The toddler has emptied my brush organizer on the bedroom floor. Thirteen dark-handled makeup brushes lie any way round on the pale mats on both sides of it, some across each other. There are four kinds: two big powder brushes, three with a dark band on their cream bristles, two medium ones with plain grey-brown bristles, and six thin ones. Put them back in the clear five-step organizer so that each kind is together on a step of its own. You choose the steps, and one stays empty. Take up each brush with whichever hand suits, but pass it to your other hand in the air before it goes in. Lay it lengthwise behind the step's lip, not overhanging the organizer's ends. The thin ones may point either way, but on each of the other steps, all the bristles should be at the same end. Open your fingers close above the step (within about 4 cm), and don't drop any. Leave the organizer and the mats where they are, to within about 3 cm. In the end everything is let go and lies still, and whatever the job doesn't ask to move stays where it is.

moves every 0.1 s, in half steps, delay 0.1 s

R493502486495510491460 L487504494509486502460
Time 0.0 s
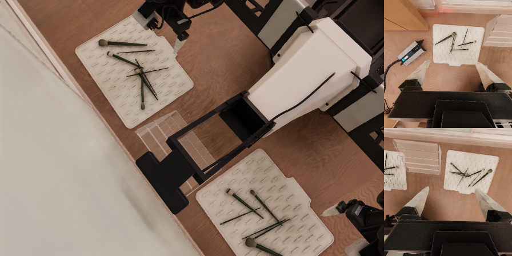C577 R476678352470591471433501574101 L582678228464590475439497579101

R485506472490520481460 L472508484516472506460
R481512463489524475460 L467514480522466502460
R485518462492524472464 L469520484524466499460
R488522461495524472476 L469526484524464499472
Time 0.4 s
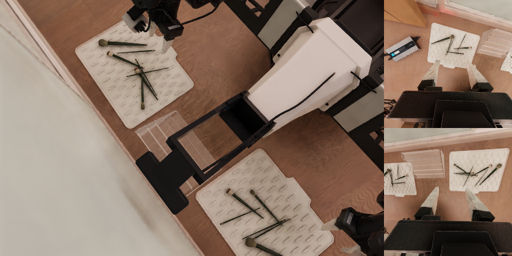C577 R472679346476592469448516584043 L576679225464591479425484564041

R488526458495524472490 L471528478521462500487
R489530457495524472500 L474532478523464498500
R492534454496524471500 L471534481524466499500
R498538449496524471500 L473538482524464499500
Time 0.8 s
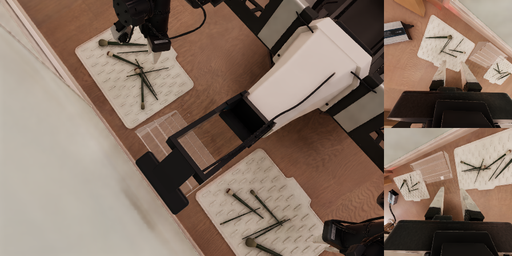C577 R469683338486594467470527591033 L570684222466592483412475540028

R504542443496524471500 L477542481523462498500
R513546438497522469500 L480546480523464498500
R513548441500522472500 L480550480521464497500
R521550437499520470500 L484552479519464495500
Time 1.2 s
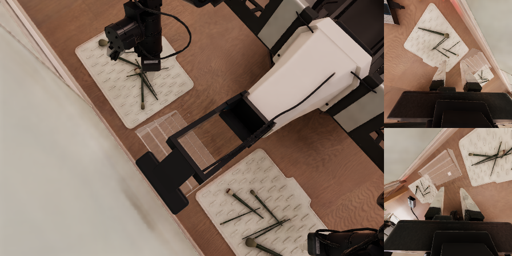C577 R469690327497594466494534594033 L565690217468594487406470512028

R523552438502520473500 L484552484521466497500
R520540457503512481500 L493538489514476496500
R526538457501510483500 L496538489514478496500
R528540451501516480500 L493540486514474499500
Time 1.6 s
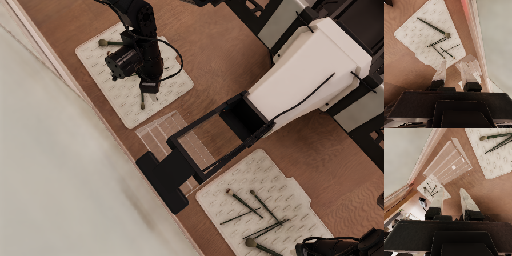C577 R472698317505594466511534593033 L562697216470595492405469491028

R530538449501514480500 L493540484513476497500
R536540451504512483500 L497542487513476497500
R538540448504514483500 L497544487513474497500
R543542445503512481500 L499546489514474496500
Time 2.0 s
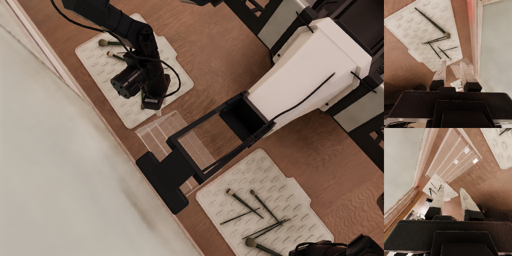C577 R478706306513593465529530591033 L560705213471596495409471470028

R548542446501512483500 L501548490514476496500
R551542446503512484500 L500548487513474497500
R554540448504510483500 L503550487511474496500
R554538448506510484500 L506552490512474495500
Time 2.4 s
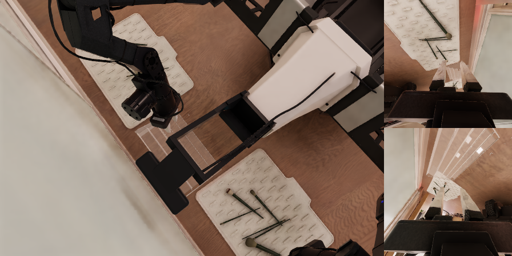C577 R485712297519592465540525588033 L559712211472596497414474455028

R557536448504510485500 L506552490514474496500
R558536450504510485500 L509552489514474496500
R560534451504510485500 L510556488511474496500
R559532448504508485500 L512558489511472496500
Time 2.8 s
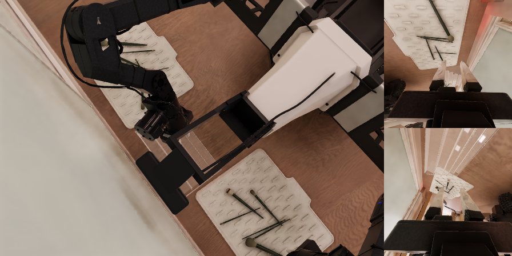C577 R493718287524591465551519584033 L560720209473596500423479439028

R561530449503508487500 L514558493514474496500
R559528448505508488500 L516560493514474496500
R562526448505506488500 L516562490512472495500
R559524445505506488500 L518564491512474495500
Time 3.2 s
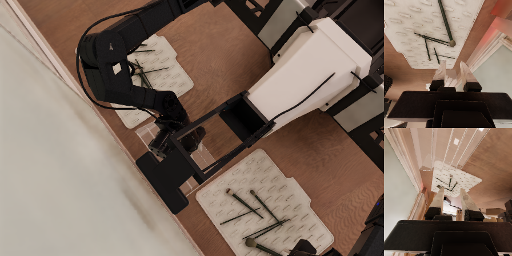C577 R503723277529589466558512580033 L561730208474597503436485425028

R556522443503506490500 L519568493512474495500
R553518437505506491500 L523572491512472495500
R549514439504506493500 L522570492512474495500
R535508459 L519548495507484495500
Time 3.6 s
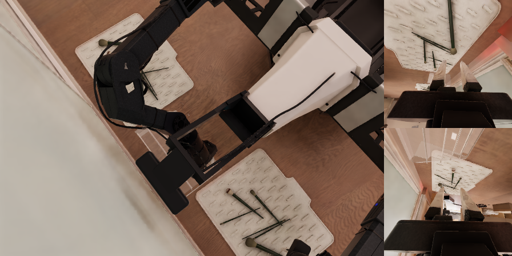C577 R511727265532589467564506577033 L563742206475597506450493414028

R521506468500500497500 L512542495505490497500
R513504469 L508542491504490498500
R510500464500500497500 L506544490504490498500
R510498469 L508538494504492498500
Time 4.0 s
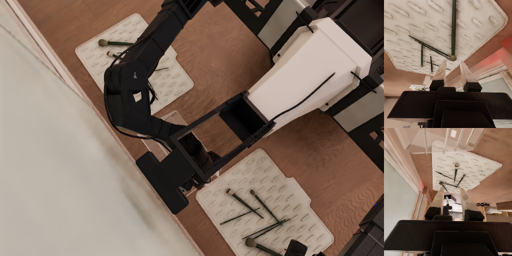C577 R513728259533588467564504576033 L564749205475597507454495411028

R509500476500500497500 L508530494503494497500
R510500482 L507524495501494498500
R509498486 L505520497501494498500
R509498486 L505518497
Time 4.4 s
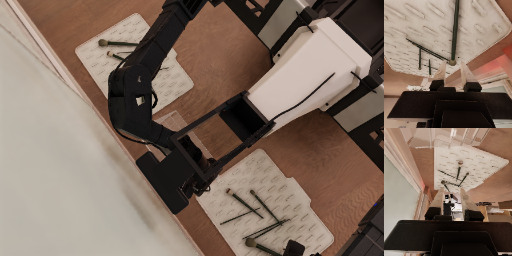C577 R514728255534588467565504576033 L564753204476597508457497410028

R509498486501500498500 L505516494501496498500
R510498488 L504516493
R510498488 L504516495501494498500
R509498492 L503512497
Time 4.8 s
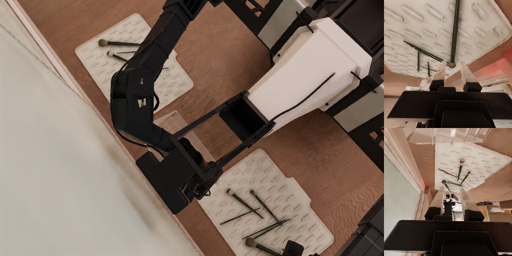C577 R514728253534588467565503576033 L564755204476597508459497409028

R505498497 L504508498
R506496500 L504504495
R506496500 L504502495
R506496500 L503502497
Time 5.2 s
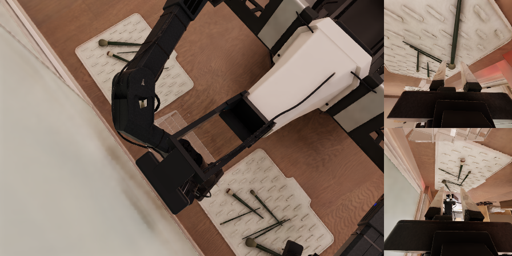C577 R514728253534588467565503576033 L565756204476597508459498409028

R506496500 L503502497
R506498500
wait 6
L500522497
L500546497
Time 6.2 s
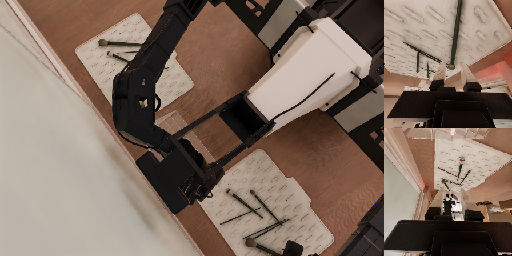C577 R515728253534588467565503576033 L565757203476597508460497408028

L501554498
L506552505
L505536507
L504524508
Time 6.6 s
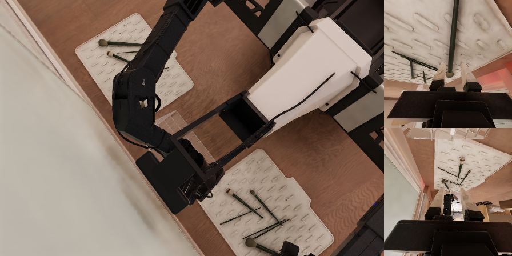C577 R515728253534588467565503576033 L565766202476597507460497408028

L502512507503500500471
L499504504502500501471
L500500503500500500484
L500500503500500500488
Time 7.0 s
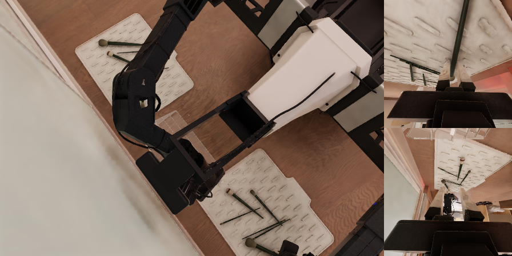C577 R515728253534588467565503576033 L565767202476597508460497408013

L500500503500500500488
L497500503502500501488
L494484508
L488468514
L471454528500504500490
L452448535497506500490
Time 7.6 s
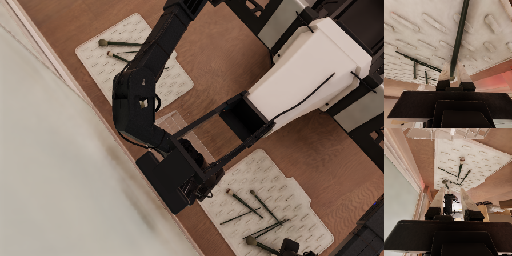C577 R515728253534588467565503576033 L565764205478597509460499408013

L457460526496506502490
L456464528496508502490
L455462535494510500490
L443456546496514502490
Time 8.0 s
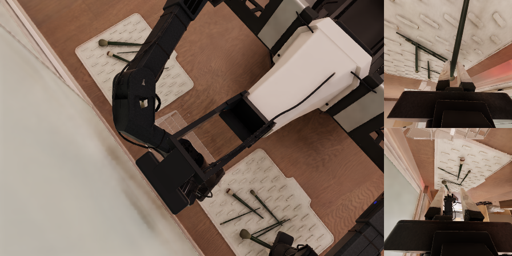C577 R515728253534588467565503576033 L557757212479597507456497410013

L443456546494514500490
L441456545494514500490
L442458548496514502490
L443458546494514500490
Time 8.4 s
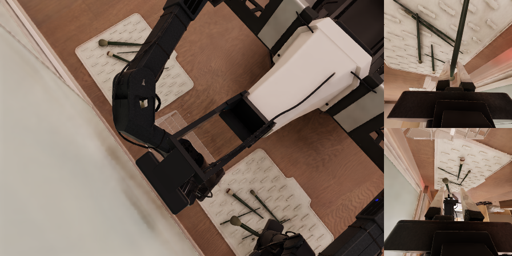C577 R515728253534588467565503576033 L546750222481598504448494415012

L445458547494514500490
L442458548496514502490
L441458545496514502490
L440458544495512503490
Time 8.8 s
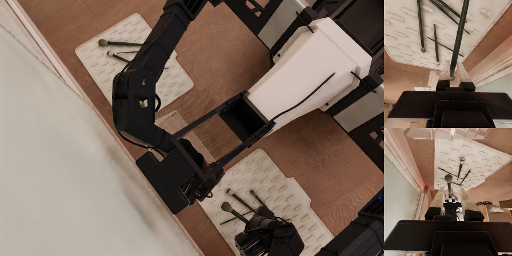C577 R515728253534588467565503576033 L539744231484599503441493420012

L444460542496512502490
L461470528499508502490
L468474520499506502490
L474474515
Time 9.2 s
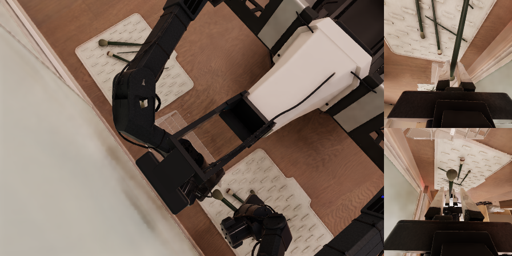C577 R515728253534588467565503576033 L532739237485599502436491423012

L472474518499504502490
L477476512
L479480509497502503490
L484484507
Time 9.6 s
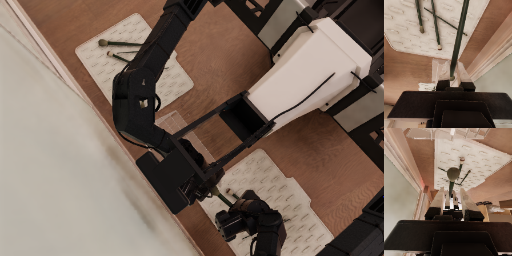C577 R515728253534588467565503576033 L528735241484599501434490425012

L486486507
L489488504
L489488504500502500490
L489488504
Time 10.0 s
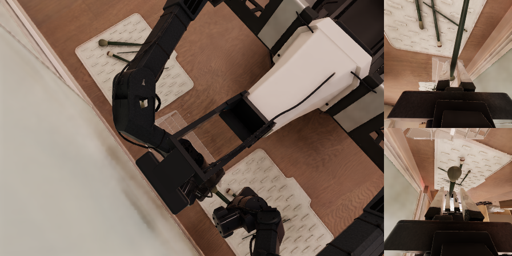C577 R515728253534588467565503576033 L527734242485599501434491426012

L487488503
L490490499
L494494498
L495496496
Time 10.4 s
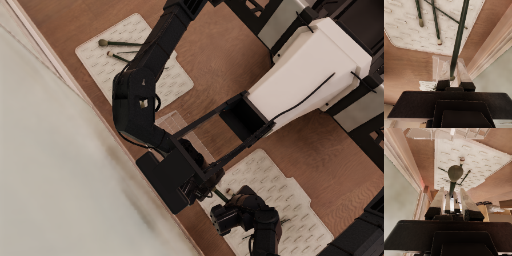C577 R515728253534588467565503576033 L526733243485599501433491426012

L497496495
L498496496
L497496497
L497498497
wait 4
R501516496498504499500
R504532493497504497500
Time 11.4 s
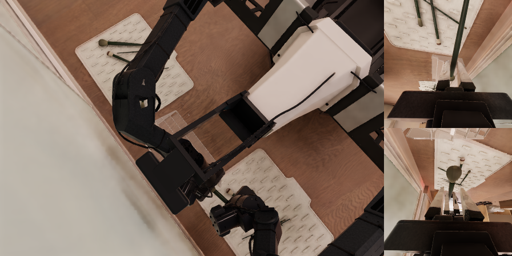C577 R516729252535588466565503576033 L525732243484599501434490426012

R508538494
R507540495
R508526494
R505516494
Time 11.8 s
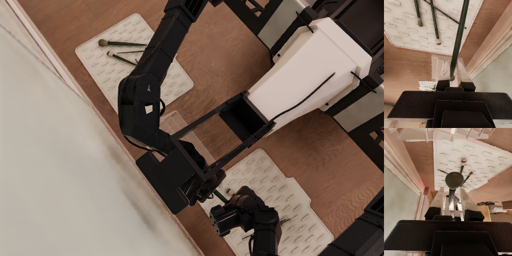C577 R517734251535587466566503575033 L525732243484599501434490426012

R503508497500502500467
R498502499500502500467
R497502500500500500481
R498502499498500499487
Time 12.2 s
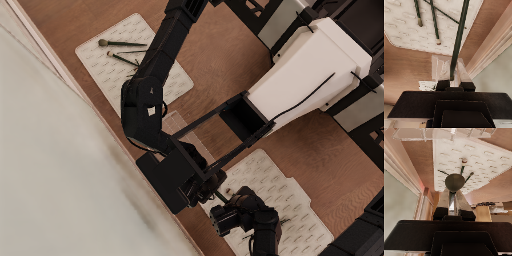C577 R517735251535587466567503575014 L525732243484599501434490426012

R497502500500500500487
R499502502500500500487
L500500500500500500514
L500500500500500500514
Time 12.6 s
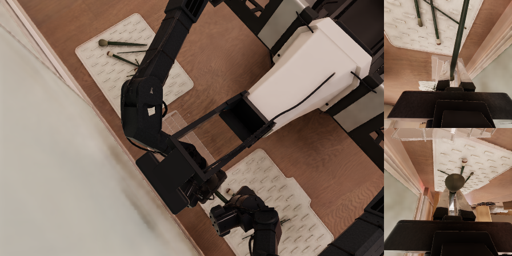C577 R517735251535587466567503574014 L525732243484599501434490426019

L500500500500500500512
hold
hold
hold
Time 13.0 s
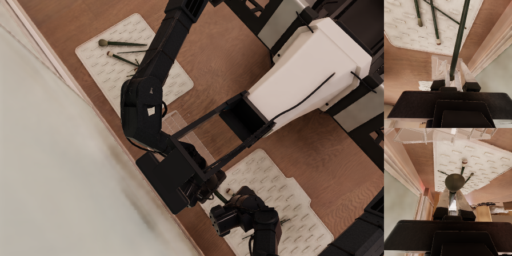C577 R517736251534587466567503574014 L525732243484599501434490426025

hold
R497498503 L496476489500502500500
R492500506 L493454481500504500500
R488500514 L487462468497518500500
R481498513 L485482462494532500500
R476496516 L493504468493538496494
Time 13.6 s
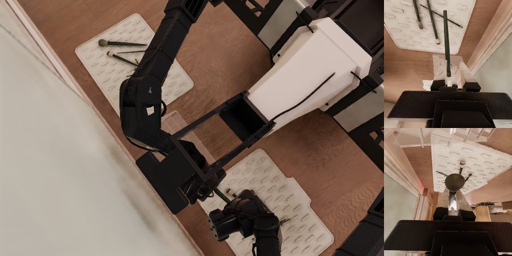C577 R516736254535587466566502575014 L524727238486599502422490439025

R476496519 L499514473494538495494
R472498524500502503490 L503518481495538493500
R470498527500504503490 L506522484495540493500
R467498533499506504490 L507524488497540495500
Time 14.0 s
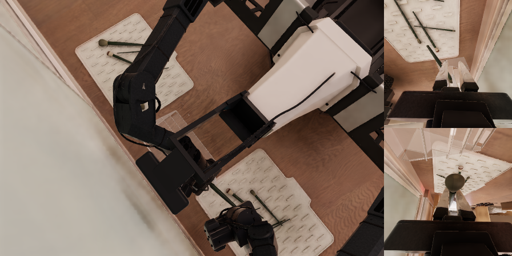C577 R512736258534588466567503574014 L524729234488599501409490460020

R461496537500506506490 L511526491497540495500
R457496545500506506490 L511528491496540492500
R453496547500506506490 L512528492496540492500
R452496551499506507490 L511528493498540493500
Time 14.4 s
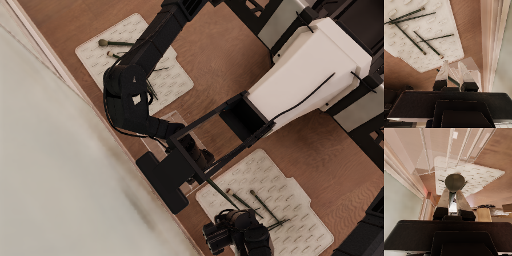C577 R506736266530589465570505571014 L524733232492600501401492488020

R453496550499506507490 L512528495499540492500
R453496552499506507490 L512530495499540492500
R453498550499506507490 L512530495500540494500
R452498551502508507490 L515530497501538493500
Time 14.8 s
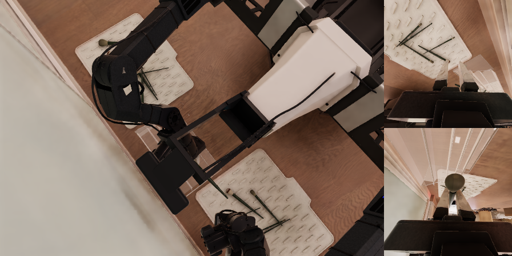C577 R498736276524590464572508569014 L526737231496600502402496517020

R452498551502508507490 L515528497499538492500
R453498550499508507490 L514528499501540493500
R455498551499506507490 L514530499501540493500
R453500552502506507490 L515530497501540493500
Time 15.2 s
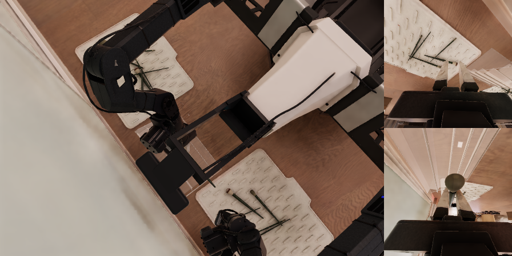C577 R490736285519591463575511565014 L527741230500600502410499544020

R453502552502506507490 L516530500501540493500
R450504550499506507490 L517530501504540493500
R453506550499506507490 L517530501504540493500
R454514542500506506490 L517528501504540493500
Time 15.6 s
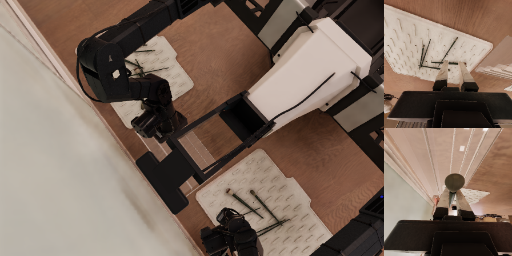C577 R481737295514591462577514562014 L529746229504600502426501568020

R459520531 L516526503502536494500
R468518520 L513520503502524494500
R484510510 L513522503502526494500
R496504502 L514526502502536494500
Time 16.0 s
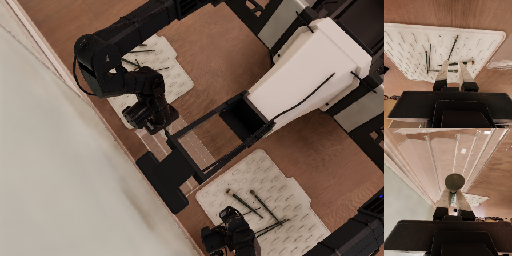C577 R476740299512592462578515561014 L530749229507600502443502582020

L517528504502528494500
L518526507502516494500
L516524506503512497500
L512520505503510497500
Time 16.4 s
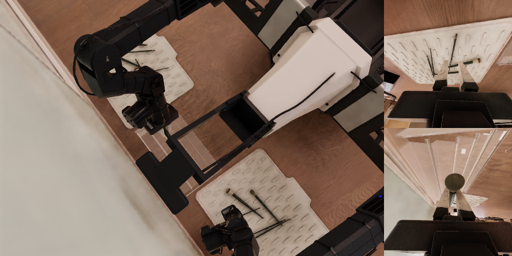C577 R475740299512592462578515561014 L532753230509600503456502590020

L512518505501508496500
L510518503501508496500
L512518505503510497500
L510516503501508498500
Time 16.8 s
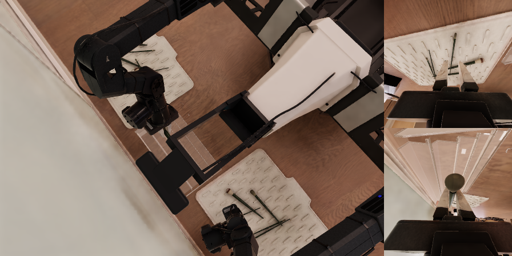C577 R475740299512592462578515561014 L533756230510599503461502592020

L510510503
L509506502
L507504501
L507504501
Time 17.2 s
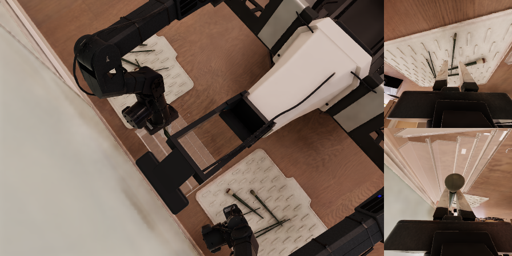C577 R475740299512592462578515561014 L533756230510599502462502593020

L506504502
L506504502
L504502501
hold
hold
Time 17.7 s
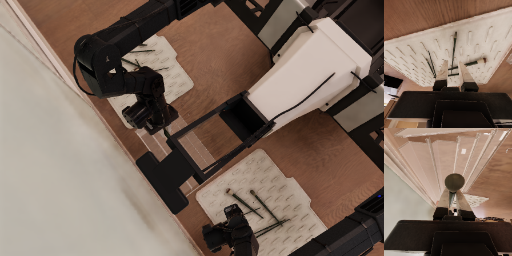C577 R475740299512592462578515561014 L534757230511599503462502593020

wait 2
R495516496 L500522503
R491532492 L502544504
R488540493 L505554504
R491538495 L505552504
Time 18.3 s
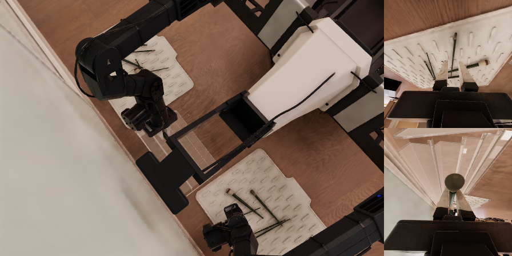C577 R474744297512591461578516561014 L534762231511599503463501593020

R493526496 L503536503
R494516500 L502522501
R497506500503500500514 L498510499500500500479
R499502502503500500505 L497504497500500500479
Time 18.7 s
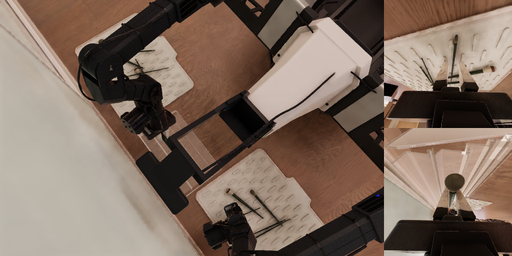C577 R473748297512592462578515561015 L535767231512599503463501593009

L496502499500500500491
L496500499
L497500497
L496500499
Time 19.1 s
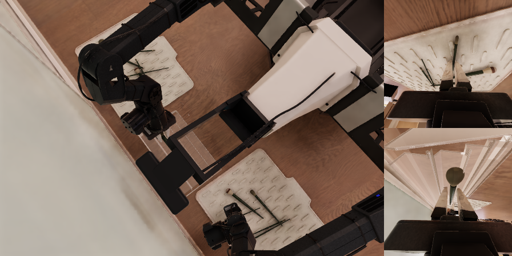C577 R473748297513592463578514561018 L535767231512599503463501593004

hold
R514488499 L493482505
R528474498 L491462514
R551468486498510496500 L481452526498486506496
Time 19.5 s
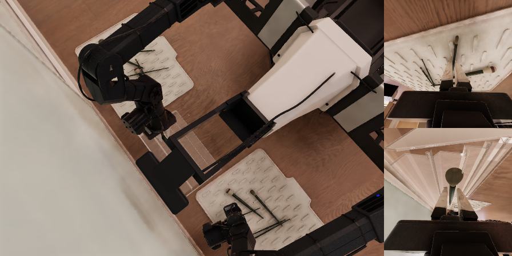C577 R476746297511592463578514560018 L534764233512599503461502592004

R564472473498522493500 L472450534497472510496
R548484480498514493500 L481468523498482509496
R552492481499518492504 L485474521498480509496
R555494478501532490500 L482476524497466510496
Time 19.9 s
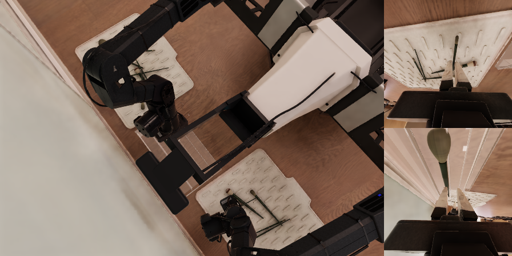C577 R482743293508592461586513549019 L531760237506600503449501586004

R577492468497534485500 L480472533498462512496
R577494471500534484500 L478470536498462514496
R574496471500534484500 L479472534500462513496
R574496465497534485500 L480472536501462514496
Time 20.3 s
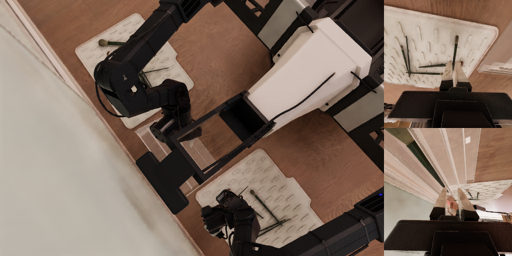C577 R495741287507591459597504525022 L527755244497600502427497568004

R574496465496534486500 L479472534501462514496
R574498465497534487500 L482472534503462513496
R574498468499534486500 L482472534504464514496
R567498470497530487500 L483474530505468512496
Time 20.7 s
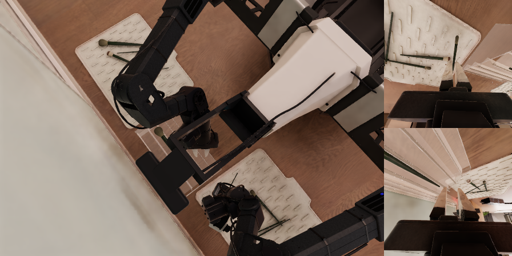C577 R507740280503590456600496498022 L523751250487599501412488546004

R551500477498520490500 L489480522504478508496
R541500482498512493500 L491480516502484504496
R534500484498510496500 L494480513502486504496
R533498486498508496500 L494482513502490504496
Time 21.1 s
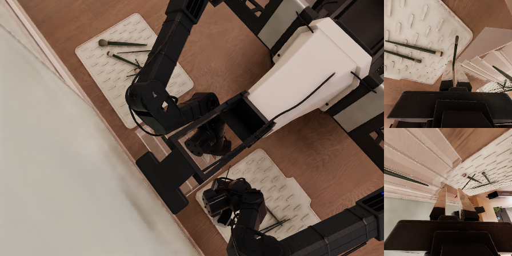C577 R515739276502589454599491487022 L521747254483599501407483533004

R527498489498506496500 L495484509502492504496
R521498491500506497500 L495486509500492503496
R516500493 L495488506500492503496
R516500493500504497500 L495488506500494503496
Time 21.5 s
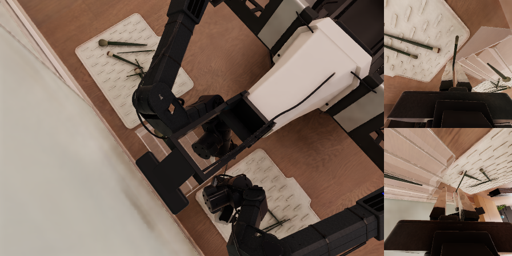C577 R519739273501589454598490483022 L520745256481598501406481528004

R517500496 L496490505502496501496
R517500496500504497500 L498490506502494501496
R518498494 L496488505500494503496
R511500496 L499490502
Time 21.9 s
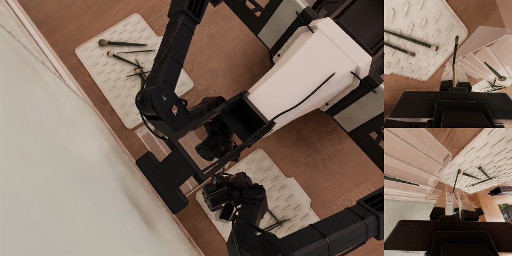C577 R521739272501589454597489481022 L519744257480598501405480525004

R507500498 L500494500
L500496497
L498496499
L500496497
L500496497
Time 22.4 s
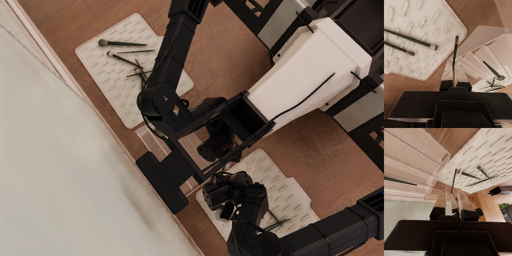C577 R521739272501589454597488481022 L519744257479598501405480525004

hold
hold
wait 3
R502514491
R503530481498502499500
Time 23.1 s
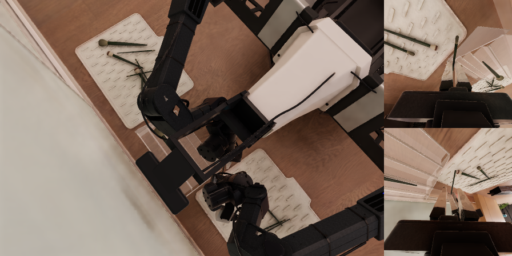C577 R522739272501589454597488481022 L519743257479598501405480525004

R501536480
R499538486
R499526492
R498516496
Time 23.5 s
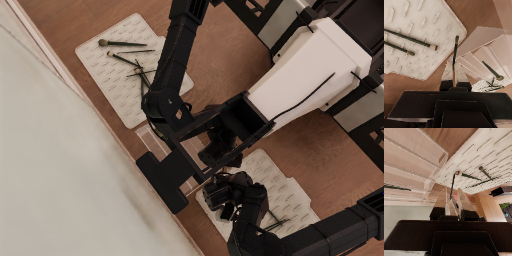C577 R523745268502588453597487480022 L519743257479598501405480525004

R498508499500500500478
R497506500500500500478
R497504500500500500490
hold
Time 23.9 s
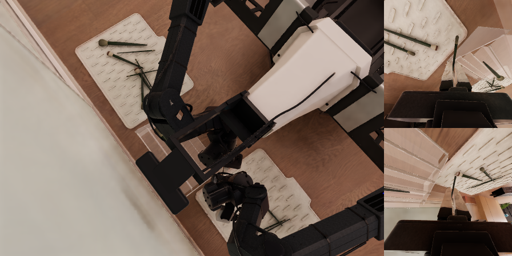C577 R522746268501588453597487480003 L519743257479598500405480525004

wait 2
L499500502500500500514
L499500502500500500514
L499500502501500498511
hold
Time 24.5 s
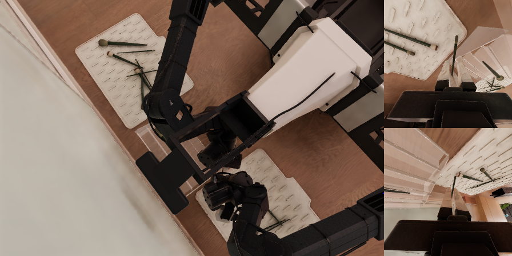C577 R522746268502588453597487480003 L520743257480598501405480525016

hold
hold
hold
R498500509 L512484492
R497502519 L527468486
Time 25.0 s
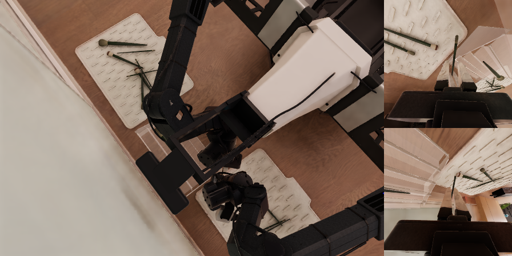C577 R522746268502588453597487480003 L519743257480598501405480524016

R493504530502496501498 L538476480507486501500
R488508539502490504498 L541492477512470502500
R484510541504480508498 L542506472513466500507
R481510541504474511498 L541510477511468499507
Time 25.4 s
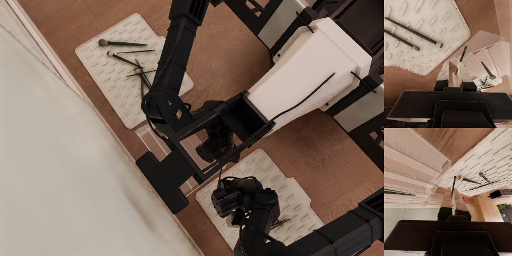C577 R521747275503589454599490487003 L526740253478597505403477507019

R478508539504472511498 L535512480513466497500
R476506538503472513498 L534514481514466499500
R475506536503472513498 L535514480513468497500
R478506536502472510498 L536516478514468496500
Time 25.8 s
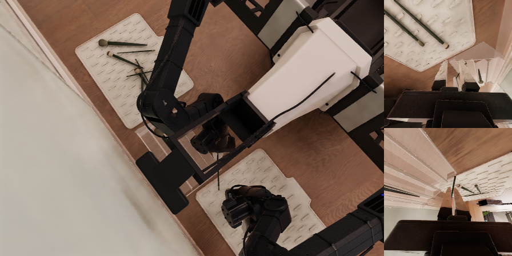C577 R518749282505590456600498508003 L531742249476597508404478481023

R476508535502472510498 L535518483514468496500
R473508535501472511498 L537520481514466496500
R475508536501472511498 L538522485515468494500
R476508538504472511498 L541524485515468492500
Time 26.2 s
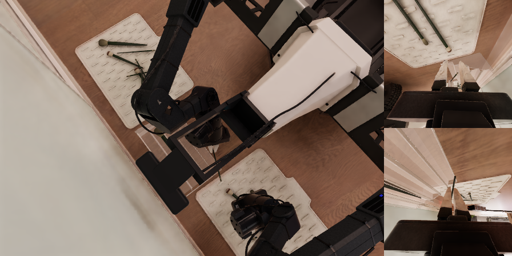C577 R514751289508590458596505528003 L536745246473596513412482456023

R476508535502472510498 L538524485514468493500
R475508533501472511498 L537524487515468494500
R473512535501472511498 L539526488516468493500
R476512532501472508498 L537526490515472492500
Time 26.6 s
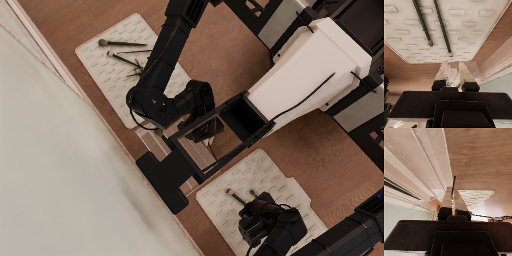C577 R510753295510591461587511548003 L541749243472594517425490434023

R482508521500482506498 L529520493509482492500
R483508514502492504498 L521520497505490494500
R487510510500492503498 L517520499505492497500
R485512508500492503498 L517522499505492497500
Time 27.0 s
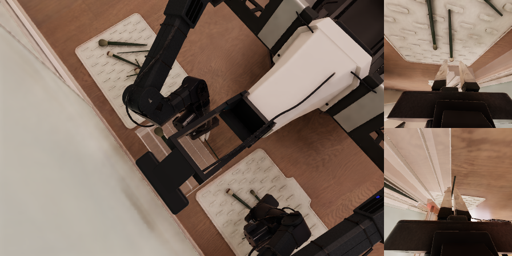C577 R508755298511592462582514556003 L544752241473594519432495427023

R488512508 L515520497504492495500
R491510505500496503498 L511518499503494497500
R491510505500494503498 L511516499503496497500
R491510508 L513516500503494497500
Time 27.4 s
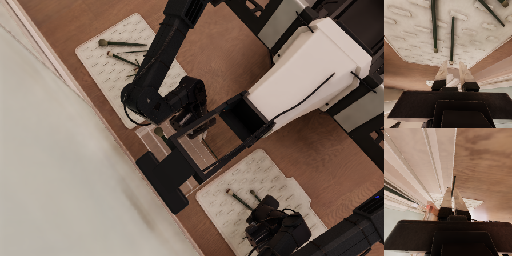C577 R506757299511592462579515559003 L546754240473594520435497424023

R491510508502496501498 L511516499503494497500
R496508505 L510512501
R497504503 L507508501
L507504504
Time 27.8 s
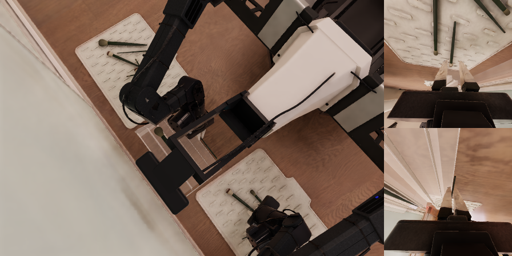C577 R504758300511592463578515560003 L546756240473594520438498422023

L506504502
L506504502
L506502502
hold
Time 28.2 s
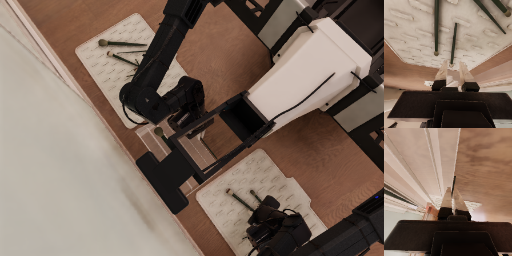C577 R504758300511592463578515560003 L547756240473594520438499422023

hold
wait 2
R497516495 L498522499
R492530491 L497544497498498496500
R488536490 L501554498
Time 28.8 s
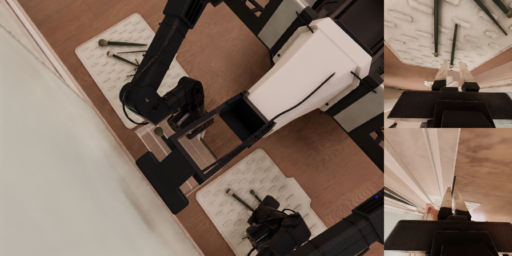C577 R504760299512592463578515561003 L546760240473594520438499422023

R488532490 L503550503
R492522494 L506536502
R494514495 L505524504
R497506497500502500514 L503510503500502500477
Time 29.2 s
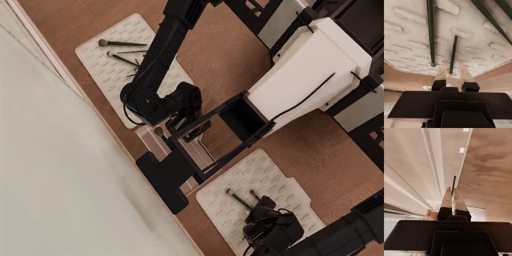C577 R502765298511592463578515561005 L547767240475595519438499421017

R500502497500502500506 L502504501500502500477
L500502500500500500488
L500502500500500500492
L498500499500502500492
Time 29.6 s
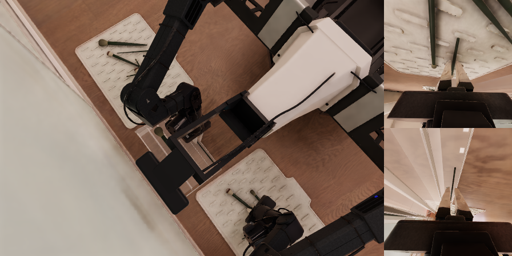C577 R502765298511592463578515561008 L547767240475595519438500421008

L498500499500502500492
hold
R506484500 L495484503
R510470501 L489466509
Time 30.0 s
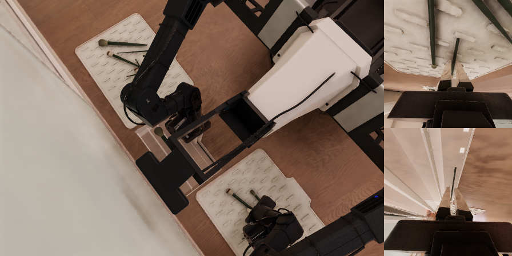C577 R503764299511592464578515561008 L547766240475595519438500421008

R516450490500498497500 L471448525499502502492
R515438473501498496500 L451438543500506503492
R509436458501496496522 L440440549502508504492
R507438451501496496522 L440448546500508503492
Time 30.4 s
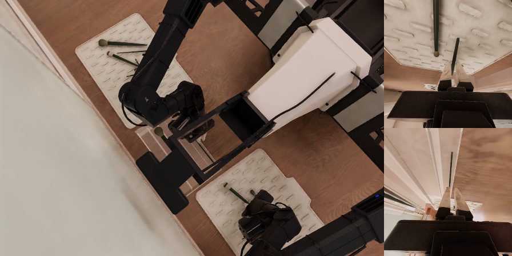C577 R506756296514593466577511563016 L541758247477595520435500424008

R504440449501496496513 L441452545500508503492
R500460463 L458466528502506504492
R498460462500498497500 L457466526502506504492
R502456460505496497500 L456464531499506502492
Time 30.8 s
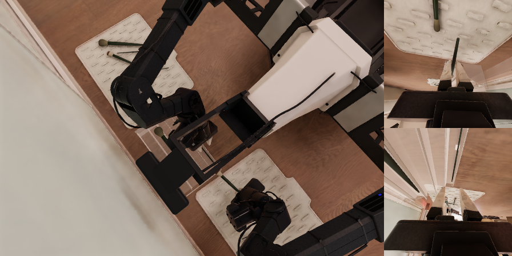C577 R509748290519594470575506566029 L534752255479595521431501428008

R506446450502496494500 L444458545502508504492
R499456455 L457468529502504504492
R503448453500498497500 L453454534502506504492
R511434444504496495500 L443434549500508503492
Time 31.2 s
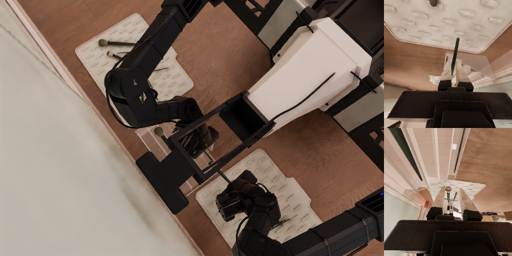C577 R511739283523594474573502569029 L526745263480596522427501432008

R510444448 L448444540503504505492
R494470466 L470470514503500505492
R491494495 L494494495
R497500503 L498498496
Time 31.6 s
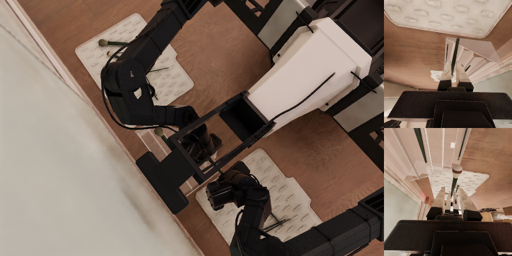C577 R511733277524593472573502569029 L521740267479595524425500433008

L495498496
L498498496
L497498497
L500498497
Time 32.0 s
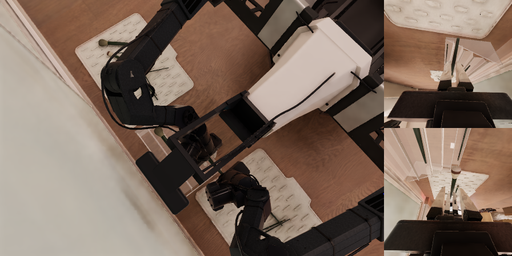C577 R511734277524593472573502569029 L521739266478595524426500433008

hold
hold
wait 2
R504516495
R509534492
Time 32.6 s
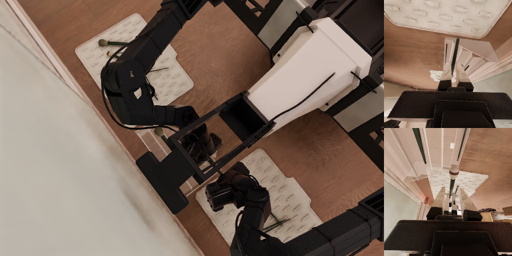C577 R511735277523593472573502568029 L521739266478595524426500433008

R513542490
R516540493
R514528493
R509518495
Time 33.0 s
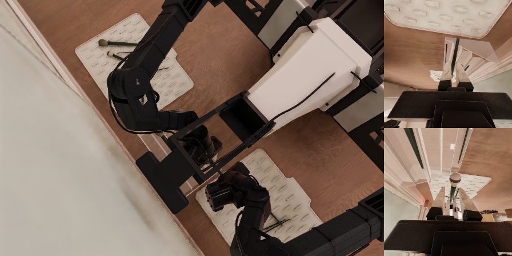C577 R512741275523593473574502568029 L521739266478595524426500433008

R507508498500498500471
R504504498500498500471
R504502498500498500484
R503502497499500502491
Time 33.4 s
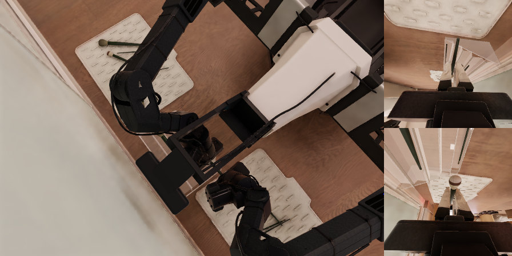C577 R513741275523593473573501568010 L521739266478595524426500433008

R503502497499500502491
R503502500500498500491
L499500502500500500514
L500500503500500500514
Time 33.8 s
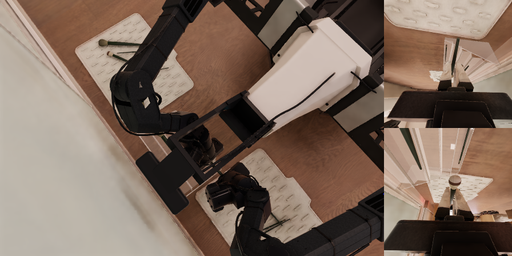C577 R513742275523593473573502568010 L521740266478595524426500433009

L502500501500500500512
hold
hold
hold
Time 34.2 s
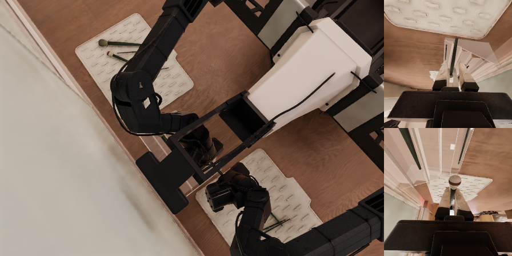C577 R513742275523593473573502568010 L521740266478595524426500433021

hold
R494500508 L515490489
R486498514 L532480477
R479500522 L551486462
R475496521497502500491 L557500451496500499500
R475496521 L558508452
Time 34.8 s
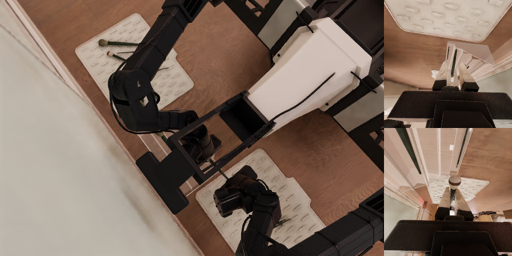C577 R511742278523593473573502569010 L529738261478595524426500433021

R473496527497504503491 L559512455
R467498530497504503491 L561516455497502497500
R463498534497504503491 L567520452495502496500
R474498522 L543514471
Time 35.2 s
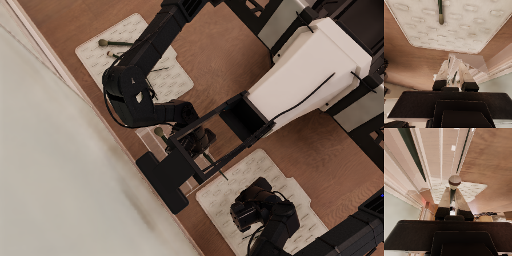C577 R505742284521593471574504567010 L539740252479595523425499433021

R468496525496504502491 L546518470497500495500
R460496535493504502491 L553522468
R448500550495506506491 L570528457497502495500
R465498533498504506491 L550520474497502495500
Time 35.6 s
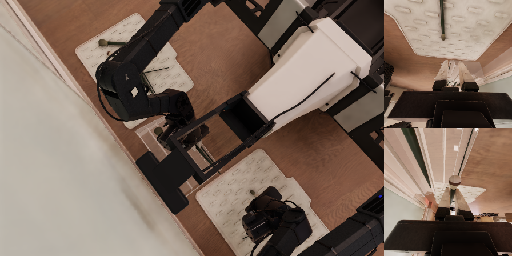C577 R498742291517593468576508565010 L549744245480596520425499434021

R467498533497504503491 L549522476498502493500
R459500536495504503491 L553526471
R450504547496504505491 L563532462497500495500
R465502533497504503491 L551524477497500495500
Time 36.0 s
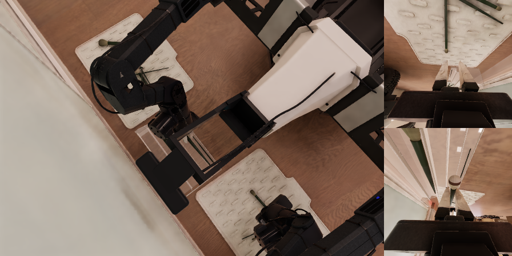C577 R491743298515593465577512563010 L557749239481596519425499434021

R472504521 L540524487
R474508515497502503491 L533526489
R474510515 L531526484
R480508515 L526522488500500494500
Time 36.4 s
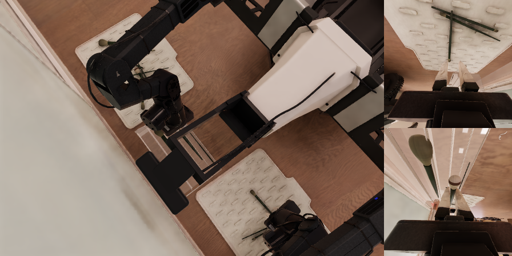C577 R486744300513592463577514562010 L563752237483597520425500434021

R487508512500502500491 L519518490
R488506511 L514516493
R492506509 L512514495
R494506508 L511512493
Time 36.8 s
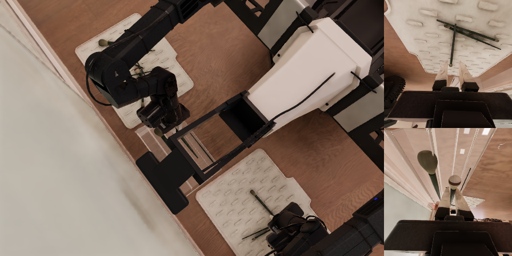C577 R484745302512592463578514561010 L565755236484597519425501434021

R494506508497500500491 L509512492
R492504506 L511512493
R494504508 L508510494
R498502506 L505506497
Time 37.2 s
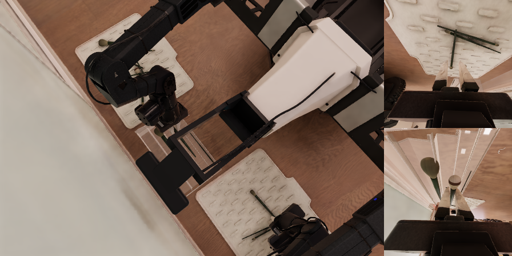C577 R482746303511592462578516561010 L567756235484597519425501434021

L503504497
hold
hold
hold
hold
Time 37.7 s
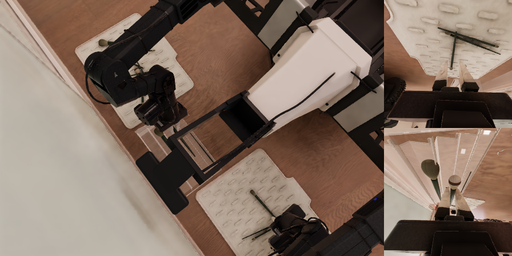C577 R482746303512592462578515561010 L567756234484597519425501434021

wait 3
R497516495 L500522500
R491532489 L499544502
R488538490503500500491 L503554503
R488536490 L506550505
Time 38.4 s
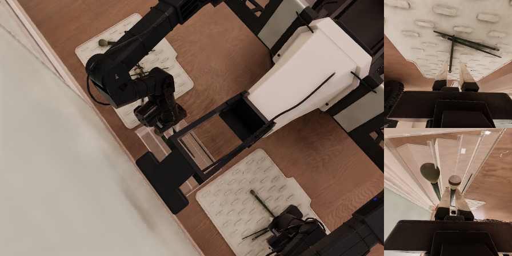C577 R481750302512592463578515561010 L566762234483597519425500434021

R492524491 L506534505
R492514494 L505522504
R497506497500500500514 L503510503501502498478
R497502497500500500505 L502504501500502500478
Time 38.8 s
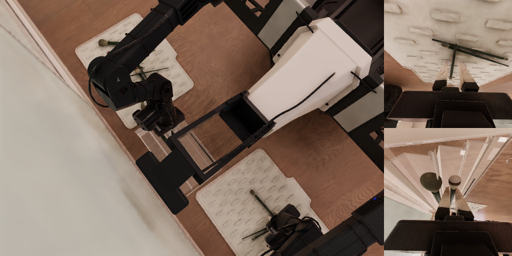C577 R480753301512592463578514561011 L566767234484597519424500435010

L500500500500500500490
L502500501500500500494
L502500501500500500494
L502500501500500500494
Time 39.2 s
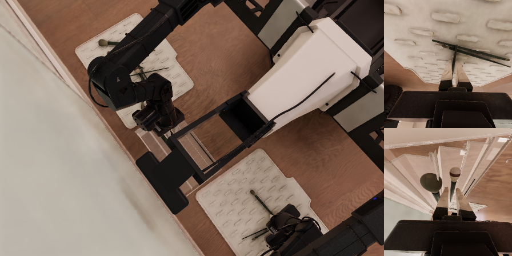C577 R480754301512592463578514561015 L567767234484597519424500435006

hold
R511488496 L496484505
R524474497 L491470508
R547470485500500497500 L475462521
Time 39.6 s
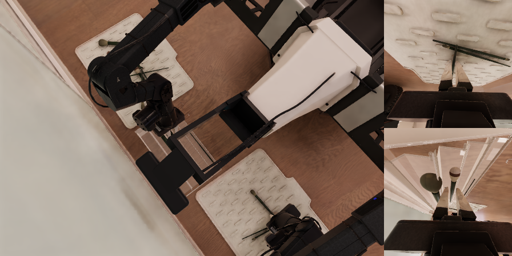C577 R482752301512592464577514562015 L567766235485597519424502435006

R561472468500498494500 L453458528
R544482472 L458470522
R546488470500500494513 L457472524499500502494
R550490466502500494513 L454472530
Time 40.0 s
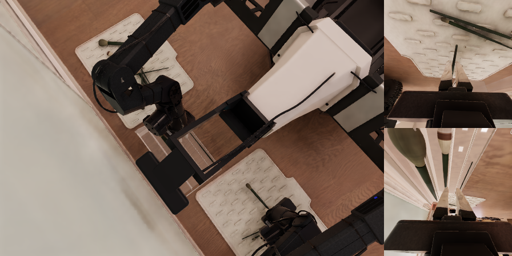C577 R490749297514592464577512562019 L561761239486597518424501435006

R567488457501498490508 L441468542500500500494
R567488457501498490500 L438468539
R567490457502498491500 L435470537
R566490459502496491500 L435470537497500503494
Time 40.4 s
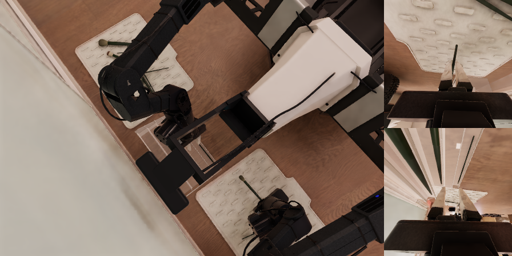C577 R502746289520591465577507564027 L553756248488598518424503435006

R566488456501496490500 L437470538
R564488457501498490500 L437468538499500502494
R560486459502498491500 L440470534
R540492474502498494500 L455476522
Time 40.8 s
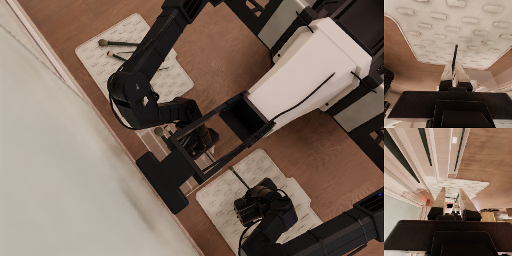C577 R515744280528590466575501566027 L542751256489598517423503436006

R531488479 L466478516
R527486483 L473478514
R530482483500500497500 L470476514
R526484485 L473478511499498502494
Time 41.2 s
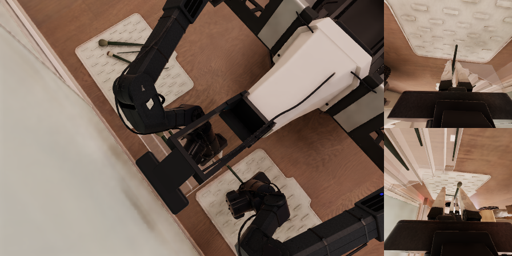C577 R519742277529590467575500566027 L539748259490598517423503436006

R517490489501500498500 L475482508
R516492490 L479484506
R514492493 L483486504
R514492493501500498500 L485488503
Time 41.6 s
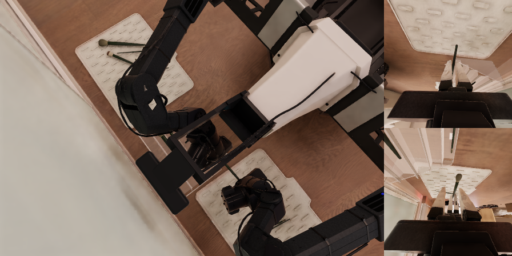C577 R521740275529590467575500566027 L537746261490598516423503436006

R512492495 L485488503
R512494492 L483488504
R509494495 L486488504
R507496498 L489492501
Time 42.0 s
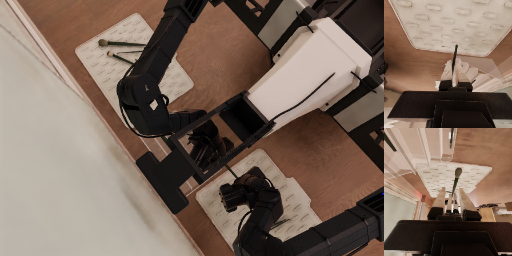C577 R523739274530590467575499566027 L535744262490598516423503436006

R504498501 L491494498
L493496496
L493496496
L494496498
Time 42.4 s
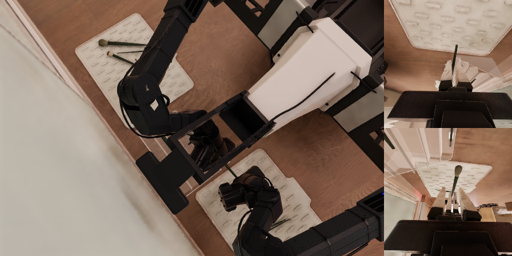C577 R523739274530590467575499566027 L535744262489598516423502436006

L494496498
hold
hold
hold
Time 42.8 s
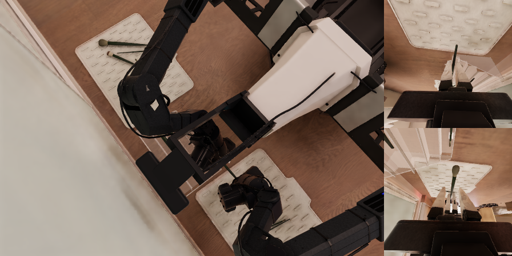C577 R523738274530590467575499566027 L534744262489598516424502435006

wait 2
R507516495
R513530490
R516536490
R515536494
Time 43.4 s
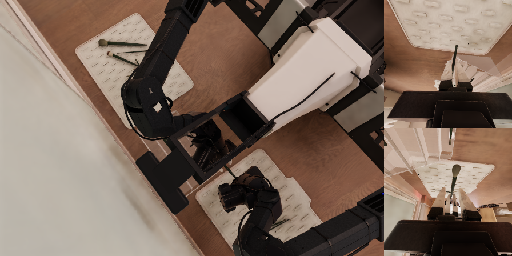C577 R526742272530590467575499566027 L534744262489598516424502435006

R508526496
R504516495
R500508497500500497473
R497504497500500497473
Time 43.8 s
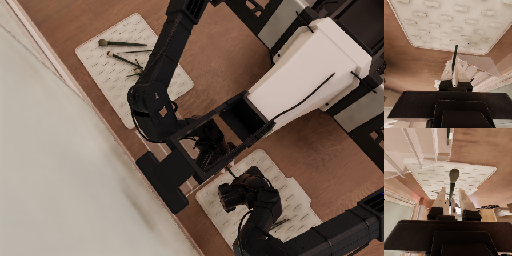C577 R527745271531590468575498566011 L534744262489598516424502435006

R497504500500500500486
R497502500500500500493
R497502500500500500493
R496502502500500500493
R496502502 L500500500500500500514
R497502500 L500500500500500500514
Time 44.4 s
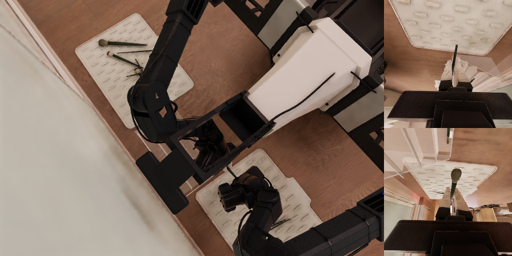C577 R527745271531589467575498566008 L534744262489598516424502435007

L500500500500500500511
hold
hold
hold
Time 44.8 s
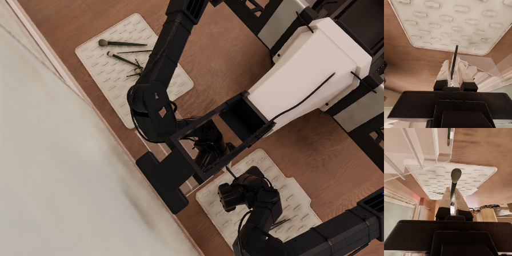C577 R527746271530590468575498566008 L534744262489598516424502435018

hold
R496500505 L507480485498502499500
R492500509 L513460472
R490500512 L516464459497520500500
R484500513 L519478453496534502500
R480500512 L519492453493538502495
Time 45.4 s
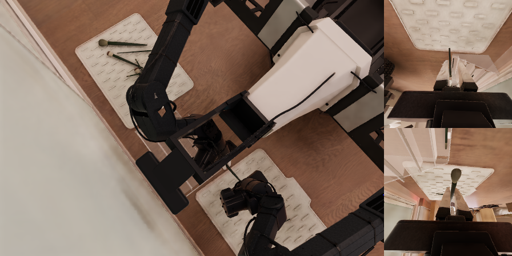C577 R526746274531590468575497566008 L536738256490598516416500446018

R479498516 L518498460493538499495
R476498519499500504493 L517502464496538499500
R472498521 L515504466496538499500
R468500525498502506493 L514504462494538500500
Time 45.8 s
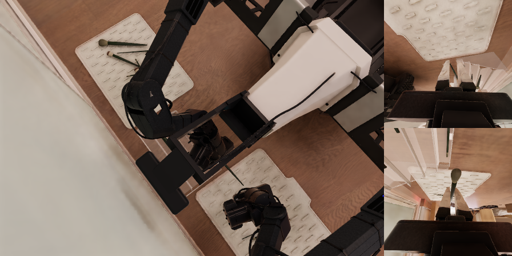C577 R522746278530590468575498566008 L540739249495599514404499472014

R463502529498502506493 L514506465494538500500
R462502536498502506493 L514508465496538499500
R457500539496504507493 L514508468496538499500
R454500542498504509493 L513510466496538499500
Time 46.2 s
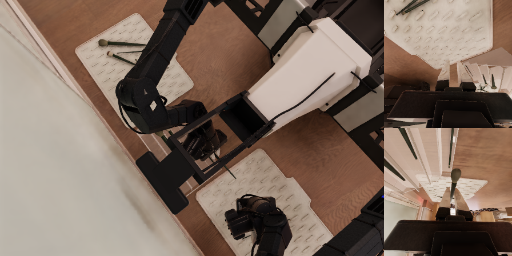C577 R514747285524591466577504564008 L542740243498599512400498505014

R453502544499502507493 L514510468497538500500
R453502544498502509493 L515512466498540499500
R451502543498504509493 L515512466497540497500
R453504544498504509493 L513514466497538497500
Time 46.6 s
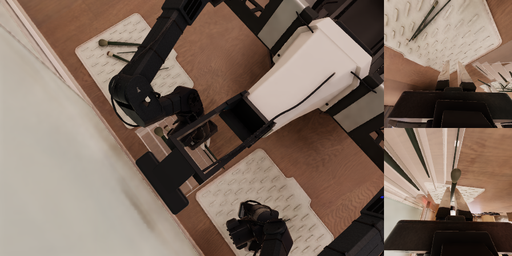C577 R506747293519591464577509563008 L545742237502599511406498534014

R453506544498502509493 L513514469498538499500
R451508543498502509493 L516516469500538497500
R452510541499502507493 L517518470500538497500
R453520534500502506493 L517520470500538497500
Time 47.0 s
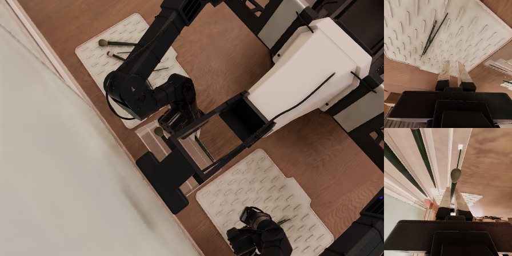C577 R497749301514592463578513562008 L546745230504600509419498559014

R457528526 L519520471501540496500
R473520514 L519522474500540494500
R488510505 L518524473501538496500
L518526476502538494500
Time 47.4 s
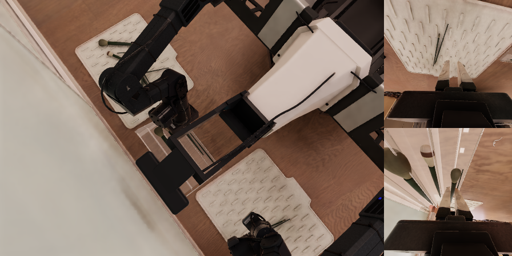C577 R491752303512592463578514561008 L549748225508599507439499579014

L521526475502538494500
L515518489501522496500
L514520493501512496500
L511522493503512497500
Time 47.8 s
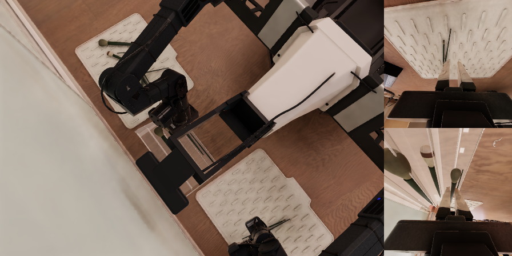C577 R492752303512592463578514561008 L550751222510599506453500588014

L511524493503510497500
L512522495500508497500
L513518497500508497500
L511516499503506497500
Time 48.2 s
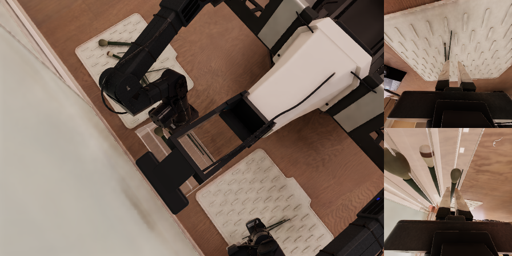C577 R492752303512592463578514561008 L551754221511599506458500591014

L508516496503506497500
L508516496501506498500
L510514498
L510510501
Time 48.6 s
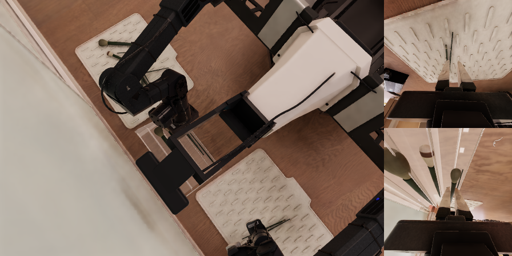C577 R492752303512592463578514561008 L551756220512599506460499592014

L507506501
L506504502
L506504502
L504502501
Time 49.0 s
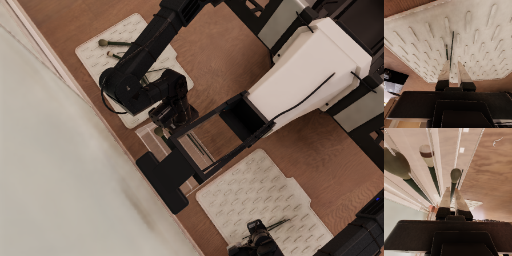C577 R492752303512592463578514561008 L552757220512599506461499592014

hold
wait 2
R497516495 L491520495501502498500
R493530489502502501493 L481538492
R491536489 L482552493
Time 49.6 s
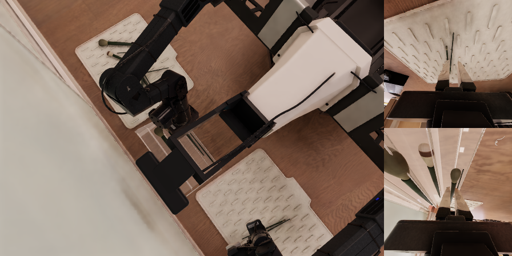C577 R492754302513592462578514561008 L550759218512599506461499592014

R489534491 L496554499
R491524495 L505542504
R494514498 L507528504
R497506500500500500514 L505514504500502497485
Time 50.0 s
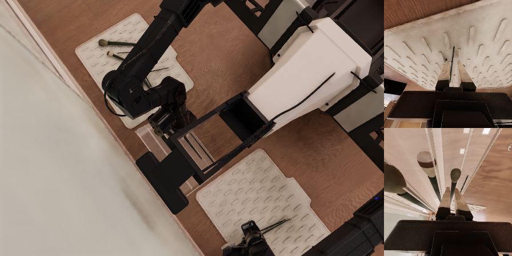C577 R490759300512592463578514561008 L549767218513599506462499592009

R499504502500500500505 L502506501498502499485
L502502501500500500495
hold
hold
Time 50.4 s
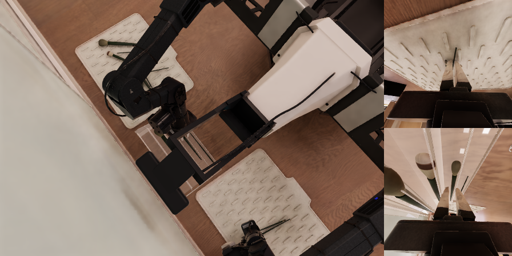C577 R490759301512592463578514561013 L549768218513599506462499592003

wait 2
R510486498 L495482509
R521470494 L489464517
R539464478500512497500 L470456532499488502497
R549464457497522495500 L451452540496474507497
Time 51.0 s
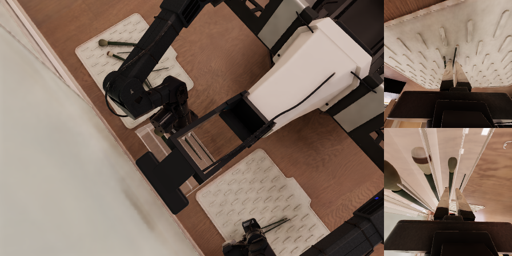C577 R493757300511593464580514559013 L548764221514599506459501591003

R554470448496530492511 L449458546497468510497
R553476453499534489511 L453464544495464509497
R553482453499534489507 L454468542495462509497
R550482450498536490500 L454470545497462510497
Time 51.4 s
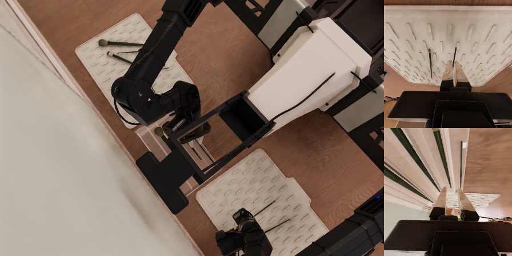C577 R502752291508592461592509538023 L540758230508600505437501577003

R550482450496536489500 L454470545499462510497
R551482452496536489500 L457470545499460510497
R550482450496536489500 L456470544499460510497
R552482450495534488500 L457470545501462508497
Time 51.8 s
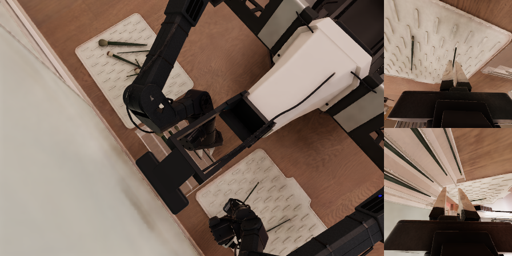C577 R511749281503590457599502512023 L533754239501600505417498556003

R548480452495534488500 L458468543501462508497
R545482459496530489500 L459470539501466508497
R533486470498522493500 L468476525501478508497
R538472464498520493500 L466466531502476507497
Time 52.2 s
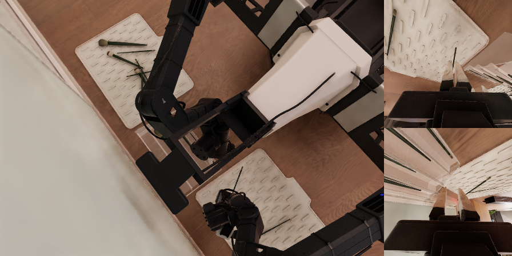C577 R518745273500589454600495492023 L527750247496600506407494536003

R549458455496524492500 L458452541500468506497
R539464463495516493500 L465460533502482507497
R518482484497504497500 L480478512502496504497
L492492494
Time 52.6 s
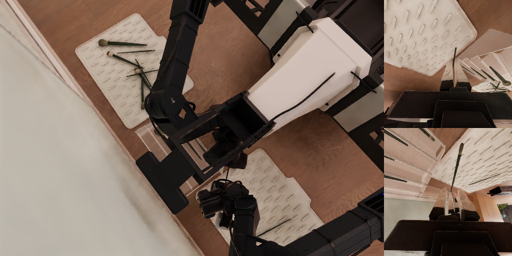C577 R525740267499588452598491482023 L522744253494600506403492524003

R497502503 L492494494
L492494494
L494494495
L495496496
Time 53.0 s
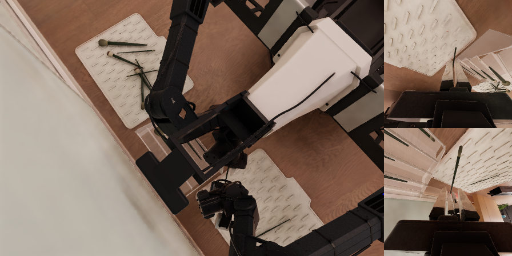C577 R525740267499588452598492482023 L522744252493600506403492524003

L497498497
hold
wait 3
R503516500501504498500
R507532498
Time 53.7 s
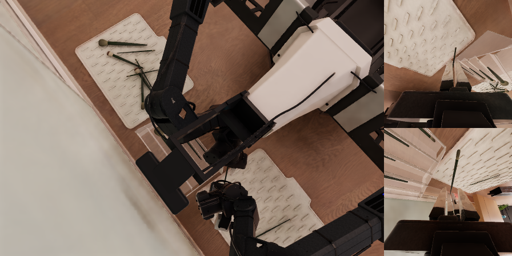C577 R524741267498588453598492480023 L522744252493600505403492523003

R508540494
R509538492501502498500
R505526491
R504516493
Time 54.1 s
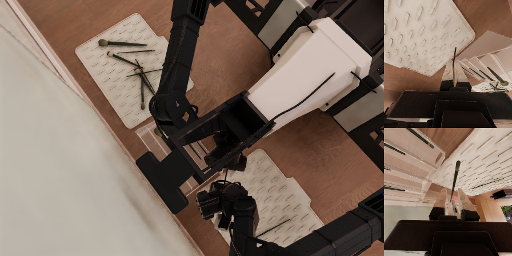C577 R525747266497589454597492478023 L522744252493600505403492523003

R504506495498500499477
R503502497498498499477
R503500497498498499489
hold
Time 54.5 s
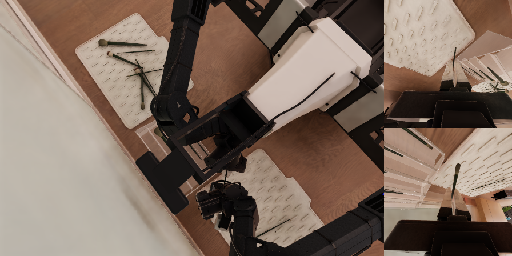C577 R525748266498589454597491478004 L522744252493600505403492523003

hold
hold
L500500500500500500518
L500500500502500501518
L500500500502500501514
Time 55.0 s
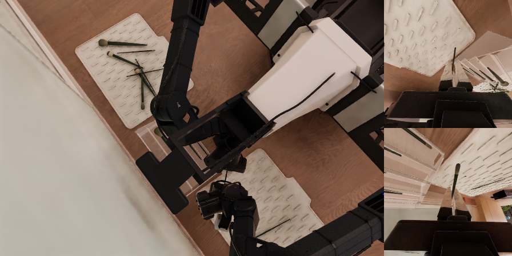C577 R525748265498589453597491479004 L521744252493600506403492523019

hold
hold
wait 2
R498500512 L512484489
R495502525 L521470478
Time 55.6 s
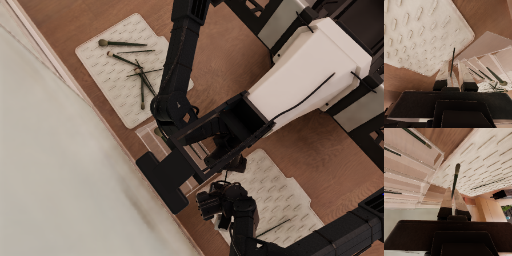C577 R525748265498588453597491479004 L522743252493600506403491523020

R487506541502490504497 L535476459498514499500
R479510550504480508497 L543490445497526497500
R473510551507470511497 L550504440495532496500
R470506545505466512497 L549510445497534495500
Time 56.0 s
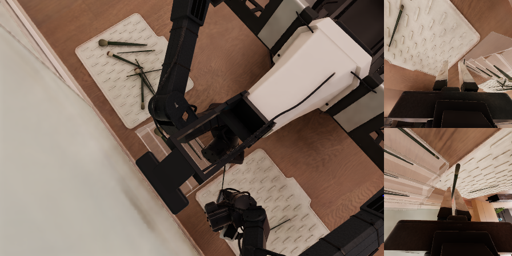C577 R523750274501589455600495492004 L530741243495600506408493539020

R467504543504464514497 L547514448498534493500
R468506544504464511497 L547516448498534493500
R470508545504464511497 L547518448498536493500
R467508543503464513497 L548520449498536493500
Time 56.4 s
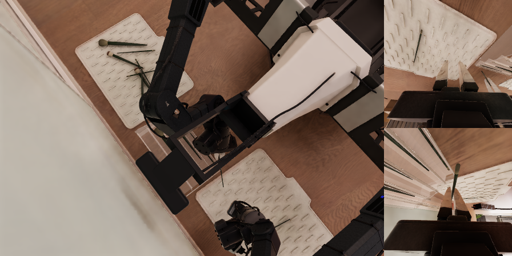C577 R518751283505591458597504522004 L539745232500600505423497564020

R467508543503464513497 L547522450499534492500
R466508544504464511497 L548524452501534493500
R467510543502466510497 L547526456502534491500
R469510537502470510497 L543526461501530493500
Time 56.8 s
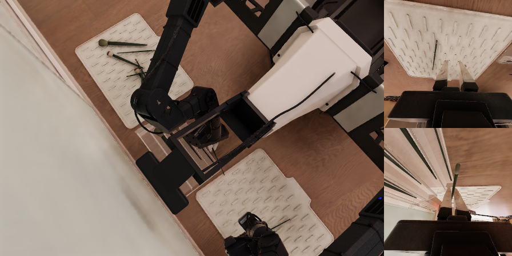C577 R513753291509592461588511546004 L547748223505600505441499581020

R477508528502480507497 L532522475502522494500
R480508517502486504497 L524524481501514496500
R481510513500488503497 L517526486501510496500
R481512510500490503497 L519526490501508496500
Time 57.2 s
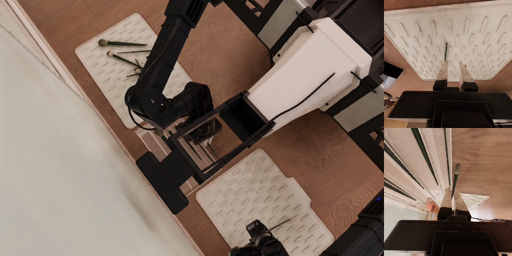C577 R510755294511592462583513555004 L550752219508600504449500586020

R484512510500494503497 L516522493503506497500
R488508508500494503497 L515518494501506498500
R491508505 L512514495
R492506504499496502497 L510514498501504498500
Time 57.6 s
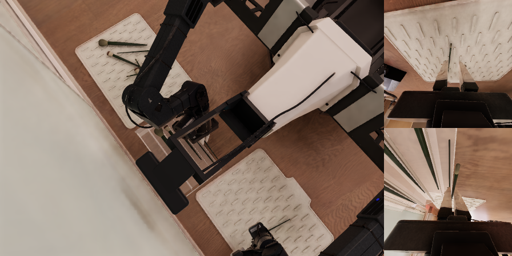C577 R507757296511592463580514558004 L553755217509600505452500588020

R491506505500494503497 L510514498503504497500
R491508508 L509514495501506498500
R493506505502496501497 L510512498
R496504502 L509508502
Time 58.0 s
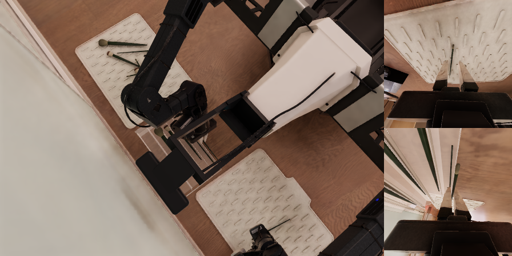C577 R506758297511592463578515561004 L554756216509599504455500589020

L505506504
L503504503
L505504504
L503504503
L503502503
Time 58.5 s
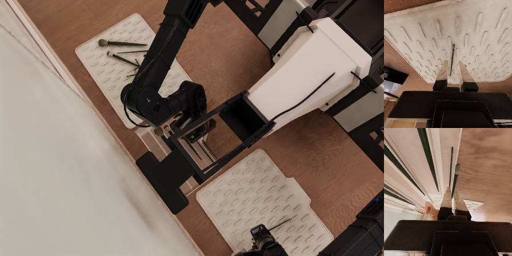C577 R506758297511592464578515561004 L554757216509599505455500589020

hold
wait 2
R490514497498502499497 L500522500
R484528494 L500546500501502498500
R480534493 L503556503
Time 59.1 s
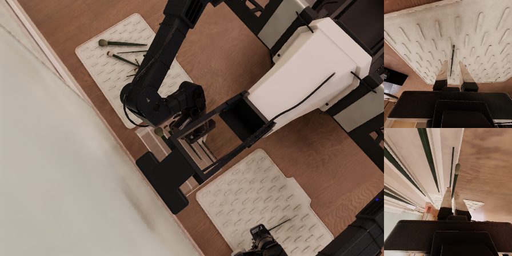C577 R504761296512592462578515560004 L553761215509600505456500590020

R487534494 L505554504
R494524495 L506536505
R497516497 L506522505
R500506500498500499514 L503510503500500500480
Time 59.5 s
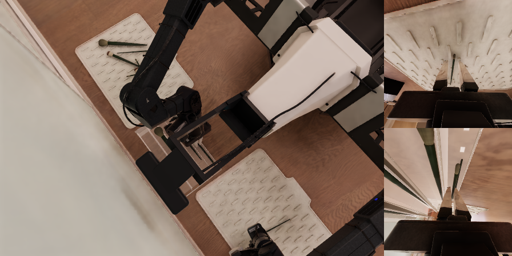C577 R502765295511592463578515560004 L554767216510599505456500590020

R502502501498500499506 L502504501500500500480
L500502500500500500491
hold
R503502503
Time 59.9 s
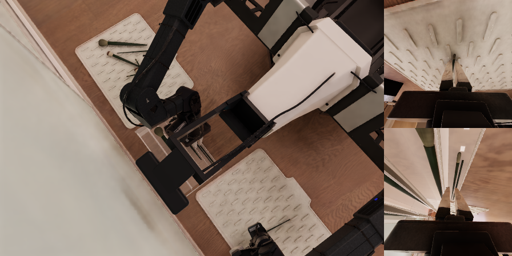C577 R502765295512592462578515560008 L554768216510599505456500590004

hold
hold
R510484498 L492484506
R518468494 L485466511
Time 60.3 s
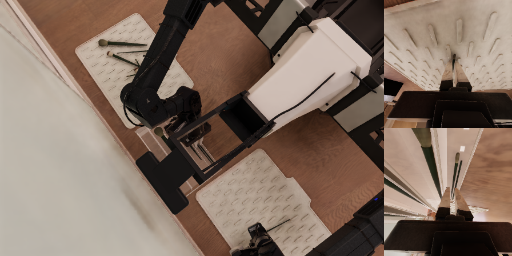C577 R503765295512592462578515560008 L554768216510599505456500590004

R529460478500510497500 L468456525497488503496
R530456455498520496500 L449452536496476505496
R531460445498528493515 L444458542496470507496
R528464445496534492515 L447464539496464507496
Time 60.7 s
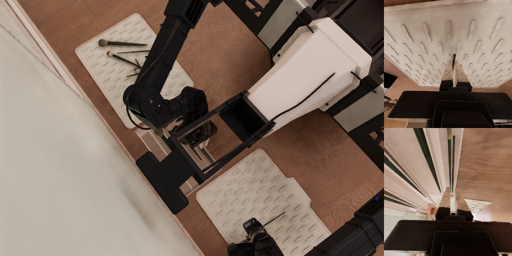C577 R509757289509592462587511548018 L546760223508600504441501580004

R525468445496536492509 L452468538498462506496
R527470447496536492500 L451468540496462507496
R528472445495536491500 L449470538498462509496
R529472446495536491500 L451470540499462507496
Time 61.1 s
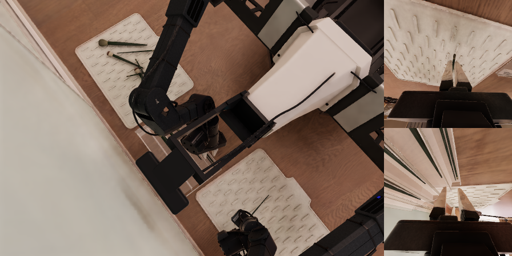C577 R513752280505591458596507527022 L539756230503600504423500563004

R531474448496534489500 L452470538499462507496
R532474449496534489500 L449470538498462509496
R528472451495534491500 L451468537498464509496
R527474455495530491500 L453470534501468508496
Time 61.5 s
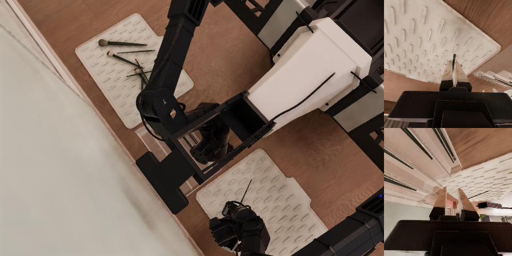C577 R519747270500589455600500500022 L530751238498600503407497538004

R521480468496520492500 L465476523502476507496
R524470462498520493500 L461466525500476506496
R529456453498524493500 L455452535500470506496
R526462459495514493500 L460460529502482507496
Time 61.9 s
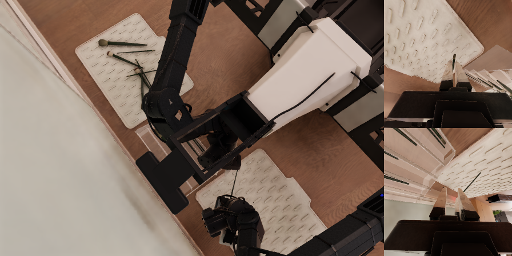C577 R524741263498589454599495486022 L523745244495600503402494521004

R514482480497504497500 L478478510502494504496
R498500499 L495492496
R497502500 L498494496
L498494496
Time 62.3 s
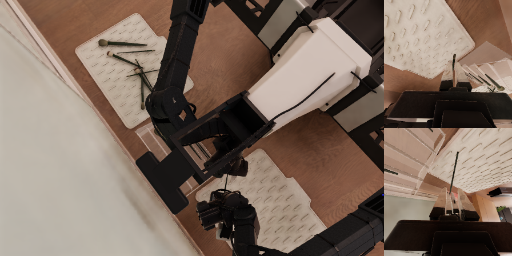C577 R525740261498588453599494485022 L522744245494600503402493520004

L498494496
L498496496
hold
hold
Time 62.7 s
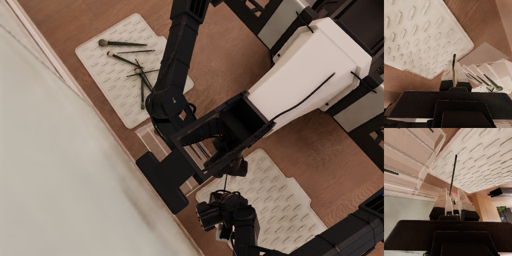C577 R524740261498588453599494485022 L521743245493600503402493519004

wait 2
R500514494
R500528487501502498500
R500534484
R502532486
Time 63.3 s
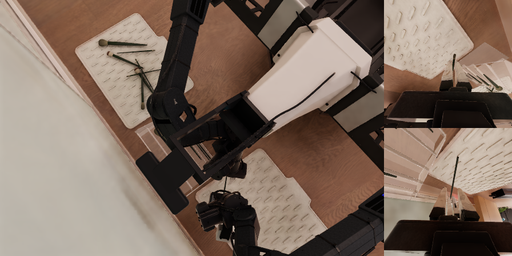C577 R524744259497589454598494483022 L521743245493600503402493519004

R503520490
R502512494
R503504497500498500478
R503500497500498500478
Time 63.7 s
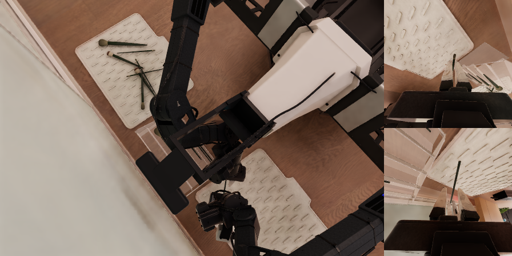C577 R524747258497589454598494483007 L521743245493600503402493519004

R501500498500498500490
hold
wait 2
L500500503500502500514
L500500503500502500514
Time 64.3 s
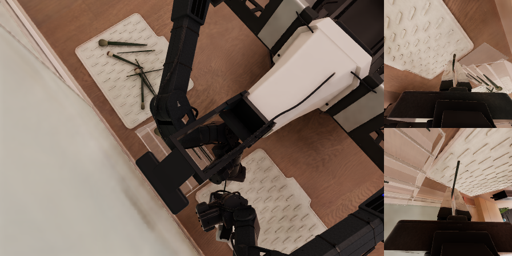C577 R524747258498589454598494483004 L521743244493600503402493519006

L500500500500500500511
hold
hold
hold
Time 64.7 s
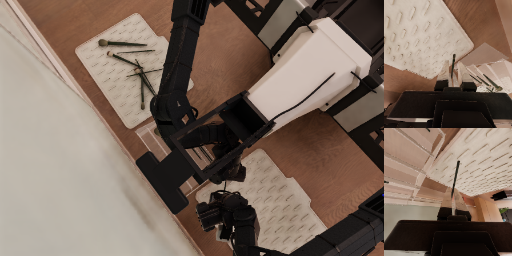C577 R524747258498589454599494484004 L521743244493600503402493519016

hold
R498500512 L500490500
R496502523 L503480500
R489506541502492501497 L507468498
R483508548502484504497 L513462497
R475508552504476508497 L522460495
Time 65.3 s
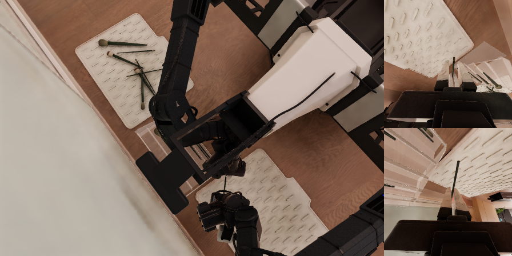C577 R524748265500589454599495490004 L523739244494600503402493519016

R472506552504470511497 L531458492
R472506552504466511497 L543458486
R472506552504466511497 L549456481
R470508551504466511497 L554464473
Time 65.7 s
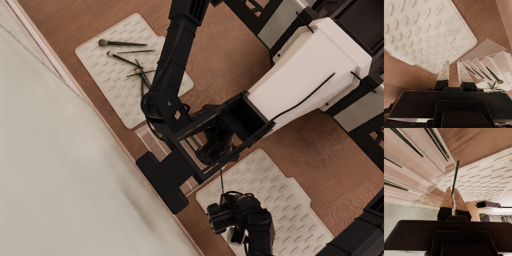C577 R520750275504590457599503515004 L531732243494600503402494520016

R470508551502466510497 L555472465
R470508551502466510497 L535484474
R469510552502466510497 L513490488
R470510548502468510497 L500496497
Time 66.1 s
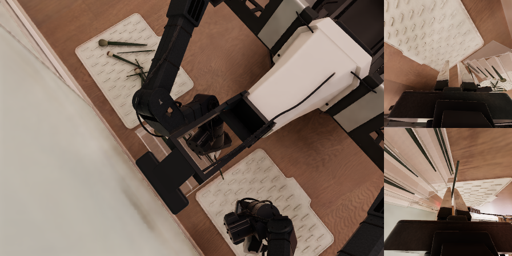C577 R515752285509591460590510542004 L539729239494600503402494519016

R471510544501472508497
R479508532500480506497
R481510523502486504497
R483512514500490503497
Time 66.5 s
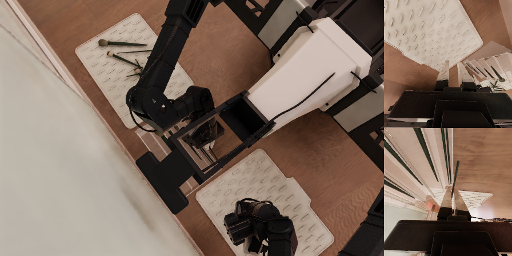C577 R512754291511592462583513554004 L538729238494600503402494519016

R481512513500494503497
R485510511500494503497
R491508511499494502497
R492508509500496500497
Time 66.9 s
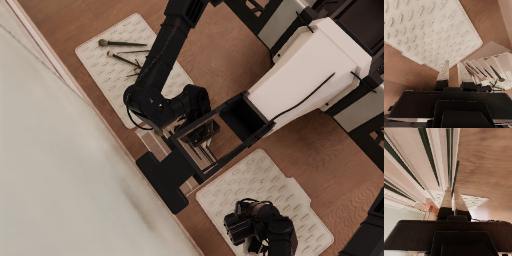C577 R509756292511591461580515558004 L538729238494600503402493519016

R493508512502496501497
R493508512502494501497
R494508510
R496506507
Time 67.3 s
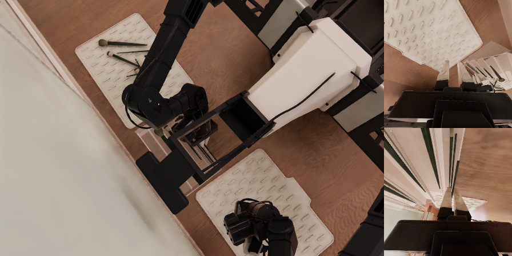C577 R507758294512592462578515560004 L538729238494600503402493519016

R499502504
hold
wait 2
R497516497
R491530492
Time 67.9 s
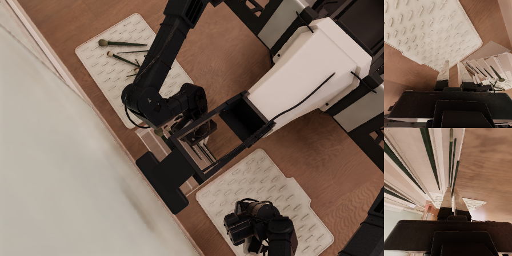C577 R507759294512592462578515561004 L538729238494600503402493519016

R486538491
R487534494
R493522496
R496514499
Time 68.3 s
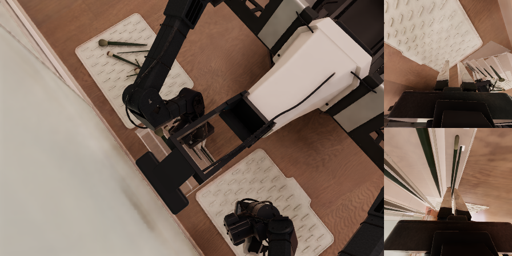C577 R505765293512592462578515561004 L538729238494600503402493519016

R498506499500500500514
R498504499500502500506
hold
hold
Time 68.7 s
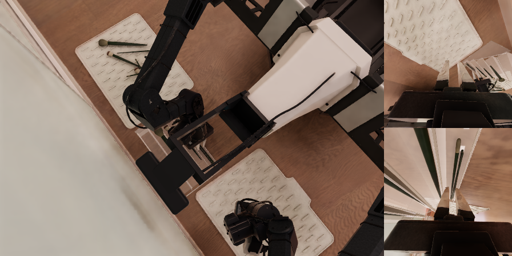C577 R505765293512592462578515561009 L538729238494600503402493519016

hold
hold
hold
R494486513 L494496510
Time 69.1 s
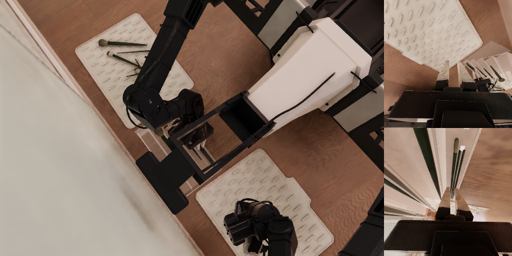C577 R505765293512592462578515560008 L538729239494600503402493519016

R488472527 L485490521
R474470541502486507500 L475494536502494501500
R457472542501474514500 L468500544502488504500
R454478537501468517516 L476506545503480505507
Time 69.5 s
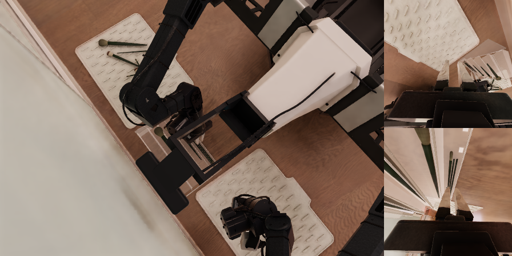C577 R502761300512593464571517568008 L534727243492600502401492515016

R460482529504466517516 L481508541506474505507
R466486521503466515510 L485508534506472505505
R468486523503464515500 L486508530506472505500
R465488526504464517500 L486508530506472505500
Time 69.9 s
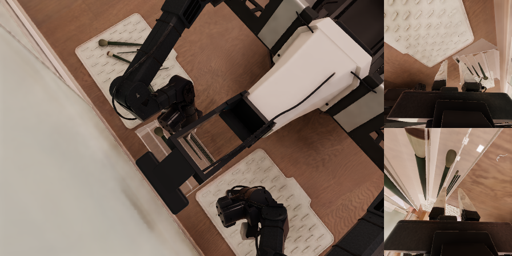C577 R495759305510594469549523584024 L530727249486599504401486494023

R468488525506464515500 L487508531506472505500
R467490524506464515500 L489508532506472505500
R465490526506464515500 L489508532506472505500
R465490526506464515500 L490508534509472505500
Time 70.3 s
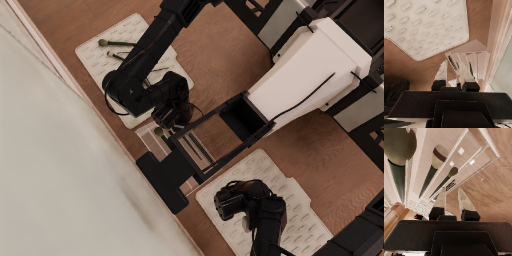C577 R490758310508596474522523595024 L526728254480598505406482472023

R465490526506464515500 L490510534509472505500
R465490526507464514500 L489510532509472505500
R467490527507464514500 L490510534509474505500
R465490526507462514500 L490510534510474503500
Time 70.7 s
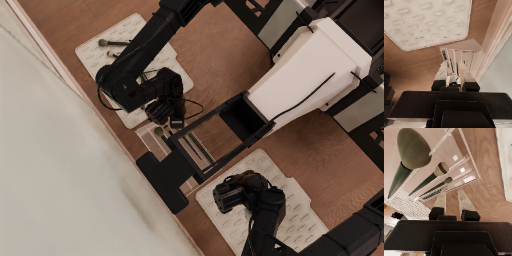C577 R484757315505598480494520598024 L523729259474596506415480452023

R467490527508462512500 L490510534512474505500
R464490527509464511500 L487508534512474505500
R464490524507464511500 L486508532512472505500
R464490524507462511500 L486508532512472505500
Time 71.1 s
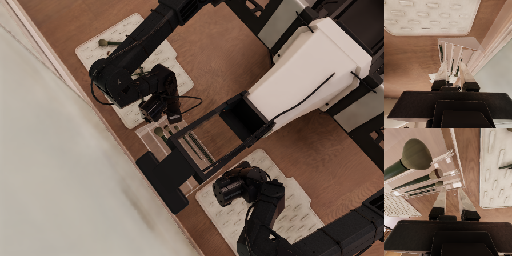C577 R478756320503599486466514593024 L520730264469595508427481435023

R467492527508462509500 L486510532512472505500
R468492525509462508500 L487510534513474506500
R467492524509462508500 L487510534513474506500
R465490523509462508500 L487510534513474506500
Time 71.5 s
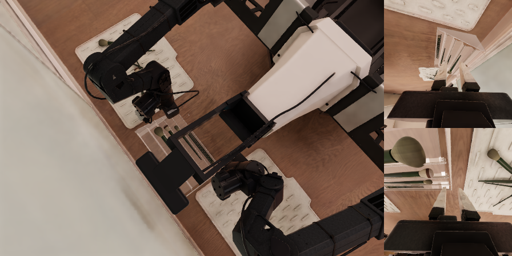C577 R472755327501600494437505578024 L516731269462592509444485418023

R462492523508462509500 L487510534515474504500
R462492523509462508500 L487510534515474504500
R464494524509464508500 L486510532515474504500
R464494524509462505500 L486510535515474504500
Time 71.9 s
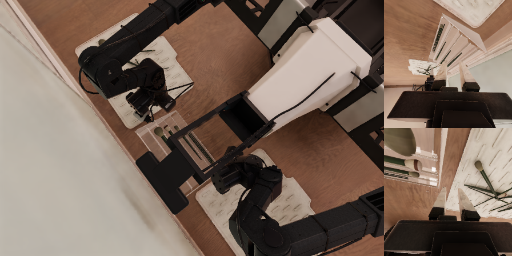C577 R467754332498600500418498557024 L513731274457590510462492408023

R464494524509462505500 L487510534516474503500
R462494523509462505500 L489510535517474504500
R464494522509462505500 L487510534517476504500
R465494523509462502500 L487510534516476503500
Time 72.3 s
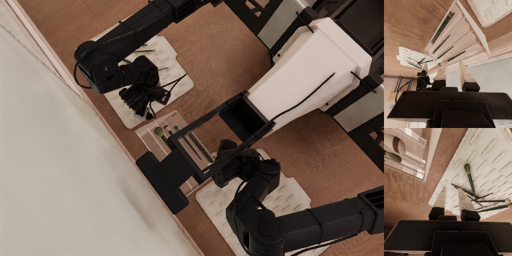C577 R461753336495600505406494535024 L510732278452587511478501403023

R465494523509462502500 L486510535516476503500
R465496523509464502500 L486508535517474504500
R465496523510464501500 L487510534517476504500
R477498512507478501500 L495508525512486502500
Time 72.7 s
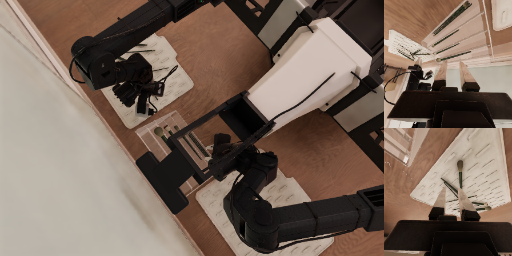C577 R455753342493599511401493507024 L506733284447584512496512401023

R479502509503488503500 L494508523507494501500
R481506510502490501500 L491506524504494501500
R480506515503492500500 L491506524504494501500
R484508513503492500500 L496506523504496498500
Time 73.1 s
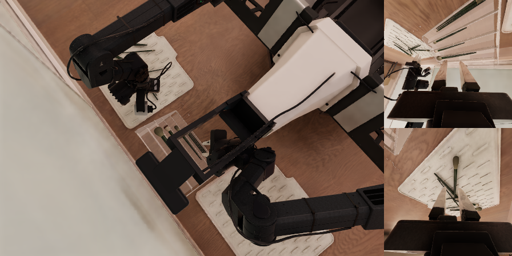C577 R452754344492599512400492500024 L504733287445583513500515401023

R488506511503494500500 L497506519504496498500
R492506509503494500500 L494504516
R491506508 L497506516503496500500
R491506508500494500500 L497506516
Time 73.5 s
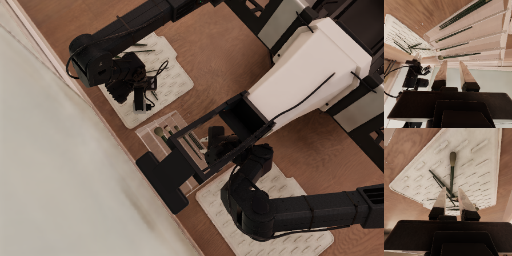C577 R450755345491599513400492496024 L503734289445582513502517402023

R491504508501494498500 L498506514503498500500
R495502506 L499504510
L502504507
L502504507
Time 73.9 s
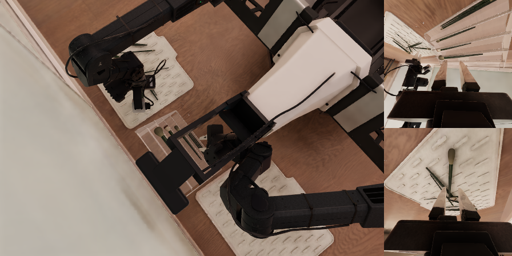C577 R448755346492599514401492493024 L502734290445582513503518402023

L502504507
L502502504
hold
hold
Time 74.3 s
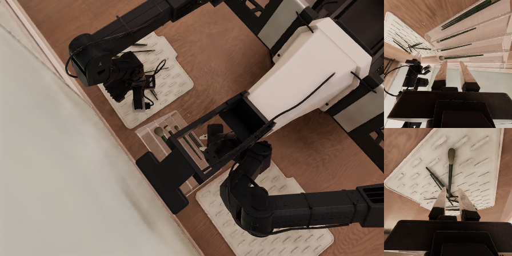C577 R448755346492599514401493493024 L503735291445582513504518402023

hold
R502522501
R503544503502500501500
R506554505
R508552506
R506536502
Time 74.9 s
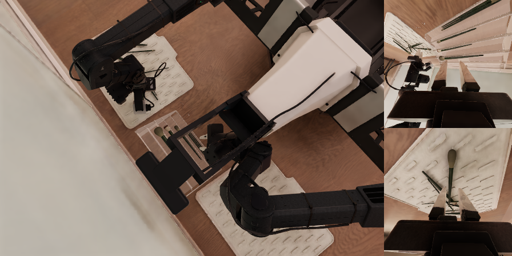C577 R448764347491599514401492493024 L503735291445582513504518402023

R504524501
R504510501500500500476
R503504500500500500476
R503502500500500500488
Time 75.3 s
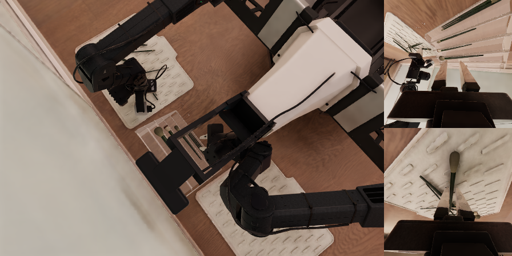C577 R448766347491599514401492493008 L503735291445582513504518402023

R503502500500500500493
R503502500500500500493
R503502500500500500493
R505482497
R508462494
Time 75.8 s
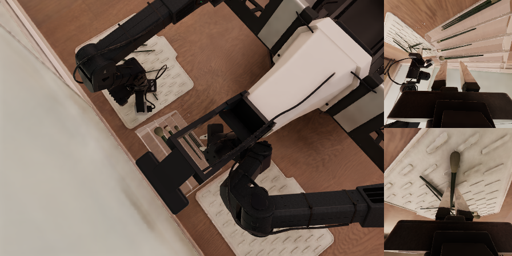C577 R449766347491599514401492493008 L503735291445582513504518402023

R511440481499508502493
R513430466495518506493
R507450470495512503493
R510460469493518505493
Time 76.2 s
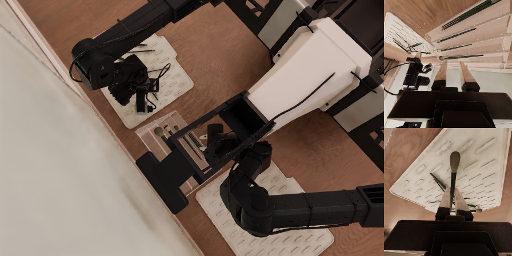C577 R452755343491599513400491502008 L503735291445582513504518402023

R513460466491530508493
R523456460489534507493
R522456456488536505493
R524460452488536505493
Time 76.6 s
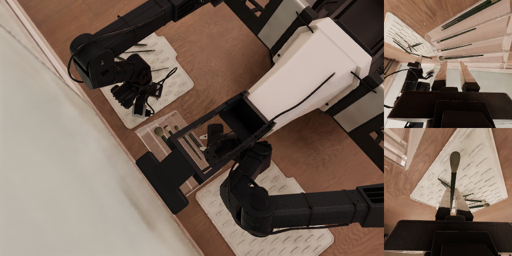C577 R456749337491599510404488525008 L503735291445582513504518402023

R524464452488536505493
R527466452488534505493
R527468452488534505493
R530472449487536503493
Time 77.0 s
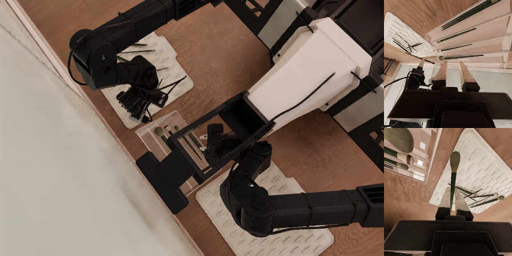C577 R461744329489599505414488550008 L503735291445582513504518402023

R530474449487536503493
R530476449487534503493
R530478449487534503493
R531482448486536501493
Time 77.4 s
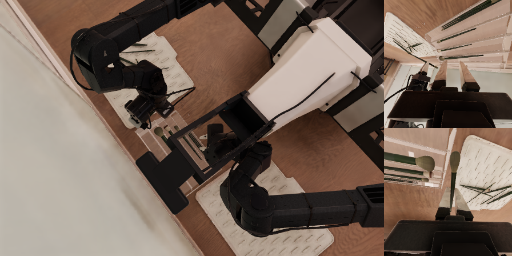C577 R468740320488599501430491571008 L503735291445582513504518402023

R531484445486536501493
R532488446487536500493
R532492446487536500493
R535496449487534500493
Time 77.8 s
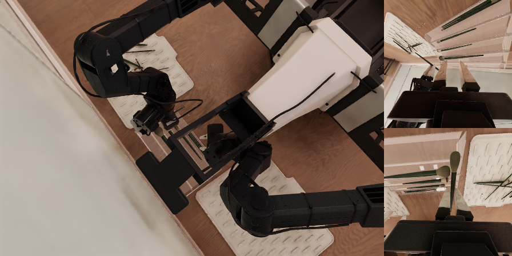C577 R474737309486599494455499589008 L503735291445582513504518402023

R537498450488534498493
R537502450488534498493
R533504452488532498493
R524504468493520499493
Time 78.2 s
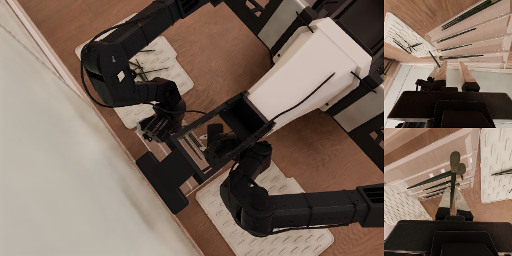C577 R480737300485598490475506597008 L503735291445582513504518402023

R519504474496512499493
R515502476497510500493
R515502476497508500493
R514502480498506499493
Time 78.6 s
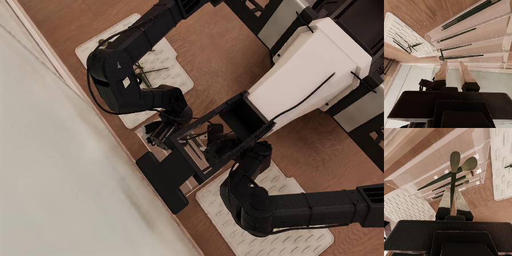C577 R483738296484598489482508598008 L503735291445582513504518402023

R512502486498506499493
R509502486
R507502488497504500493
R507500488497506500493
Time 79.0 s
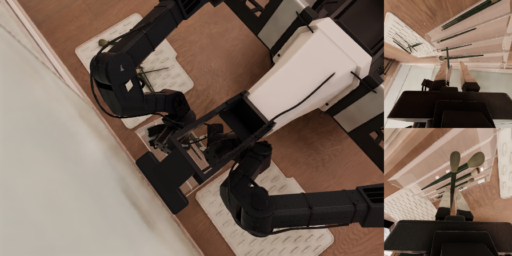C577 R485738293485598488485510598008 L503735291445582513504518402023

R506500490
R506500490500504500493
R502500494
hold
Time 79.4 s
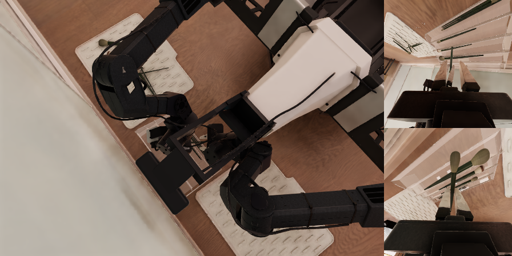C577 R486738291485598488488510599008 L503735291445582513504518402023

hold
hold
L489514504500498500500
L476526506500496500500
L474532509
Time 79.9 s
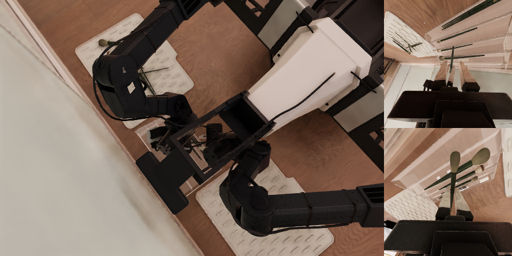C577 R486738291484598488488510599008 L500737292444582513505519402023

L479536506
L488528505
L495518503
L499508502500500500476
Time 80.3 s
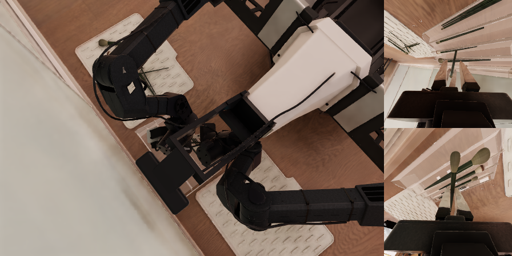C577 R486738291484598488488510599008 L497740293444582513505519402018

L500506500500500500476
L501504498500498500488
L500502500500498500494
L502504501500500500494
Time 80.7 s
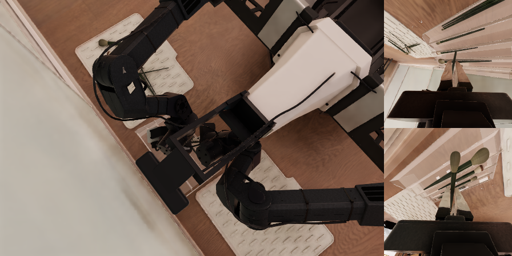C577 R486738292484598489488509599009 L497741293444582513505519402006

L502504501500500500494
R501500498498500499514
R501500498498500499513
R501500498500500500510
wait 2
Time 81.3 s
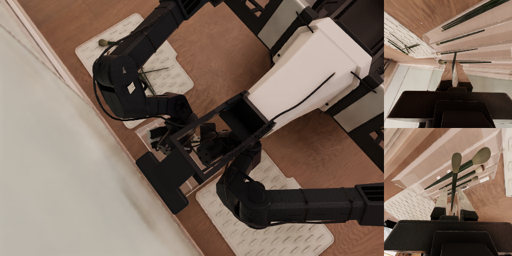C577 R486738291485598488488511599020 L498741293444582513505519402006

hold
R493484518 L508502496
R487466534 L518504494
R475470555501500498500 L521508491497506497494
R466482563 L519510493493514496494
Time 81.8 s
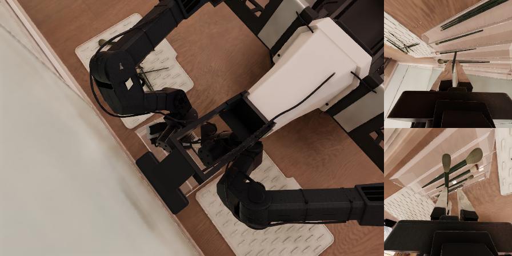C577 R485734296486598488488510599020 L499742292444582513505519402006

R460494573503502497500 L515508492490518497494
R474498549 L509504495494512498494
R473502548503500497500 L505502494494512498494
R471504554 L504500493491516498494
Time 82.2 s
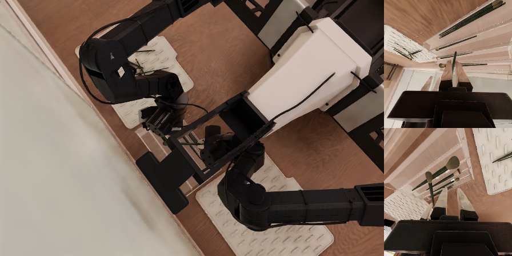C577 R480734306489599488489511599020 L501743292447584514495513401006

R460508576505500497500 L504500493490518499494
R471504556 L501500493493512499494
R469506555504500498500 L502502491493514499494
R468508560502500494500 L504502493491518498494
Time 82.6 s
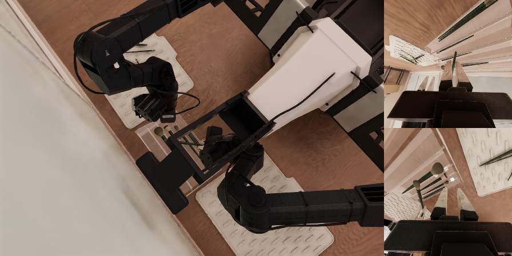C577 R474736319492599490489509599020 L503744291450585515483507402006

R461512574507500495500 L503502490491518498494
R469506555 L501500493493512499494
R471508554504500498500 L499500492493514499494
R470510561502500494500 L501500493493518499494
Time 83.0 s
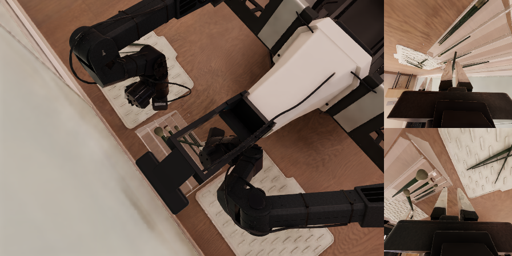C577 R469737328495599491489508599020 L504745291452586516474503404006

R463514576505502497500 L501502490490518499494
R474512559507500498500 L498500490493512499494
R477514559507500495500 L499500492494512500494
R474514562504500493500 L499502492492516501494
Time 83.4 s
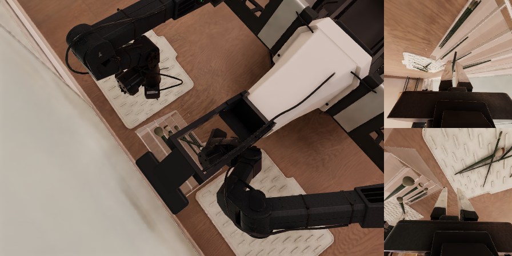C577 R462740340498600493490507599020 L504746290455588517462498408006

R464518577507500495500 L499502489490518499494
R475514558505500497500 L499502492494514498494
R474514556505502497500 L496500492494514500494
R473516561504500495500 L498502490492516501494
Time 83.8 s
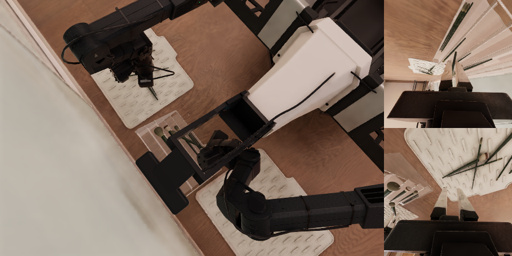C577 R458742349501600495490506599020 L505747289457589518453495412006

R463520576507500495500 L499502492493518499494
R475516558504502495500 L498502493496514499494
R474516556505502497500 L495500491494514500494
R473518561504500495500 L495502491493516502494
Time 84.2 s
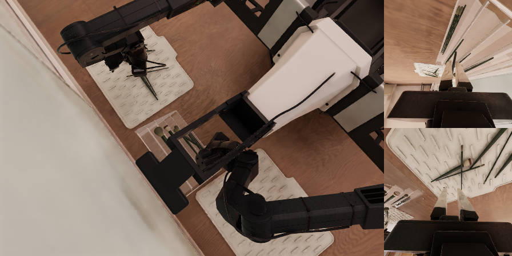C577 R452745360504600497490504599020 L505747288460590519443492418006

R465522573505500494500 L498504490493518499494
R475518558504502495500 L499502492496514499494
R475518555504502495500 L496500492494514500494
R473520561502500494500 L495502493493518502494
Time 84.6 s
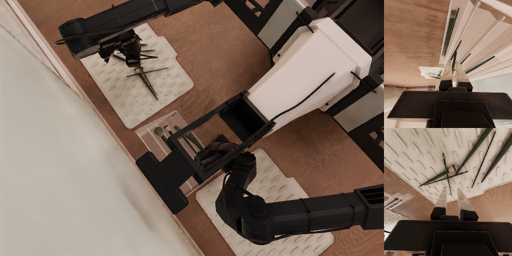C577 R446748372508600499490502599020 L506748287463591520433488427006

R468522570504500495500 L496504492493518499494
R475518558505502497500 L496502492496512499494
R481520544 L494504492496510502494
R485522534 L492506491496510502494
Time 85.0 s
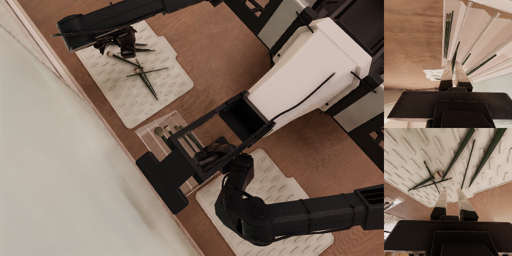C577 R442751381510600501491500600020 L505749287465591520427487433006

R486522532500500497500 L495508493497508500494
R493518530 L497508495497508500494
R492514525 L498506496497506500494
R495510519 L498504496498504499494
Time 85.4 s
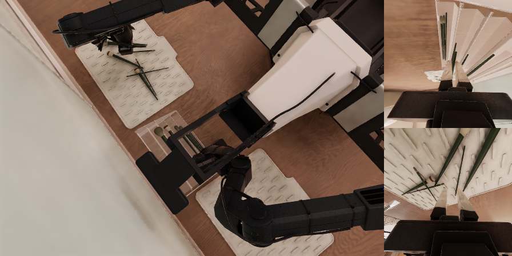C577 R439755386511599501491500600020 L504751285465591520424485437006

R496510515 L498504499498504499494
R496508515 L498504499500506500494
R496508515 L500504497
R497506516 L503504497497504500494
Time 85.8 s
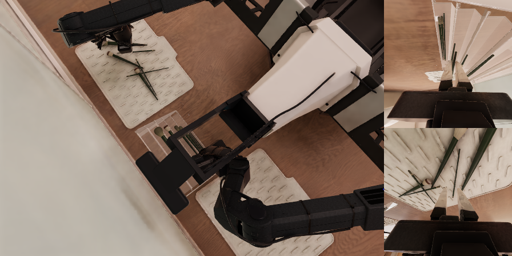C577 R438756388511599501491500600020 L504751285466592521422485439006

R497506513 L500502497
R499504510 L500502500
R500502506
hold
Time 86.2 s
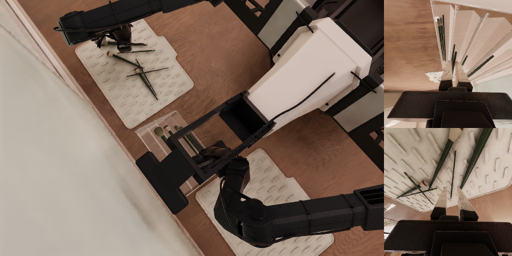C577 R438757389511599501491500600020 L504751285466592521422485439006

hold
hold
hold
hold
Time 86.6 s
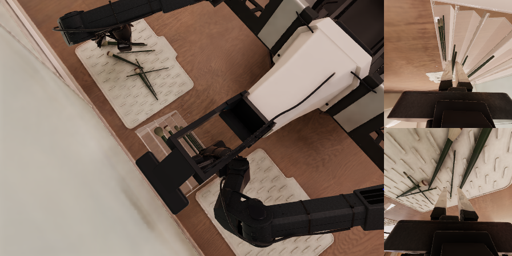C577 R437757390511599501490500600020 L504752285466592521421485440006

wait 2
R500522500 L493516496501502498494
R499544502503500500500 L487530494500504497494
R503554503 L485538490
R507552498 L488534493
R507536501 L494524498
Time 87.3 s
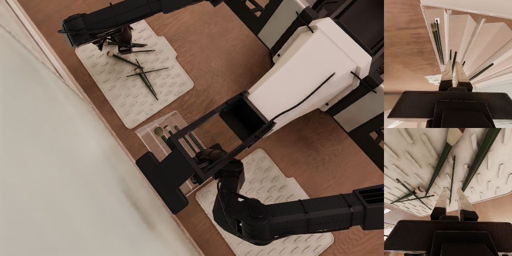C577 R437765390511599502490499599020 L501757283467592520421485441006

R504522501 L496516499
R503510500500500500480 L499508502500500500514
R501506498502500501480 L500502500500500500505
R501504498500500500492
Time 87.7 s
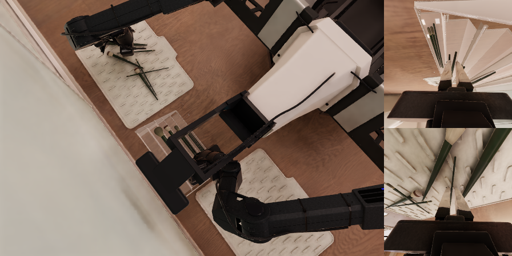C577 R437768390511599502490499599004 L501759283467592520421485441012

hold
hold
hold
hold
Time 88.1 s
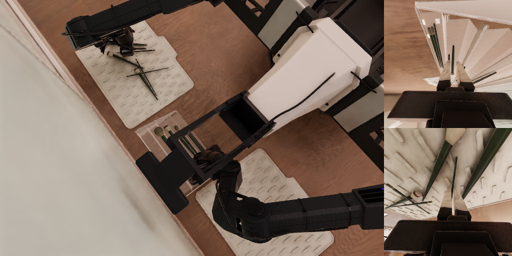C577 R437767390511599502490499599004 L501759283467592520421485441011

R506482492 L502492504
R510462485 L505482507
R518448466502506501497 L504478514
R517444446500508506497 L497472519
R517454446499506504497 L494476516
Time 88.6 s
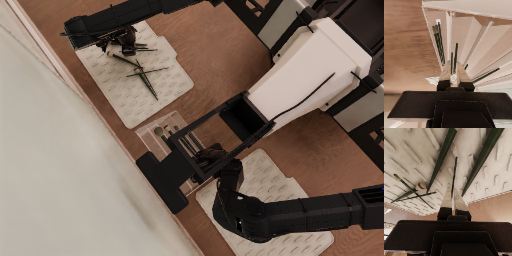C577 R442760385511599502495498600004 L502756286468593520420485442011

R522460443499510504497 L493478518506494500513
R525464440500518506497 L490480518508492499513
R532464430499518504497 L486480522508492499508
R521472447499510504497 L489486517507494501500
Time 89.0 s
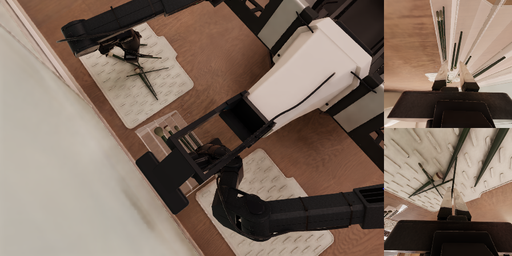C577 R448754374509600501506498600004 L501753289468592523422489438023

R522474448498510506497 L487486518508492499500
R528476442499516507497 L489486519510490498500
R538474430499518504497 L485482524511490499500
R525478445497512503497 L488486521508494499500
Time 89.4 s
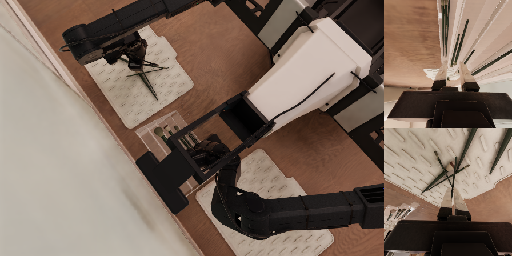C577 R453751366505600502517498599004 L499751292468591526426493433023

R522480446497512503497 L489488519507494498500
R525480442500516506497 L488488521510492498500
R536478426496516505497 L485484527513490497500
R525482445496510505497 L490490521510494498500
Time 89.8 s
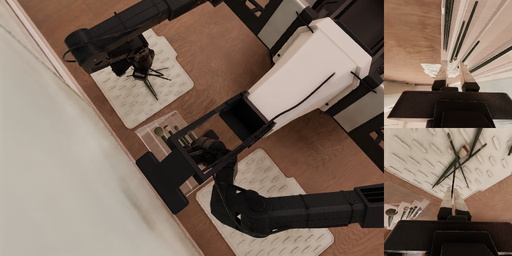C577 R459748353503600500528499596004 L496748296467590530430498429023

R525484448496512505497 L492490522507494498500
R528486442499518504497 L491488524508492496500
R538484427495518503497 L488484529511492496500
R525486445495510503497 L492488522510494498500
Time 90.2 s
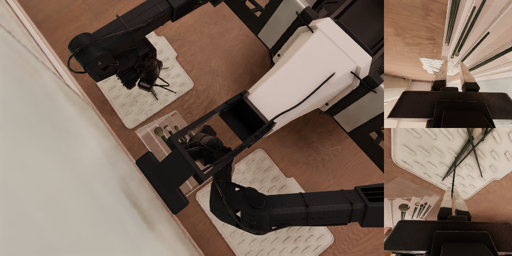C577 R465746343500600499539501592004 L495746299468588534433504426023

R527488447497510503497 L490490521510494498500
R529488441499518504497 L492488522509492495500
R535488427495518503497 L489484525511492496500
R524490444495512503497 L492486522507494498500
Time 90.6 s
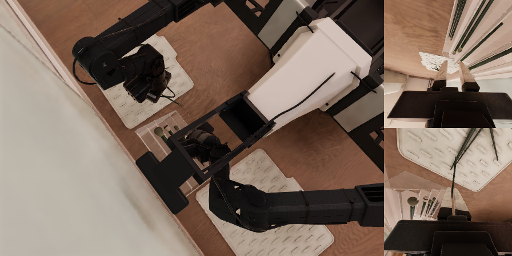C577 R470745334497600499549502587004 L493744302468587537437509423023

R520490454496506502497 L495486519504496498500
R517490462497506503497 L495486519504496498500
R515490460497506503497 L496486517
R511492468 L497488513504498498500
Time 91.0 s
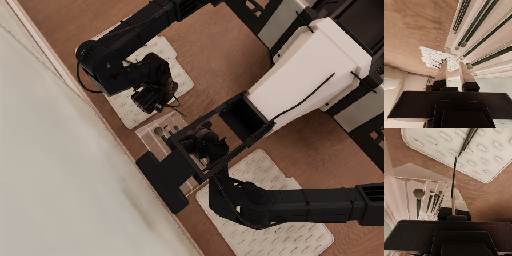C577 R474744327496600499553503585004 L492741305467586538439512422023

R508492472497504500497 L498492512
R505492478 L497492510
R501492483 L495492509503498500500
R502494486499504502497 L499494510
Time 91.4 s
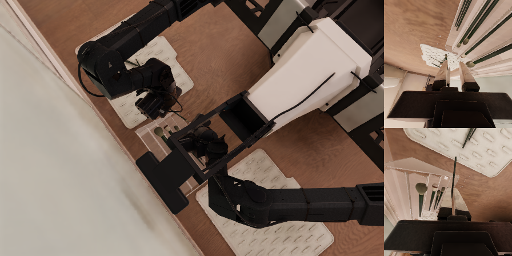C577 R476743323496600498554504584004 L491740307468586540439513422023

R502494486 L499496507
R502494486 L499494507501498498500
R502494486499502502497 L498494509
R499496489 L499496507
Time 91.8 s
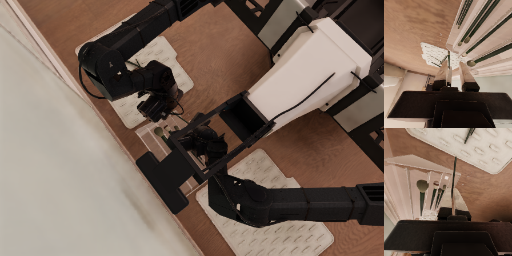C577 R477743321496600498556504583004 L491739307468586540440514421023

R497496495 L500498506
R494496498 L502500504
R496496499 L502500504
R496496499
R494496498
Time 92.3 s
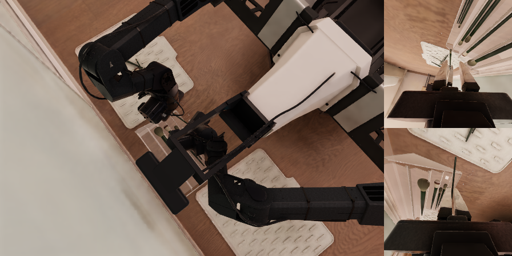C577 R477743320496600497556504583004 L491739308468586540440514421023

R496496499
hold
hold
hold
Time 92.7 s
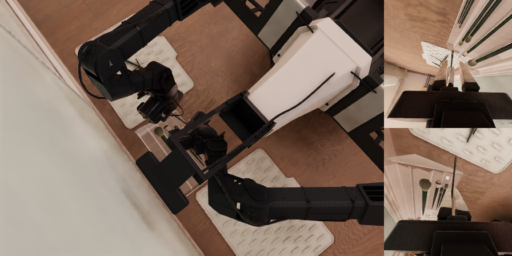C577 R477742320495600497556505583004 L491739308468586540440514421023

hold
L496514507501498498500
L491530516
L490538518
L496540517
L500530513
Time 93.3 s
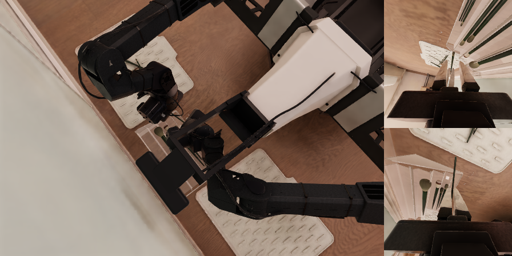C577 R477742320495600497556505583004 L488744311468586540441515421023

L501520508
L502510504500500500477
L500506500500498500477
L501504498500500500488
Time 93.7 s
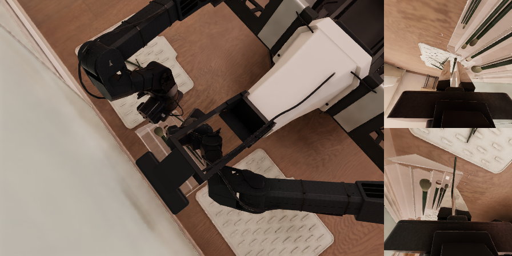C577 R477742320496600497556505583004 L489746312468586540441515421004

hold
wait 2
R500502500500500500514
R501502498500500500514
R501500498500500500511
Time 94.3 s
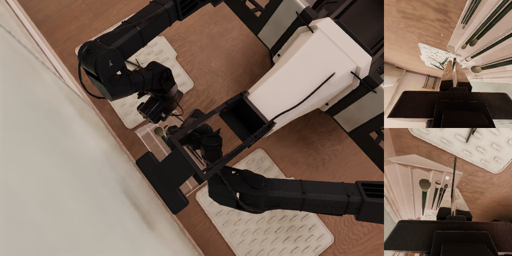C577 R477742320495600498556505583015 L489746312468586540441515420004

hold
hold
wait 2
R493484515 L503500497
R485468527 L506500492
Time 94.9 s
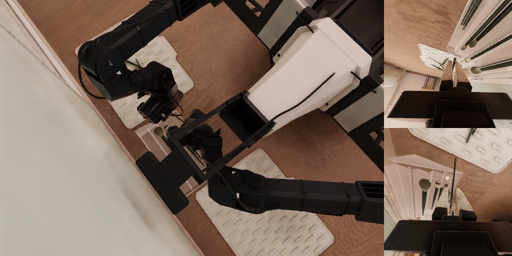C577 R477741322496600498556504583017 L489746312468586540441516421004

R469472547501496498500 L511500491
R457486558500492497500 L510502488
R454494564501492498500 L506500484
R458498566503490497512 L507500485497500500496
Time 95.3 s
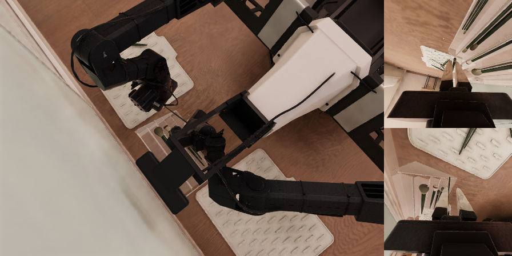C577 R470739332499600497551503586019 L492747311469586541441516421004

R455502566502488494512 L509502484496502502496
R452506569502488494507 L509502484495502503496
R466504547503492497500 L506502487
R469506547503492497500 L507502485493504502496
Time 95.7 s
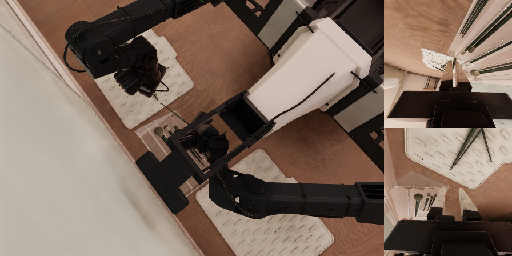C577 R463739342503600498544501590028 L494748310468586539439513422004

R466510553500488494500 L510502482492506504496
R454512571502488494500 L514504480491506505496
R470510551504492495500 L509502484493504502496
R469510550503492497500 L510502485493504502496
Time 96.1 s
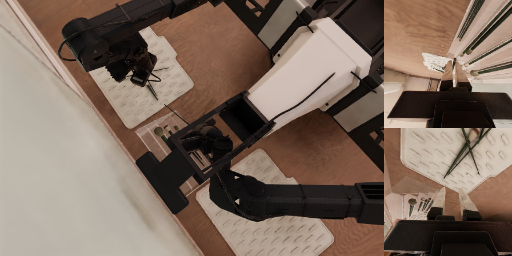C577 R457741352506600499538499592028 L496749308468587537436508424004

R468514554499488492500 L510502482492506504496
R456516571502488494500 L515506479489508504496
R470512548503494497500 L510504485493504502496
R472512549501494496500 L510502485493504502496
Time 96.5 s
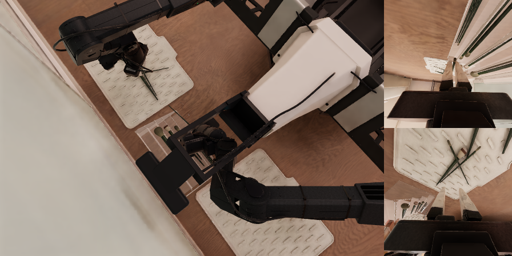C577 R451743361511599499529498596028 L499750305468589533432503427004

R468514554499488492500 L510504482492506504496
R455518572501488493500 L512506479489508504496
R470514548501492496500 L509504484492504504496
R472514549501494496500 L510504485493504502496
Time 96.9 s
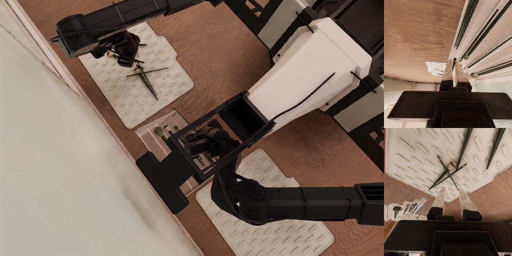C577 R445745371514599500523497597028 L501751303467589530429498430004

R471516554499488492500 L511506483490506502496
R456520571501488493500 L515508479489508504496
R472514549500494494500 L510504485493504502496
R473516548500494494500 L510506485492504501496
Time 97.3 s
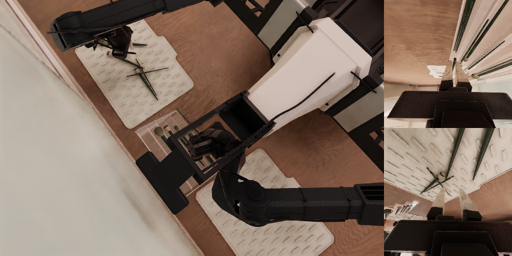C577 R439748380519598500515497599028 L504752301467590527425493434004

R469518555498488493500 L508506481490506502496
R461522562498488493500 L511510481490506502496
R474516549500494494500 L510508485493504502496
R481520539 L505510488496502502496
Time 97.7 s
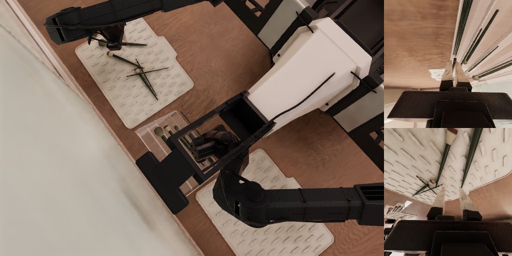C577 R433751389524597501506498600028 L505754298466591523423488437004

R484520531500498497500 L503512490497504500496
R484520531500496497500 L503514487496502499496
R489516525 L503512490496502499496
R490514521 L502510494
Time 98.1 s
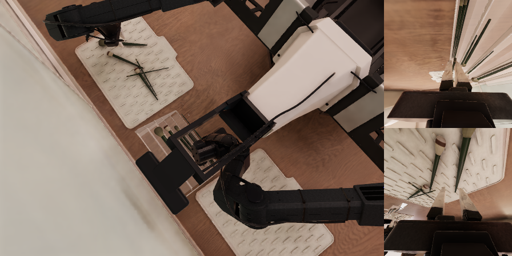C577 R430754394525597501504497600028 L506755297467592522422487439004

R493510518 L501508496
R493508515498498499500 L500508494499502502496
R494508513 L501506496
R493508512 L501506496497500500496
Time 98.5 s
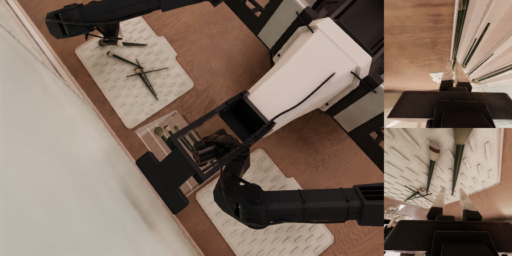C577 R429756396525597501504498600028 L506756296467592522421486440004

R495506512 L501506496
R495506512 L501506498
R498502509 L500504497
R500502506 L500502497
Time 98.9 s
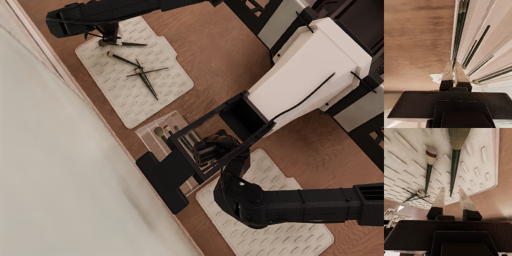C577 R428757397525597502504497600028 L507757296467592522421486440004

hold
hold
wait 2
R500520503 L492518494
R500542506 L488534490
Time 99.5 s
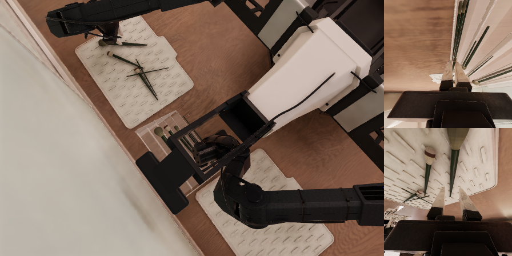C577 R428758398525597501503498600028 L506758295466592521422485440004

R505552504 L488540487
R509552502 L492538491498502499496
R507536501 L494524498
R504522501 L497516500
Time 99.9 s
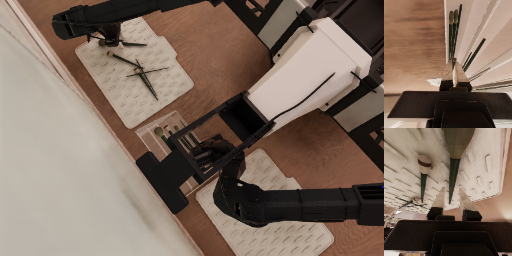C577 R428766399526597501503498600028 L503764292466592520421484440004

R502510501501500498472 L499506502502500501514
R500506500500498500472 L502504501502500501506
R501502498500500500485
R503502500501500498488
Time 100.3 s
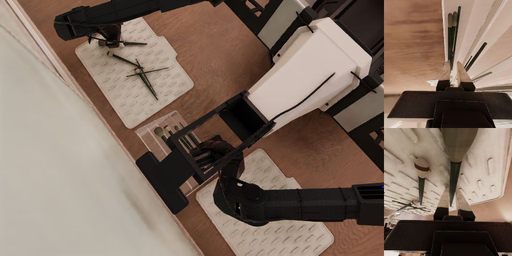C577 R428767399526597501503498600013 L503765293466592521422484440010

R501502498501500498488
R501502498500500500488
hold
R507486488 L502490504
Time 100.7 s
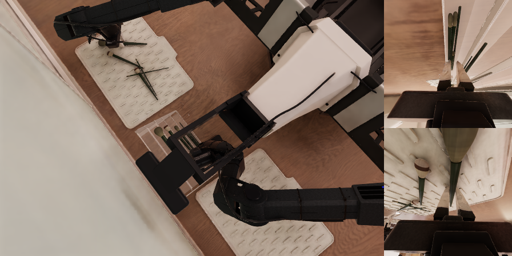C577 R428767399525597501503498600013 L503765293466592521422484440009

R512470476 L503480505
R522458456500504500490 L502474507
R517456439502506504490 L491468508
R517464439502504504490 L486470504
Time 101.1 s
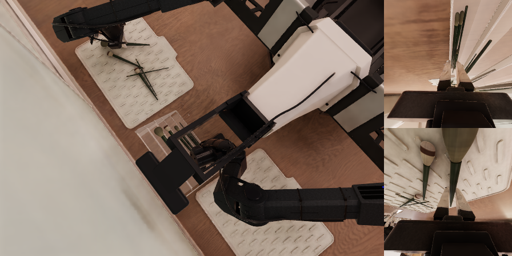C577 R432762393526597501506497600013 L505763294467592521421485441009

R520466436502508504490 L485470503503498500517
R521466434502514507490 L485470503506496500517
R526464428502514507490 L479466503506496500510
R517472446500508506490 L483474501
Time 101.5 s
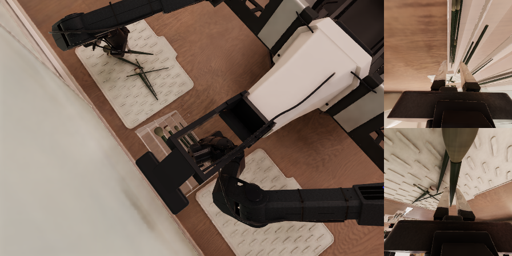C577 R438756380523597501515495599013 L503758296467592523421487440026

R517472446500510506490 L479470503507496501500
R520472441504514508490 L478466505510494501500
R531468429502514507490 L472460505512494502500
R519474443499508504490 L473468504509494502500
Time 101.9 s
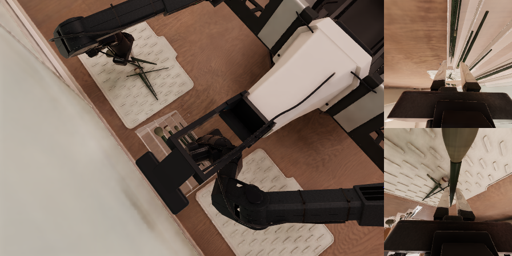C577 R442753371519598502524493597013 L501754297468591527422491438026

R518474447500510506490 L472468502509494502500
R520472441502514507490 L471464504513494500500
R532468428500514506490 L466458506513494500500
R519474446499510504490 L470466501509494502500
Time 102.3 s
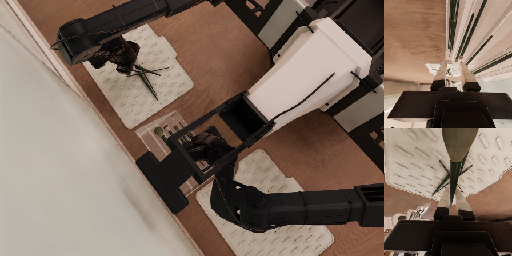C577 R447749361516599503534492594013 L497749299467589533424496435026

R519474446499510504490 L470468501509494502500
R522474443502514507490 L472466505511494499500
R530470426499514507490 L466460506514492499500
R519474446498508506490 L469466503510494501500
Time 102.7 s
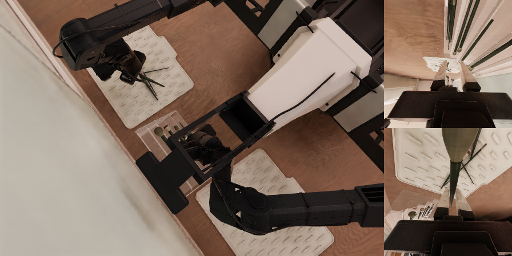C577 R452745351512599503543492590013 L493743301467586538426502433026

R519474446498510506490 L470468501509494502500
R522472443502516507490 L471466504511494499500
R530468426498514506490 L468460507514494499500
R519474446496508505490 L472468502510496501500
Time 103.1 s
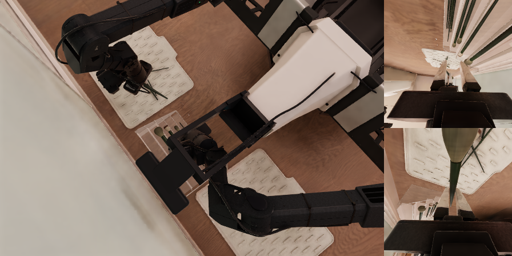C577 R457740339508600503552494585013 L489738302467584544428508431026

R522474448497510503490 L472468500509494502500
R525472445500516506490 L472466505511494499500
R531468432498514506490 L468462507511494499500
R521474447496508505490 L472466502508496499500
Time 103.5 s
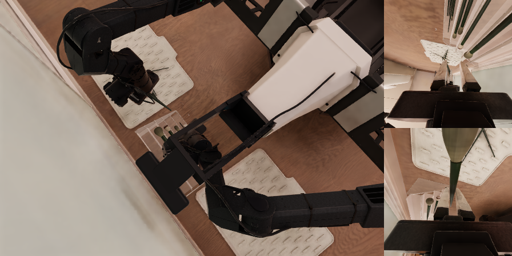C577 R461736331504600504559494580013 L485734304467581548430512430026

R516474456496506502490 L476472501506496500500
R512474463499506502490 L480476502
R510474464 L481476505504498501500
R506480468497504503490 L483480504
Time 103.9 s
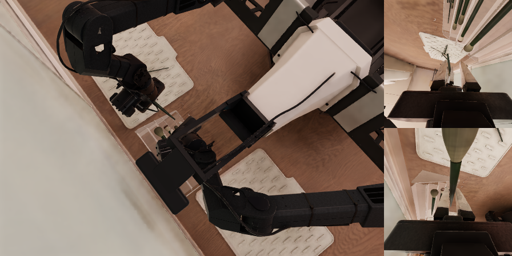C577 R465732324504600503562495578013 L482730304467580550430515430026

R504484477 L486484501
R505486481 L489486501
R503488484500504500490 L493488502503498500500
R502488486 L493488502
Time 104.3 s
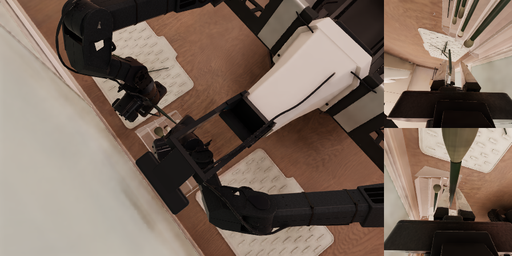C577 R466730321503600503564496577013 L480728305466579551431515430026

R502488486 L493490499
R500488487 L492488501
R500490487499502502490 L493490502
R499492492 L494492500
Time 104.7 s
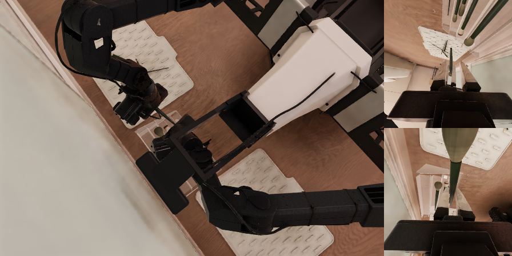C577 R467729318503600503564496577013 L480727305466579551431516430026

R500496494 L496494499
R497496497 L497494497
R496496499 L497494497
R497496500 L497496500
R497498500
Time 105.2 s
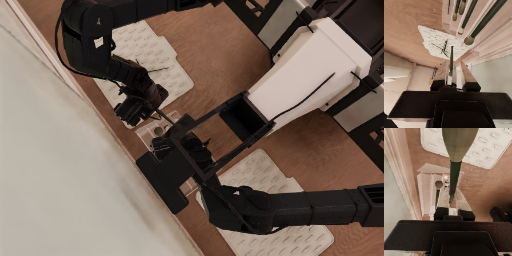C577 R467728318503600503564496577013 L479726305466579551431516429026

R498498499
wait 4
L495512509500496500500
L492526519501492498500
L492534525
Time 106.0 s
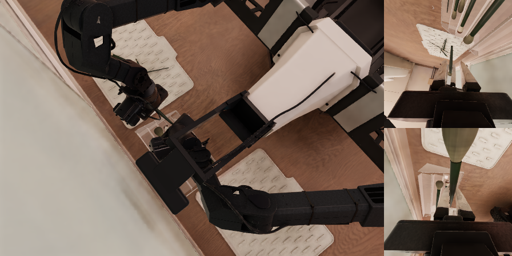C577 R467728318502600503565496576013 L477727306464579550433516427026

L498538527
L500530518
L503522513
L504514508500500500474
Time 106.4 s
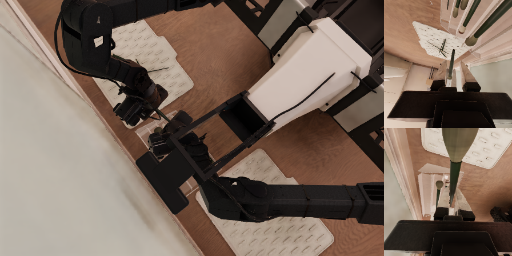C577 R467728318502600503565496576013 L476731309464579550434516427026

L503508505500500500474
L503506503500500500486
L503504500500500500492
L503504500500500500492
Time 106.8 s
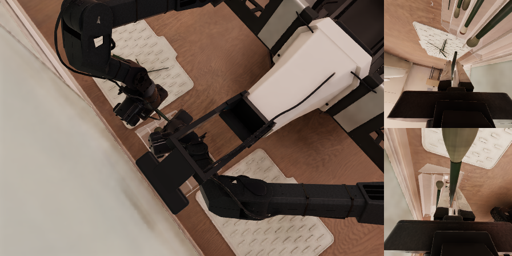C577 R467728318502600503565497576013 L476731310464579550434516427008

L501504498500500500492
R500500500500500500515 L501504498
R500500500500500500515 L501504498
R500500500500500500512 L501504498
hold
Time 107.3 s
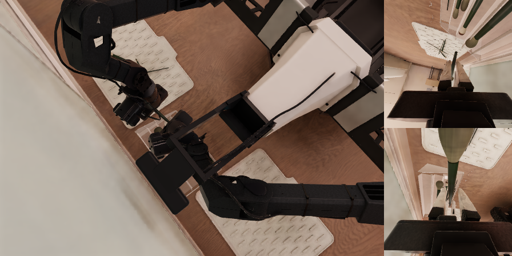C577 R467728318502600503565496576026 L476732309463579550435516426008

L502498504
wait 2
R498476506 L505502494
R495450509 L512502486
R485454534499504502500 L514500480
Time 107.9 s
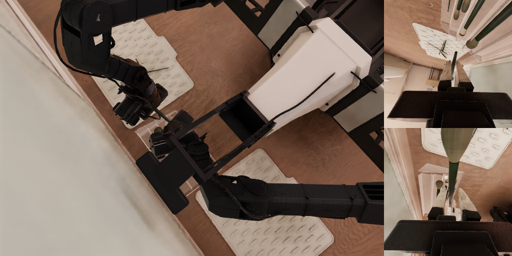C577 R467723319503600503565496576026 L479733310465579551434517427008

R471470556497510503500 L507498470496500502492
R471484569500510503500 L503494469
R471502572503510503495 L506494465495500503492
R468516570502510504495 L509496461490502502492
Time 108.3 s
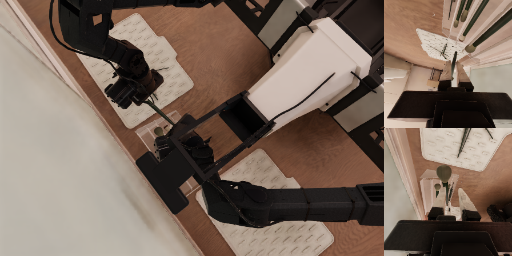C577 R462721328503600500569498572025 L481733306465579550433515428008

R470524576503512503500 L511496459489502504492
R485520558506508500500 L503494469492502504492
R485526558506508500500 L507494464489502504492
R482532558503510500500 L513496453486504504492
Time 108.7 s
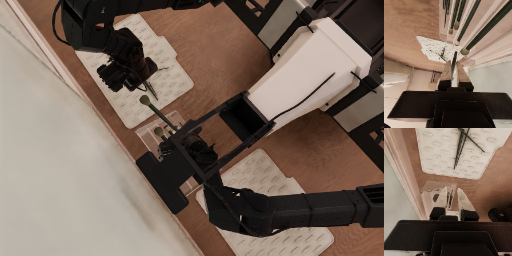C577 R457725340501600499574500567022 L484733300465583544430508429008

R477540577506512500500 L519498446485506503492
R490530559506508500500 L509496458487502503492
R488532558506508500500 L508494457487502503492
R487538559503510497500 L513496451485506503492
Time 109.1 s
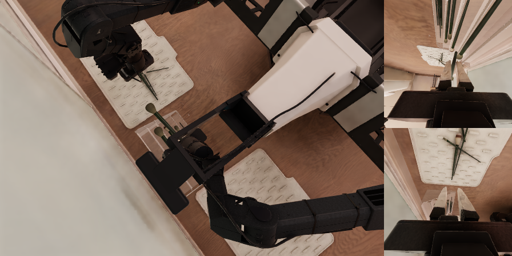C577 R453730348500600500577500564022 L487734293465586538428502431008

R481546573506512500500 L518496444482506503492
R491534555506508500500 L509496455487502503492
R490536552504508498500 L509496458489504504492
R483544554501510498500 L513500451485506503492
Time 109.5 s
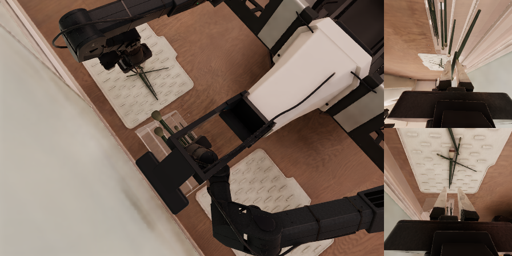C577 R450736358501600501581499559022 L490734286466588532425495434008

R481550563503512500500 L516502443483506501492
R492538550503510500500 L509498458487502503492
R495536540501506498500 L502500463490500502492
R496536530 L502506470493502502492
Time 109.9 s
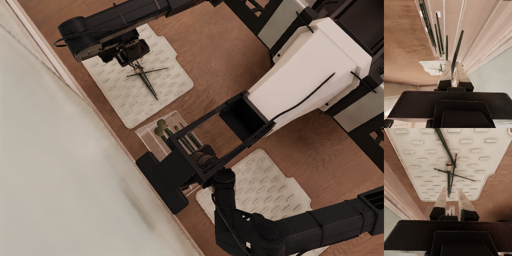C577 R447744366500600501584499555022 L493736278466591525422488438008

R494536526503504500500 L502510470494502500492
R496530523 L501508474
R497524519501504498500 L500504479496500502492
R497518519 L499502483
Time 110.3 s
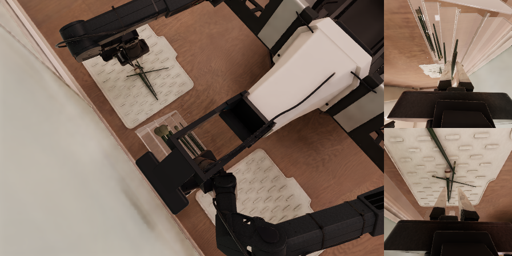C577 R446749369500600501585499553022 L494738274467591523422487439008

R498514514 L499502486497502500492
R500514513 L499500486
R500514513500504500500 L497500485
R500514513 L496500486497500503492
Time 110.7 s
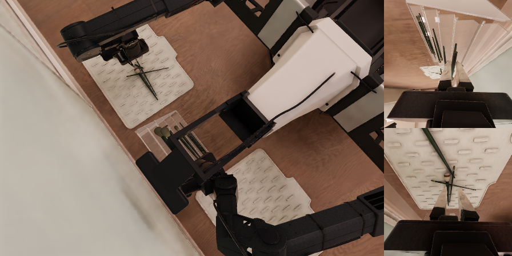C577 R446751371500600501585499552022 L495738273467592522421486440008

R498512514 L496500486
R499508510 L498498490
R499504507 L498498493
R499502504 L497496495
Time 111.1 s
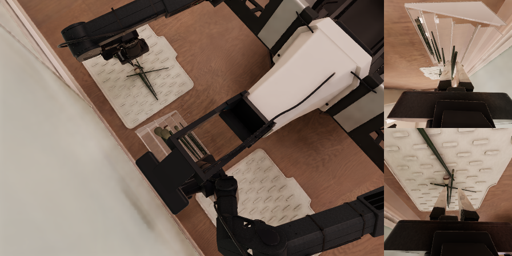C577 R445753372501600501586499552022 L495739272467592522421485440008

R499500504 L494496495
R500500503 L497496495
R502500504 L497496495
R502500504 L495498496
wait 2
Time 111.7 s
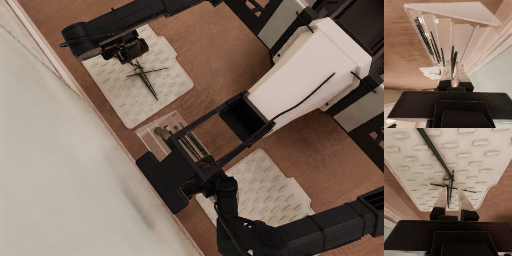C577 R445753372500600501586499552022 L494739272466592521421485440008

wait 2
R502522501 L493516496
R503544503 L485532496498500499492
R503554503 L484540491
R506552502 L491542498
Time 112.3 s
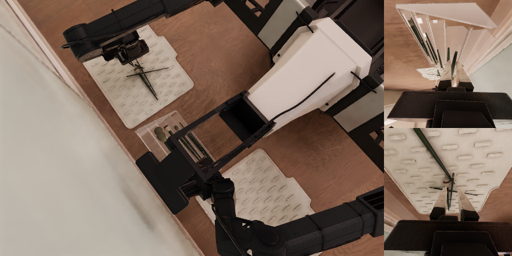C577 R445758373500600501586499551022 L491742269465592520422484440008

R502536501 L499532502
R503522500 L500520503
R501510498503500500479 L500510506500502497514
R501504498503500500479 L500506506501502498505
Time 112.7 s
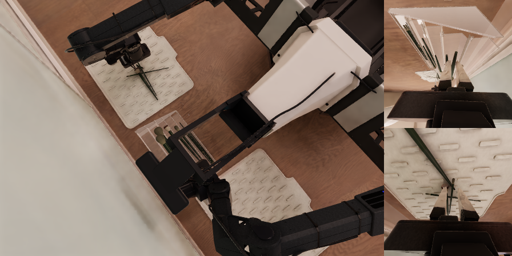C577 R445763373501600502586498551007 L490746269466592521421485440013

R500502497500500500491 L502504504
L503504503
L503504503
L503504503
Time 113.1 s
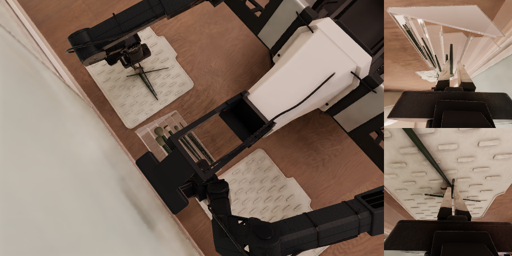C577 R446763373501600502586498551004 L490746269467592521421485440013

L503504503
R505484488 L505492509
R511468478 L507480514
R525460458502498501497 L505474525
R528462442502496504497 L500474534
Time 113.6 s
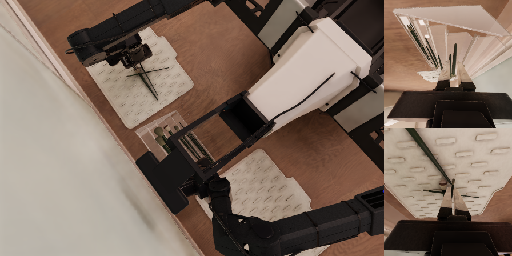C577 R449759369500600504586498551004 L492744273468592521420485441013

R530470442 L496478530503498503500
R530472442497494503497 L496484536507500501509
R535472440499494504497 L495488543510500501509
R539472431500494503497 L496488551513502500506
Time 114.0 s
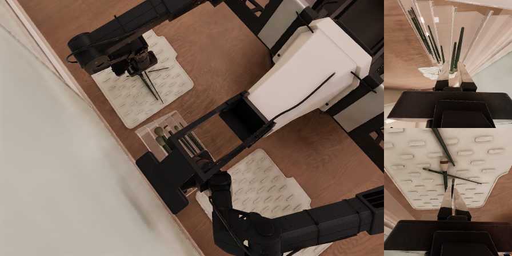C577 R454755359498600504585499553004 L491741278467591524421487441021

R528480451 L496492539510502501500
R525480448499496502497 L495494540510500501500
R531478448502496504497 L491494548512500502500
R542474431499494502497 L492492559514502502500
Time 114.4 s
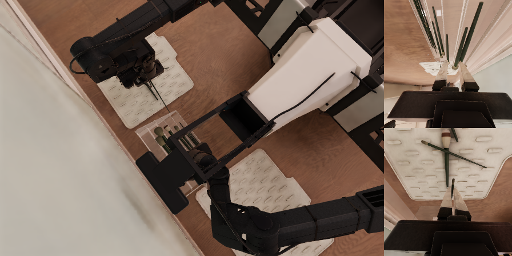C577 R461751348496600505583501556004 L490740287466589531420490440022

R530480449 L497496544510502501500
R527478452499496502497 L495498543508502499500
R530476449502496504497 L493496549511502499500
R538474436499494502497 L491494558514502502500
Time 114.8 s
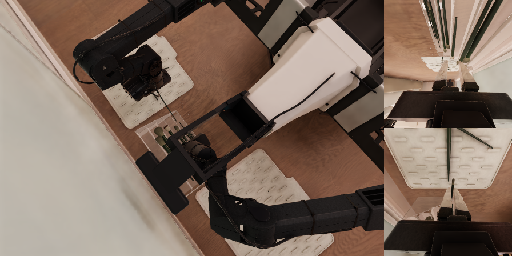C577 R467748340494600506582501557004 L488739294466587537419494441022

R528480451 L495496546510502501500
R519478459497496503497 L499498538507500498500
R515476466 L497496534506500500500
R517476467 L497494531
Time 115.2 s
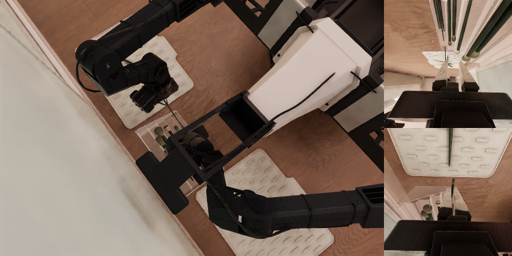C577 R472744332493600506580502559004 L487738301466585541419497441022

R510482472 L498496527506500500500
R508484478 L499498523
R506486484500498503497 L497498519
R503488487 L497496516
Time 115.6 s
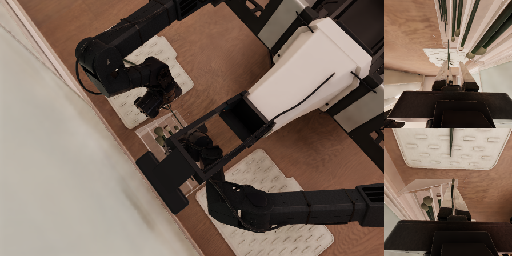C577 R474741327492600506580503560004 L487738305467584544419498442022

R505490488 L498496514
R503492490 L498498512503500500500
R502492488 L500498513
R502492488 L500498513
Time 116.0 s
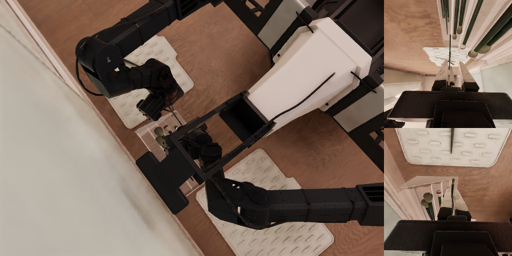C577 R475740325492600506580503560004 L487738307467583544419498442022

R501492493 L499496510
R500496497 L500496506
hold
hold
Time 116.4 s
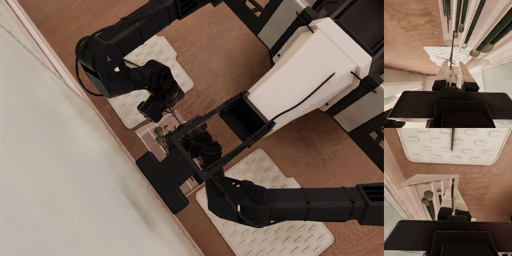C577 R476740324492600506580503560004 L487738307467583545419499442022

hold
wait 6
L498516506
L497532510
L497540516501498498500
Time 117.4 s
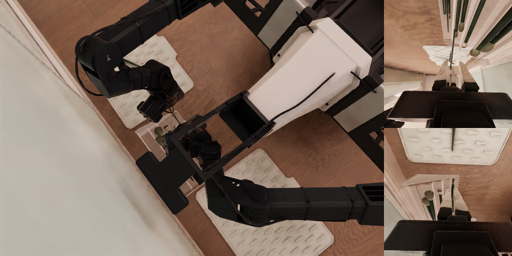C577 R475740324492600506580503560004 L485738308465582545419498441022

L501544517
L503532515
L501520511
L502510507500502500478
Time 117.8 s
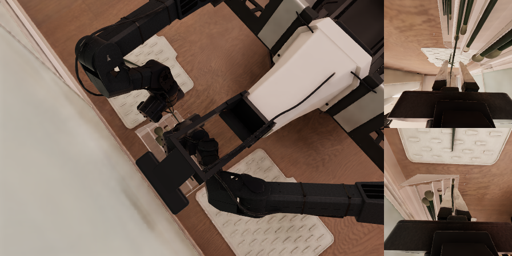C577 R475740324492600506580503560004 L485743311466583545420499441022

L502506501500502500478
L503506500500500500489
L503506500
L503506500
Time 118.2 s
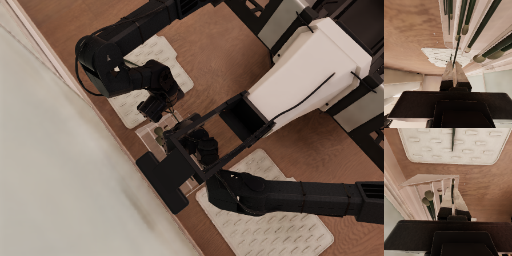C577 R475740324492599506580503560005 L485744311466582545420499441003

L501504498
R500500500500500500518 L503504500
R500500500500500500518 L503504500
R500500500500500500513 L503504500
hold
L497496500
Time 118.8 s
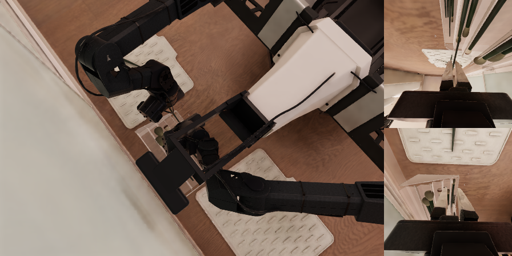C577 R475740324492599506580503560020 L485745311467583545419500441003

L497496500
hold
R494482510 L504500495
R488466524500498500500 L508502491
R475476539500484497500 L515504489
R466494553501470496500 L513504485
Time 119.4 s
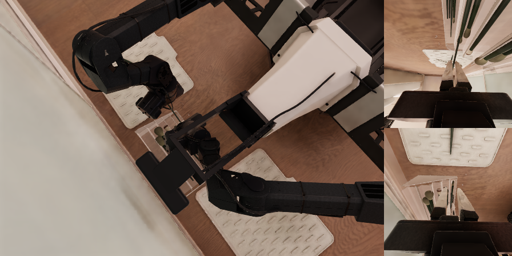C577 R474736328493600505577502564020 L487745311467583545419500441003

R464508556503466497500 L517504480497500500497
R471512554503464497500 L521504481494500500497
R472516549503464497500 L526508478490498499497
R476518553504464495500 L531510476487498500497
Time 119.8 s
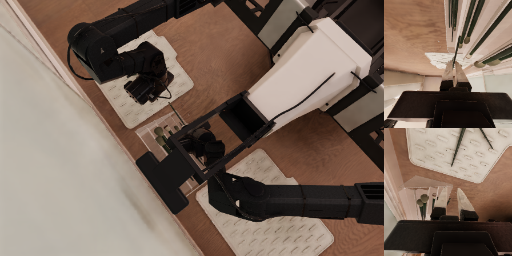C577 R468737337494600503557501582020 L491747308466584542420498441003

R475520552504464495500 L537514474483498499497
R475522552504464495500 L543518471480498499497
R475522552504464495500 L549522470480498499497
R476524550503464497500 L553526468480498499497
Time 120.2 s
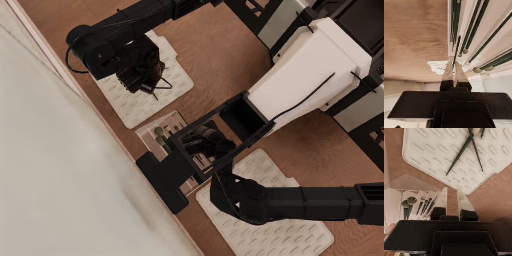C577 R463741346497600503532498595020 L499750303466589531421490440003

R476524550503464497500 L541538467483498499497
R476526550501464496500 L531548469486498498497
R474528549501464496500 L518536481491500498497
R474530549501464496500 L514518496
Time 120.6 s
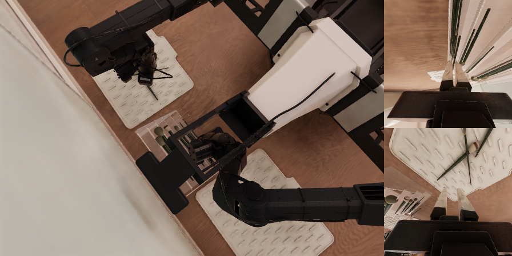C577 R458745354499600502505498600020 L504757296465591521422484440003

R476530548501464496500 L506504502
R478528544503468497500 L502500504
R486522532501480498500
R491522524500488497500
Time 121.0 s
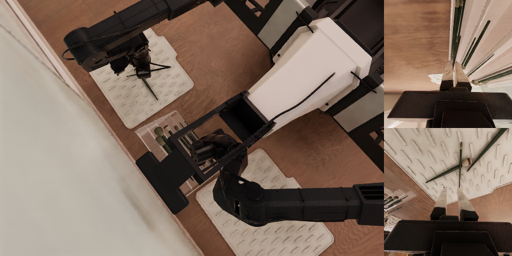C577 R454749362501600502482498598020 L504758296466592521422485440003

R493522520500490497500
R492522519501492498500
R494520516501492498500
R497518513501494498500
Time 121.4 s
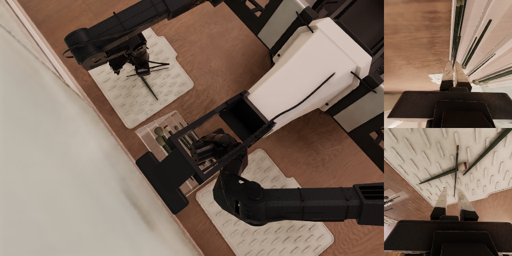C577 R452752364501600502477498597020 L504758297466592521421485440003

R497514510500496500500
R498514512498494499500
R498514512500494497500
R495514512
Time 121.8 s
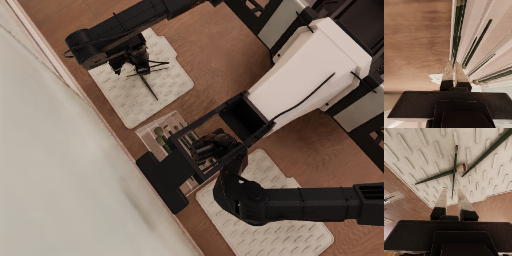C577 R452755366502600502473498596020 L504758297466592521421485440003

R496510507500496500500
R499506504
R502504504
hold
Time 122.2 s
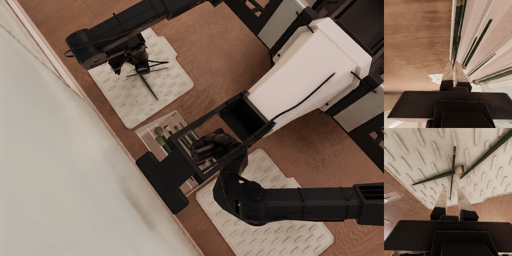C577 R451756367502600502472498596020 L504758297466592521421485440003

hold
hold
hold
hold
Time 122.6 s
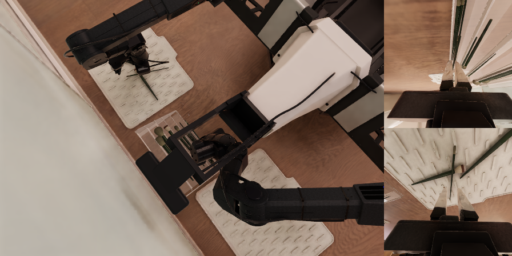C577 R451756367502600502472498596020 L504758297466592521421485440003

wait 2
R498520499 L494516495
R498542499 L489532491
R502552501 L488538487
R507550501 L492540485
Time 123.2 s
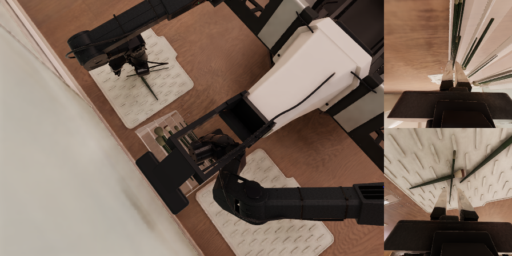C577 R450761367501600502471499596020 L503761296466592521421484440003

R506534502 L494526492
R504520501 L495518496
R503508500502502501480 L498508499500500500514
R503504500502502501480 L500506497500500500506
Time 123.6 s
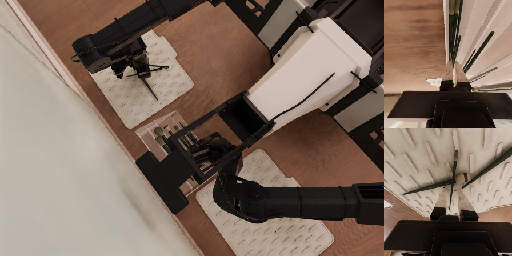C577 R450766367501600502471498596009 L502765295466592521421484440005

R504502498501502498491
R504502498
R504502498
R504502498
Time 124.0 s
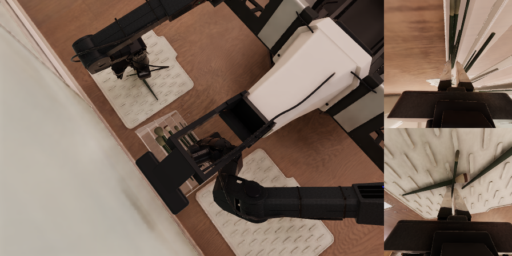C577 R450766367501600502471498596004 L502765295466592521421484440008

R504502498
R508486491 L503484505
R511472483 L505466512
R521462463497504500498 L500452518508492496500
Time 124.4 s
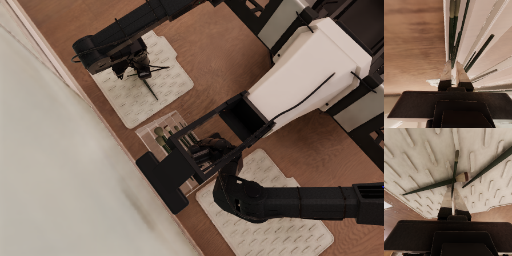C577 R453765366503600503472498596004 L504764296467592521420485441008

R521460444497508503498 L482440521515482497500
R527464431496516505497 L474448512518478497514
R529468428495522503498 L477458509518478497514
R527472437495520503498 L481468507515482497508
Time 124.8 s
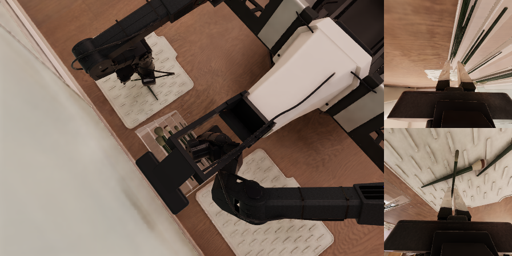C577 R459758354501600501486499599003 L501755300467590528430496429021

R526474438495520503498 L482470509515482497500
R527474434495522503498 L480468512517480496500
R526476435495520503498 L480470512517482496500
R526476435495520503498 L478470510517484496500
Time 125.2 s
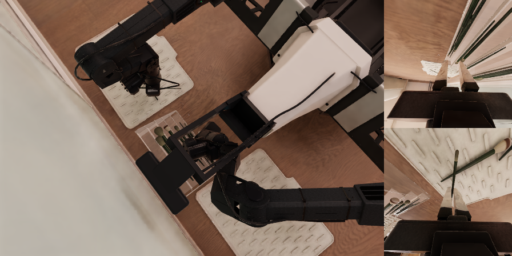C577 R465755342499600499502501600003 L499751303467588534439507421021

R528474435493522502498 L475470508517482496500
R529476438493520502498 L476470506517482496500
R529474438494520500498 L477468509517482496500
R529474438494522500498 L478470510515482494500
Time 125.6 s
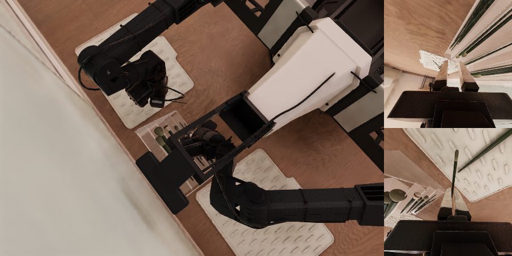C577 R471751331498600497518503598003 L496746305467586539449519416021

R523474438493520502498 L478470510515482494500
R511482459495512503498 L483478504510488498500
R507482470496508502498 L485480503507492498500
R508480472499508502498 L485478506507492498500
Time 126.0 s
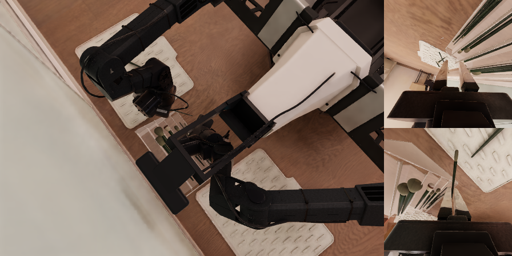C577 R475748325497600495526505597003 L495744306467584542456525414021

R507478470497506500498 L484476510508492499500
R503482474496506502498 L485478508506494500500
R500484482497506503498 L486482504504494498500
R500488484 L487484503504496498500
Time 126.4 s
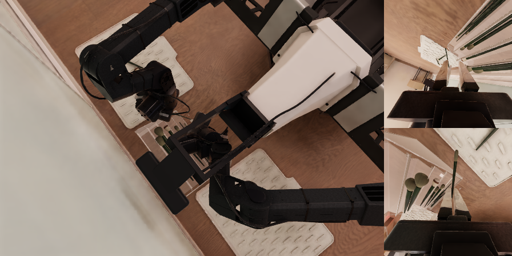C577 R477745320497600494529506595003 L493741309467583545459530414021

R499488486499504502498 L489486501503496500500
R499490486 L490488499
R499490489 L490488502503494500500
R499490489497504500498 L490486502503494500500
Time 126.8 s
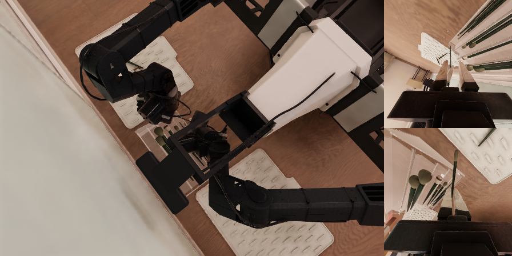C577 R478744318497600494531506595003 L492740309466583545461531414021

R498492490 L492488501
R495494493 L493490499
R494496498 L494494498
R493496499 L494494498
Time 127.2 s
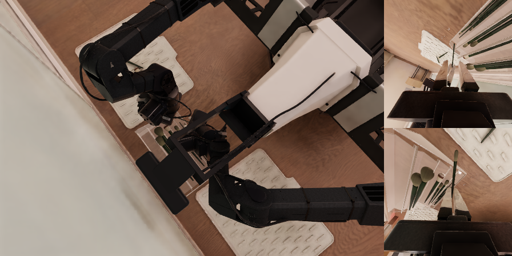C577 R478743317497600493532507595004 L492739310466582546461532414021

R493496499 L494494498
R493498499 L493494496
R494498500 L495496496
L497498497
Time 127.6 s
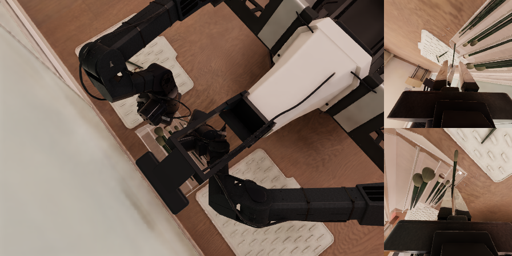C577 R478743317497600493532508594004 L491738310466582545462532413021

hold
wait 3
L500516506501498498500
L498530512501496498500
L497538516
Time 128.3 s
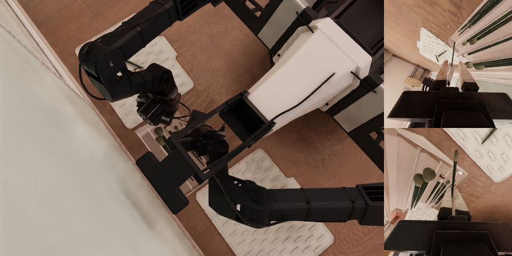C577 R478743316497600493532508594004 L489739310464582545464532412021

L502542520
L503532515
L504522511
L506514508501500498478
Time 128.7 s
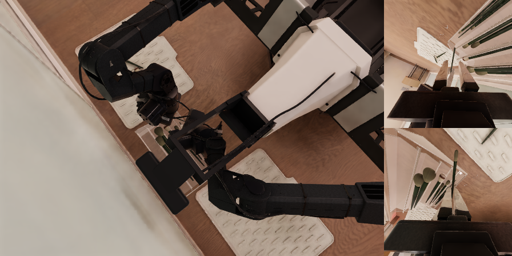C577 R478743316497600493532508594004 L488744312464582545464532412015

L505508504500500500478
L506506502500500500490
L506506502
L503506500
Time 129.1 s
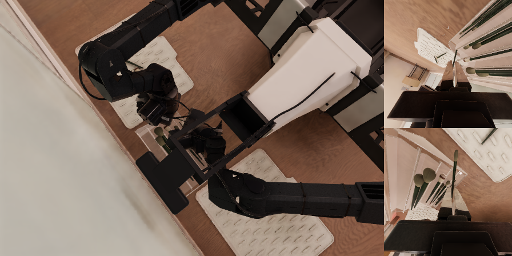C577 R478743316496600493532508594004 L488744312464582545465533412003

L503506500
R503500500500500500514 L503504500
R503500500500500500514 L504504501
R503500500500500500511 L504504501
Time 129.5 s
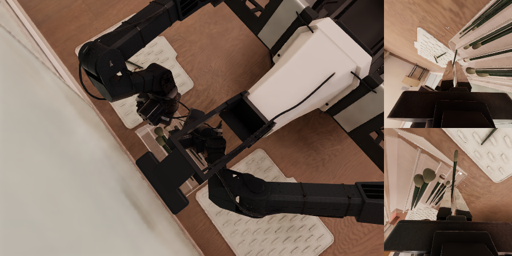C577 R478743316496600493532508594015 L489745312464582545465533412003

hold
hold
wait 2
R491482514 L508500494
R482466524 L517502489
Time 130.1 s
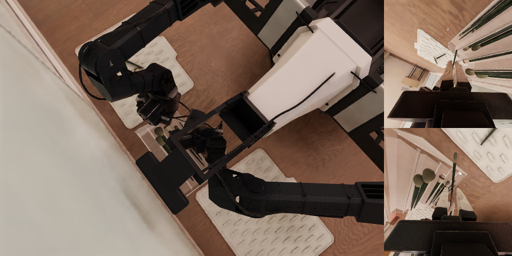C577 R478741318497600494533507594016 L491745313464582545465533412003

R465470541498500499500 L521504484497504500497
R449486551498502496500 L516504477495506503497
R446496562501502496500 L513502475493506505497
R446500562500502494509 L515502476489510507497
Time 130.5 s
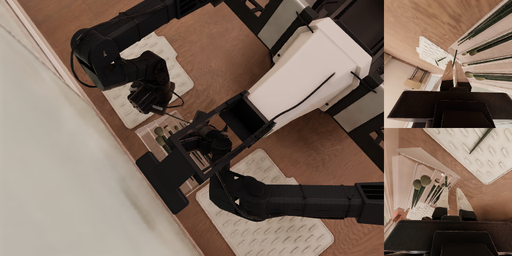C577 R471739326500600492533507594016 L495747310465583544461530413003

R449504561498502493509 L515502476486512507497
R446508564501504493506 L515502476486512507497
R461506546 L508502481491508505497
R460508542500502497500 L508502481491508505497
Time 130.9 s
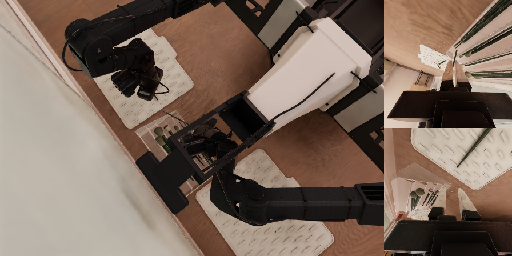C577 R462740338505600493536505593026 L498748307465585540453521414003

R459512546498500493500 L510502479489512507497
R446516564501502493500 L514504478486514507497
R461512546 L510502482491508505497
R461514546501502496500 L510502482492508504497
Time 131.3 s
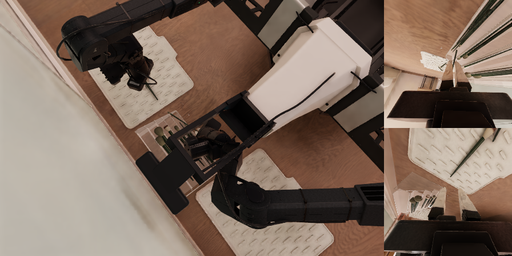C577 R455741347511599490536505593026 L501749304465587536444512418003

R462516549499500492500 L511504481489512504497
R448520566502502491500 L513506475485514506497
R463516547502504494500 L508504481489508504497
R463516544501504496500 L510504482492508504497
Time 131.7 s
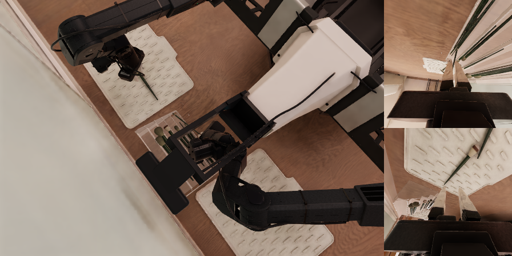C577 R447744356516598490538503593026 L504750301466588532437504422003

R462518549498502490500 L511504481488514505497
R449522564499502492500 L515506476486516504497
R463518547 L509504484492508504497
R467518545502502494500 L507504482492508504497
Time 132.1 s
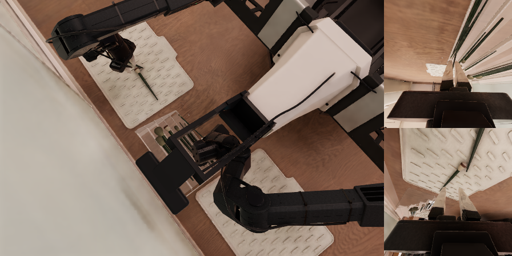C577 R440747364520597489539502592026 L506751298466590529431498427003

R463520550499502492500 L510508479486512504497
R451524558499502492500 L512508476486514504497
R464520549500502494500 L510506482492510504497
R475522536 L507510485494508500497
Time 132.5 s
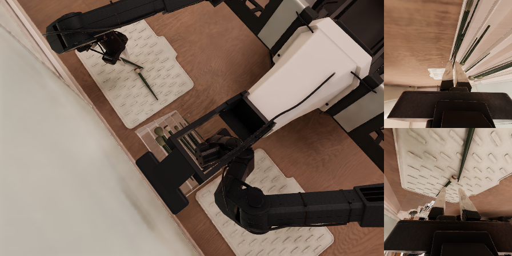C577 R434750372525596489539501592026 L509753295466591525426490434003

R480522530500500497500 L503512484494506500497
R481522526 L500514484493504502497
R484518523500502497500 L500512487496504502497
R487516518 L501510490496504502497
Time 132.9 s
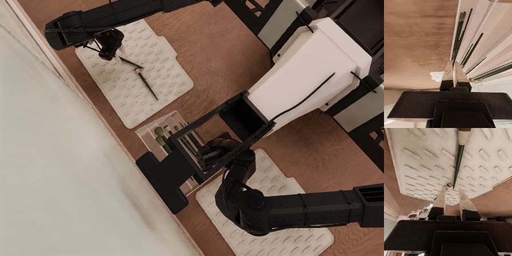C577 R431754377527596489540499592026 L509755292466591522423487437003

R489512517 L502508494
R491510514 L501508496497504500497
R491508511 L501506496
R491508511498498499500 L501508496
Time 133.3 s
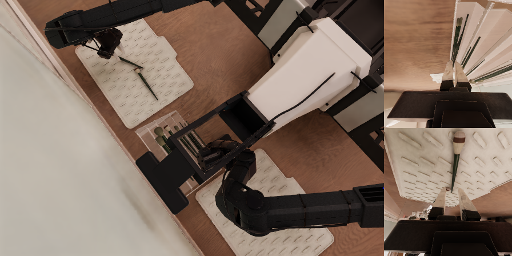C577 R429756379528595489540499592026 L510756291466592521422486439003

R491508511 L500506494499502502497
R491506511 L501506496
R496504507 L500504497
R497502503
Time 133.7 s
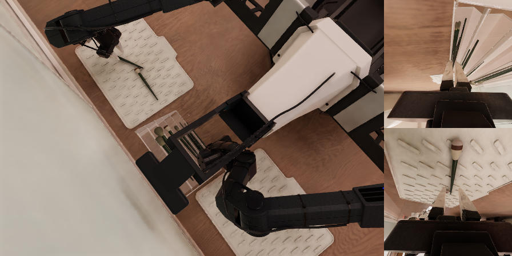C577 R428757381528595489540499592026 L510757290466592521422485440003

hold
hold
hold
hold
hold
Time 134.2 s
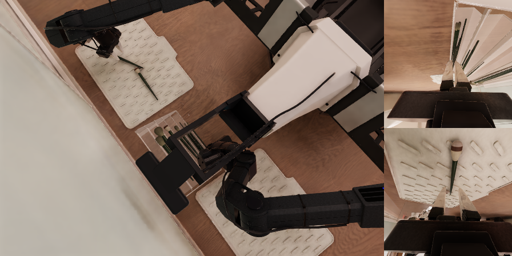C577 R428757381528595488539499592026 L510757290466592521422485440003

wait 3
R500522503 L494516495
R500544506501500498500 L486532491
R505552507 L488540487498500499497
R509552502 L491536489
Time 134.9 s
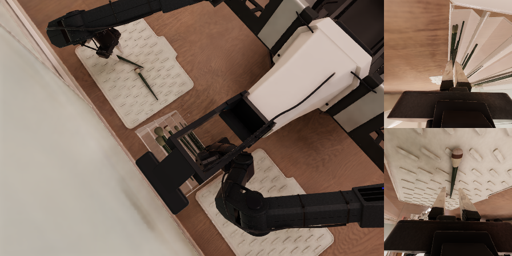C577 R427763382528595489539499592026 L508762289466592521422485440003

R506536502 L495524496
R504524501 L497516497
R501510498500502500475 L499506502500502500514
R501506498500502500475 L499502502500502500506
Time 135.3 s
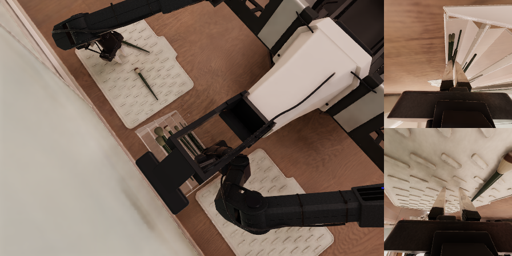C577 R428767382529595488540499592014 L507765288466592521421485440005

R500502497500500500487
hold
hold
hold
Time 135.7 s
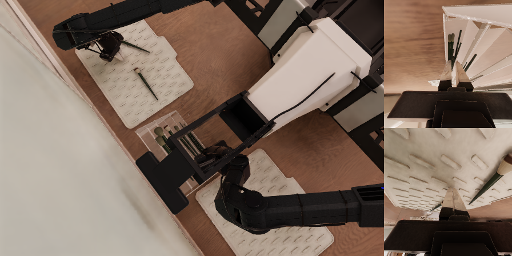C577 R428767382529595488540499592000 L507765288466592521421485441007

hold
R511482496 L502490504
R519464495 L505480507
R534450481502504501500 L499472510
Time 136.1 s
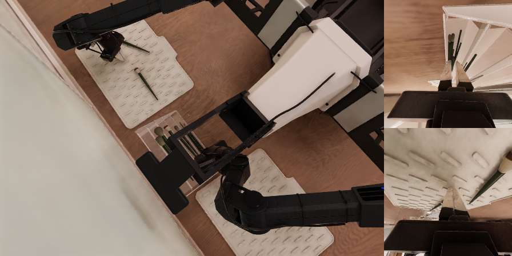C577 R432764381529595488541499591000 L508764289467592521420485441007

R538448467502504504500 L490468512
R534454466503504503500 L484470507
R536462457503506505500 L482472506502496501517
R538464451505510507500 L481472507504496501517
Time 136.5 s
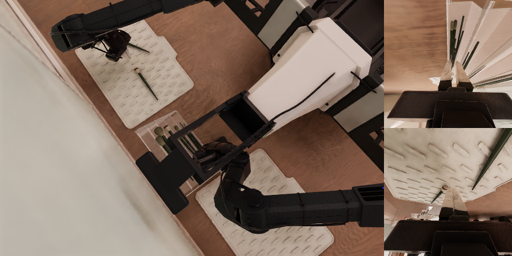C577 R437757376526596489544498590000 L506760291467592522421485441014

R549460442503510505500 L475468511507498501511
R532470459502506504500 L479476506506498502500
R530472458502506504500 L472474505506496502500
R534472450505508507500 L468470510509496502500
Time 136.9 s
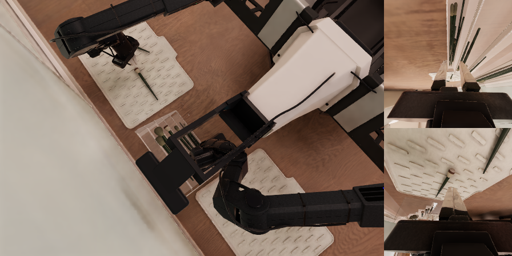C577 R444752368522597490551497586000 L504756293467591525421488440024

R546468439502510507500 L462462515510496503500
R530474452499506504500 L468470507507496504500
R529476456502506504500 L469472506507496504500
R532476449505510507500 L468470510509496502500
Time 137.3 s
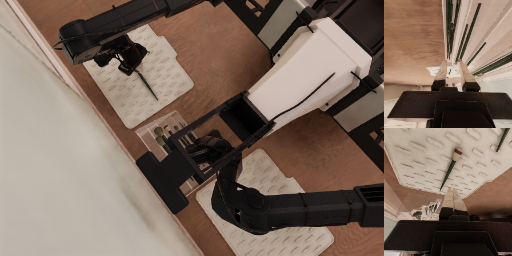C577 R451748360518598492557496582000 L500751296466589530421491439024

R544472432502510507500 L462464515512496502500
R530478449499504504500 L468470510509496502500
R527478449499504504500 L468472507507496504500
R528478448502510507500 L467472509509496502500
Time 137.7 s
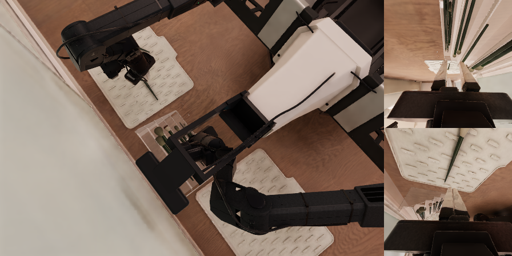C577 R458744348514599493563497577000 L494746299466587535422495437024

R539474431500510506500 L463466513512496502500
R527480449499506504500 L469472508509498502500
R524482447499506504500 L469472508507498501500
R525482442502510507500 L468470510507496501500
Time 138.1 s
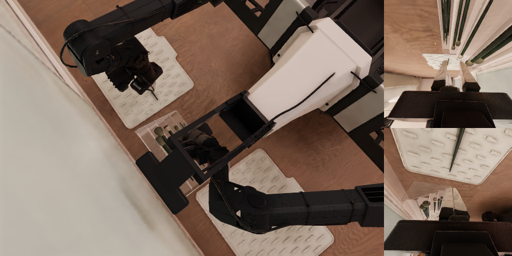C577 R463742340510599494568498573000 L490742302466585540422498437024

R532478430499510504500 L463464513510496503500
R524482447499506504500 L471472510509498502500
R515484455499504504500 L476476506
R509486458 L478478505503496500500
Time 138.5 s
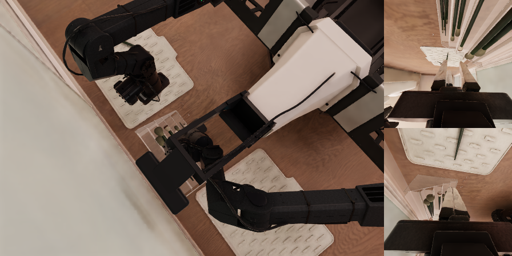C577 R468739330506600495572499569000 L485738304465583543423500437024

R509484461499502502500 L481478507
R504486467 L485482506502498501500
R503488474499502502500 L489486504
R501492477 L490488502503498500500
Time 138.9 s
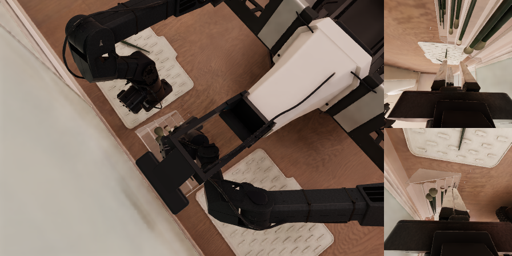C577 R470737324506600494573500569000 L483734305464582544423501436024

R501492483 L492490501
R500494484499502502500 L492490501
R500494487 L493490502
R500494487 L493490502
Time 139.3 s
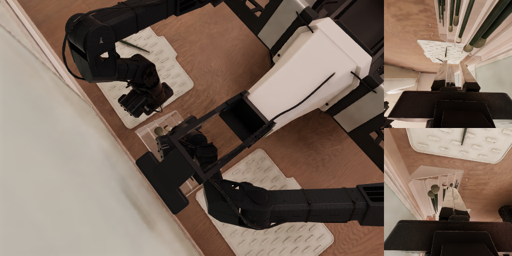C577 R471736321506600494573500568000 L482733306464582545423502436024

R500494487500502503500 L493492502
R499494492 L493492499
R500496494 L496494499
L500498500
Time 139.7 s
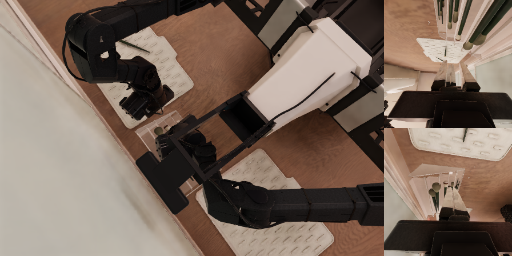C577 R471735319505600494574501567000 L481732306464581545423501436024

hold
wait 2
R485498527500500500526 L502498501503500500500
R473498553500500500526 L505496504504502498500
R471498559502500501518 L506498502
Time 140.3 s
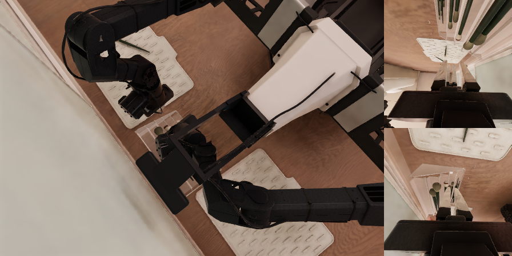C577 R468735324505600493574501567024 L481732307464581546423503436024

R473504561501494498500 L507500504503504497500
R470510564500490497500 L507500504
R464514577503490497500 L507500504503504497500
R479512556503494497500 L504500501
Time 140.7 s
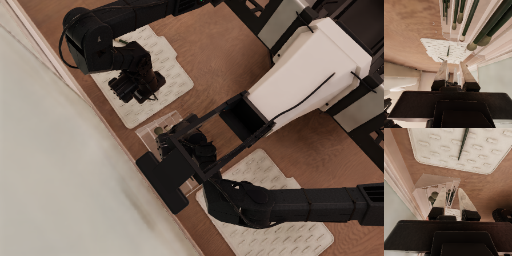C577 R462736335507599492570501572025 L483732308467582548422505438024

R480512559503494497500
R477514562500490494500
R469518581503490497500
R481514557503494497500
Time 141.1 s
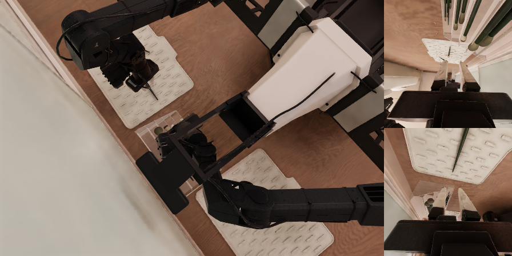C577 R458738344510599491565500576025 L484732308468581548421505438024

R479516556503494497500
R475518558500490494500
R467520577501490496500
R481516554503494497500
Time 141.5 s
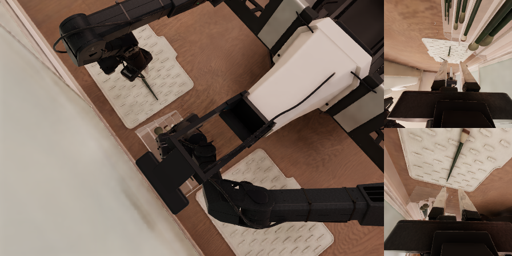C577 R453740354513599491559500581025 L483732308468581548421506438024

R479516556503494497500
R478518560497490495500
R467522577500490494500
R481516557501496496500
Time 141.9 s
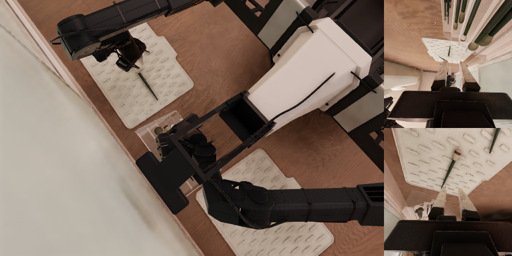C577 R448743365516598491553499585025 L483732308468581548422505438024

R481516554501496496500
R478518560498490496500
R468524575498490496500
R481518554
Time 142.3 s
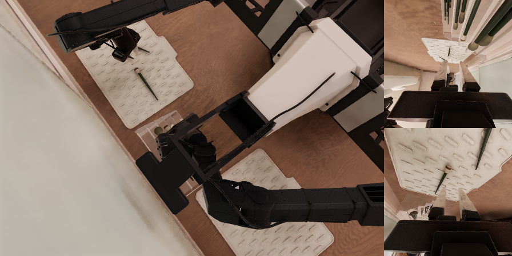C577 R443746375519598491547499588025 L483732308468581548422505438024

R481518554501496496500
R478520560498490496500
R471524569498490496500
R483518554
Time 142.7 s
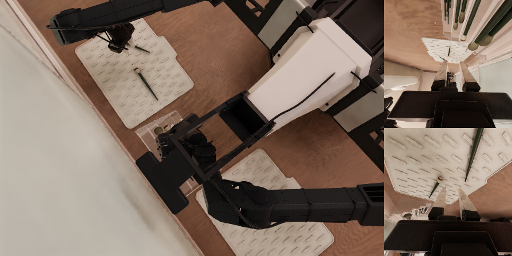C577 R438750386522597491542499591025 L483732308468581548422505438024

R488520542500498497500
R489522535
R490522534498498499500
R494518529
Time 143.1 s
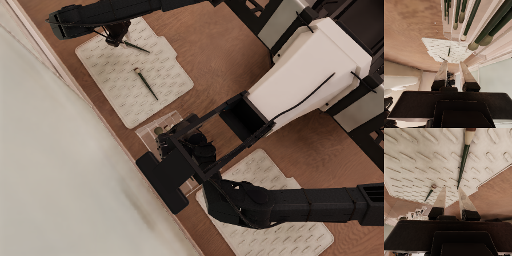C577 R435753391523597491540499592025 L483732308468581548422505438024

R497514526
R496512520498498499500
R499510517
R497508516
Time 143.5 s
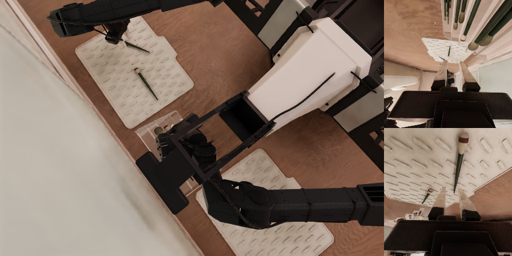C577 R434755394523597491539499592025 L483732308468581548422505438024

R497506516
R497506516
R500506513
R502504510
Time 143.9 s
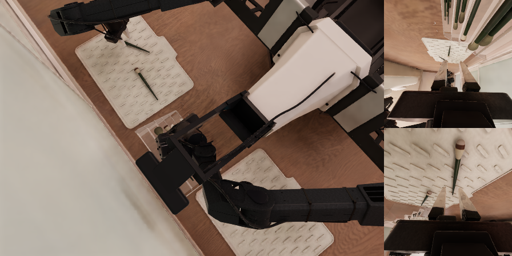C577 R433757396523597491539499592025 L483732308468581548422505438024

R502502507
R503500505
R502500504
R502500504
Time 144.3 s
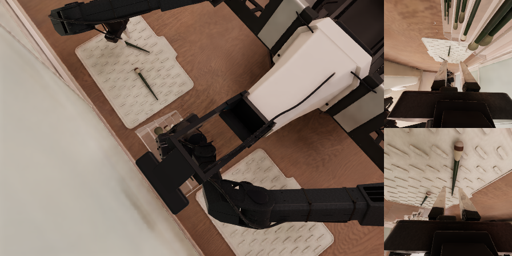C577 R433757396524597491539499592025 L483732308468581548422505438024

R503500505
R502500504
hold
hold
hold
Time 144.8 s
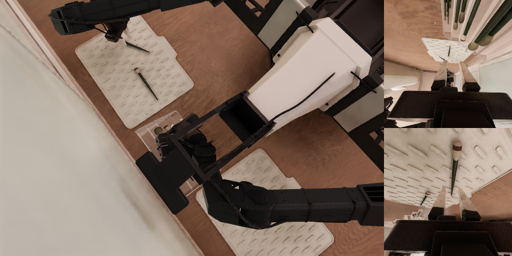C577 R433757397523597491539499592025 L483732308468581548422505438024

R499522504500498500500
R499544510
R504552508501498498500
R507552504
R504536501
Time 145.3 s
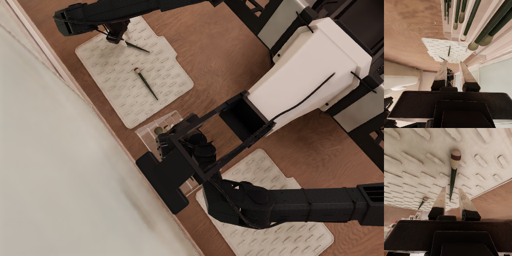C577 R433764398524597491537499593025 L483732308468581548422505438024

R502522501
R502510501500500500475
R501504498500500500475
R501504498501500498487
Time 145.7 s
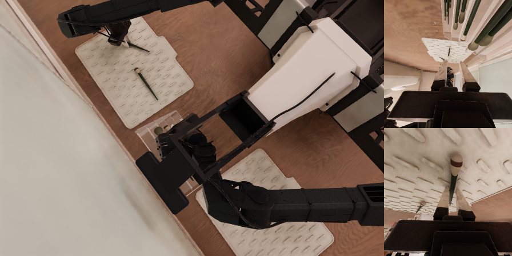C577 R433767398524597491537499593009 L483732308468581548422505438024

R501502498501500498492
R500502497500500500492
R501502498500500500492
R507488488
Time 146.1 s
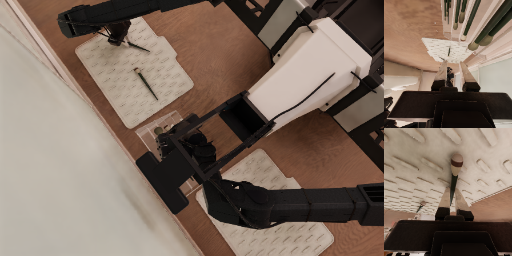C577 R433767398524597491537499593009 L483732308468581548422505438024

R512472476
R522462456500502500492
R522460440502504504492
R518470444
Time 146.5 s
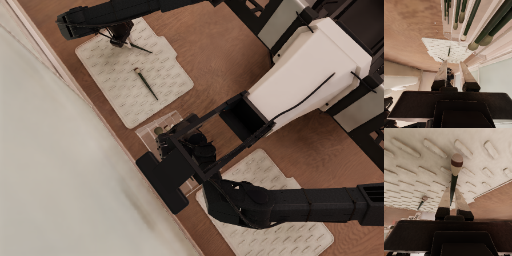C577 R438762392523597492539498592009 L483732308468581548422505438024

R522472443502506504492
R523472441505510504492
R531468432505510504492
R518478450502506504492
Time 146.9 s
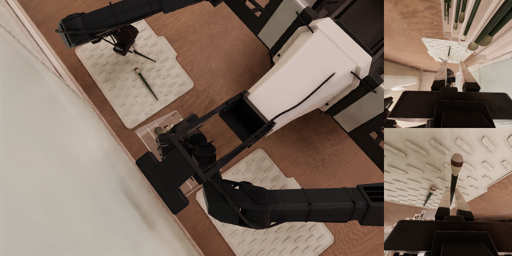C577 R444758380521598493545497589009 L483732308468581548422505438024

R518478450500506506492
R524478447503510505492
R534472432502512504492
R518480450500506503492
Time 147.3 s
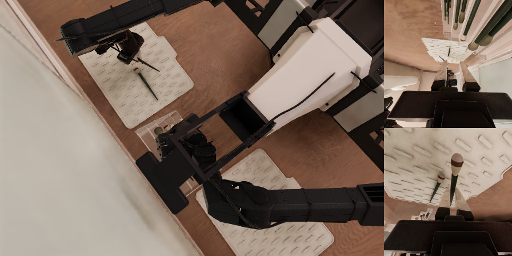C577 R449755370518598494552496586009 L483732308468581548422505438024

R519478453502506504492
R522478446503510505492
R535474427502510504492
R521480450499506504492
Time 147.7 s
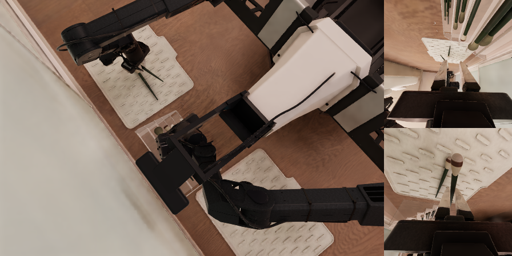C577 R453752362514599496557495582009 L483732308468581548422505438024

R520478451499506504492
R525478448503510505492
R535474427502510504492
R520480449499506504492
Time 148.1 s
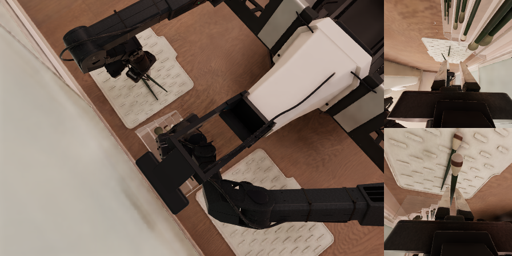C577 R458749352511599497563495578009 L483732308468581548422505438024

R518480450499506504492
R522478448503510505491
R535474430499510504491
R523480451497506503491
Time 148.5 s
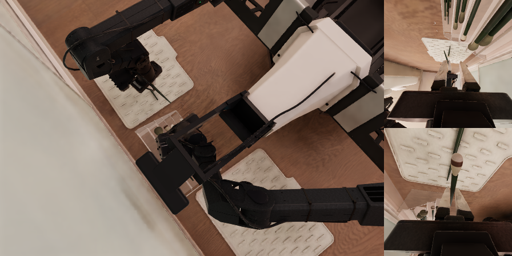C577 R463745341507600497568497573010 L483732308468581548422505438024

R523478454497506503491
R522476448503512505491
R531472435500510503491
R520478449497506503491
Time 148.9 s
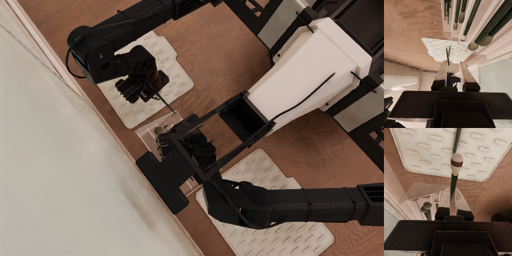C577 R468742333505600499573497569010 L483732308468581548422505438024

R512480461
R513480469500504503491
R511478468
R509480471
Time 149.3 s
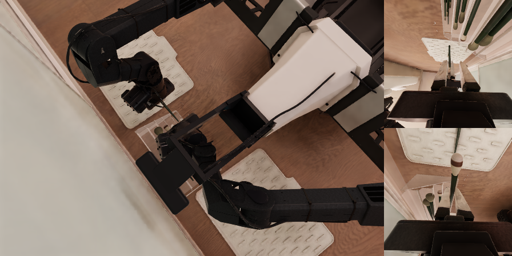C577 R471739326503600499574498567010 L483732308468581548422505438024

R504484477
R504488483499502502491
R502490486
R502490488
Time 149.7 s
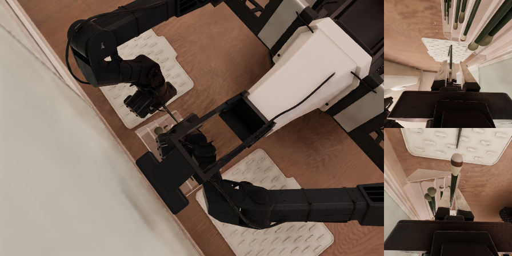C577 R473737323503600499575499567010 L483732308468581548422505438024

R502490488499504502491
R502490488
R503492490
R500494494
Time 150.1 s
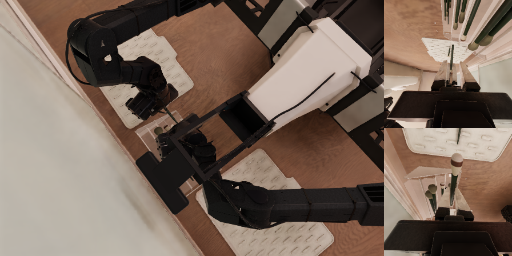C577 R474736321502600498576500565010 L483732308468581548422505438024

R497496497
R496498499
R496498499
R497498500
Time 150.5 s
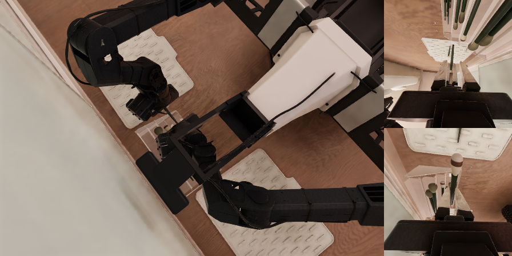C577 R474735321502600498576500565010 L483732308468581548422505438024

hold
hold
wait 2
L495514506500498497500
L491528514500496497500
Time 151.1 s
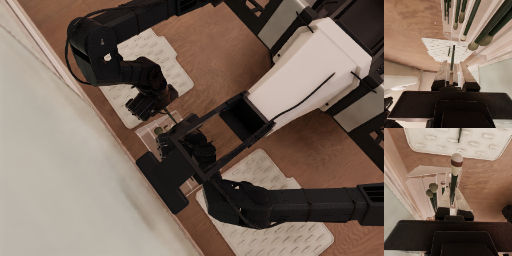C577 R473735321502600498576500565010 L483732308468581548422506438024

L490536518
L501542524
L505532519
L506522515
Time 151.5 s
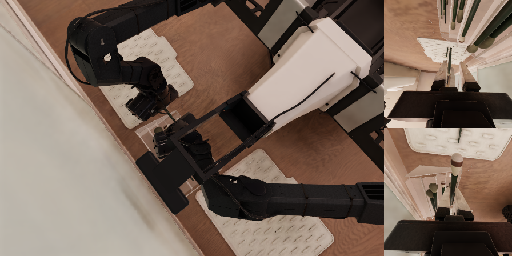C577 R473735321502600498576500565010 L480737310467581548423506436024

L507514511498500499475
L505508507498500499475
L505506504498500499487
L502506501498500499494
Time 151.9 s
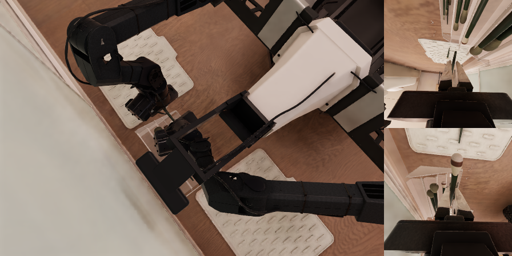C577 R473735320501600498576501565010 L480738311467581548423506437006

L503504500498500499494
L503504500498500499494
R502500501501500498517 L503504500
R502500501501500498517 L503504500
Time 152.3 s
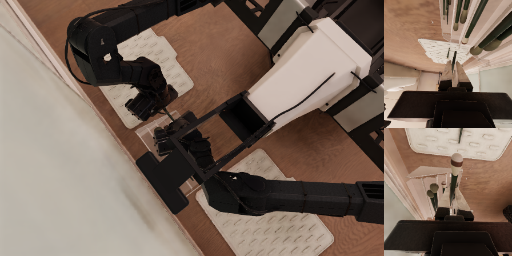C577 R473735321502600499576500565018 L481738311468582547423506437006

R500500500500500500513
R495500496
R497500497
hold
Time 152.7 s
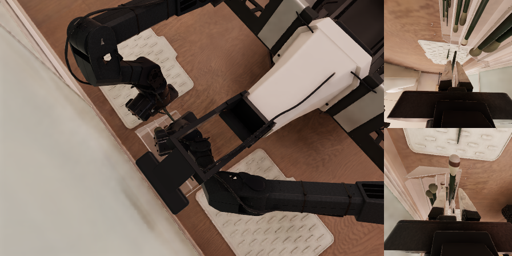C577 R473735321502600499576499565025 L481739311468582547423506436006

hold
R501480508 L498498493
R501462517 L497494482
R491472542497502497500 L498492472
R481492560494502498500 L496490465
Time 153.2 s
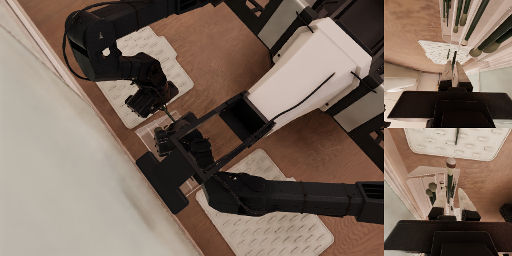C577 R473731325504600495576501565025 L481739309469582547423507437006

R479506566498502499500 L493490468497500503494
R482518565500504497500 L497490463493500502494
R477530564497504495500 L502490460490500502494
R475536570500504494500 L505490457487500503494
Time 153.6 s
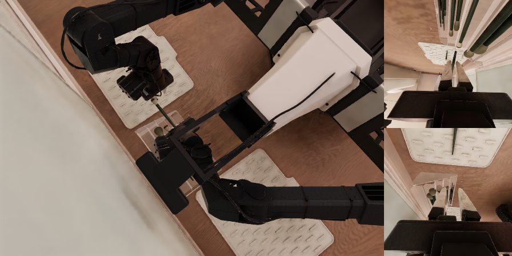C577 R468733334505599490577502563025 L482738304468584545423505437006

R472542571500504494500 L510490448486500504494
R470546566498504493500 L518492442483502504494
R470546566498504493500 L520494439483502501494
R465548560497504495500 L525498440483500501494
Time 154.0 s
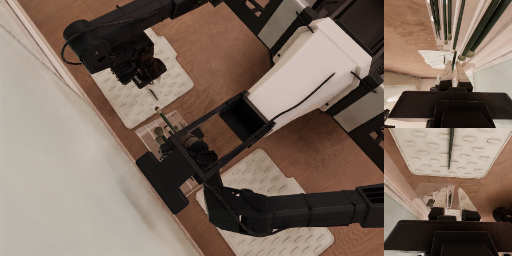C577 R462741346510598485579501562025 L486738294467588535422496438006

R464550556497506495500 L529502444482500503494
R466548550497506495500 L535506449482502503494
R479534537 L524502465489502501494
R485532527 L516508477492500501494
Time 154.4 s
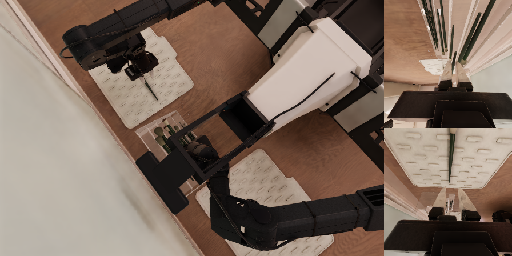C577 R456748353512598482581501559025 L492739287467590527421490439006

R486530517500500497500 L511514483493500502494
R484530516 L516518487494502500494
R487526515500502497500 L516518490
R491522511 L514514493496502499494
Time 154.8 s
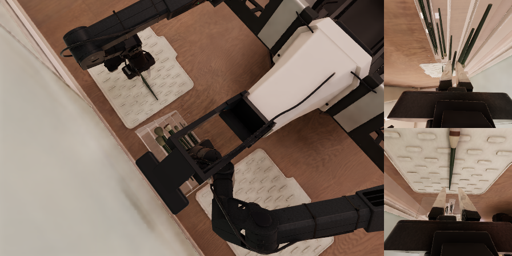C577 R453753354513597481581501559025 L493741284466591524422487439006

R494518510 L511512496
R495514509 L510510498
R495512509 L510510498497502500494
R495512509500500497500 L509510495
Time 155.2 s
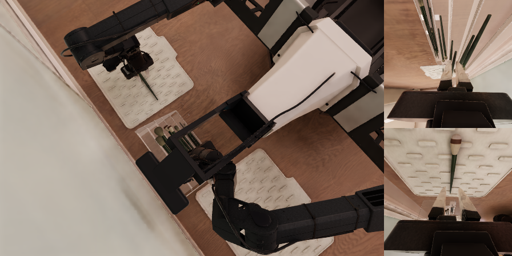C577 R452755355513597481581500559025 L495743283466591522422485439006

R495514509 L511510499496502499494
R495512509 L510508498
R499506507 L504506501
R502502504 L504504501
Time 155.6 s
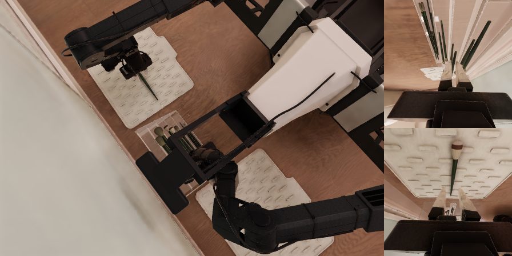C577 R451757356514597481581500559025 L496744283466592521422485440006

R502502504
R502502504
R502502504
hold
hold
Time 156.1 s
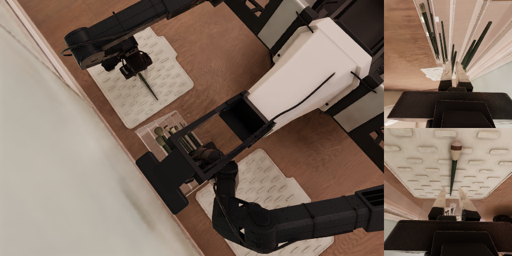C577 R451757357514597481581500559025 L496745283466592521421485440006

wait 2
R499522502 L494516495
R500544503498500499500 L486532491
R503554503 L483538489
R507552504 L486536491
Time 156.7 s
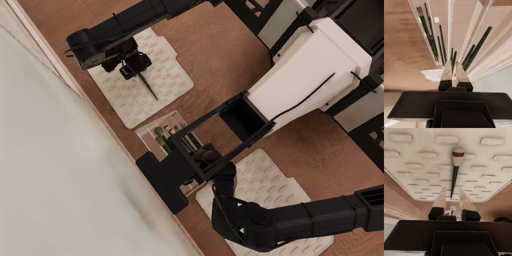C577 R450763357514597480581500559025 L494749281466592521421485440006

R506536502 L490524497
R504522501 L494516498
R503510500500502500475 L497506500501500498514
R503504497500502500475 L497502500501500498505
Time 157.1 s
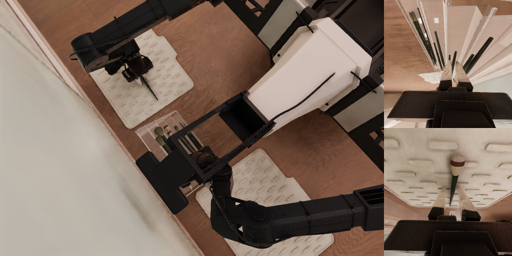C577 R451767358515597480581500559013 L493753281467592521421485441008

R503502497500500500487
R503500497500500500491 L496500499
R503500497500500500491
R503500497500500500491
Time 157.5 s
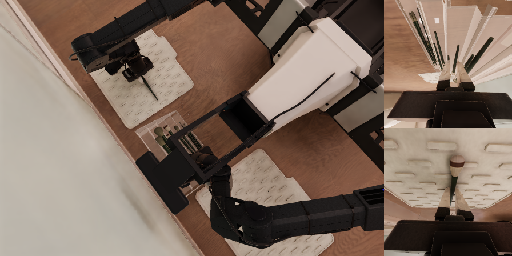C577 R451767358515597480581500559010 L493753281467592521421485441011

hold
R505484491 L502490504
R507466485 L505480509
R516452469502502501491 L501470517
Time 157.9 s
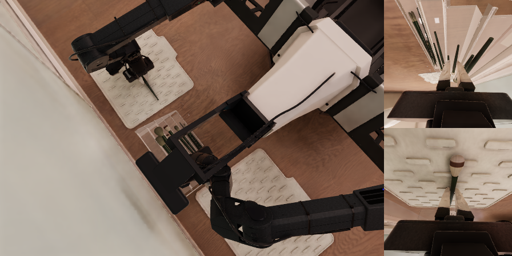C577 R453765357516597480581499559010 L494752281468592521421486441011

R519448453503500505491 L494464523
R516462459 L489472517
R517464454503500503491 L486476520506502502513
R519462453508502506491 L484476526509502502513
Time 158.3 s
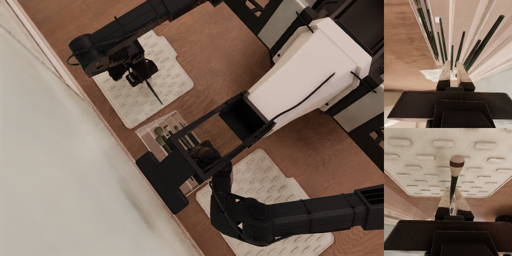C577 R457758349512598485581499558010 L494748286468592523420487442019

R529456438506500505491 L480474527510502503508
R530454436505498507491 L473470535515502504500
R529454438506498508491 L473470538516502503500
R531456438506500505491 L472472537515502504500
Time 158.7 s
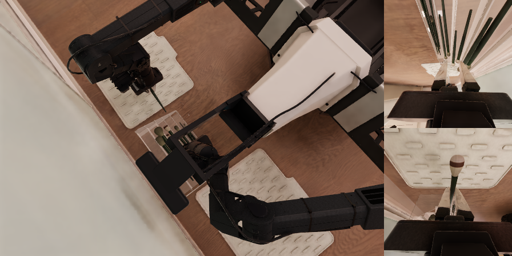C577 R463750338508599491581499558010 L489742292467589532419491442024

R530456436506500505491 L474472541515502504500
R527456437505500507491 L478474542514504502500
R526458441503498505491 L479474540514504502500
R518470460 L485482527509502502500
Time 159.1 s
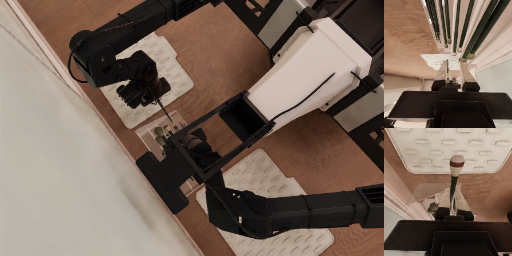C577 R469743328505600496581498558010 L485738299466585540418495443024

R511474468500500503491 L489484519506500502500
R506476474 L493484520
R510476472502500501491 L490480521506502500500
R505478475 L493482518
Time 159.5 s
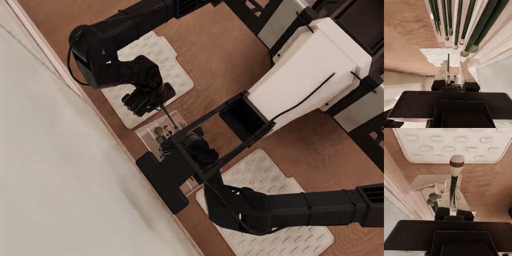C577 R471740324504600498581498558010 L484735302466584543418496443024

R504482480 L493486512
R500486484500500503491 L494488510502500501500
R500488487 L497490510
R502490488 L496492507503500500500
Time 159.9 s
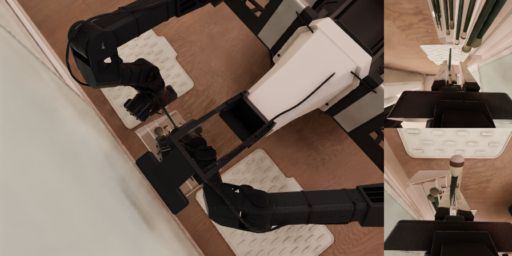C577 R473737321503600499581498559010 L482733304466583544418497443024

R501490490 L496492507
R501490490 L496492507
R501490490500502503491 L496492507
R498494493 L499494507
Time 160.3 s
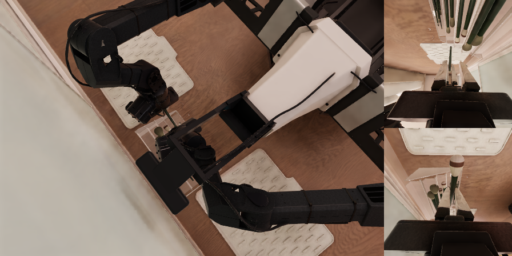C577 R474736319502600499581499558010 L482732304466583545418497443024

R497496497 L499496504
R494498500
R494498500
R496498499
R496500499
R496500499
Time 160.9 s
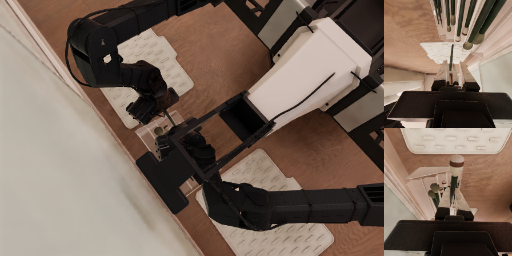C577 R474735319502600499581499558010 L482732305466583545418497443024

hold
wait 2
L499516504
L496532507
L497538513
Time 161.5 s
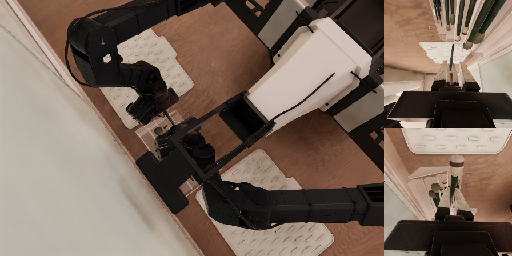C577 R473735319502600499581499558010 L481733306465582545418497443024

L498540514
L500528513
L501518508
L502510504500500500476
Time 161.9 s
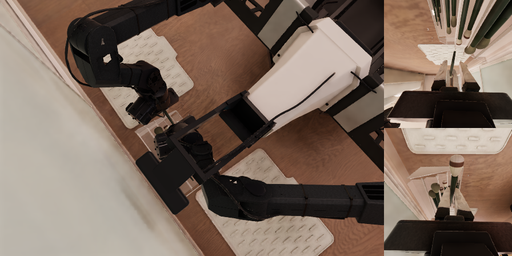C577 R473735318502600499581499558010 L480738308466583545418498443024

L500504500502500501476
L501504498502500501488
L500502497500500500494
L498502496499500502494
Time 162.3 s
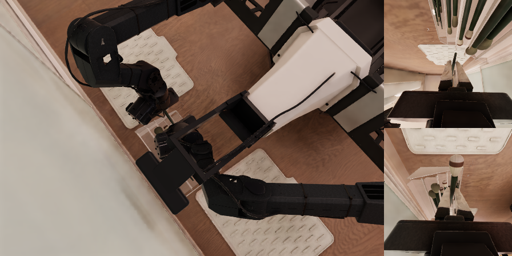C577 R473735319502600499581499558010 L480738308466582546418498443006

L500502497499500502494
R500500500500500500514
R502500501500500500514
R502500501500500500512
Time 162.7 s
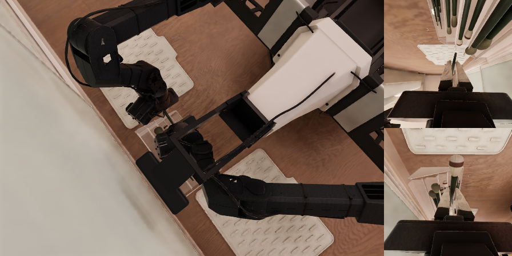C577 R473735319502600499582499558022 L480739308465582545418497443006

hold
hold
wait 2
R500490500 L506500492
R500478500 L514502483
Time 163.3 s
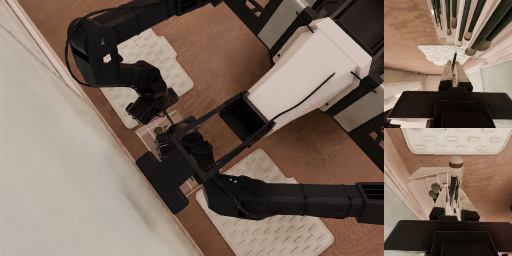C577 R473735319502600499582499558023 L482739308466582545418497443006

R497466500 L523502467498500499494
R496462502 L524498452494498500494
R492458506 L530496439487496500494
R490456512 L538496433483494499494
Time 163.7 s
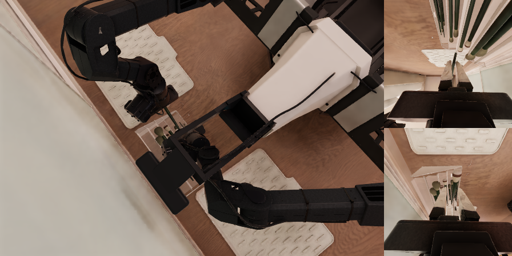C577 R473728320502600499582499558023 L488740300466585540418495443006

R489464509 L527494447488496498494
R483472517 L528496445488496498494
R481476526 L532498440484494500494
R479476532 L536500439483494499494
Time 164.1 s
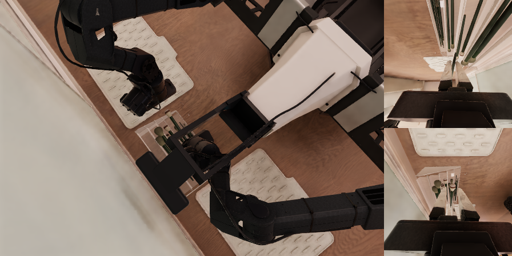C577 R471723323502600499582499557023 L494741292466588532420491441006

R485482521 L526500454488496498494
R485490518 L514504462493498499494
R486494520 L508508465494498500494
R485496521 L509512468494496500494
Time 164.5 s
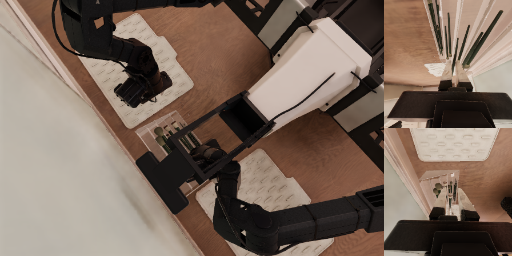C577 R468721327502600499582499557023 L498742284467591526420488441006

R487496515 L509510474494498500494
R490498512 L507506480
R492498509 L504504483496498499494
R492498509 L503504484
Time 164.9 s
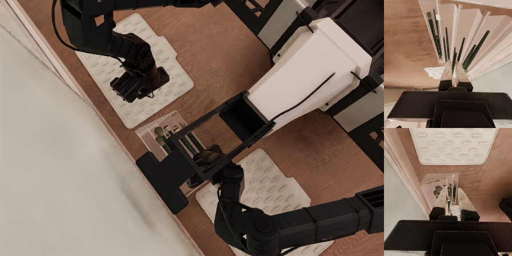C577 R467721330502600499582499557023 L500744280467591523421486441006

R492498506 L502504486
R492498506 L503506484
R494498508 L502504486497498500494
R495498506 L502502488
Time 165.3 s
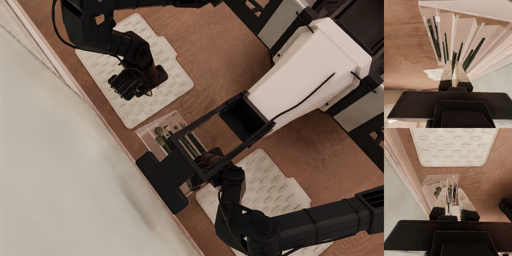C577 R465721331502600499582499557023 L501745278467592522421486440006

R497498503 L500500494
L498498496
L498498496
L498498496
L497498497
L497500497
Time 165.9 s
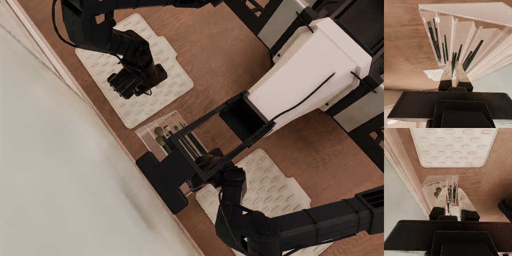C577 R465720331502600499582499557023 L501745278467592521421485440006

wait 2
L493516496
L485532493498502499494
L482540490
L490540497
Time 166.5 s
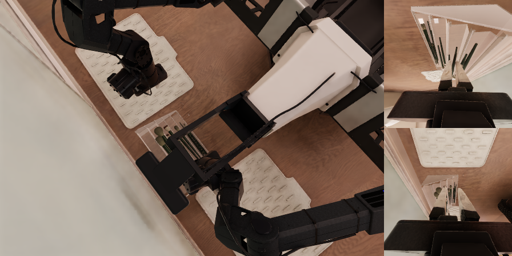C577 R465720331502600499582499557023 L498748275466592520421484440006

L497530503
L500520503
L503512505501502498514
L502506504501502498505
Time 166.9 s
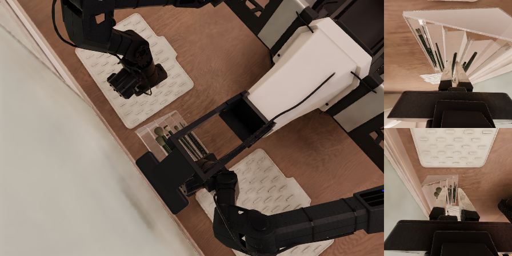C577 R465720331502600499582499557023 L497752275467592521421485441011

L502504504
hold
hold
L500502503
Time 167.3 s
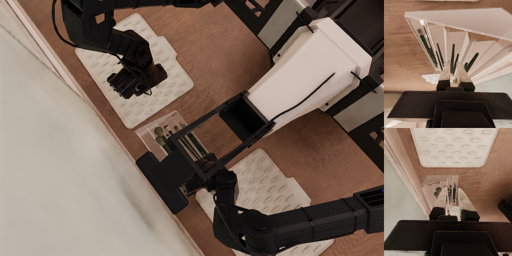C577 R465720331502600499582499557023 L497752275468592521420485441011

L500504503
L513486500
L524468499
L543458484
L547452469
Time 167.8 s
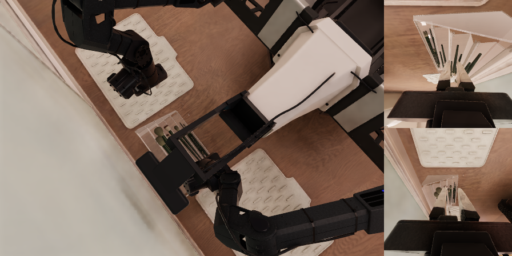C577 R465720331502600499582499557023 L502749275468592521420486442011

L541460464
L542466457
L547468450
L554470448
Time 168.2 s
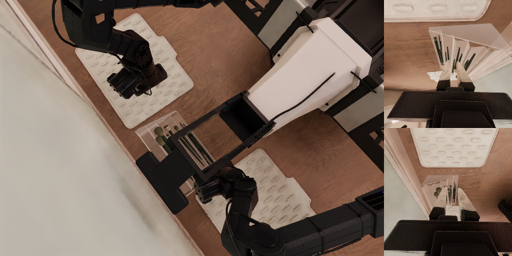C577 R465720331502600499582499557023 L512743267468592522420486442011

L539474460
L530480465
L525484467
L527488468
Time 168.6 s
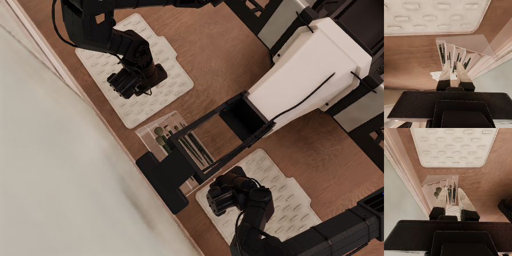C577 R465720331502600499582499557023 L519740261468592521420486442011

L522488474500498503500
L517488480
L514492483
L512492486
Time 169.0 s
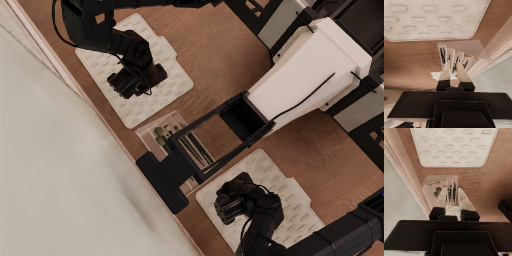C577 R465720331502600499582499557023 L522739258467592522421485441011

L510494488
L509494489
L509494489
L509494489
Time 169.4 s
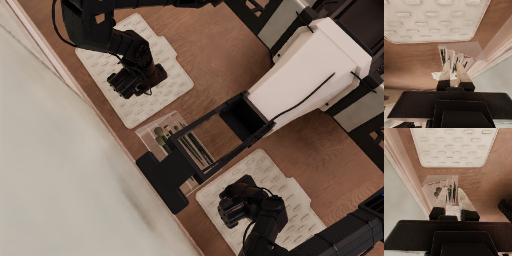C577 R465720331502600499582499557023 L523739256467592521421485441011

L506494492
L504496495
L500496497
L500496497
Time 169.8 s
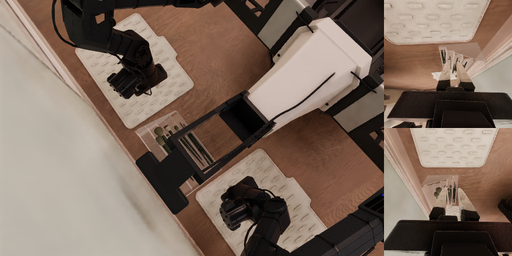C577 R465720331502600499582499557023 L524738255467592521421485441011

hold
hold
hold
hold
hold
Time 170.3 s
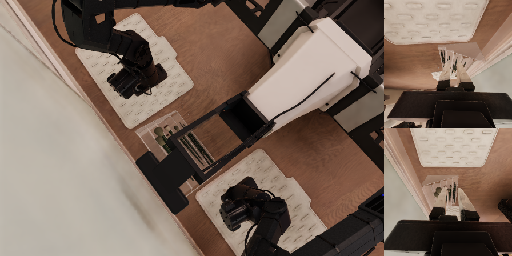C577 R465720331502600499582499557023 L524738255466592521421485441011

hold
hold
hold
hold
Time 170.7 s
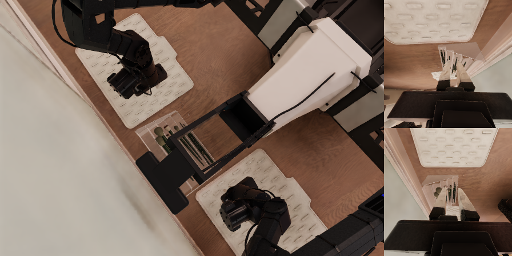C577 R465720331502600499582499557023 L524738255466592521421485441011

hold
hold
hold
hold
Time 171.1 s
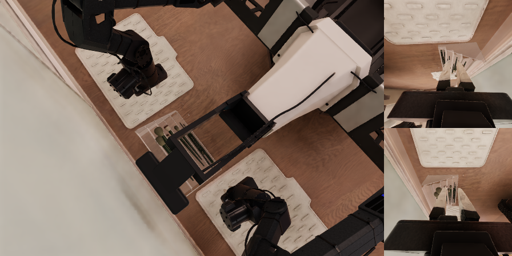C577 R465720331502600499582499557023 L524738255466592521421485441011

hold
hold
hold
hold
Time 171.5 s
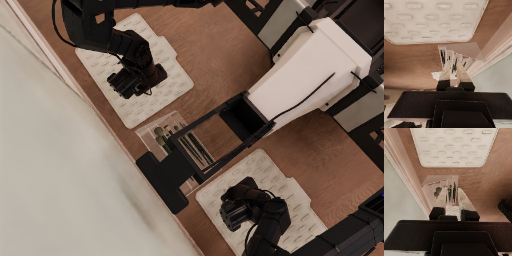C577 R465720331502600499582499557023 L524738255466592521421485441011

done
